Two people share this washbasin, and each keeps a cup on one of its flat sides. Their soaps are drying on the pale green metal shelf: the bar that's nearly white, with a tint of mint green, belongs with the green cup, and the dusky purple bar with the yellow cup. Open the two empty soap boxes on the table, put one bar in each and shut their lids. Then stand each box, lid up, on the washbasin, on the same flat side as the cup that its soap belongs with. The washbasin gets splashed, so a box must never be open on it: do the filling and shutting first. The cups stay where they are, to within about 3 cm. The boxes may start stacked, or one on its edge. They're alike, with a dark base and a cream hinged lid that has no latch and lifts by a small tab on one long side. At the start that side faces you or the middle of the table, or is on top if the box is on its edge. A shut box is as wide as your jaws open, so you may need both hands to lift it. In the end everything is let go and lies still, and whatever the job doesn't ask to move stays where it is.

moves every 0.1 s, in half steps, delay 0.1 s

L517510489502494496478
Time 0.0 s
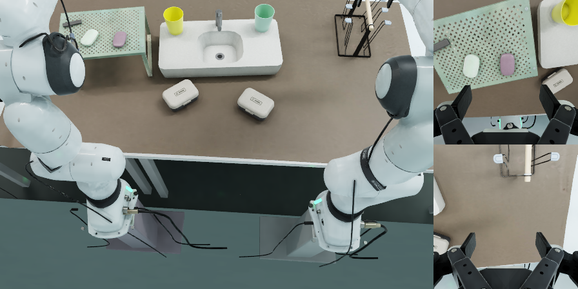C565 R617691461505600494599495488087e603633348 L405686475500600498599500488088e399633358

L535520478504486492478
L556534465507478486478
L576540448509474482494
L581542434511472479500
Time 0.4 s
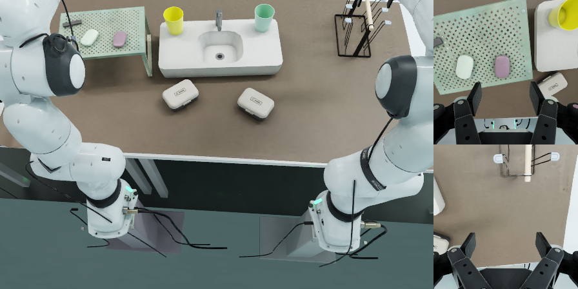C565 R617691461505600494599495488087e603633348 L410691475504600500600496496065e399633355

L559528437509478486500
L557528435509476484500
L563530435511474481500
L573538434511472479500
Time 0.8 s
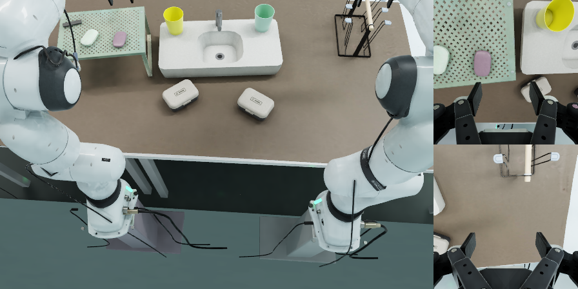C565 R617691461505600494599495488087e603633348 L419696469511599504599489507065e399631346

L555530443509478484500
L557530441509476484500
L561532441509474482500
L571536437511470479500
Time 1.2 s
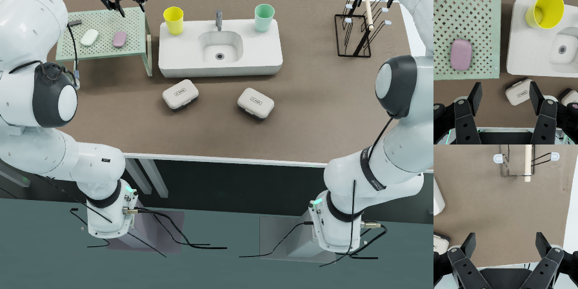C565 R617691461505600494599495488087e603633348 L428701463517598509597481518065e399631338

L553528443509478486500
L555528441509478486500
L559528439511474481500
L569534437511470479500
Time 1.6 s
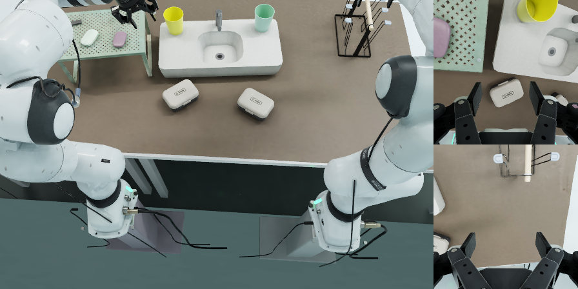C565 R617691461505600494599495488087e603633348 L438706458522596515592474528065e399631330

L549526446509476484500
L549528444509476484500
L553526443511474481500
L563532439511470479500
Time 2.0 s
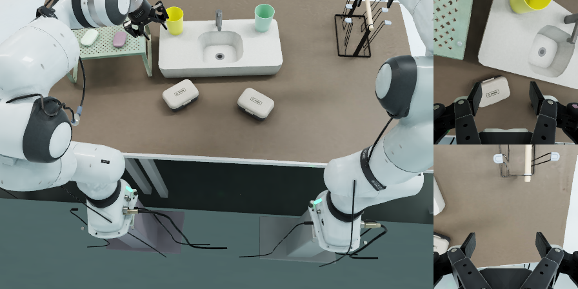C565 R617691461505600494599495488087e603633348 L447712452528594521586466538065e399632323

L547524446509478486500
L547526444509476486500
L551524443511474483500
L561530441511470479500
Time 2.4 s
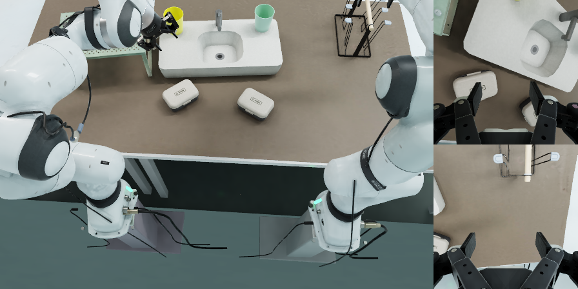C565 R617691461505600494599495488087e603633348 L456717446531591528579459546065e399634317

L544522448509478486500
L542524448509476486500
L544524448511474483500
L555530443511470481500
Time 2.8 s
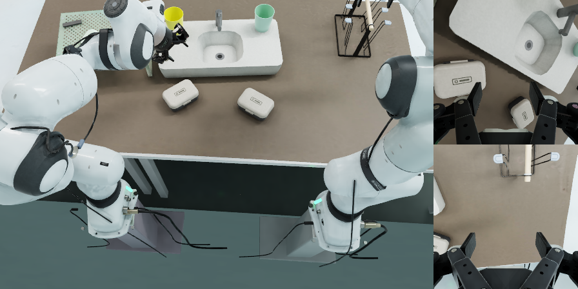C565 R617691461505600494599495488087e603633348 L465722441534587535570452553065e399635313

L540522452509478486500
L540522450509476486500
L542522452509474484500
L552528447511470481500
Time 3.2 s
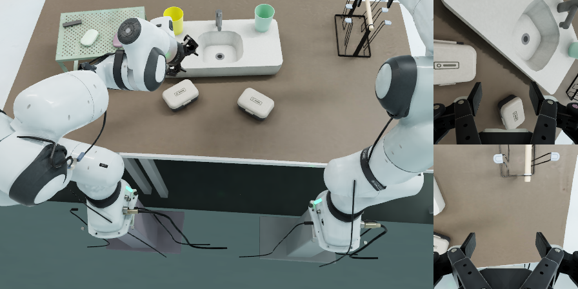C565 R617691461505600494599495488087e603633348 L474727435535583542560445559065e400636311

L538522456509478486500
L540526458507480488500
L544528460505482488500
L556536457505480486500
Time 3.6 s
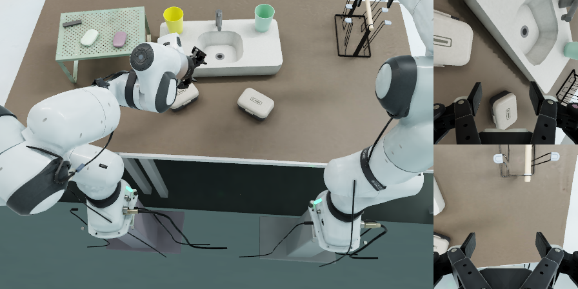C565 R617691461505600494599495488087e603633348 L482731428536579549550439562065e403636309

L543532468504486490500
L545536470502490494500
L547538474502492496500
L557542469500494496500
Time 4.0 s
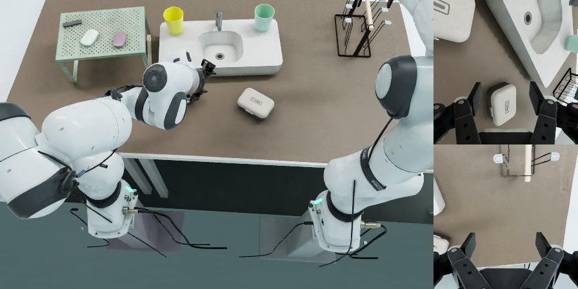C565 R617691461505600494599495488087e603633348 L490736421536577553545436562065e406637309

L547532480
L553530479e550506508
L563530479e558510505
L575534470
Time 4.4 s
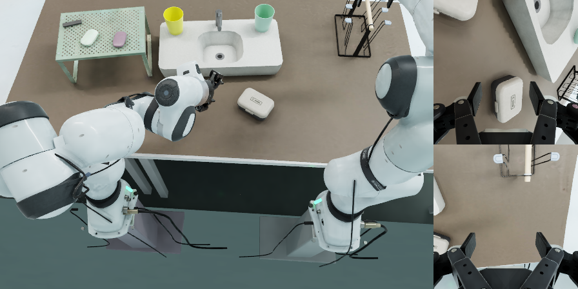C565 R617691461505600494599495488087e603633348 L497742415536577553544436563065e413638309

L559524481
L559524479
L563528477
L573534468
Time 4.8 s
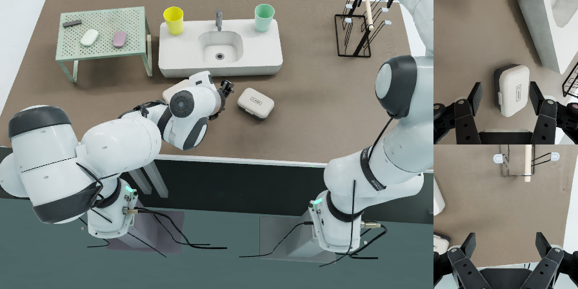C565 R617691461505600494599495488087e603633348 L506747410536577553545436563065e421640308

L557526477
L555524485
L550524492
L550524494
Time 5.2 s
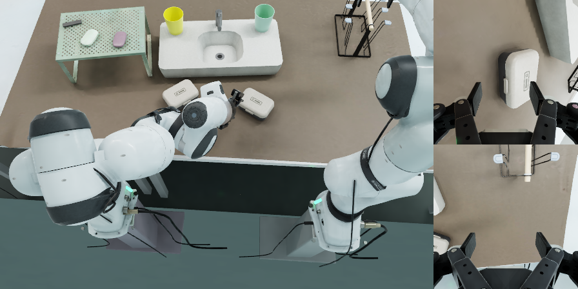C565 R617691461505600494599495488087e603633348 L514753405536577552545437563065e427642308

L546522496
L538518500
L530514509504496500500
L523512515506496500500
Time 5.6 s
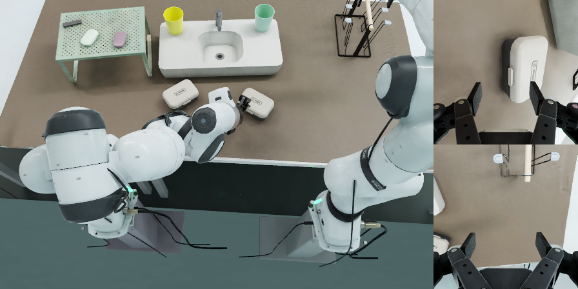C565 R617691461505600494599495488087e603633348 L520757402537578550544437564065e432644310

L517510521506496500500
L515510523506496500500
L515512523506496500500
L517512523506496500500
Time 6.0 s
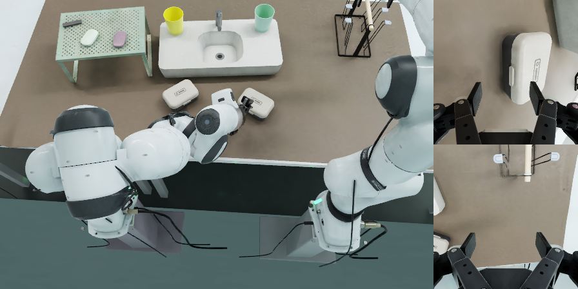C565 R617691461505600494599495488087e603633348 L521759403537578551544437564065e435645312

L515508519506496500500
L511504517506496500500
L509500516506498500500
L507500514506498500500
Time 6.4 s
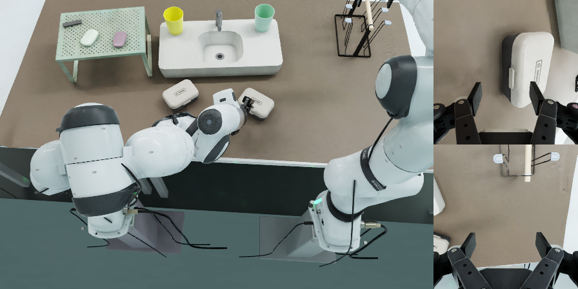C565 R617691461505600494599495488087e603633348 L522760404537578551544437565065e437645313

L507498514506498500500
L507498514506498500500
L507498512
L504500510
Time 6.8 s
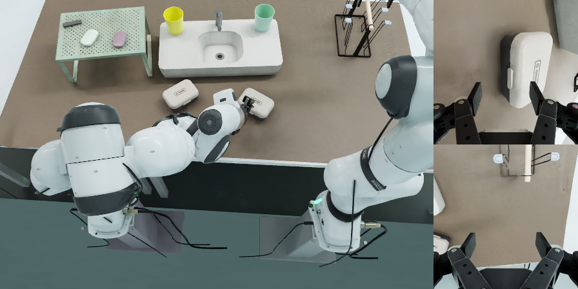C565 R617691461505600494599495488087e603633348 L523760405537577552543436564065e437646313

L502500508
L500500506
hold
hold
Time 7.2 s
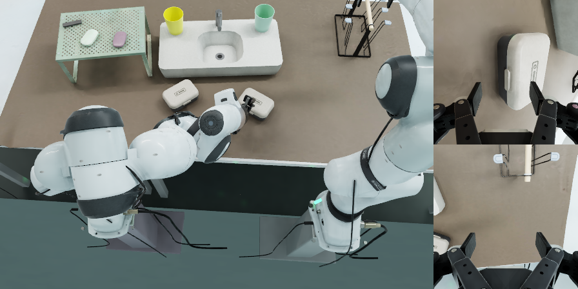C565 R617691461505600494599495488087e603633348 L523760406536576553543435563065e439647312

hold
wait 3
L504504502
L506508508
L511514517
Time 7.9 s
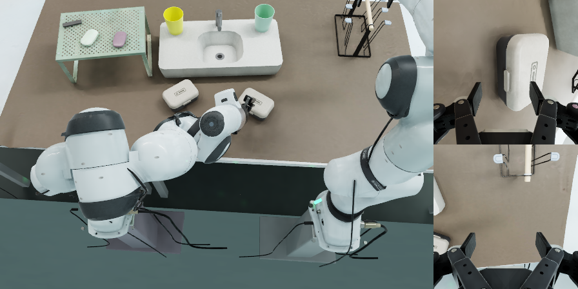C565 R617691461505600494599495488087e603633348 L523760406536576554543435563065e440648312

L515520525
L519516529
L521510529
L523502527
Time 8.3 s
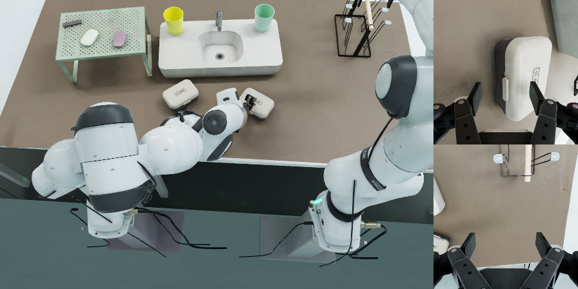C565 R617691461505600494599495488087e603633348 L525764410535576554543435563065e443649316

L525496525
L525490523
L525488521
L521484517
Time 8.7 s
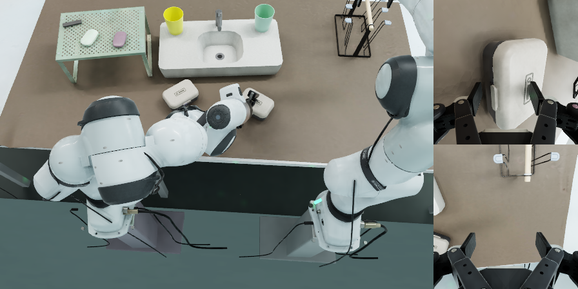C565 R617691461505600494599495488087e603633348 L528764414536576554543435563065e446649320

L517480513
L514474509
L512466507
L510456508
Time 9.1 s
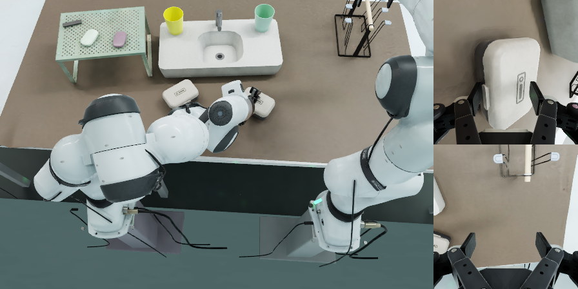C565 R617691461505600494599495488087e603633348 L529762416536576554542435564065e446649320

L510450506
L510446504
L510446506
L512446509
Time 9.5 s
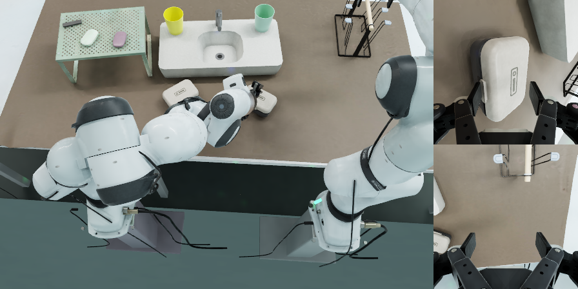C565 R617691461505600494599495488087e603633348 L531755418537576554541435564065e444648318

L513448513
L513450517
L513454521
L517458527
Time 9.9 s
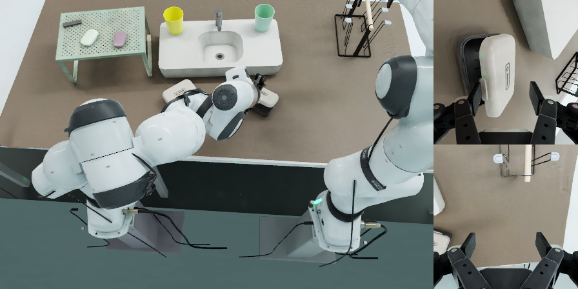C565 R617691461505600494599495488087e603633348 L533748421537576554541435564065e442647317

L520462531
L522466537
L522468543
L522470547500502506500
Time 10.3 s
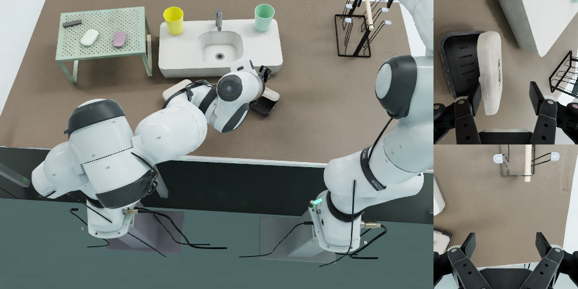C565 R617691461505600494599495488087e603633348 L537742425537576554541435564065e443648317

L524472549
L520478539
L515484527
L500480502
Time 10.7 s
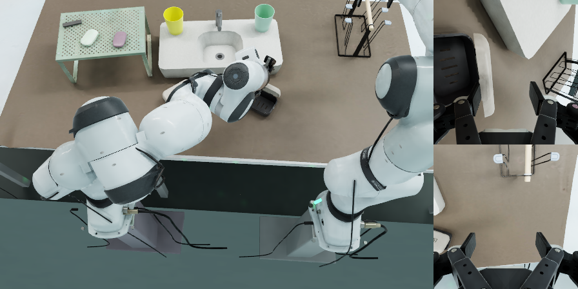C565 R617691461505600494599495488087e603633348 L540738431537576554541435564065e444648319

L487474483
L468464467
L452458458
L427470471498508506523
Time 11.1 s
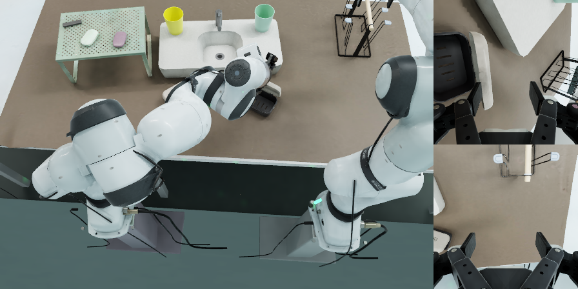C565 R617691461505600494599495488087e603633348 L539733428537575554542434563065e442648316

L407484488498514508523
L396500507499528514522
L393512513497542518509
L396524509493552518500
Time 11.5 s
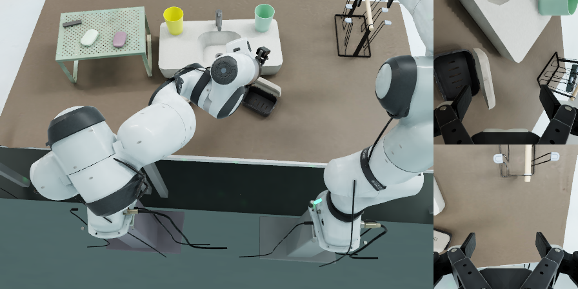C565 R617691461505600494599495488087e603633348 L527725431536574557551433554088e432643314

L400536503489556519500
L406550499487558519500
L410560498487558521500
L412566496487558521500
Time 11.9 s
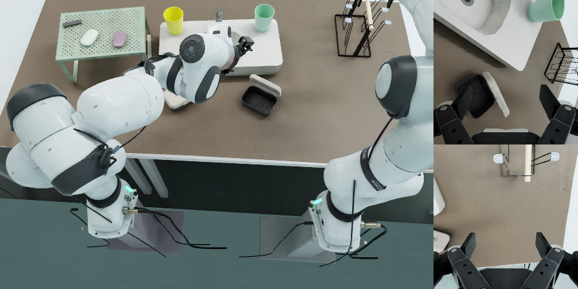C565 R617691461505600494599495488087e603633348 L512721436542576549569438537088e418635321

L414564496489556521500
L414558494491556520500
L414556492491556520500
L414554492493556522500
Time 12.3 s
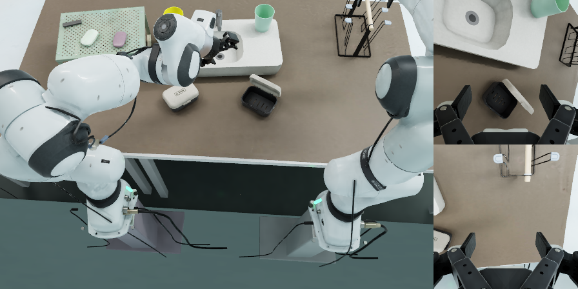C565 R617691461505600494599495488087e603633348 L499721441545580539582446516088e409632326

L412548492493554520500
L413542490493554520500
L415536490495556518500
L416534492495558518500
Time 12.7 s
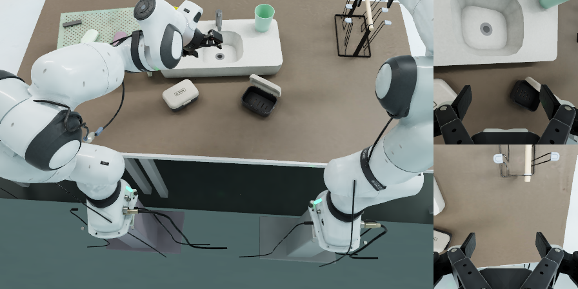C565 R617691461505600494599495488087e603633348 L486722445545585529589455494088e405632327

L414536494495558520500
L414536496495558522500
L414538500495558522500
L412538502495558522500
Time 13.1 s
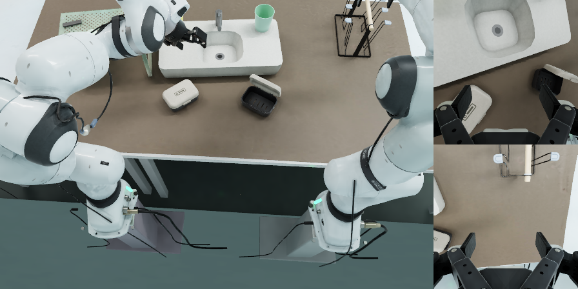C565 R617691461505600494599495488087e603633348 L473720448542588521589465470088e403632328

L412538504495558520500
L412540506493558520500
L414544508493558520500
L418546512493558520500
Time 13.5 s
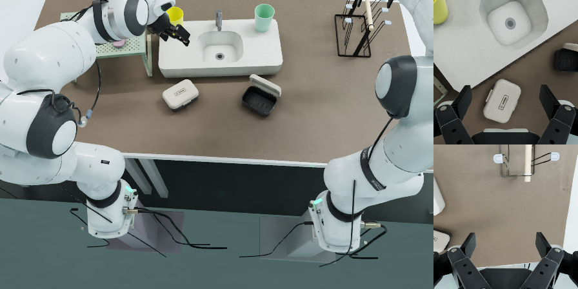C565 R617691461505600494599495488087e603633348 L458718451536592515582477447088e401631329

L421548514491558518500
L423550518491560518500
L421552520489560519500
L421552520489560519500
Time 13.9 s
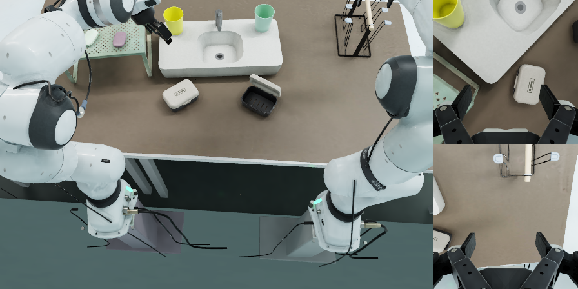C565 R617691461505600494599495488087e603633348 L444716454528595510568488427088e401631332

L421554520489560519500
L423554520489560519500
L423556520489560519500
L423556520489560519500
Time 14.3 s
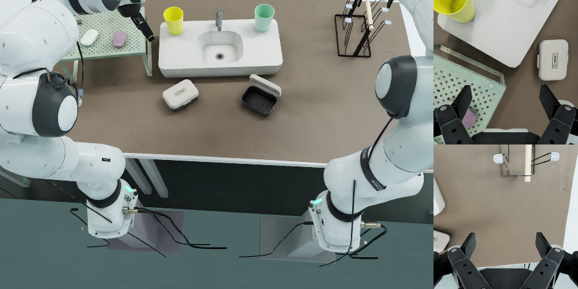C565 R617691461505600494599495488087e603633348 L431716459518598507548497412088e400631337

L423558520489560517500
L421558518489560517500
L421560518487560517500
L425560516487558517500
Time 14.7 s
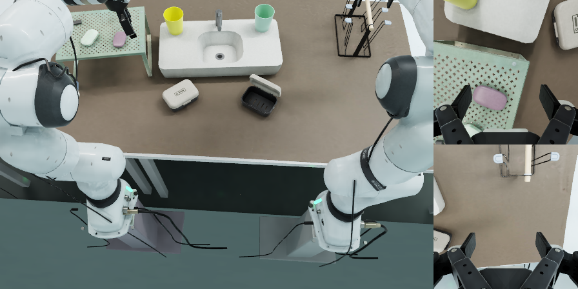C565 R617691461505600494599495488087e603633348 L417716463509599506524504403088e400631340

L433560515487552515500
L448560510485544513500
L464572504484536509500
L478582501484530505500
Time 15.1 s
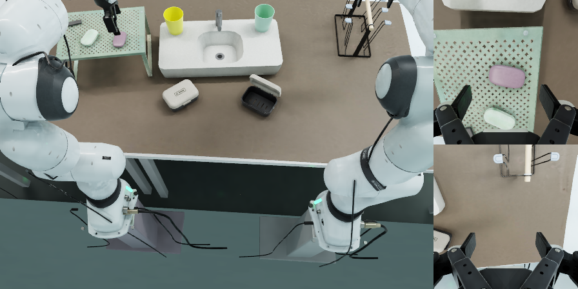C565 R617691461505600494599495488087e603633348 L407716467501600507505507400088e399631343

L484586499484524503500
L488586499484522503500
L492580496486518501500
L498580494486514501500
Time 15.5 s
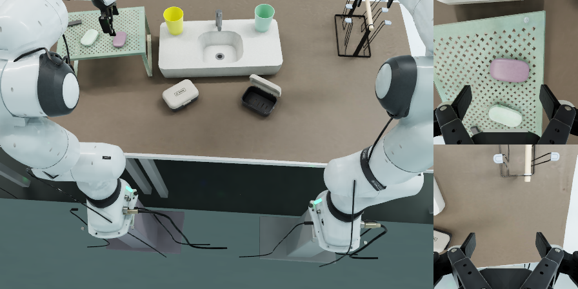C565 R617691461505600494599495488087e603633348 L405718467499600506499506400088e399631345

L502582492486512499500
L502584490486512499500
L504588490486512499500
L503588488486512499500
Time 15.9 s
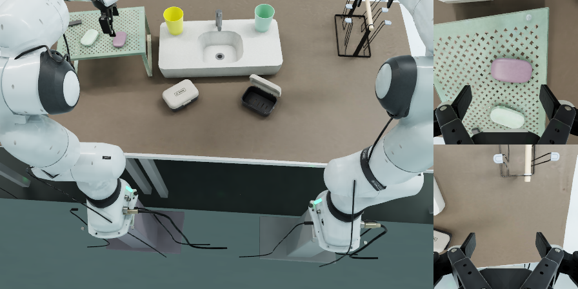C565 R617691461505600494599495488087e603633348 L404720468499600506499506400088e399631346

L503584486486512499500
L503578484486512499500
L503574484488512499500
L503572482488512499500
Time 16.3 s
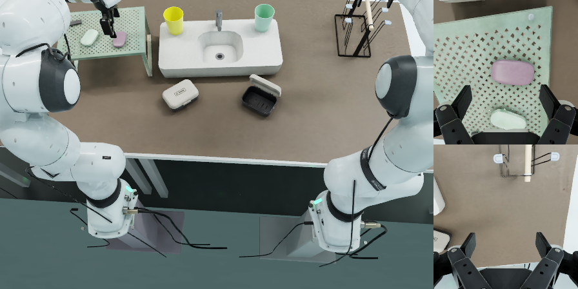C565 R617691461505600494599495488087e603633348 L404722469499600506498506400088e399631347

L503570482486512499500
L503570480486512499500
L503560486488508499500
L504542494492506498500
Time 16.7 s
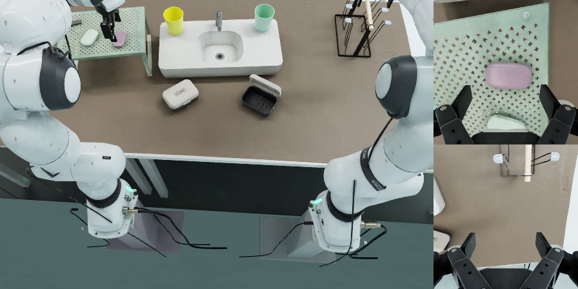C565 R617691461505600494599495488087e603633348 L404728467499600501495501400088e399631349

L504520498
hold
L504492500
L504488500
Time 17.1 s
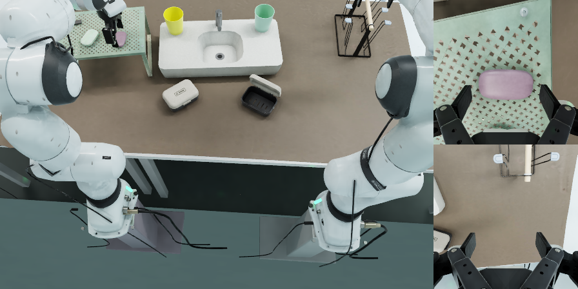C565 R617691461505600494599495488087e603633348 L404732466499600499493499400088e399632352

L504488500
L504488500
L504490500
L504492496
L504494496
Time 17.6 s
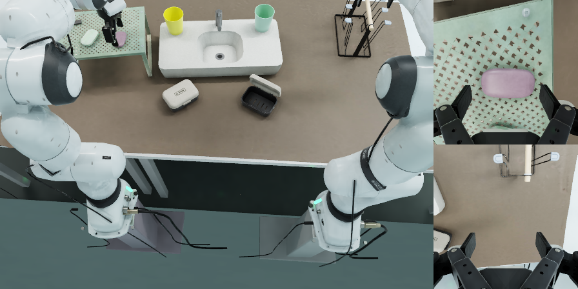C565 R617691461505600494599495488087e603633348 L404731467499600500493500400088e399632351

L504498494
L504500494
L504502494
L502502494
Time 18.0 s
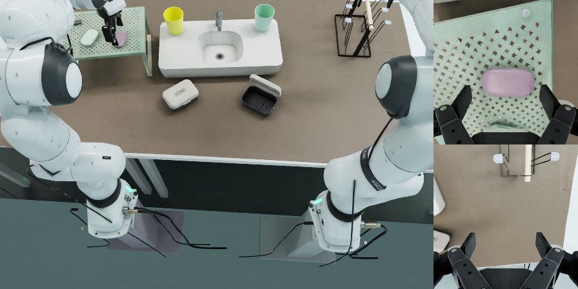C565 R617691461505600494599495488087e603633348 L405730467500600500493500400088e399632351

L502502496
hold
hold
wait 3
R494506498500492502472 L500506498
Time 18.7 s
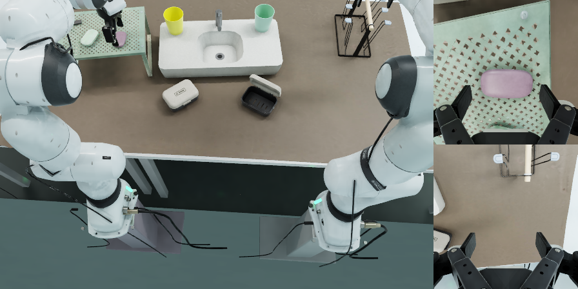C565 R617691461505600494599495488087e603633348 L405731467500600500493500400088e399632351

R486510497500486504472 L498512498500504500500
R474522493502470508472 L498520498500506500500
R462532492502460510489 L498528498502510500500
R451538488505452514500 L500526500502508500500
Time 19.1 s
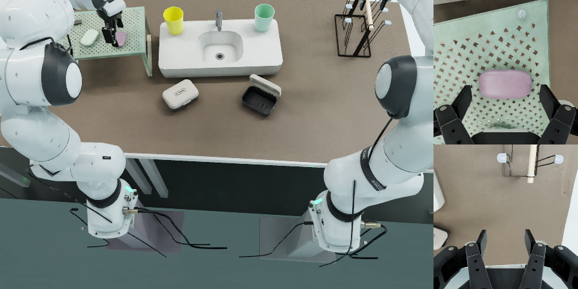C565 R615693462504600494600496499059e602633347 L405732466500600499491499400088e399632351

R445538483505450516500 L500522504502506500500
R445536477505450516500 L500514506
R445534475507448516500 L500510510
R445534475507448518500 L500510510
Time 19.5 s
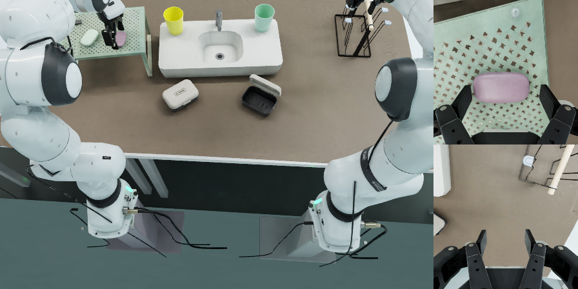C565 R609699461499600494597502524059e602632346 L405733465500600498489498401088e399632351

R445534475507448518500 L500510510
R447534475507450518500 L500510510
R447534477507450516500 L500508506
R447534477507448516500 L500506506
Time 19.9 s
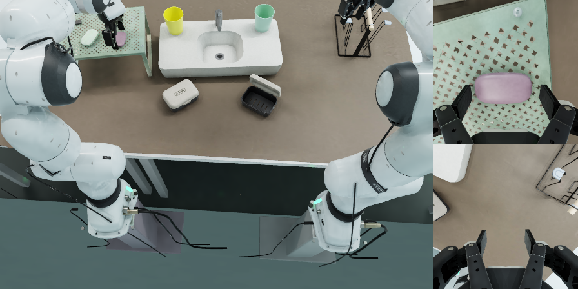C565 R602705459493600495587508548059e602632344 L405734466500600500488500401088e399632351

R445534477507448516500 L500504504
R445534477507448518500 L500504504500500500460
R445534477507450518500 L500502504500500500460
R447534477505450518500 L500502504500500500460
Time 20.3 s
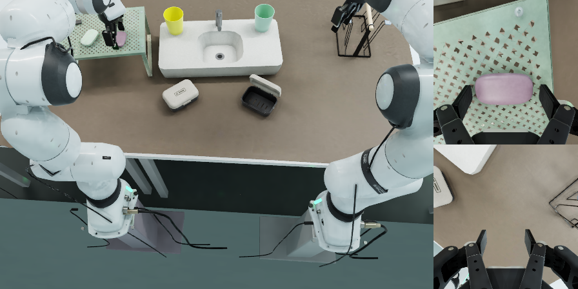C565 R595710458488599493570513570059e601631343 L405734466500600500488500401072e399632351

R447534477505450516500 L500500502500500500460
R447534479507450516500 L500502502500500500460
R447534481507448516500 L500502502500500500460
R447536481507448518500 L500478502
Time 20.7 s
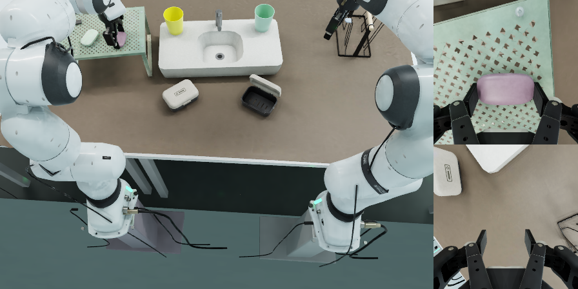C565 R588715455484598491549516586059e601631343 L405734466500600500488500401072e399632351

R447536483505450518500 L502456502
R449536484505452516500 L524438507502492498490
R451536488505454516500 L548424508502486496490
R458530492505464514500 L552430501500484496490
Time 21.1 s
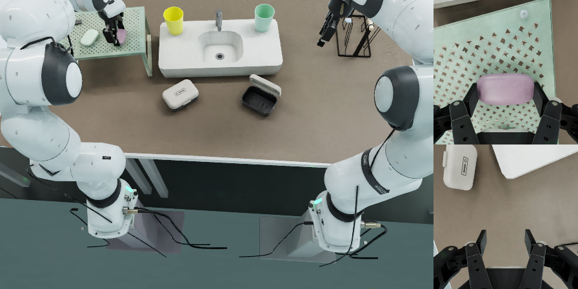C565 R582720453480597488524517595059e600632343 L407730468501600501490502401072e399632351

R462528496505468512500 L570446499500480496490
R466528496503470512500 L580462496500478496490
R464528496503470512500 L590474498500474494490
R470524497502476510500 L574480496500478496490
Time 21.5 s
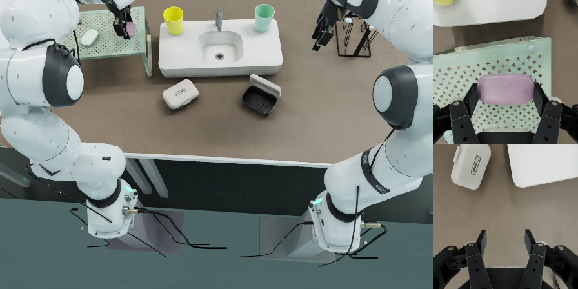C565 R577723451478596485508517598059e600632344 L418726469504600503499503400072e400632351

R468524498502476510500 L576486498502478496490
R466526498503474512500 L580490502502478496490
R464528496503470512500 L590494506502476494490
R470524497502476510500 L576496506502480496490
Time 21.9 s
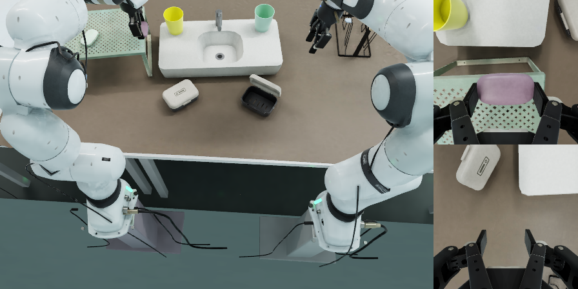C565 R574725451477596483494517598059e599632346 L430725469507600504508503400072e402632351

R468526498502476510500 L578498506502478496490
R468526498503474512500 L580500504502476494490
R464528496503470512500 L590500502504474494490
R470524497502476510500 L576498500502480496490
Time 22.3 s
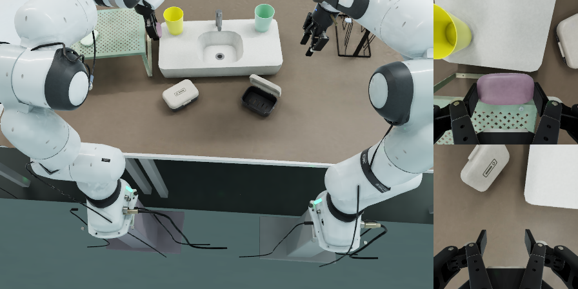C565 R571728450477595480481516597059e599633347 L443726469509599506518504402072e403632352

R468524498502476510500 L578500496502480496490
R466524498503474512500 L582500492502478494490
R464526496503470512500 L592500490504474494490
R470524497502476510500 L576500490504478494490
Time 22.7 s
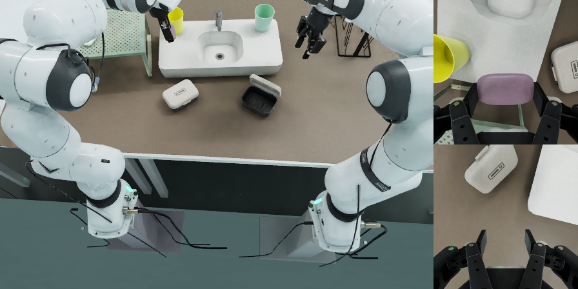C565 R567731449476595477468514594059e598633349 L455728468511599508527505404072e405633353

R468524498502476510500 L577502484504480494490
R466524498503474512500 L577504478502478494490
R464526498503472512500 L583506472502476494490
R468524500503476512500 L569506473502480496490
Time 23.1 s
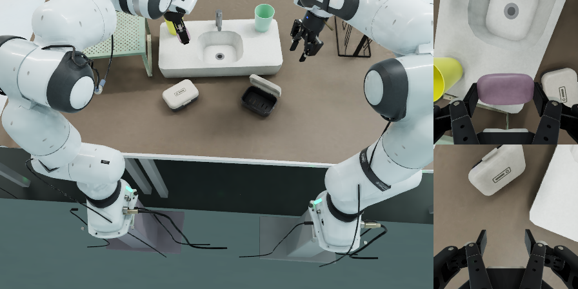C565 R564734448477594475455513589059e597634351 L467729465514598511536505407072e407633354

R468524500503476512500 L571506469504480496490
R466524500503474512500 L570508465504478496490
R464526500503470512500 L576508460504476496490
R468522502502476510500 L560506465504480498490
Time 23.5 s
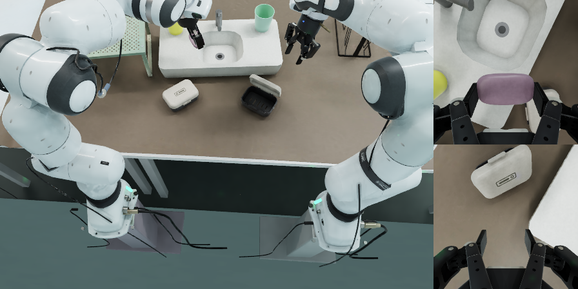C565 R561737447477593472443510582059e596634353 L479730461517598513545504411072e408633354

R466522502502476510500 L560506461504480498490
R466522502502474510500 L558508459506478498490
R462522502503472512500 L566510453506476498490
R466520506502476510500 L552508459506480500490
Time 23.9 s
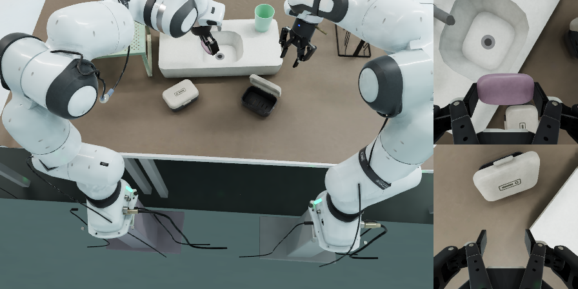C565 R558739445478593470433508574059e595635355 L491732454520597515554502416072e410633353

R466520506501476512500 L550508456508480502490
R466520506501474512500 L550506454508480502490
R462522506501470512500 L556508447508478500490
R466518508500476510500 L544506456508482502490
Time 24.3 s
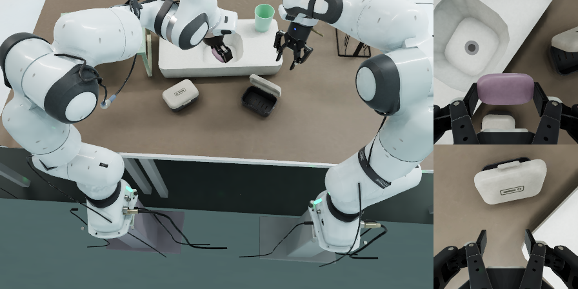C565 R555742444479592468424505564059e594636356 L501733447520596517562501422072e411633352

R466520508500480510500 L544506452508482502490
R468522508500482508500 L544506448508480500490
R468524506500480510500 L549506440510478500490
R470520507502484508500 L540504450508482500490
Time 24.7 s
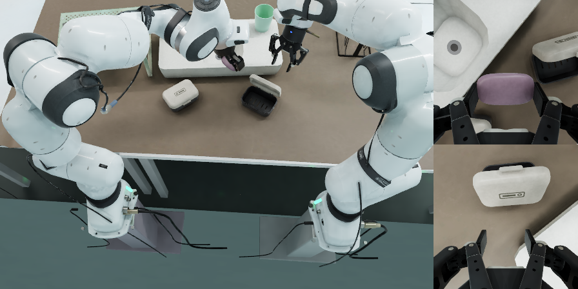C565 R551745444480592466417503556059e593637359 L509735438521596520569500428072e412633350

R474520509502490506500 L539504446508480500490
R479520511500494506500 L539504444510480500490
R482522509500496506500 L543506436510478498490
R486520511 L535504444510482498490
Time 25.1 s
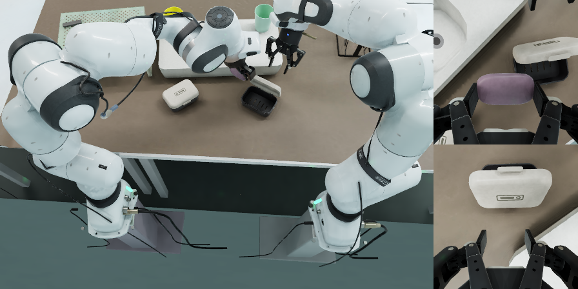C565 R550748444480592465415502553059e592637360 L517736429521595524576500435072e414633349

R486514509 L535506442508482498490
R486508509 L533506440510480500490
R486504509 L539508434510480498490
R486504509 L531506446508484498490
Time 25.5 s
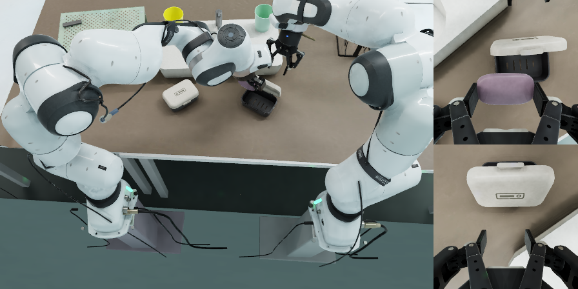C565 R550749444480592465415502553059e592638361 L524738419520594527582499442072e415633348

R486504509 L528524467508490500490
R488504507 L521538489508492500490
R492504504 L522548499506494500490
R494502504 L524550501
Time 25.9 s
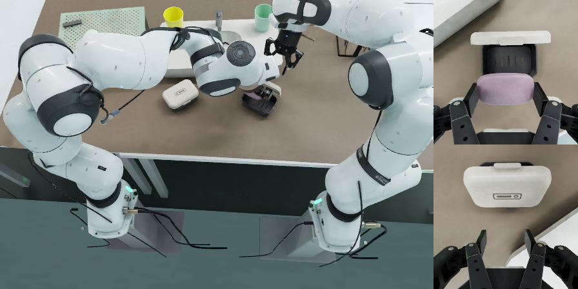C565 R548750444479591465415500552059e592638362 L527742414520593530584499446072e416634350

L518534501
L516524507
L515512511
L515508515506498500490
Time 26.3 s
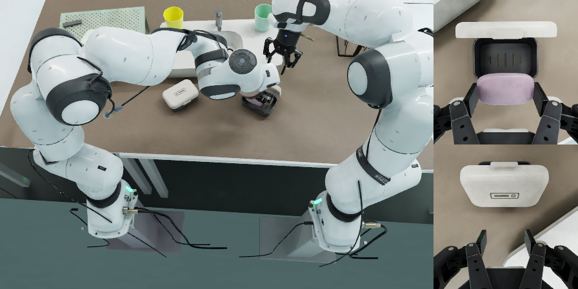C565 R548750445478591465415500552059e592638362 L529749413520594528584499446072e418635355

L515506517506498500490
L515508519506498500490
L513508519506498500490e515508515
L513510519506498500490e515508515
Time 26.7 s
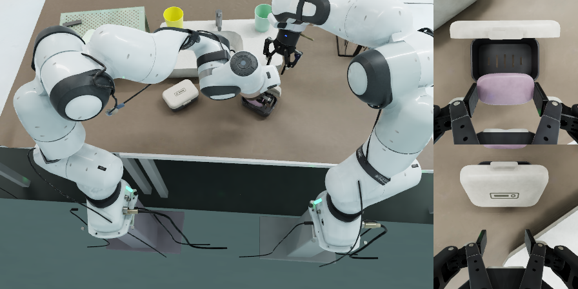C565 R548750445478591465415500552059e592638362 L529751414520594528585498447072e419636358

L513504517506498500490
L513498513506498500490
L511492514508498500490
L509490514508498500490
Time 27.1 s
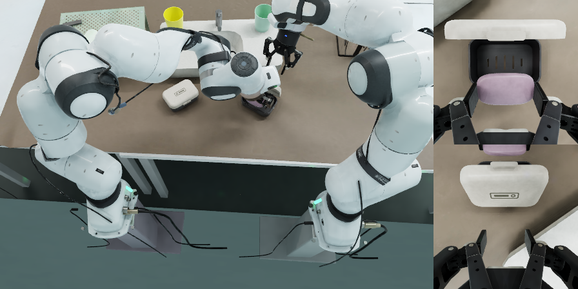C565 R548750445478591465415500552059e592638362 L530753414520594528585498447072e421637359

L509488514508498500490
L509490514506498500490
L506492510
L504496508
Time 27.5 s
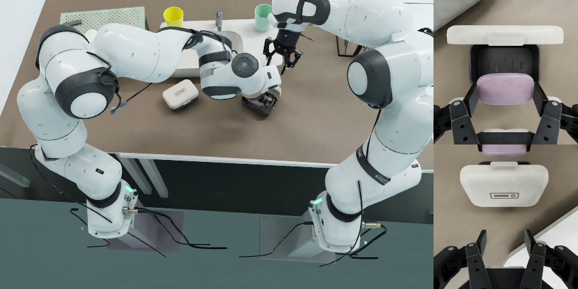C565 R548750445478591465415500552059e592638362 L531752416520593530585499447072e421637359

L500498504
hold
hold
hold
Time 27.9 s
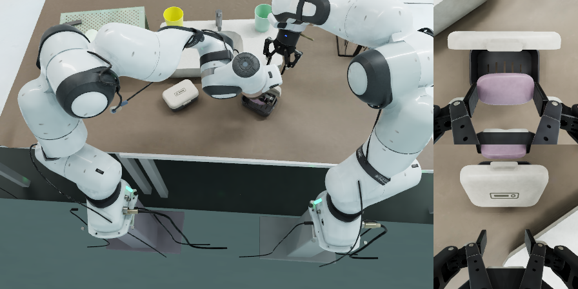C565 R548750445478591465415500552059e592638362 L531752416520593531585499448072e421637359

hold
hold
hold
hold
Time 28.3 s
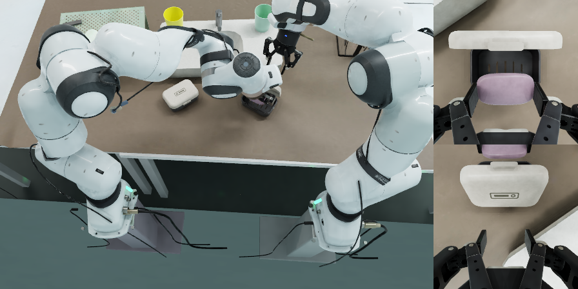C565 R548750445478591465415500552059e592638362 L531752416519593531585500448072e421637360

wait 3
L502508504
R500498496 L506516508
R500498494 L511530514
R498498492 L517542519
R498498490 L521548521
R498498490 L523550519
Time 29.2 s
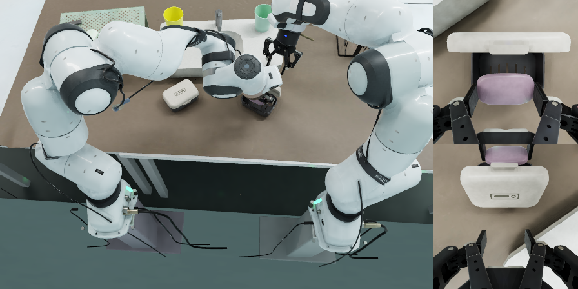C565 R547750445478591465415500552059e592638362 L531756418518593532585501448072e423639363

R497498488 L521550515
R497498486 L521548513
R497498484 L518548509
R497498482 L518550507
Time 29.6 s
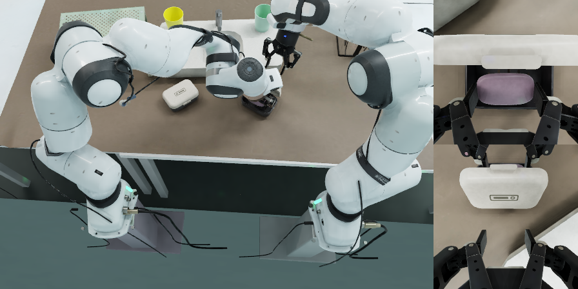C565 R547750444478591465414500552059e592638362 L532763421517593532585502448072e426642369

R497498482 L516544503
R497498482 L516538503
R497498484 L512524495
R497500484 L508512492
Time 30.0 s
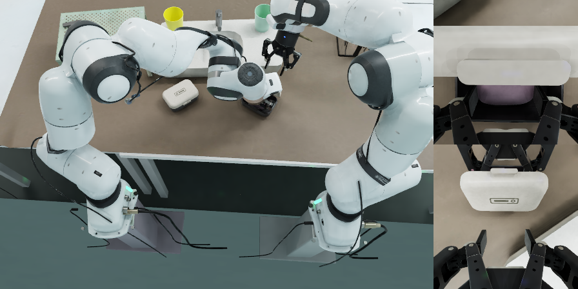C565 R546750443478591464414500551059e592638361 L533769421517593531585502448072e429645372

R497500484 L499504480
R497500484 L491498470
R493500478 L482498461
R487500473 L472498453
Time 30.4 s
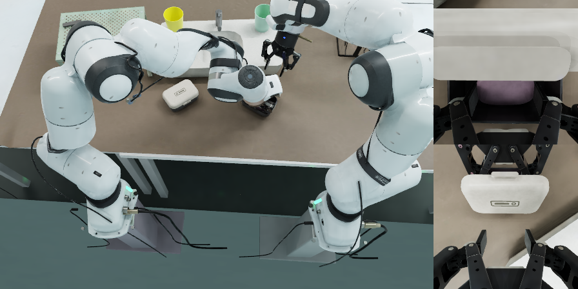C565 R546749442478591464414500551059e592638361 L534770419518593531585501448072e429645372

R484500467 L466496452
R482500463 L459496448
R480500463504504498500 L462496458
R480502465504506496500 L467496470
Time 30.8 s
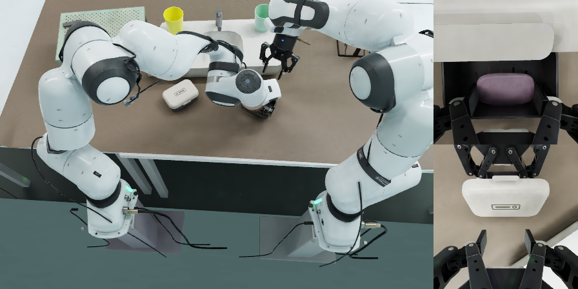C565 R544749438478590463414500550059e592637359 L532770415519593531585500448072e429644370

R485502473504506496500 L475496483
R489504481506506498500 L484496493
R493504488506506498500 L486496495
R498504494504506498500 L488496497
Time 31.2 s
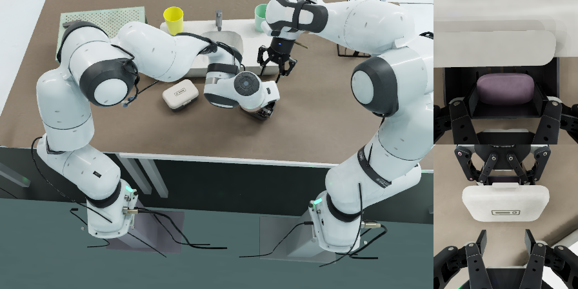C565 R542749435479591463414500551059e592636357 L531770414519593531585500448072e428643369

R498504496504506498500 L488496497500502498517
R496504496504504498500 L488496497500502498517
R496504496504504498500 L488496497500502498517
R498502496 L488496497500502498511
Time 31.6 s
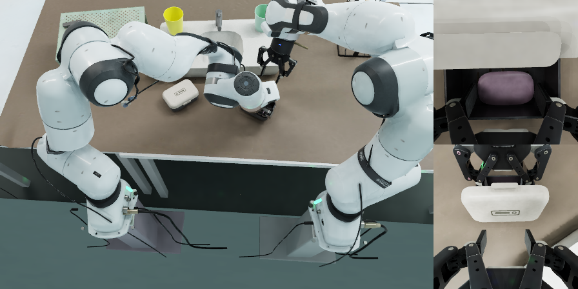C565 R542749434479591464414500551059e592636356 L531770414519593531585500448088e428643369

L488496497
L488496497
L488496499
L488494501
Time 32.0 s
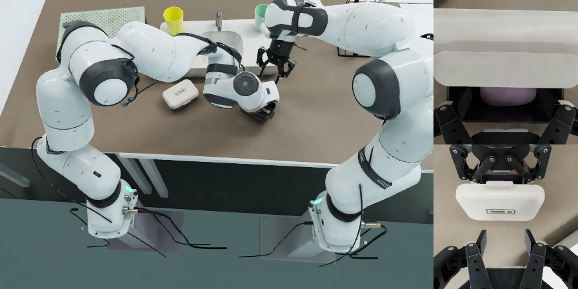C565 R541749434479591465415500552059e592635355 L531770414519593530585499448088e428643369

L490494500
L492494500
L496496500
hold
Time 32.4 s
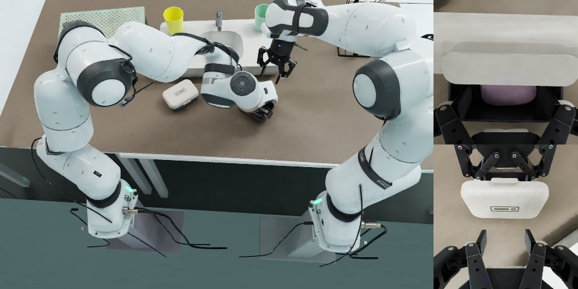C565 R542749434479591465415500553059e592635354 L530770414520593531585500447088e427642368

hold
hold
L504502498
L504502498
L504502500
L504502498
L504502498
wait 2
L502486496
L500472494
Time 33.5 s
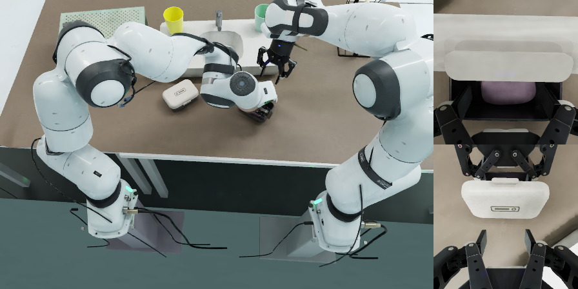C565 R542749434479591465415500553059e592635354 L530769414520593531585500447088e426642367

L494448490
L487426485
L470426465502496502472
L451438448506496502472
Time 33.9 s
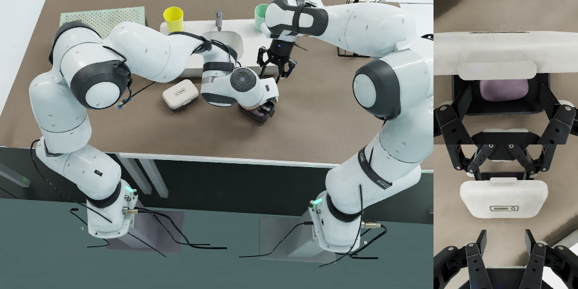C565 R542749434479591465415500553059e592635354 L531762412522593530584498446087e424639363

R498502500 L437456429506496502473
L426470417506496502489
L439480439504496500500
R487500485 L443480441504496498500
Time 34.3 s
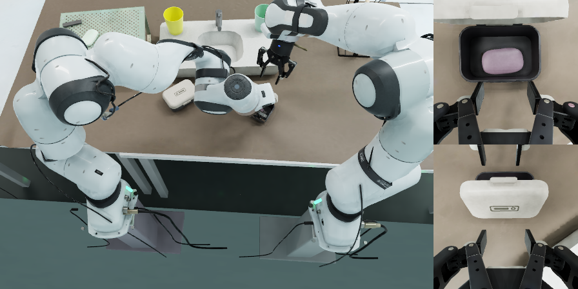C565 R542750434479591465415501553059e592635355 L524758402521592532584500445060e419635352

R478498467 L447480440504494498500
R465498448 L460482450504496498500
R459498430 L470482461
R456494418 L483482477502496496500
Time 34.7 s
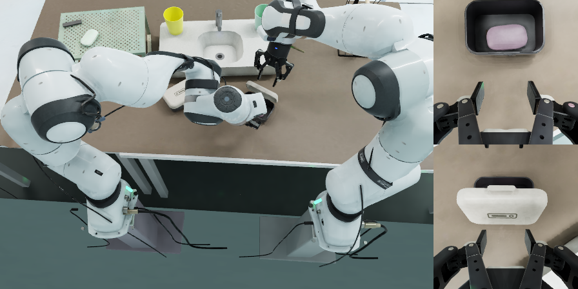C565 R537751430480591464414501550059e591635353 L518757395520592534584502446060e415633344

R460488412502506500500 L491486486500496496500
R466486416504506500500 L500490498500496496500
R472488423504506500500 L506494504
R494496458504506502500 L517500521
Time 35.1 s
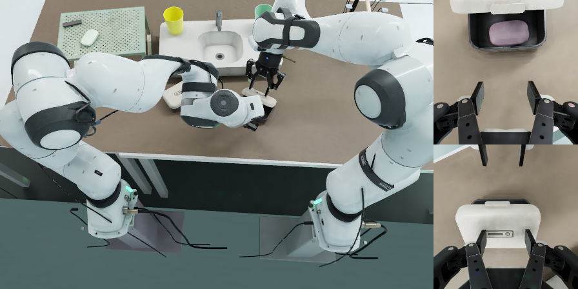C565 R530751419480591463413501550059e591634349 L517757394520592535584502446060e414632342

R514506489504506502500 L528504537
R529514521502508502500 L530506535
R538520538500506502500 L531506527498496496500
R543526552 L529508515496498496500
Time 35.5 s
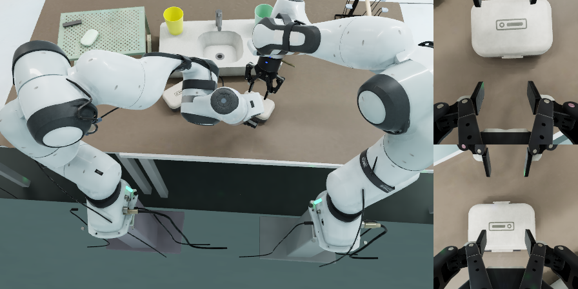C565 R532752420479591465415500552059e591633348 L518756398520591536584502446060e414633343

R543532560 L524506509496498496500
R533540556 L522516507
R524546549 L520526507
R514536533 L518526505
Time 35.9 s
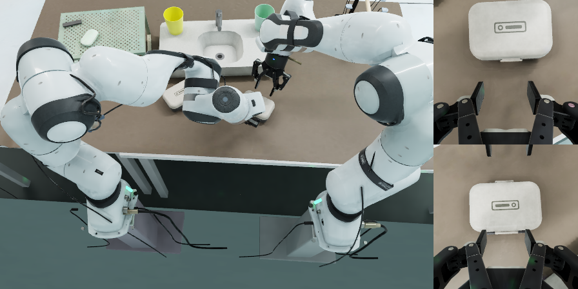C565 R538757427477591465416499554059e591635353 L519758398521591536584502447060e415633346

R507534522 L516534505
R505530516 L516536505
R505526512 L514534505
R504524510 L514532503
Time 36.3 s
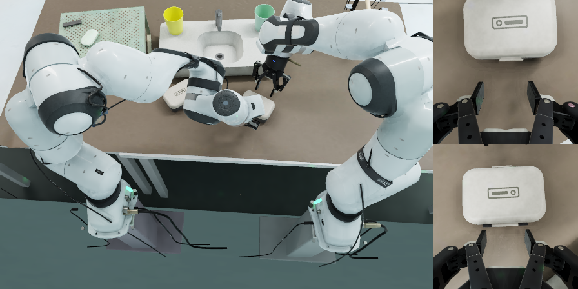C565 R538763428477591465416500554059e590637357 L519762398521591536584502447060e417634350

R504520508 L516528503
R504520508 L516524505
R504520506 L516522505
R502520506 L514522503
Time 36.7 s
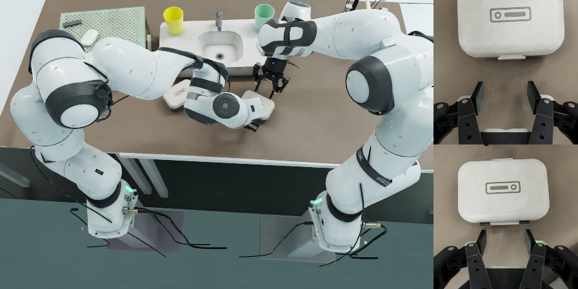C565 R539766429478591465416500554059e589637359 L519766398521591535585502447060e419635354

R502518504 L514520503
R502512504 L514514501
R502506504 L516510501
L516506501
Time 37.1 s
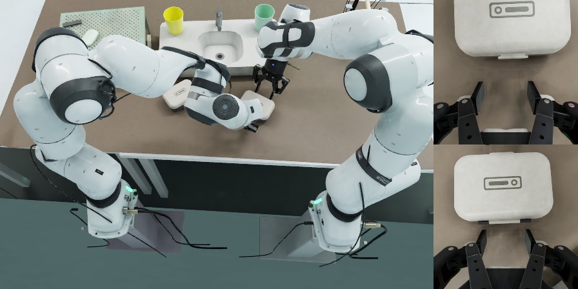C565 R539768429478591465416500554059e589638361 L519768399521591535585501447060e420636356

L516504501
L514502501
L514502501
L512504501
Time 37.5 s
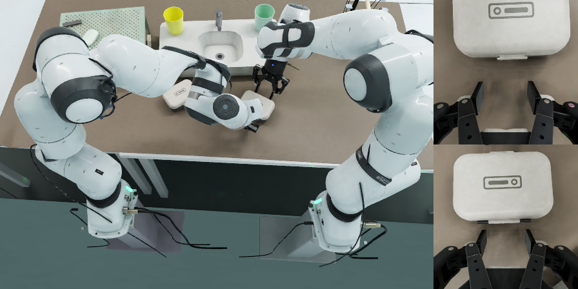C565 R538768429478591465415500553059e589638361 L519768399521591535585501447060e420636356

L510504500
L506504498
L504502498
hold
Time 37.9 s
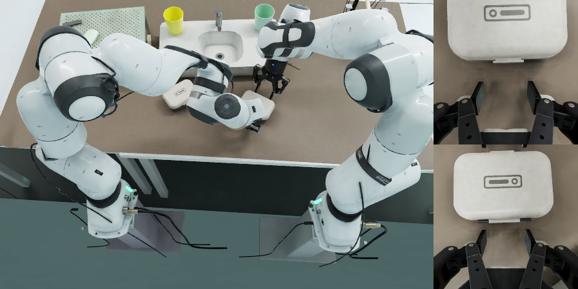C565 R539768430478591465415500553059e589638361 L521769399522592534585500447060e421637357

hold
L498496500
L498496500
L498496500
L498496500
L496496500
L496496500
L496496500
L496496500
L496496500
L496496500
L496496500
L496496500
L496496500
R500500498 L500498504
L502498506500498500500
R498498494500498498500 L509500514500496500500
R498498490500496498500 L515500521
R493498484 L517502525500494502500
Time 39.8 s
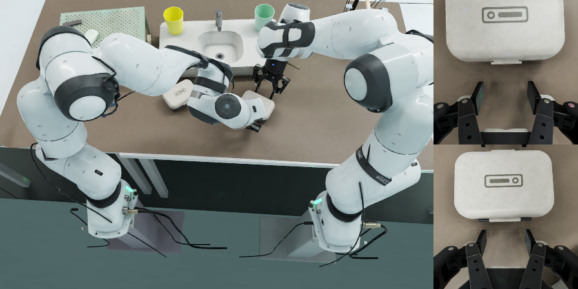C565 R539768430479591465414500552059e589638361 L522768400522591535585499447060e421637358

R491498480 L517508527
R491498474 L517514523
R491498472 L517520519
R493498470 L517524517
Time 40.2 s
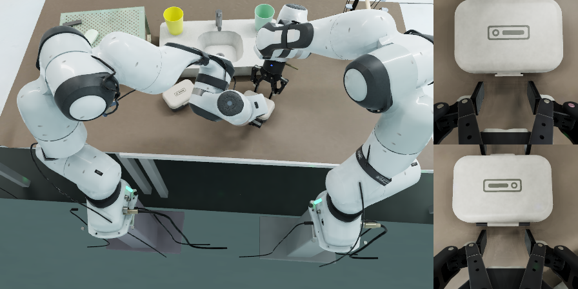C565 R537768428479591465414500550059e589638361 L523766403521591537586500449060e421637358

R494498468 L517526515
R496498468 L517526515
R496496466 L517526517
R494494462 L519524521
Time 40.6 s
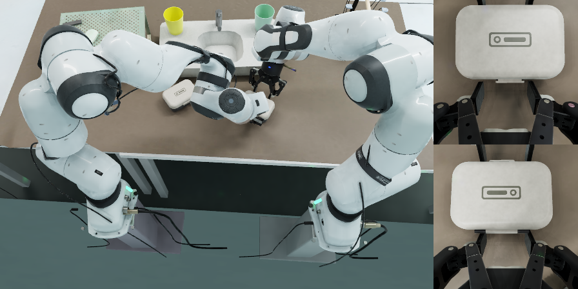C565 R536769426480591464413501550059e588638361 L523766404521591536587500450060e422637359

R492492458 L519522525
R490492456 L519520527
R490492452 L520518531
R488480453 L520502531
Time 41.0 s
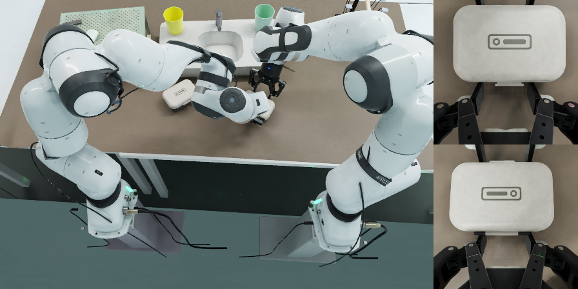C565 R536769426480591465413500550059e588638360 L524767405521591536586500450060e422638360

R488470453 L519488529
R484448457 L514458533498502502500
R478428459498506500500 L508430534498504500500
R463418470498512500500 L488412547498510500500
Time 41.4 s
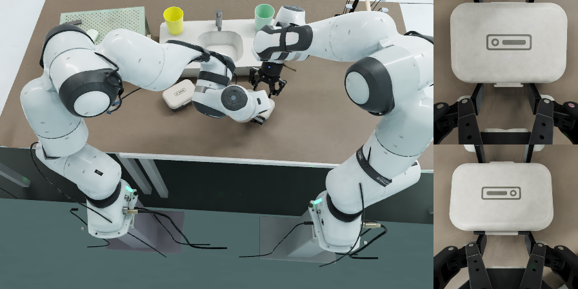C565 R536766427480592467414500550059e589637358 L524765405520592533586500449060e421637358

R445414479496518502500 L471402557502516500500
R427420489494522502500 L451408570502520498500
R416428494492524502500 L441416573504522498500
R423450482490518504500 L455438560504518496500
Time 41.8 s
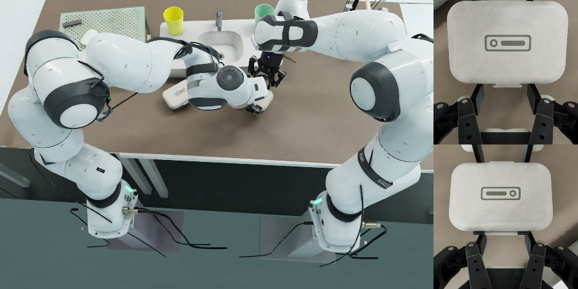C565 R532755432478593471419499558060e590635354 L518754411520594529581501441060e416634350

R421454484490518504500 L455444562504518496500
R417456488488520505500 L453446564502520494500
R425464484488516507500 L463454558502516494500
R415462488488518507500 L459452562502516496500
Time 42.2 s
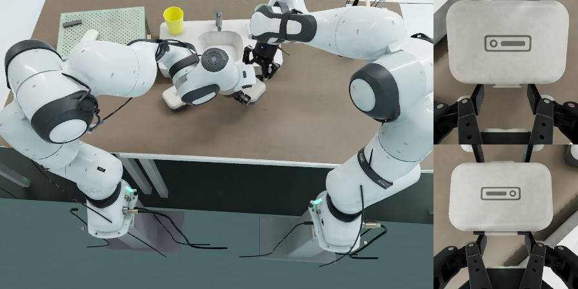C565 R526749437476594475425498566060e589636355 L510748417522594527575501434060e412632343

R411462488486518507500 L455450562500518496500
R417468482486516507500 L465456554500516496500
R409468486486518509500 L459456558500518496500
R403470489486520509500 L453460562500520496500
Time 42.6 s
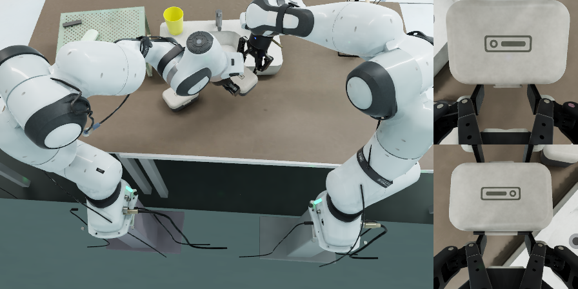C565 R520744442474594477431498572060e588637357 L502744424524594524569501427060e408631340

R413476482486516509500 L464466552500516496500
R405480489488518509500 L459472558500518496500
R400484493488520509500 L455476562500520496500
R409486488488518509500 L467480554500516494500
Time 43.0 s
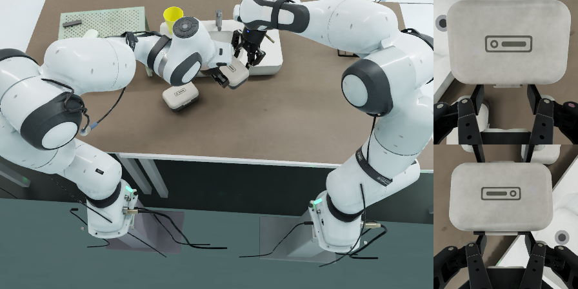C565 R513741446471594479439499579060e586638360 L494741430524595521561502421060e405631339

R404490495490518508500 L463482560498518496500
R398490501490522508500 L461484564498520496500
R408492496492518510500 L473486555498518496500
R402490505492520510500 L471486561498520494500
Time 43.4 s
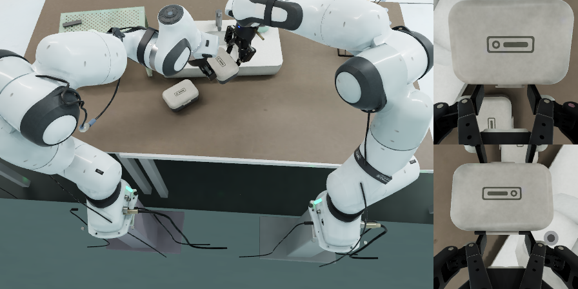C565 R505741451469593481447499585060e583641364 L484740437525595518553502415060e403631339

R398490511492522508500 L467488566498522496500
R408490504494518508500 L481490557498518494500
R402492513494520508500 L475492561496520496500
R399492519496524508500 L473496567496522496500
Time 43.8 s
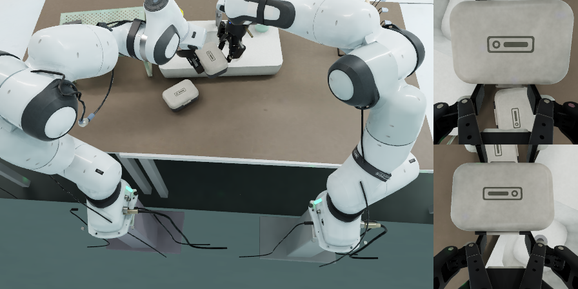C565 R498740454467593483455500589060e581644368 L475739443525596515545502411060e402631341

R411492514496520508500 L485498561496520496500
R405492523498522508500 L481504567496520496500
R401490529498524506500 L477508571496522498500
R413490522498520506500 L491510561496520496500
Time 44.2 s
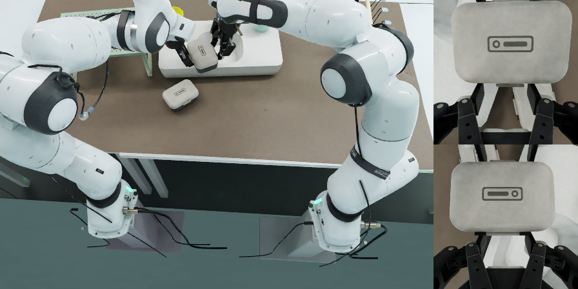C565 R490740459464592486465501594060e577647371 L466738450525596512535503406060e401631343

R407490528500520506500 L485510565494520496500
R407488530500522506500 L487512565494520496500
R411488528502520506500 L491512561494520496500
R413488526502520506500 L497512556494518496500
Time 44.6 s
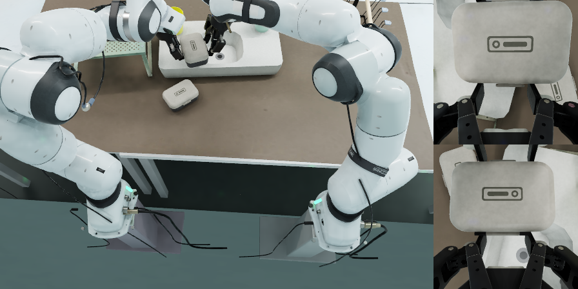C565 R483740463463592489474502597060e574651375 L458737457524596510526503403060e401631347

R419488524502516506500 L502512550494516496500
R425486520502516506500 L508512544494514496500
R429486517502514506500 L514512539494512496500
R433486513502512506500 L518512533494512496500
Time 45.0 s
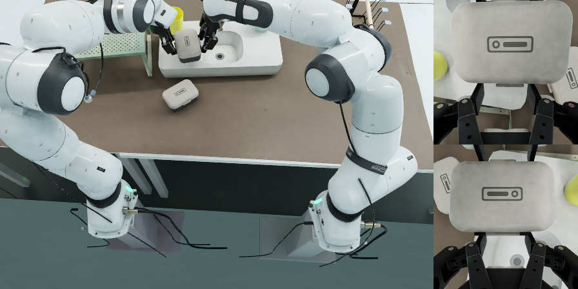C565 R478741467462592491481502598060e571654377 L453737462524597507519503402060e402632351

R436486509502510506500 L521514529494510496500
R438484509502508506500 L523514525494510496500
R438484507502508506500 L523514523494508496500
R438484507502510506500 L523514523494508496500
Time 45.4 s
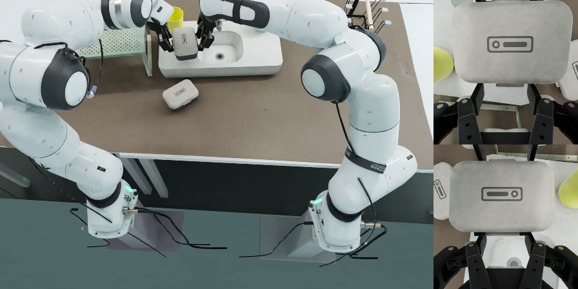C565 R476741469462592492484501599060e570656378 L451737465524597507516503401060e402632353

R438484505502510506500 L523514521494510496500
R442484503502508506500 L529514517494508496500
R446484501502506506500 L533514514494506496500
R450482498502504506500 L535514510494504496500
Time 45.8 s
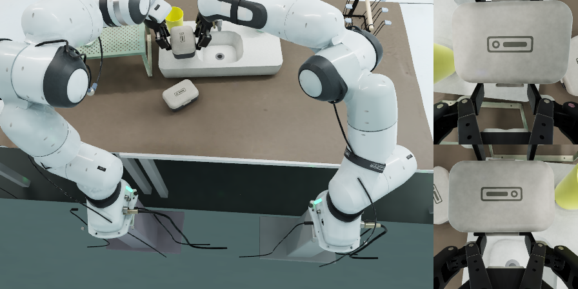C565 R474741470462592493486501599060e569657379 L449737467524597506514503401060e402633355

R450482496502504506500 L536514508494504496500
R450482494502504506500 L536516508494504496500
R450482494502504506500 L536516506494504496500
R450482494500504508500 L536516506494504496500
R450482494500504508500 L536516506494504496500
R450488494500504508500 L536524508494504496500
R450494494500504508500 L534530508494504496500
R448506497500504508500 L533546510496504496500
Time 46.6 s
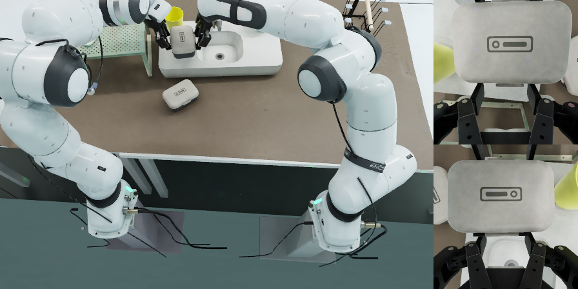C565 R474742470463593493486501599060e568658379 L449738467523597506514502401060e403633355

R446514499502504508500 L533558512496504494500
R446518501502504508500 L531564515496504494500
R446520501502504508500 L531568515498504494500
R448516499502502508500 L531564511498502494500
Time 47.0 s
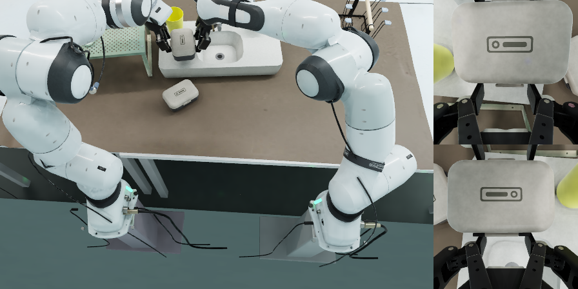C565 R474747471463593493487502599060e568659381 L449743467522597504513501401060e404633358

R450512498504502508500 L528560509498502492500
R452508496504502510500 L528554507498502492500
R454504496504502510500 L528550505498500492500
R456498496504500510500 L528544505498500492500
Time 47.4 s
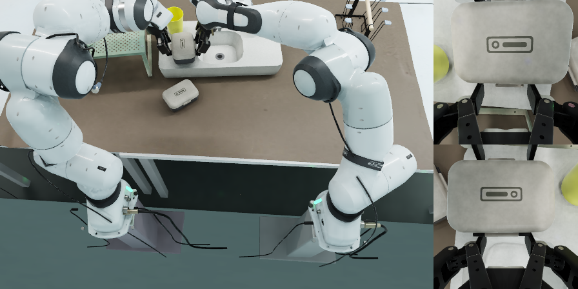C565 R473752471463593493487503599060e567661382 L449748468522597504513501401060e405634361

R458494494504500510500 L528538503498500492500
R466488494504500510500 L522532501498500492500
R472486495504500510500 L516528501498500494500
R484486497504500510500 L508526500498500494500
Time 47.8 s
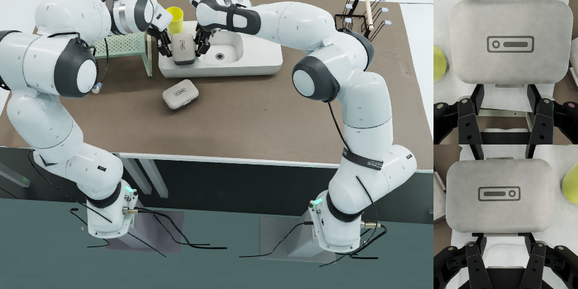C565 R473753472463593493488502599060e567662382 L448749468523597504513501401060e405634361

R496486498504500510500 L498524498498502494500
R510486498502500508500 L488520497498502494500
R522486495502498508500 L478518495498502494500
R530476491500498508500 L472506493
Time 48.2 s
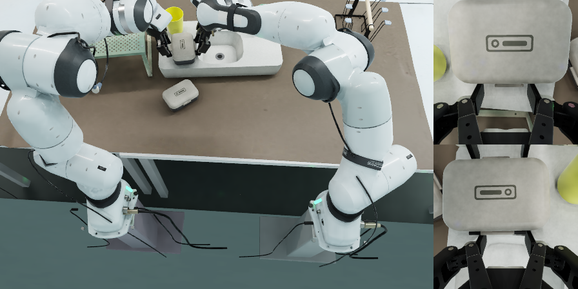C565 R474753474463593495488501599060e567662382 L448749468524597504512501401060e405634361

R531464484500498508500 L471492489
R523440479500498508500 L479466487
R515420473500498508500 L485442483
R506418468502496506500 L481422483498506498528
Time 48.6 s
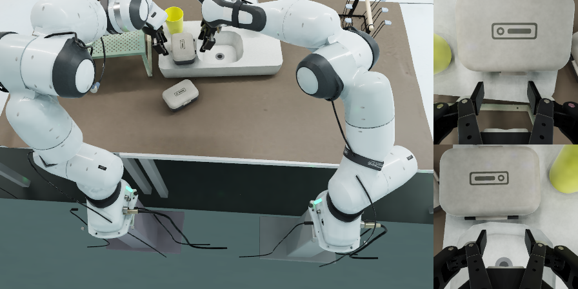C565 R478748476462592496489499599060e569660382 L445745469524597505513501401060e403634359

R504424464504494506500 L473412487498510502528
R504440462504496504500 L468420492498514506527
R504458456508494504500 L450430496496516510514
R504472450510494502500 L436440501497520512500
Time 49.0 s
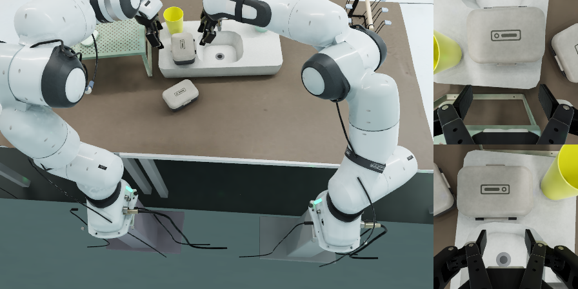C565 R478739474461592498488497599060e571655378 L442731467524597504509502400088e401632352

R501478446512494501500 L424444504497522512500
R502482454512494501500 L440464505498516510500
R504486452514494499500 L430480503498516510500
R508488452514494499500 L418494502498518510500
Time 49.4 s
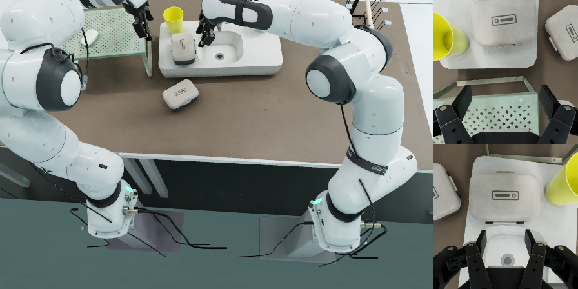C565 R477737470460592501486493599060e572652375 L434722467521598503501503400088e399632350

R507490448516494499500 L402500501497522512500
R510490453514494499500 L420502500496518510500
R510490451514494499500 L418504500496518510500
R512490451516494497500 L416506500496518510500
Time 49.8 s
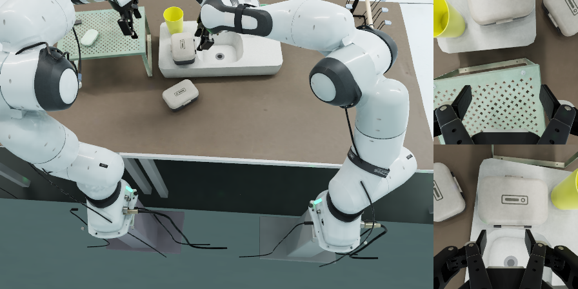C565 R476737466461592505484488598060e573649371 L422721468517599502493503400088e398631349

R510492449518494497500 L404508501497520512500
R510492453514494499500 L418508500496516510500
R512492451514494499500 L414508500496518510500
R514490451516496499500 L410508500498520510500
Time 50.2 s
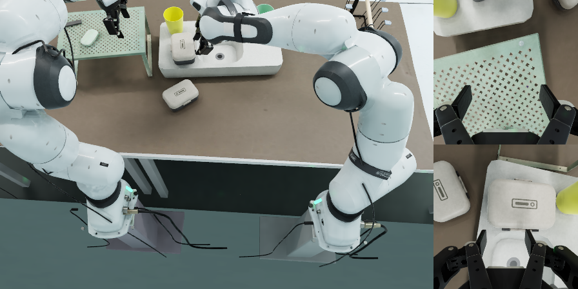C565 R475738461461592509482483597060e573646367 L410722468513599501486503401088e396631349

R514490449518494499500 L400508501499522512500
R512490453514496499500 L416508498496516510500
R512490451514496499500 L416506498496516510500
R514490453514496499500 L412506498496518510500
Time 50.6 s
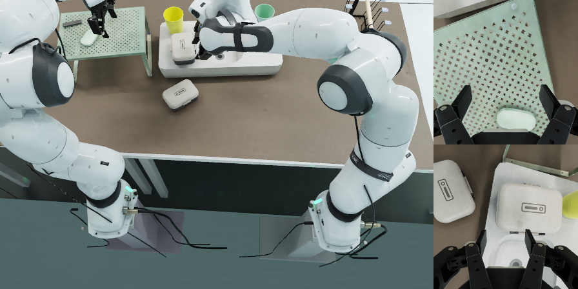C565 R474738457461591514479477595060e574643363 L398722468509600502478504403088e395631349

R512492451516498499500 L400506501497522512500
R514492455514498499500 L416508500496518510500
R514494449514498499500 L418522500494518510500
R513494445516498499500 L418538502495520512500
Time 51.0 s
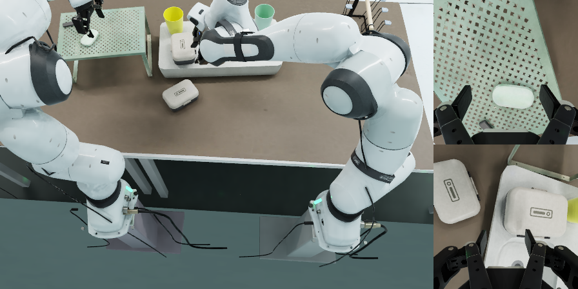C565 R473739453461590518476471593060e575642360 L386721468505600502470504405088e394632349

R514494449516500499500 L428542503494518510500
R511498441518500499500 L446554507494514508500
R513502437520498499500 L464564508496510508500
R513508433522498501500 L478558509496508506500
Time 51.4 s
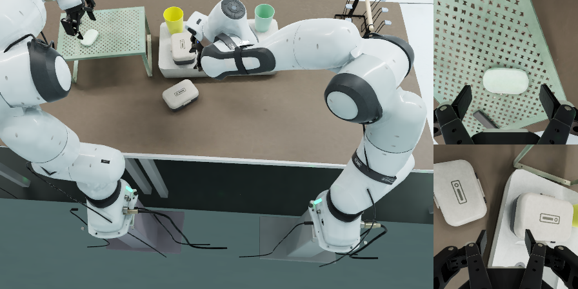C565 R472740447462589525474464590060e575640357 L379724467502600501464502407088e394632350

R515510431522496501500 L484546507496506506500
R517510431522496501500 L484534507498506504500
R517508433522496501500 L484526507498506504500
R517506433522496501500 L486524505498504504500
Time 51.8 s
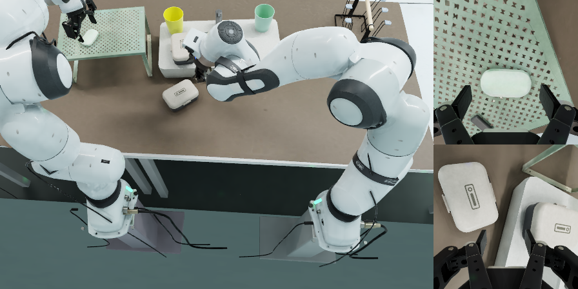C565 R471744439462586533470455584060e575639354 L378727468502600501463502407088e394632352

R517506433520496501500 L486524505498504504500
R515506433520496503500 L486522505
R513504431520496503500 L490518504
R511506431518496503500 L494510502
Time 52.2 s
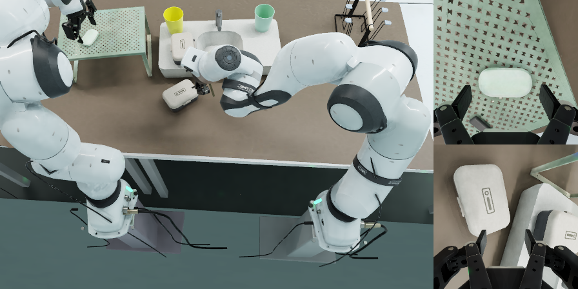C565 R470748432463582543467445577060e574638351 L377730468501600500462501408088e394632353

R509504432516496505500
R507504432516494505500 L502496500
R505504432516494505500 L502494500
R503504434516494503500 L502494500
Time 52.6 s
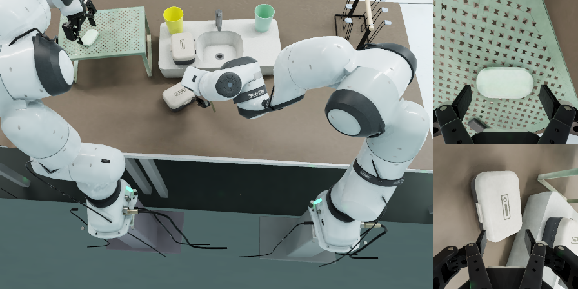C565 R470752423461577550464437569060e573638348 L377731468500600500461500408088e394632354

R501504438516496501500 L500494500
R497504444518496501500 L500494500
R498504450518496501500 L500494500
R502502460512496503500 L502494500
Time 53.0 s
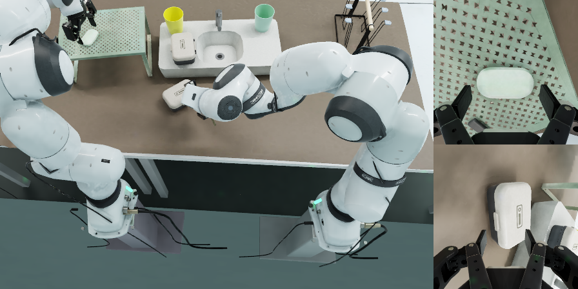C565 R468754417460572557462430561060e572638346 L376731468500600500461500408088e394632354

R503506476508498502500 L502494500
R505512488 L502496500
R506516494504500500500
R502520494
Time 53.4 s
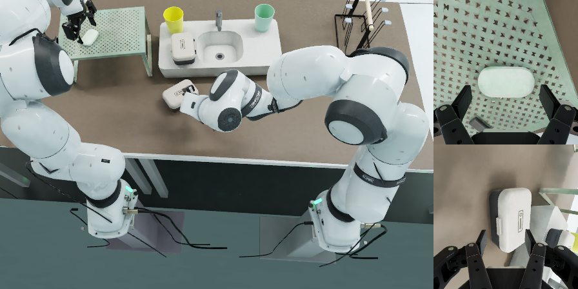C565 R468755416459569560461427557060e571638345 L377730469500600500461500408088e394632354

R500516492
R494514494
R490512496
R488512499
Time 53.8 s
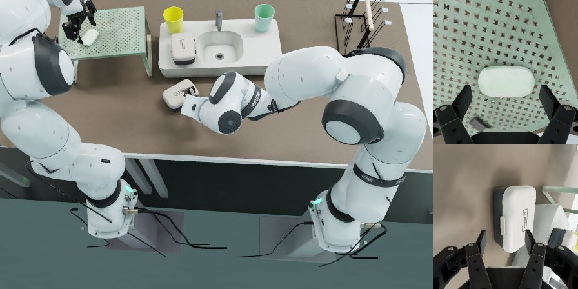C565 R468757416460569561461427556060e569639346 L377730469500600500461500408088e394632354

R490510498
R492508496
R494504494
R496502494
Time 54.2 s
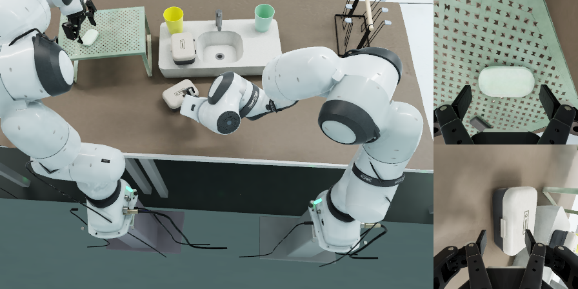C565 R467759417460568561461427556060e568639346 L377730469500600501461501408088e394632353

R496500492
R498500492
R498500494
R500500494
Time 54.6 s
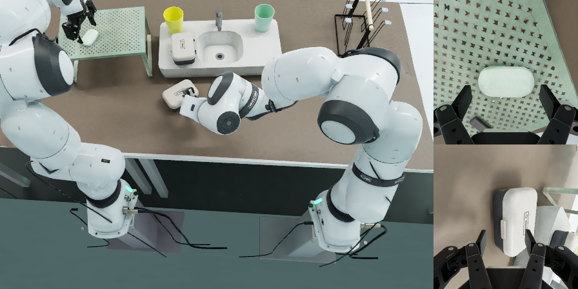C565 R467759416459568561462427557060e568640346 L377730469500600500461500408088e394632353

hold
hold
hold
hold
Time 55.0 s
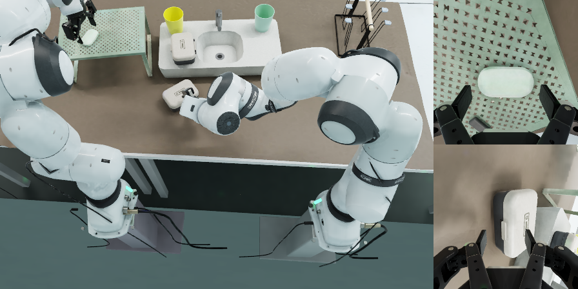C565 R467759416459568560462427557060e568640346 L377730468500600500462500408088e394632353

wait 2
R500504506 L500506498
R498510510 L502512498
R493518520 L502522498
R487526527 L502532498
R482524533 L502530500
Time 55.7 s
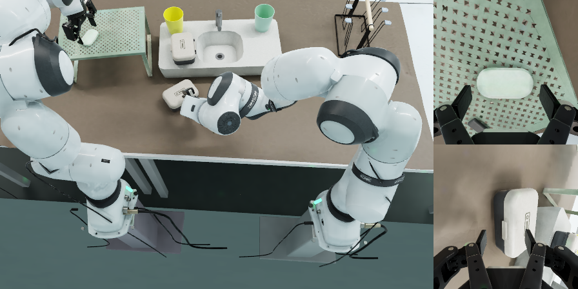C565 R467760417459568560462427556060e567640347 L377731467500600499462499408088e394632353

R478522535 L500526504
R476514537 L500520508
R476508537 L500516510
R478502533 L499514512
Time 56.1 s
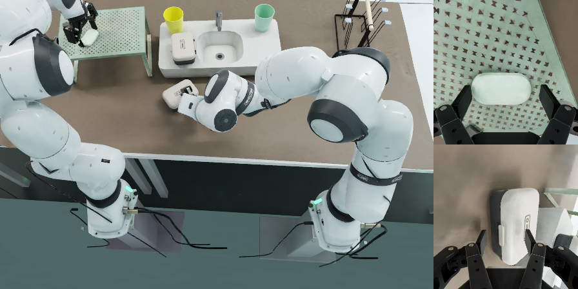C565 R464762421459568560462427557060e564642349 L377733467500600499462499408088e394632353

R479498531 L499514512
R483490525 L498512510
R487484521 L500510506
R491476518 L500508506
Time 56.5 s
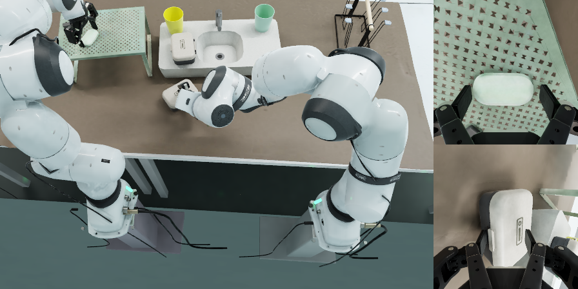C565 R462761424458568560462426556060e562644350 L377734467500600500462500408088e394632354

R493470516 L500506506
R495460516 L500504504498500500460
R497452514 L500500504498500500460
R497444516 L500498504500500500460
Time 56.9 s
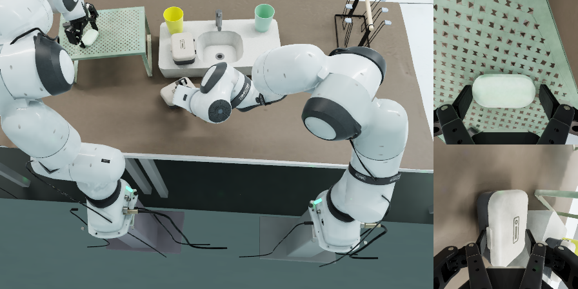C565 R460757426458568560462427557060e563643350 L377735468500600500462500408077e394632354

R499438516 L500496504500500500460
R497438520 L500496504500500500460
R497440522 L500494504500500500460
R493444526 L500478504
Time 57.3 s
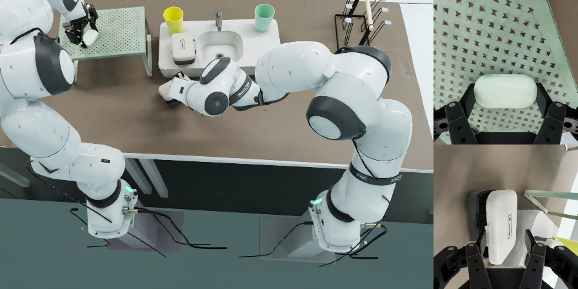C565 R458750428458568560462427556060e565642350 L377735468500600500462500408077e394632354

R491450528 L500462502
R486454535 L502442498500488498490
R482460539 L506428492502478496490
R478464541 L519432475504466494490
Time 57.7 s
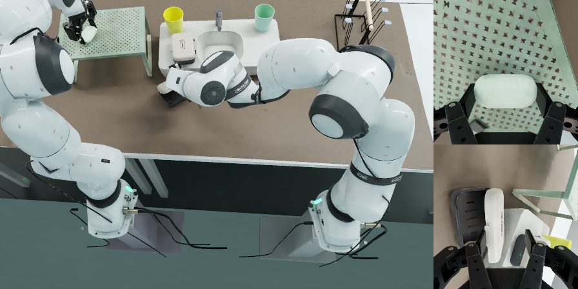C565 R455743433458568561462426556060e566642350 L377730470500600501466501406077e394632353

R474468543 L534440456506458494490
R472476543 L549456438508452492490
R472482541 L560468425508450490490
R479490529 L564478415508448490490
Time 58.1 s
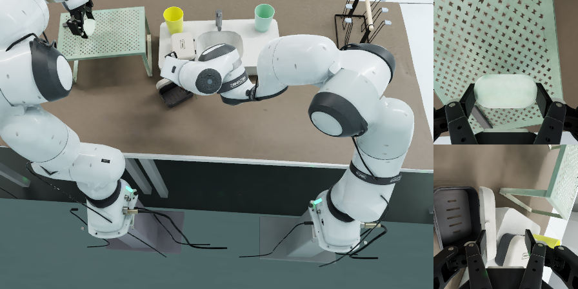C565 R452737438458568561463426556060e566642352 L382723468501600504490504401077e394632348

R489494515 L564484413510448490490
R506486492 L564488415512448489490
R519476475 L564490417514448491490
R534470464 L564492419514448491490
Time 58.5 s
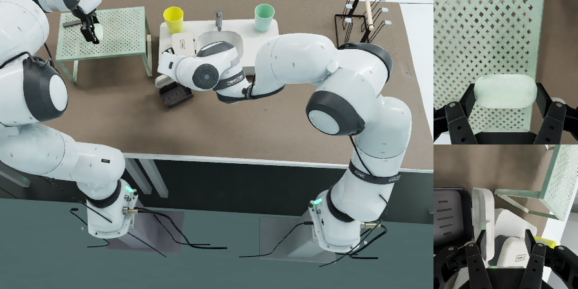C565 R451736439458567561462426556060e566642352 L391721459502600507518507402077e394631336

R552466457496504498500 L562494421514448491490
R576480460488516503500 L560496423514448489490
R594494463482528507500 L560498425514448489490
R605508469475538511500 L561500427514448489490
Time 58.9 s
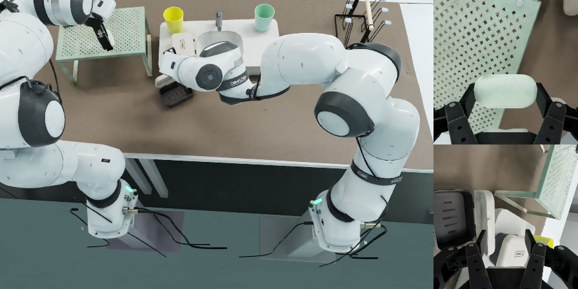C565 R455732435458568560467426559060e570640350 L402721452502599513544510411077e395632325

R609516473471544513500 L561502429514446491490
R609518475469546516500 L561504431514446491490
R607520475469548516500 L559506433516446491490
R607518475469548516500 L557508437516446491490
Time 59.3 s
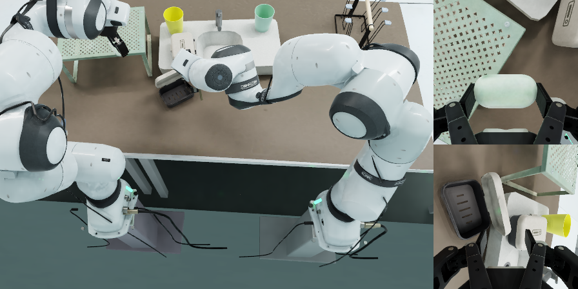C565 R466735434463572559487433574060e576636347 L413721445501598518567512427077e398634316

R607518473471548515500 L553510437514446491490
R607518473471548515500 L551512439514446491490
R607518471469548516500 L551512443514446491490
R607518471469548516500 L550514448514446493490
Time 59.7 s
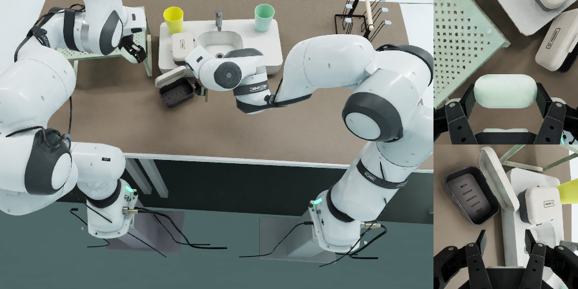C565 R477738432469577556511444582060e582634344 L424723438499598522585512448077e401637308

R607518471469548518500 L548516450514446493490
R607518469469548518500 L546518452514446493490
R607518469469548518500 L546518456516444493490
R605518467469546518500 L544520458516444495490
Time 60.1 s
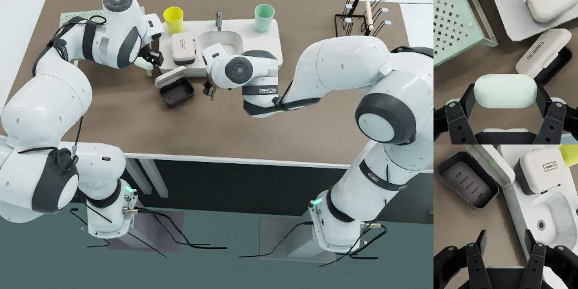C565 R489741431474582551535459584060e587633342 L436726433496597525596511474077e404639304

R604518465469546518500 L542520462514444495490
R602518465469546518500 L540520466514444495490
R602518463469546518500 L539520470514444495490e554536451
R600518463469546518500 L539520474514446495490e556536457
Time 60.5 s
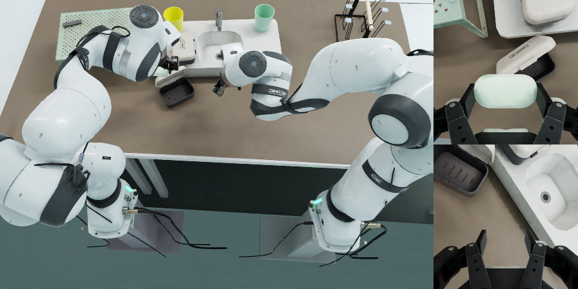C565 R501744429476586545557475578060e593631339 L447730427491596527600509503077e410641301

R600518461469546520500 L541518476514446495490
R598520461469544520500 L543516482516444495490
R598520459469544520500 L545516484514444495490
R592518460475534515500 L543518488514444495490
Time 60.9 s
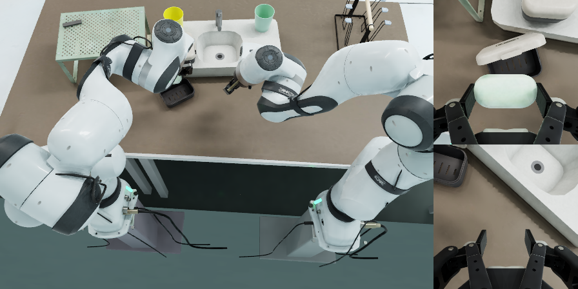C565 R512747428477589539575491565060e599631337 L457735423486595529595505530077e417643299

R586516460481526511500 L542520490512446495490
R564512461486516507500 L522532501510454498490
R546506464490508504500 L504540508506464500490
R528504467492504504500 L491532512504476500490
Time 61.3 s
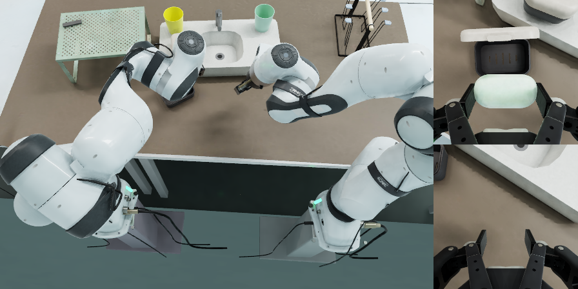C565 R521748426478591536581497558060e604630335 L463740422481594530586501552077e423645300

R521502471492504504500 L485532517502486498490
R519502475492502502500 L485530519502492498490
R517502475494502502500 L485534517
R517502475494502502500 L483536513
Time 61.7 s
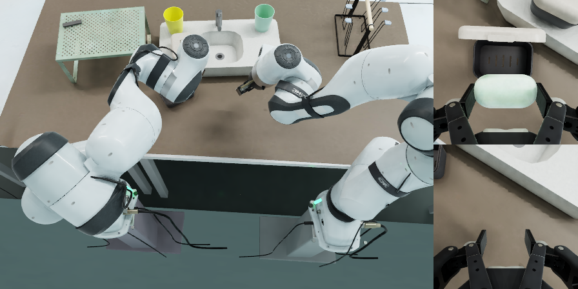C565 R522749426477591535582498557060e606630334 L463744424479593530583501556077e427646302

R515500477 L483534511
R511498483 L480532509
R510498492 L480530509
R506498498 L480528509
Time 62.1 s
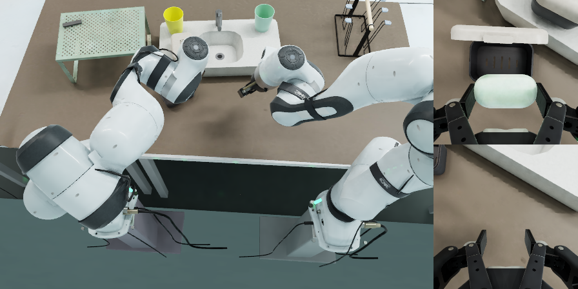C565 R524749423476591534583501556060e607630332 L463748425479593530583500556077e428645304

L480528509
L480524507
R496502502 L482518505
R496502504 L482514503
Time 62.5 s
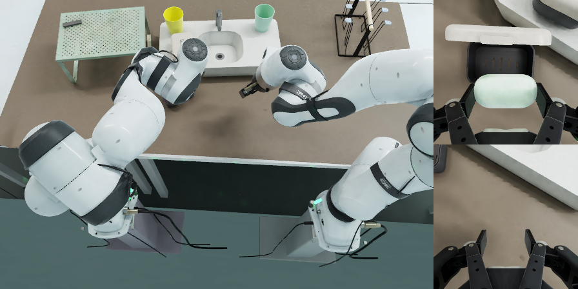C565 R524748422477591533582500557060e608630331 L462750426480593530583500556077e429644306

R498502504 L482510503
R498502504 L482510503
R498502504 L482510503
R498502504 L484508503
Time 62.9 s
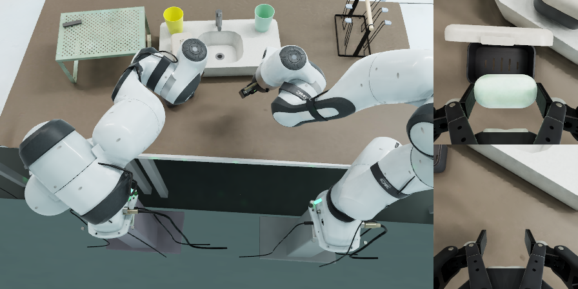C565 R524748422477591533582500557060e608630331 L461751426480593529582500557077e429644306

R498502504 L488506503
R498502504 L494500502
R498502504
R498502504
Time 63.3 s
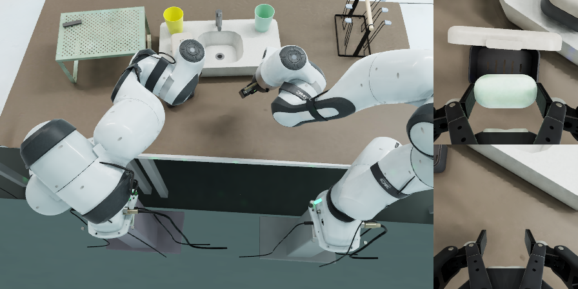C565 R524748422477591533582500557060e608630331 L460752426480593529582500558077e429644306

R498502504
R498502504 L500496500
R498502504 L500496500
R498502504 L500496500
R496502504 L498496500
R496502504 L498496500
L498496500
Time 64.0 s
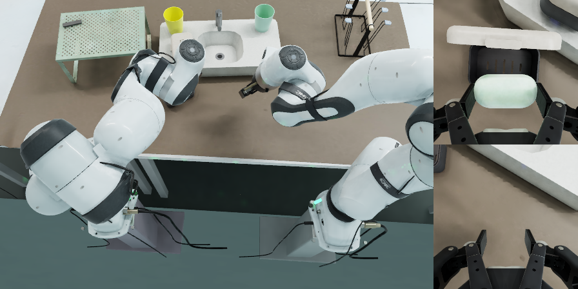C565 R524749423477591533582500557060e608630332 L460752426480594529582500557077e429644306

L498496502
L498496502
L498496500
hold
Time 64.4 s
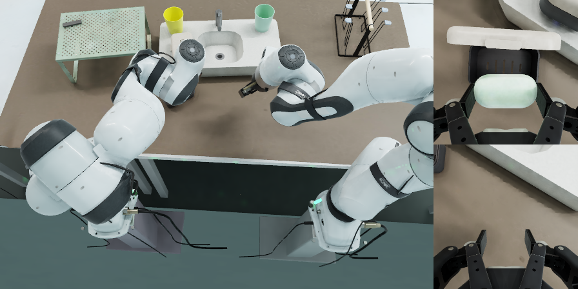C565 R524749423477591533582500557060e607630332 L460751426480593529582500557077e430645306

hold
hold
hold
hold
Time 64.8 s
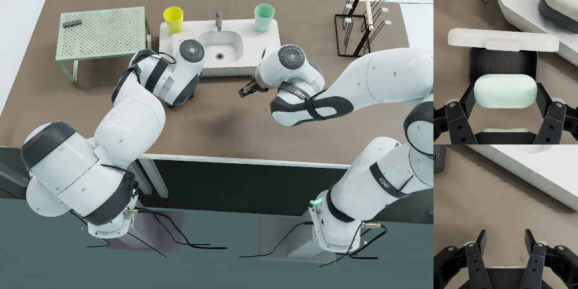C565 R524749423477591533582500557060e607630332 L460751426479593530582500557077e430645305

hold
L494510500498504500490
L490518504500508500490
L483532511500510500490
L481544517500512500490
L483550519500508498490
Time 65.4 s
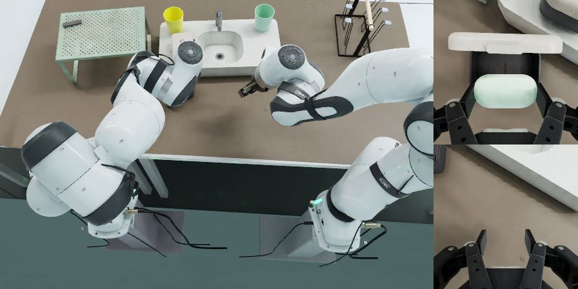C565 R524749423477591533582500557060e607630332 L458753427479592532585501553077e431645306

L491554518498506496490
L501556516496504494490
L507558512494502492490
L512560509492502492490
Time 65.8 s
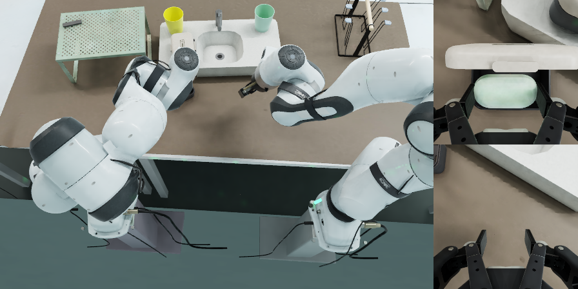C565 R524749423477591534582500557060e607630332 L454759430478591534585501552077e433645309

L514564507492502492490
L516562505494502492490
L518558503494502492490
L522542497496502490490
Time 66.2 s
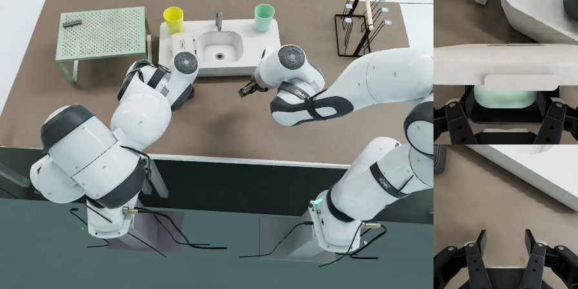C565 R524749423477591534582500557060e607630332 L452766431477592533586503552077e436644315

L528528493496500490490
L535518480496500490490
L541514470496500490490
L546512460496500490490
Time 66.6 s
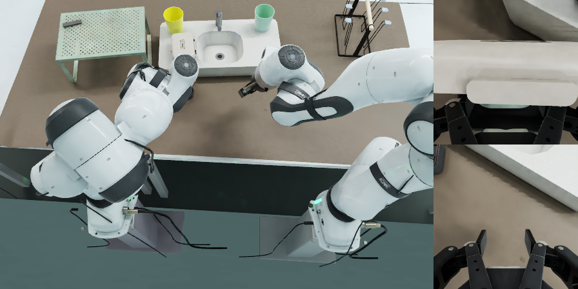C565 R524749423477591534583500556060e607630332 L453768431478592533586502552077e437644317

L550510452496500492490
L547510446496500492490
L545508444496500492490
L539506446496498492490
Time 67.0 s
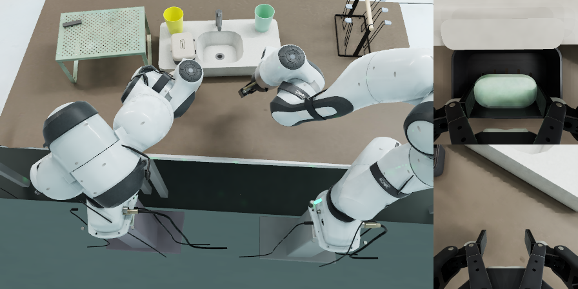C565 R524749423477591534583500556060e607630332 L458769425479592533586502550077e436644314

L538502448498498494490
L536500448498496494490
L534498450498496496490
L532496452
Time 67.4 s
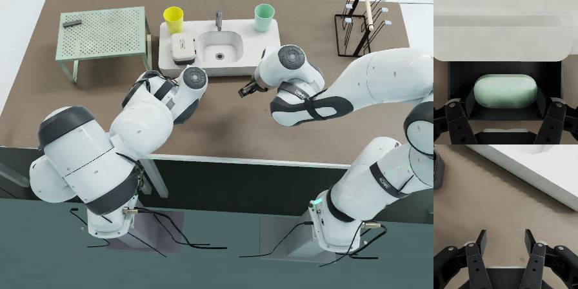C565 R524749423477591534582500557060e607630332 L463770419480593531587501550077e433644311

L528494457
L522494465
L521492469
L517494473
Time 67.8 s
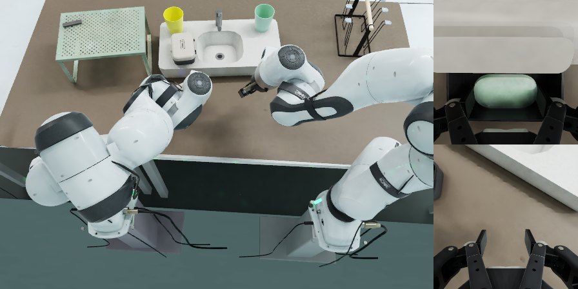C565 R524749423477591533582500557060e607630332 L465770414480593531586502550077e432645308

L517494473
L513494479
L509494486
L504494494
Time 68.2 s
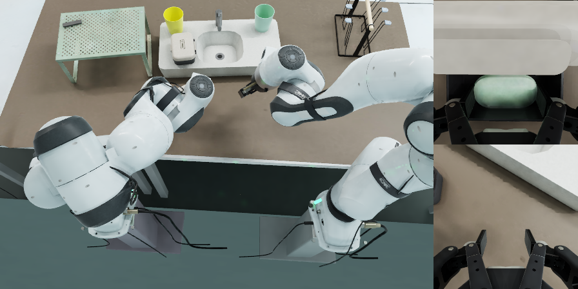C565 R524749423477591533582500557060e607630332 L467770412480593531587502550077e431645307

L500494500
L500494502
L500494504
L502494502502498496514
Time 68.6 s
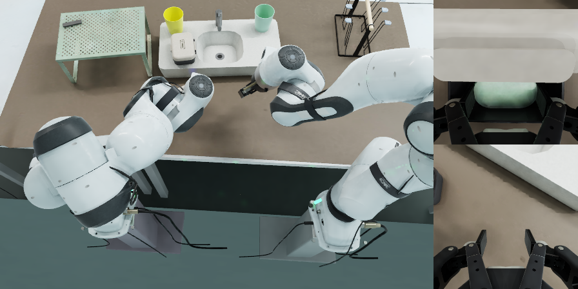C565 R524749423477591533582500557060e607630332 L466770413480593531586501551077e431645307

L504496502502498498511
L506496500502500498511
L506496500502500498507
L506496500
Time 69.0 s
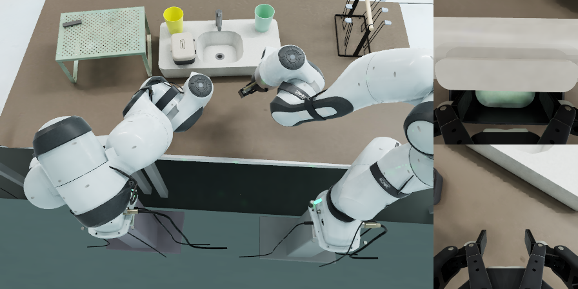C565 R524749423477591533582500557060e607630332 L466770413480593531586501551088e431645307

L506496500
L506496500
L506498498
L504500496
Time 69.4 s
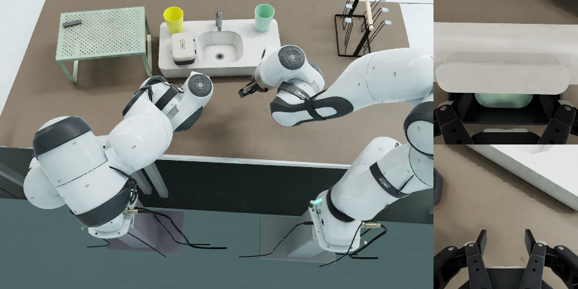C565 R524749423477591533582500557060e607630332 L466770413481593531586500551088e431645307

L502500496
hold
hold
hold
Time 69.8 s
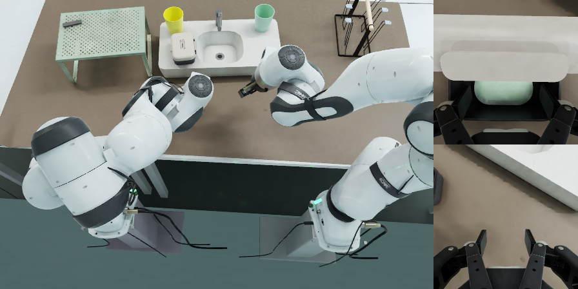C565 R524749423477591533582500557060e607630332 L467769413481593532586500551088e431645306

hold
hold
hold
hold
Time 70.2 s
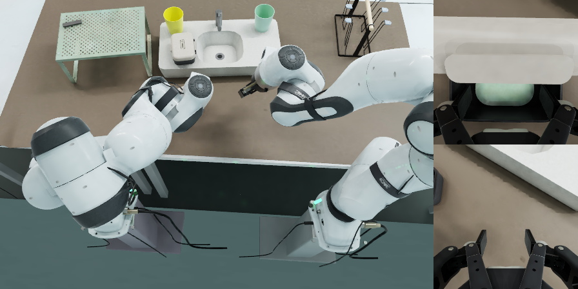C565 R524749423477591533582500557060e607630332 L466769413481593532586500551088e430645306

hold
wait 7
L504488498
L504476496
L506450492
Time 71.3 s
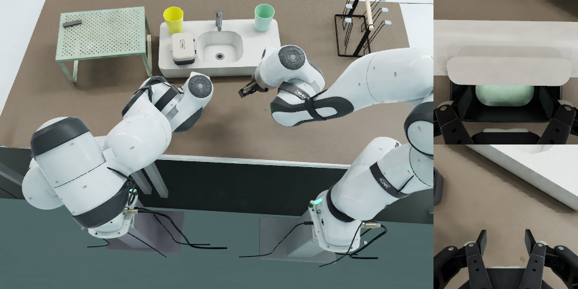C565 R524749423477591533583500556060e607630332 L466768413481593532586499551088e429645306

L505428486
L509410480
L515396475
L515408479504504506500
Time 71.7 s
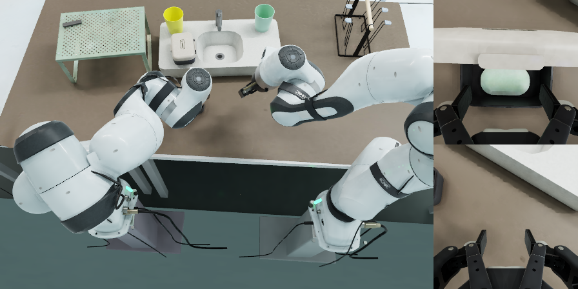C565 R524749423477591533583500556060e607630332 L468760410483594529585499553088e423644302

L515406475504504506500
L513406473502504504500
L511414475
L502420492490504498472
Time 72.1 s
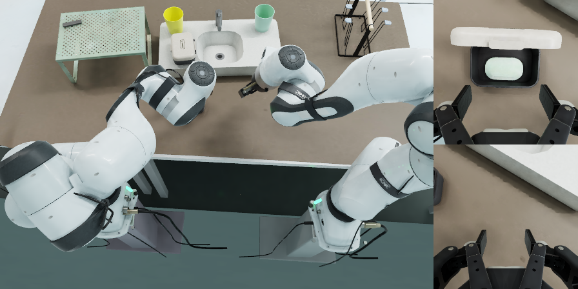C565 R524749423477591533583500556060e607630332 L470748407483594530585498553088e418647295

L490428508482504493472
L477438531467506486473
L474448545459506480489
L477460553451506474500
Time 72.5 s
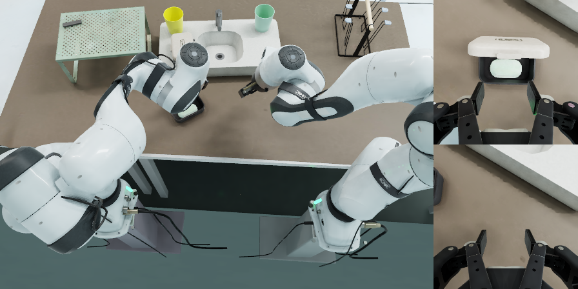C565 R524749423477591533583500556060e607630332 L466738410487597522585499552060e415645296

L485470559445506471500
L491484563442506467500
L495492566442506465500
L497500568442506465500
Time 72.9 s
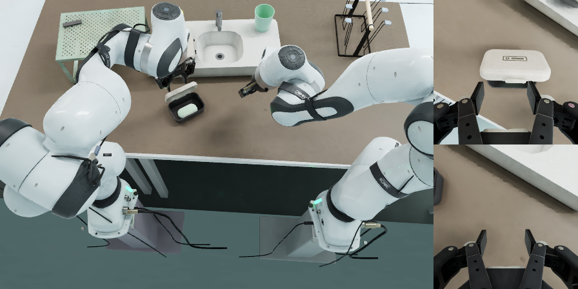C565 R524749423477591533583500556060e607630332 L458734419498600500585501552060e414638312

L499504570442506463500
R488502495 L501508570446506463500
R475504487 L501510568450506464500
R457506480 L508530552463506472500
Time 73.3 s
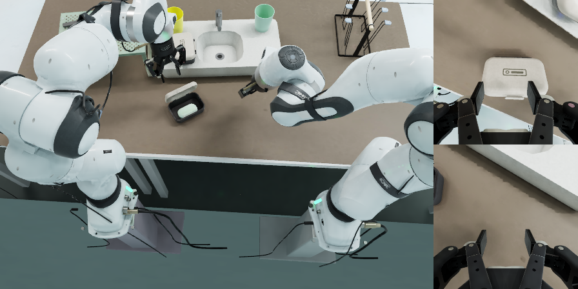C565 R523749422477591533582500557060e607630332 L453737428512596476585502552060e411632335

R443510475500504500500 L514548537473506477500
R435514473 L521560515485506485500
R429518477 L522562503492508490500
R427522483502504496500 L529542483498508492500
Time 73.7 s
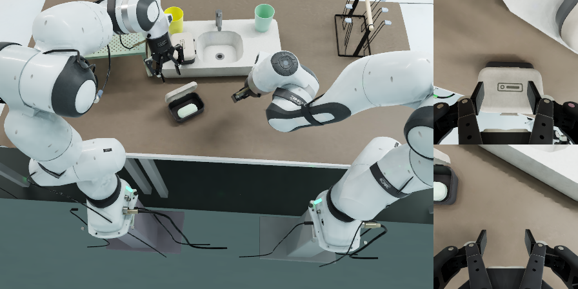C565 R515749416475591533583502556060e605630331 L453747432519592465585502552060e407632351

R423524490502504496500 L538526462500506494500
R420526492502504496500 L545510444502506496500
R420526494502504496500 L553498431504504494500
R420526494502504494500 L556490425504500494500
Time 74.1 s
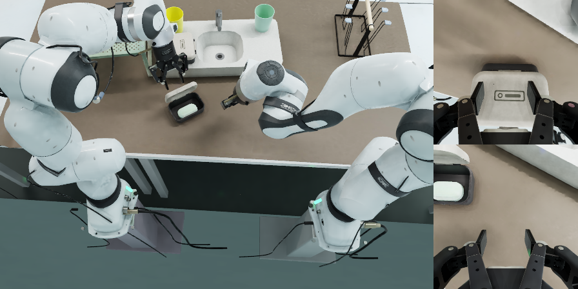C565 R506750410476591534584502554060e600630332 L458752426517591462587503549060e408633352

R420526494500506494500 L554484421506498494500
R420526492500506494500 L541486438506496494500
R418526492500504494500 L530490455506496494500
R417526490500504496500 L510498492504496494500
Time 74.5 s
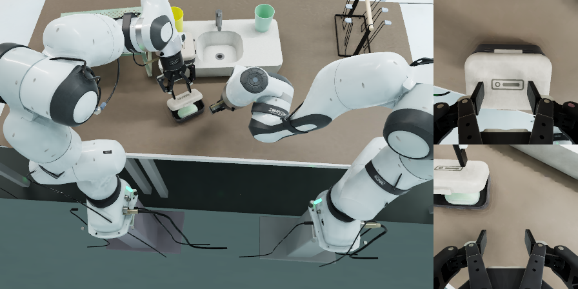C565 R496751407477591534585502553060e594631335 L463752417517591463588503548060e409632347

R417528488500504496500 L497506520504496494500
R417528486502504494500 L488512541502496492500
R415528484502504494500 L481518553500498492500
R415528484500504494500 L477524559498500492500
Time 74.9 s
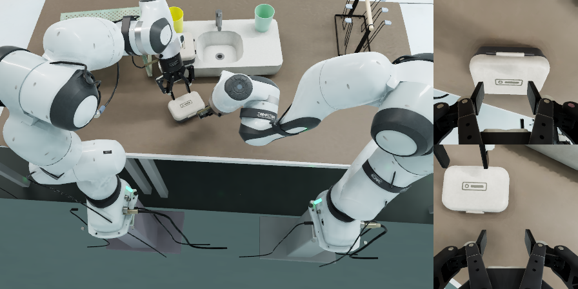C565 R487753402477591535586502551060e588632337 L460753420517592466586502550060e409632347

R415530484500504496500 L479526565498502492500
R428542491 L491532557498504492500
R440552499 L498538548498504492500
R456548506 L508528534498504490500
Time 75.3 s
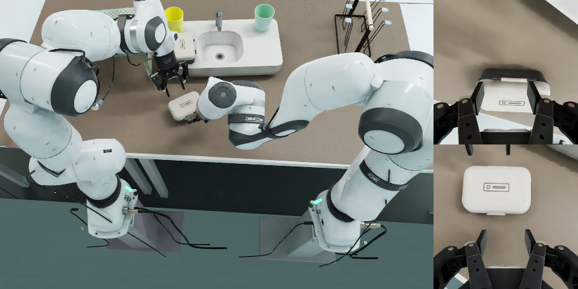C565 R478755398478591535586502550060e582633339 L456759426517593466586503551060e407633353

R466552510 L511526523498504490500
R471548511 L513522517498504492500
R473548511 L511522516498504492500
R475544511 L511520516500504494500
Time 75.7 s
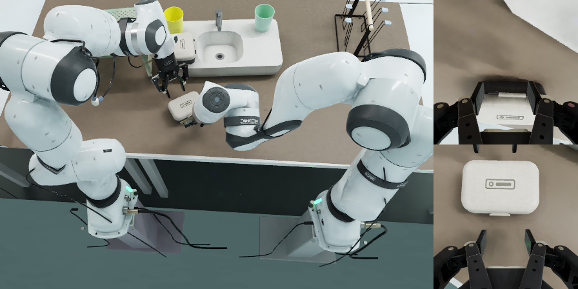C565 R477760398479591535587500550060e578635342 L456764427518592465586502551060e406634359

R475542511 L513518513500504494500
R477540513 L513516511500504494500
R477538513 L512516509500504494500
R475538513 L512516509500504494500
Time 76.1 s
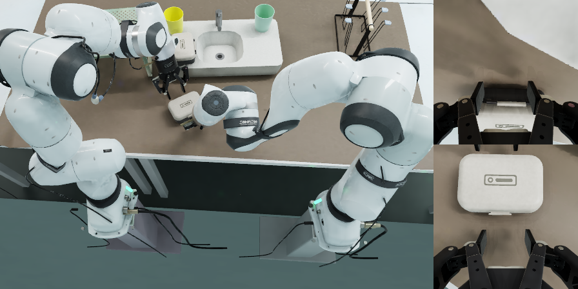C565 R477764399480591535587500550060e575636343 L456767428518592465586502551060e406635362

R475536511 L512514507500504494500
R475530511 L512510507500502494500
R476526509 L512504505500502494500
R476522509 L510502506500502494500
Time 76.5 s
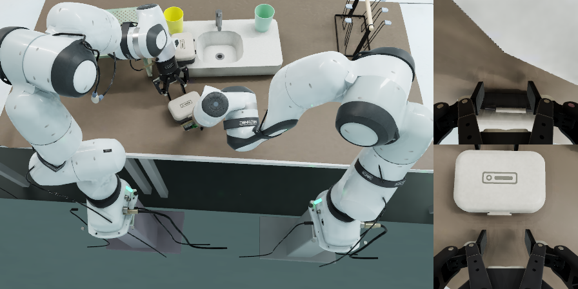C565 R477766399480591535587500550060e574636344 L456769428519592465586502551060e405635364

R476520509 L510500506500504494500
R476518509 L510498506500504494500
R476520509 L510498506
R480520509 L510498506
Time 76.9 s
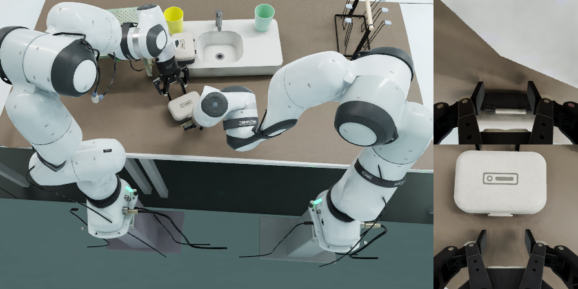C565 R476766399479591535587500550060e573637345 L456769428519592465587501549060e405635364

R484516505 L508496506
R490510504 L506496506
R496502502 L506496506
R502494500 L504496502
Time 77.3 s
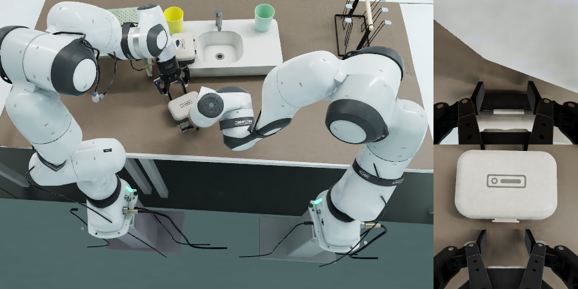C565 R473769400480591535587500550060e570639347 L457769429519592465587500549060e405636365

R504492498 L504498500
R506492498 L504498498
R506492498 L504498496
R506492498 L502498496
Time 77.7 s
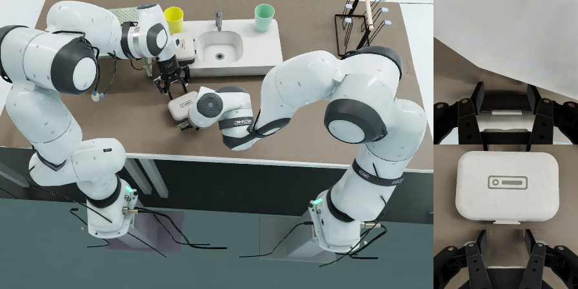C565 R473769400479591535587500550060e570639347 L457769429520591465587500549060e405636365

R506492498 L502496496
R506492498 L500498496
R506494498 L500498496
R508498498
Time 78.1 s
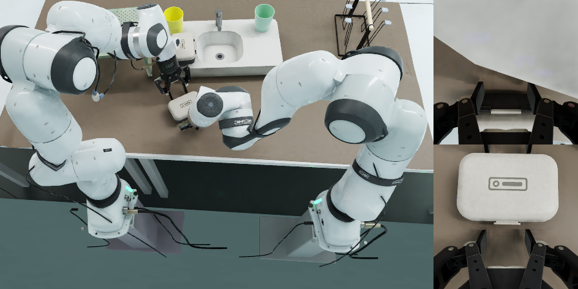C565 R473768400479591535587501550060e570639347 L457769429521591465587500549060e405636365

R508500496
R510502496
R508502496
R506502498
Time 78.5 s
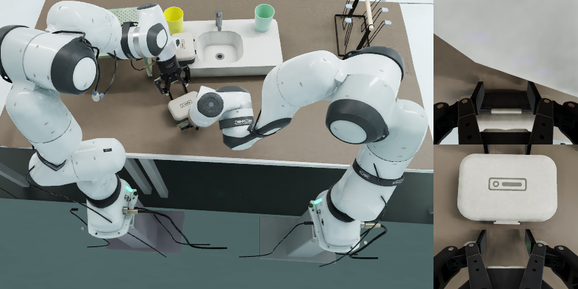C565 R473768400479591535587501550060e571638346 L457769429521591464587500549060e405636365

R504500500
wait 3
R498500504 L500498498
R498502506 L502498494
R495502512500504500500 L507498488
R489504519 L511498479500502502500
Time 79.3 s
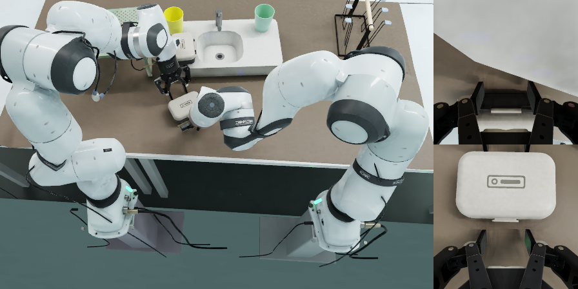C565 R474768400479591535587501550060e571638346 L458769428521591464587499549060e405636365

R487504523 L511498475
R483506527 L511498473502504502500
R479506527 L507500474
R477508527500504498500 L503500474
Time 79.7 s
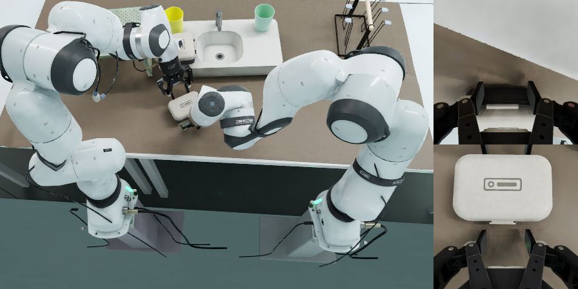C565 R474768402479591536587501549060e571638346 L461769426521590463588499548060e405636365

R475510527 L499502472
R473512527 L499500472504500504500
R471514529 L498500468504500506500
R469516532 L502500464504500506500
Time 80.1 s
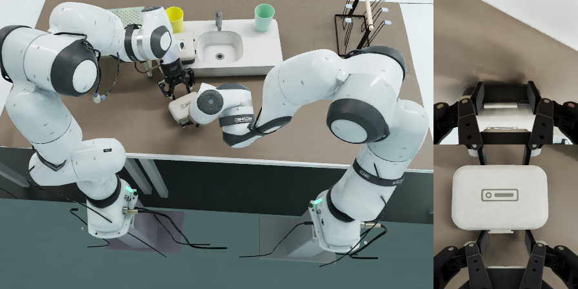C565 R474767403480591537588500548060e571638347 L462769425521590463588499548060e406635364

R470514535 L502502462504500504500
R468512538 L504504460
R468496536 L504494460
R468478536 L504484462
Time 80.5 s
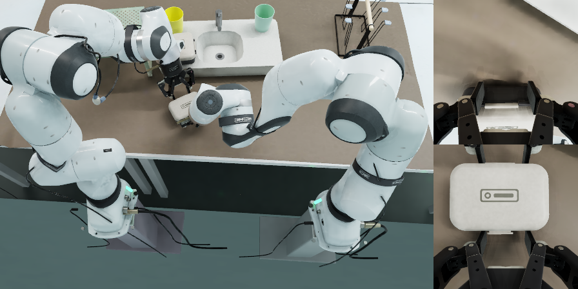C565 R474768403481591536588499548060e571638347 L461768425522591464588498548060e406635362

R474450541498498502500 L510464465500498504500
R480424545498494502500 L517446469498496504500
R499410558500488504500 L531434480498488504500
R515402567502482504500 L546430490496482504500
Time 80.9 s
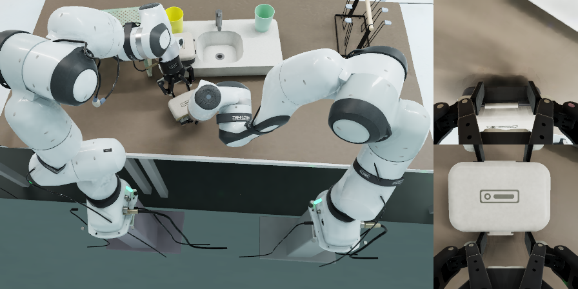C565 R474763405482592534587499549060e574637346 L462762426522592467587497549060e407634358

R532406577502476506500 L562436497494476504500
R544414580502472506500 L574442502492474502500
R555430569500470506500 L571448519494472504500
R557442557498470506500 L567448529496470502500
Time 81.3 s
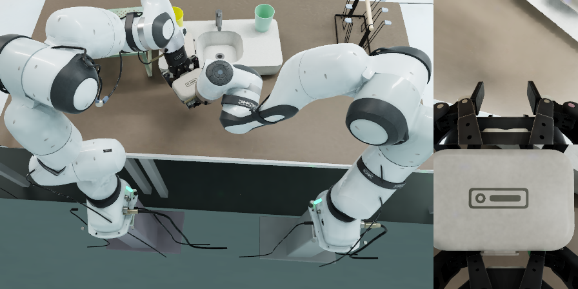C565 R481750416478592533580498559060e581634343 L470752429525592469581498559060e408633354

R540460538498478504500 L551464522496476502500
R538462538500478504500 L553468523496476502500
R540464542500476504500 L559470527494476500500
R532472537498480504500 L553478523494480500500
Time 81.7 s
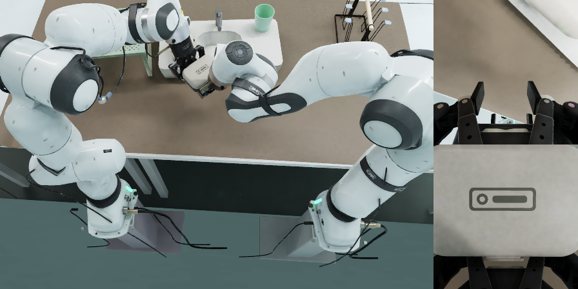C565 R490744422474592530573498569060e587632340 L476746433528592472573498568060e409633355

R542472544498478504500 L561480529494478500500
R548472548498476504500 L568484533494474500500
R538478540498480504500 L559490527494478500500
R544480546500478504500 L566496535496476500500
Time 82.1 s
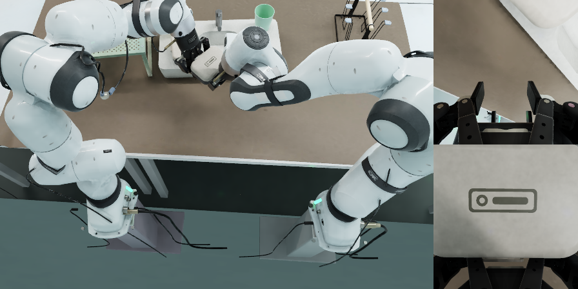C565 R497741429471592526565499576060e591631338 L483741438531591474565499576060e408634357

R548484550500476504500 L570500539498474502500
R538488542500478504500 L560504533498478502500
R542490546498478504500 L564506539500478502500
R544490550498474504500 L568508545500476504500
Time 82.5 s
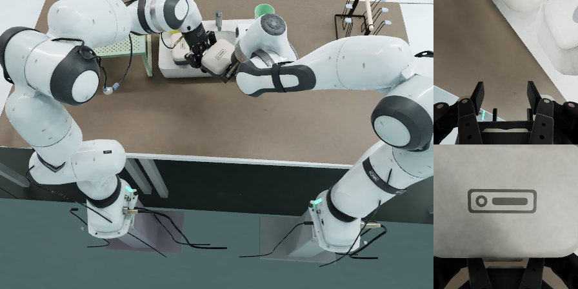C565 R506740435468592523557499582060e594631338 L490739442536590477556499583060e408635362

R532492543498478504500 L556510539500480506500
R536490550500476504500 L560512545500476506500
R539488556500474504500 L565512553500474504500
R524488547498478504500 L554514545502478504500
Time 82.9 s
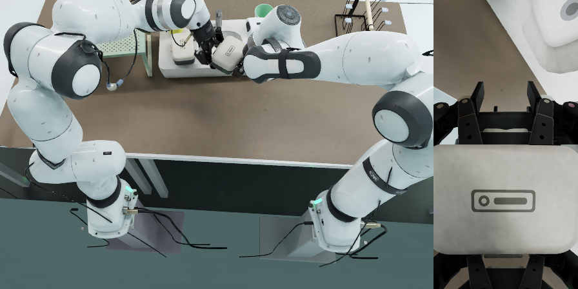C565 R515740440466592519547499588060e595631339 L497739446537591481546500589060e409637367

R531488557498476504500 L561512551502476504500
R533490562498472504500 L565512555502474504500
R519494555498478506500 L552512548502478504500
R525498565500476504500 L561512551502476502500
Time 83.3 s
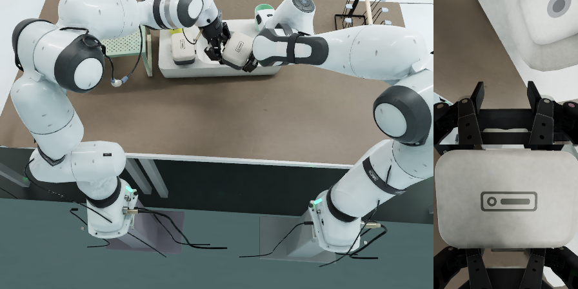C565 R524738446464592515536499593060e596631341 L505738451539591485536500593060e410639372

R528504573500472504500 L565514557502472504500
R515506563500478504500 L552514550502478504500
R522506573498476504500 L563514553502476504500
R526506577498472504500 L569512557502472502500
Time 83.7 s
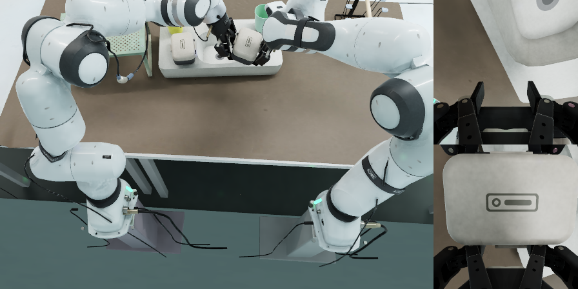C565 R531738452462592511526499597060e596632343 L511738456540591488526501597060e411642377

R513504567500476504500 L558512549502476502500
R518504573500476504500 L565512551502476502500
R516506573500476504500 L565514553502476502500
R511504568500476506500 L563514551504476504500
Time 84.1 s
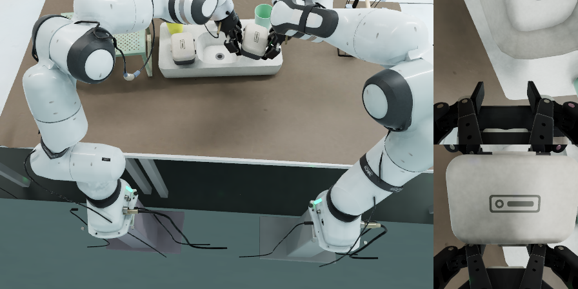C565 R539738458462592506515500599060e594633348 L518738461541591492514502599060e414645381

R509506568500478506500 L560514549504478502500
R503506562500480506500 L556514545504480502500
R497506556500482506500 L550514542504482502500
R490504551498484506500 L546512538504484502500
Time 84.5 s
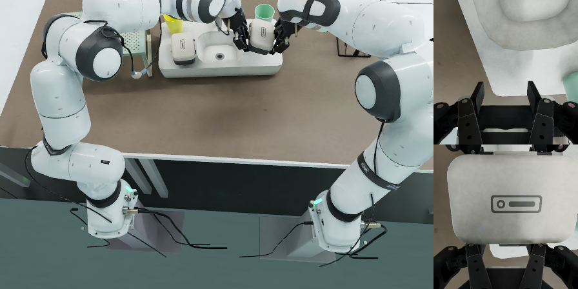C565 R545738464462593503506500600060e592635353 L524738466541591495506503600060e417648384

R486504545498486506500 L542512534506486502500
R482504539500488508500 L537512530506488502500
R480504537500488508500 L535512528506490502500
R480504537500488508500 L535512528506490502500
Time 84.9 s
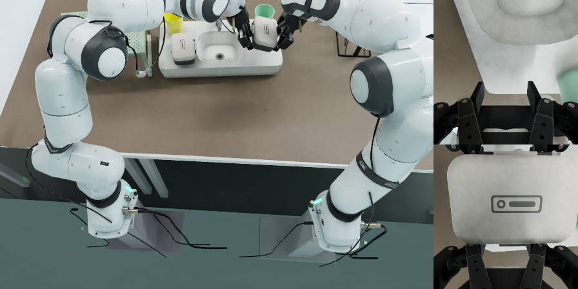C565 R547738467462593501502500600060e591636356 L526738468541591497501503600060e419650386

R482504537500488508500 L537510528506490502500
R480504535500488508500 L537510528506490502500
R475506531500490508500 L533512524506492502500
R471506527498492508500 L529512523506494502500
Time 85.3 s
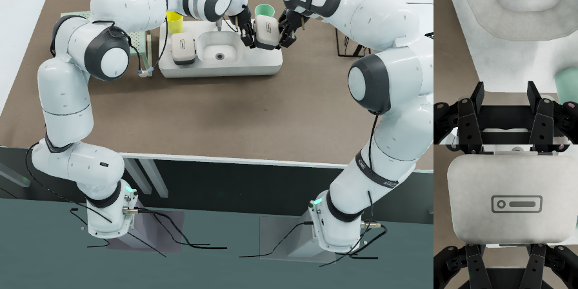C565 R549738469463593500499500600060e591636357 L528738469541591498499503600060e420651387

R469506524498494508500 L525512519506494502500
R467504522498494508500 L523512519506496502500
R467504522500494508500 L523510517506496502500
R467504522500494508500 L523510517506496502500
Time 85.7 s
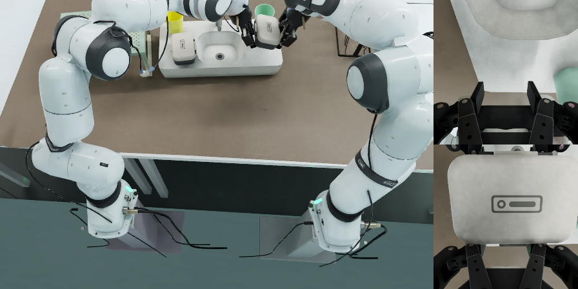C565 R549738470462593499498500600060e590637358 L528738470540592499498502600060e421651387

R469504520500496508500 L525510513506496500500
R471504513500498506500 L526506509
R470498509 L526502503
R470496505 L526498501
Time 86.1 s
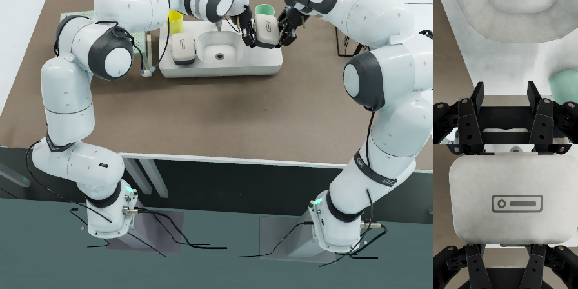C565 R549740471462592499497500600060e590638360 L528740471539592500497501600060e421652388

R470494505 L526496501
R470494505 L526496501
R470500507 L524506501
R470508509 L524514501
R469520514 L524528505
R467530518 L524542507
R469536520 L522546505
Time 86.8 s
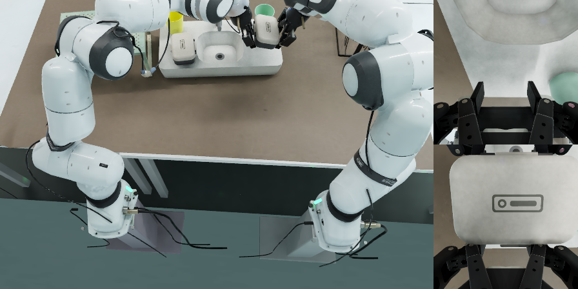C565 R549742472461592498497501600060e589638362 L528742472539592500496501600060e422653389

R469536520 L520546503
R471532517 L518540501
R471526515 L516536499
R471522513 L514532497
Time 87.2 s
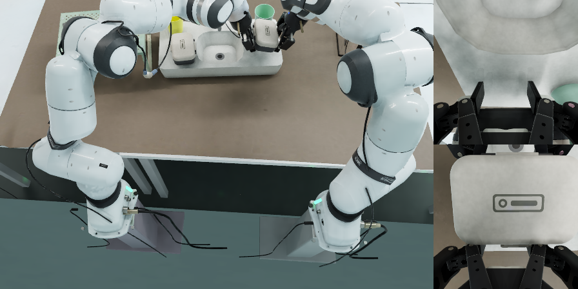C565 R549748473461592497496502600060e587640364 L529749473539592500496502600060e423656391

R473520511502500506500 L512530495
R472514509502500506500 L510522496
R474510509504500506500 L508516494
R483504511504500504500 L500510494
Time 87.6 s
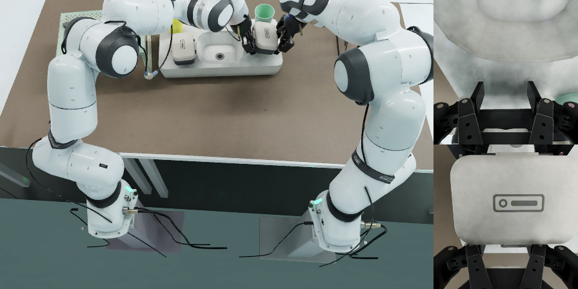C565 R549751473461592497496502600060e586641366 L529752473540592500495502600060e423657393

R491502512504500504500 L492508494
R501500512 L482506495
R511502512 L472506493
R521500511 L460504492
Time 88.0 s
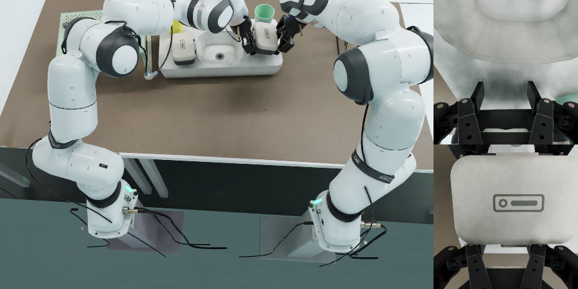C565 R549751473461592497496502600060e587641366 L529752474540591501495501600060e423657393

R528500509 L447502489
R530490505 L441488485
R528482501 L441472479
R522454497 L451442474
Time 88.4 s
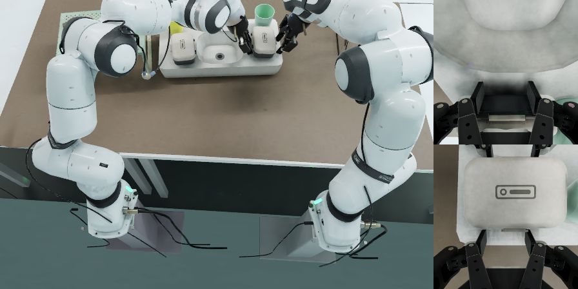C565 R553751474461592498496501600060e588641366 L526752476541591502495499600060e421656392

R518428495 L457420470
R516398495 L460398466
R518380493 L464386466
R522368493500502498528 L465376470496502502528
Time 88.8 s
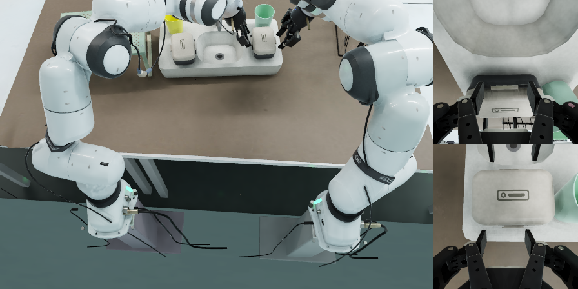C565 R553740475458591498495500600060e590639363 L524739475541591504495498600060e419651388

R524364493500504496528 L469372473494502500528
R528366495500504494528 L469370477494502500527
R532368496500504494514 L467372480494500500515
R532390498500506494500 L469394481
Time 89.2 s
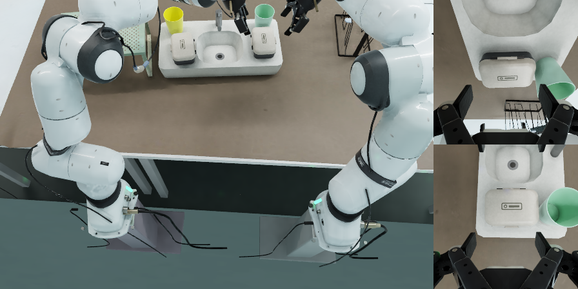C565 R553719474457590497494500600087e593636358 L522719474541591504497497600088e417646382

R532412500500506494500 L471414481494500500500
R528450501500506492500 L477452481494500500500
R524478501500504492500 L481480483492500498500
R522496501498504492500 L485498483492498498500
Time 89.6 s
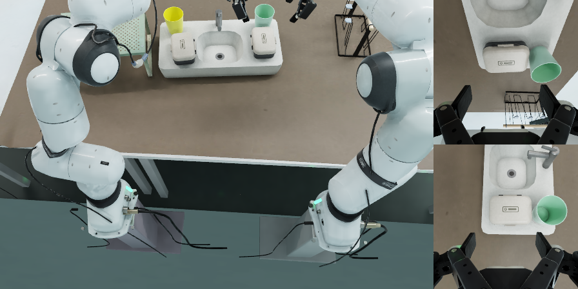C565 R555708474456590498494499600087e595635356 L520708474540591504497497600088e416644379

R520502499498506492500 L485504483492498498500
R520502501500506492500 L485504483492500500500
R520502503500506492500 L485504483492500500500
R516500503500504494500 L485502485
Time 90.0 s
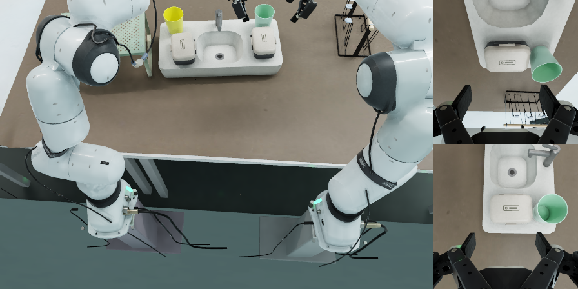C565 R556708474458591498495500600087e595635356 L520708473540591502496499600088e416644379

R512498501 L489502488
R506498502 L492502492
L494502492
L494502492
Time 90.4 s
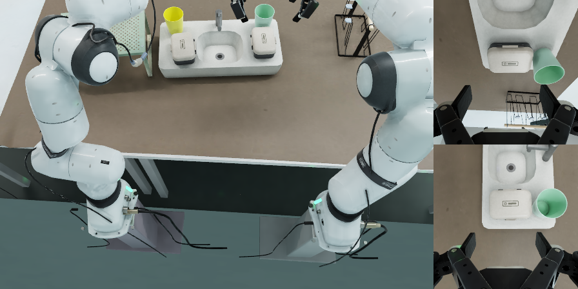C565 R558708474460591498496500600087e595635356 L519708473541591501496501600088e415644379

L494500494
L496498498
hold
hold
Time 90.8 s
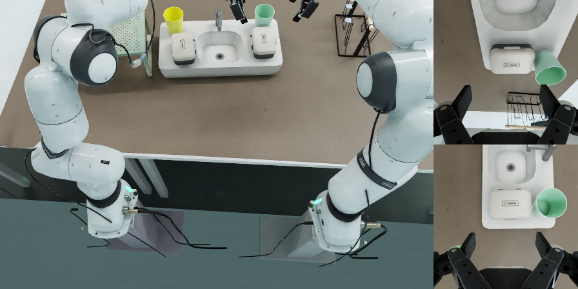C565 R558708474460591498496500600087e595635356 L518708472540592501496501600088e415643378

hold
hold
hold
hold
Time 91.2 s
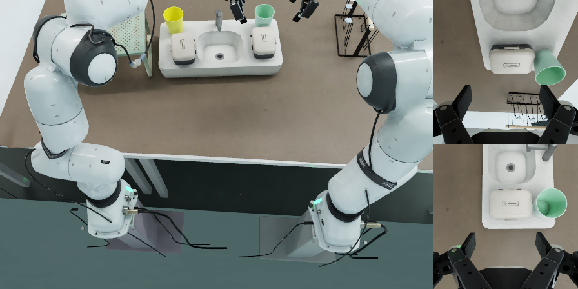C565 R558708474460591498496500600087e595635356 L518708472540592501497501600088e415643378

hold
hold
hold
hold
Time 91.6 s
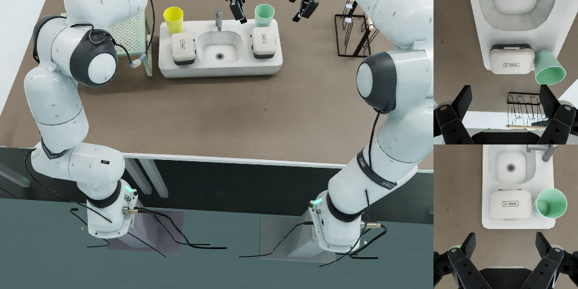C565 R557708474460591498496500600087e595635356 L518708472540592501497501600088e415643378

hold
hold
hold
hold
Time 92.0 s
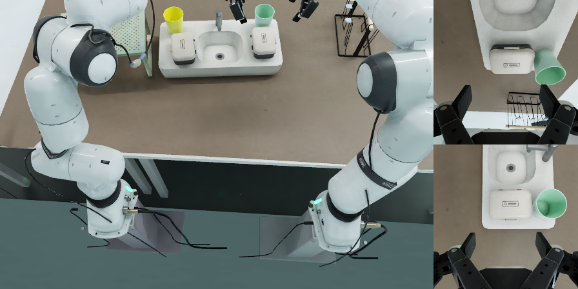C565 R557708474460591498496500600087e595635356 L518708472540592501497501600088e415643378

hold
hold
hold
hold
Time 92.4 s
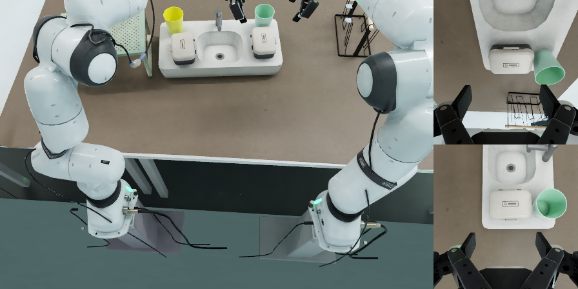C565 R557708474460591498496500600087e595635356 L518708472540592501496501600088e415643378

done
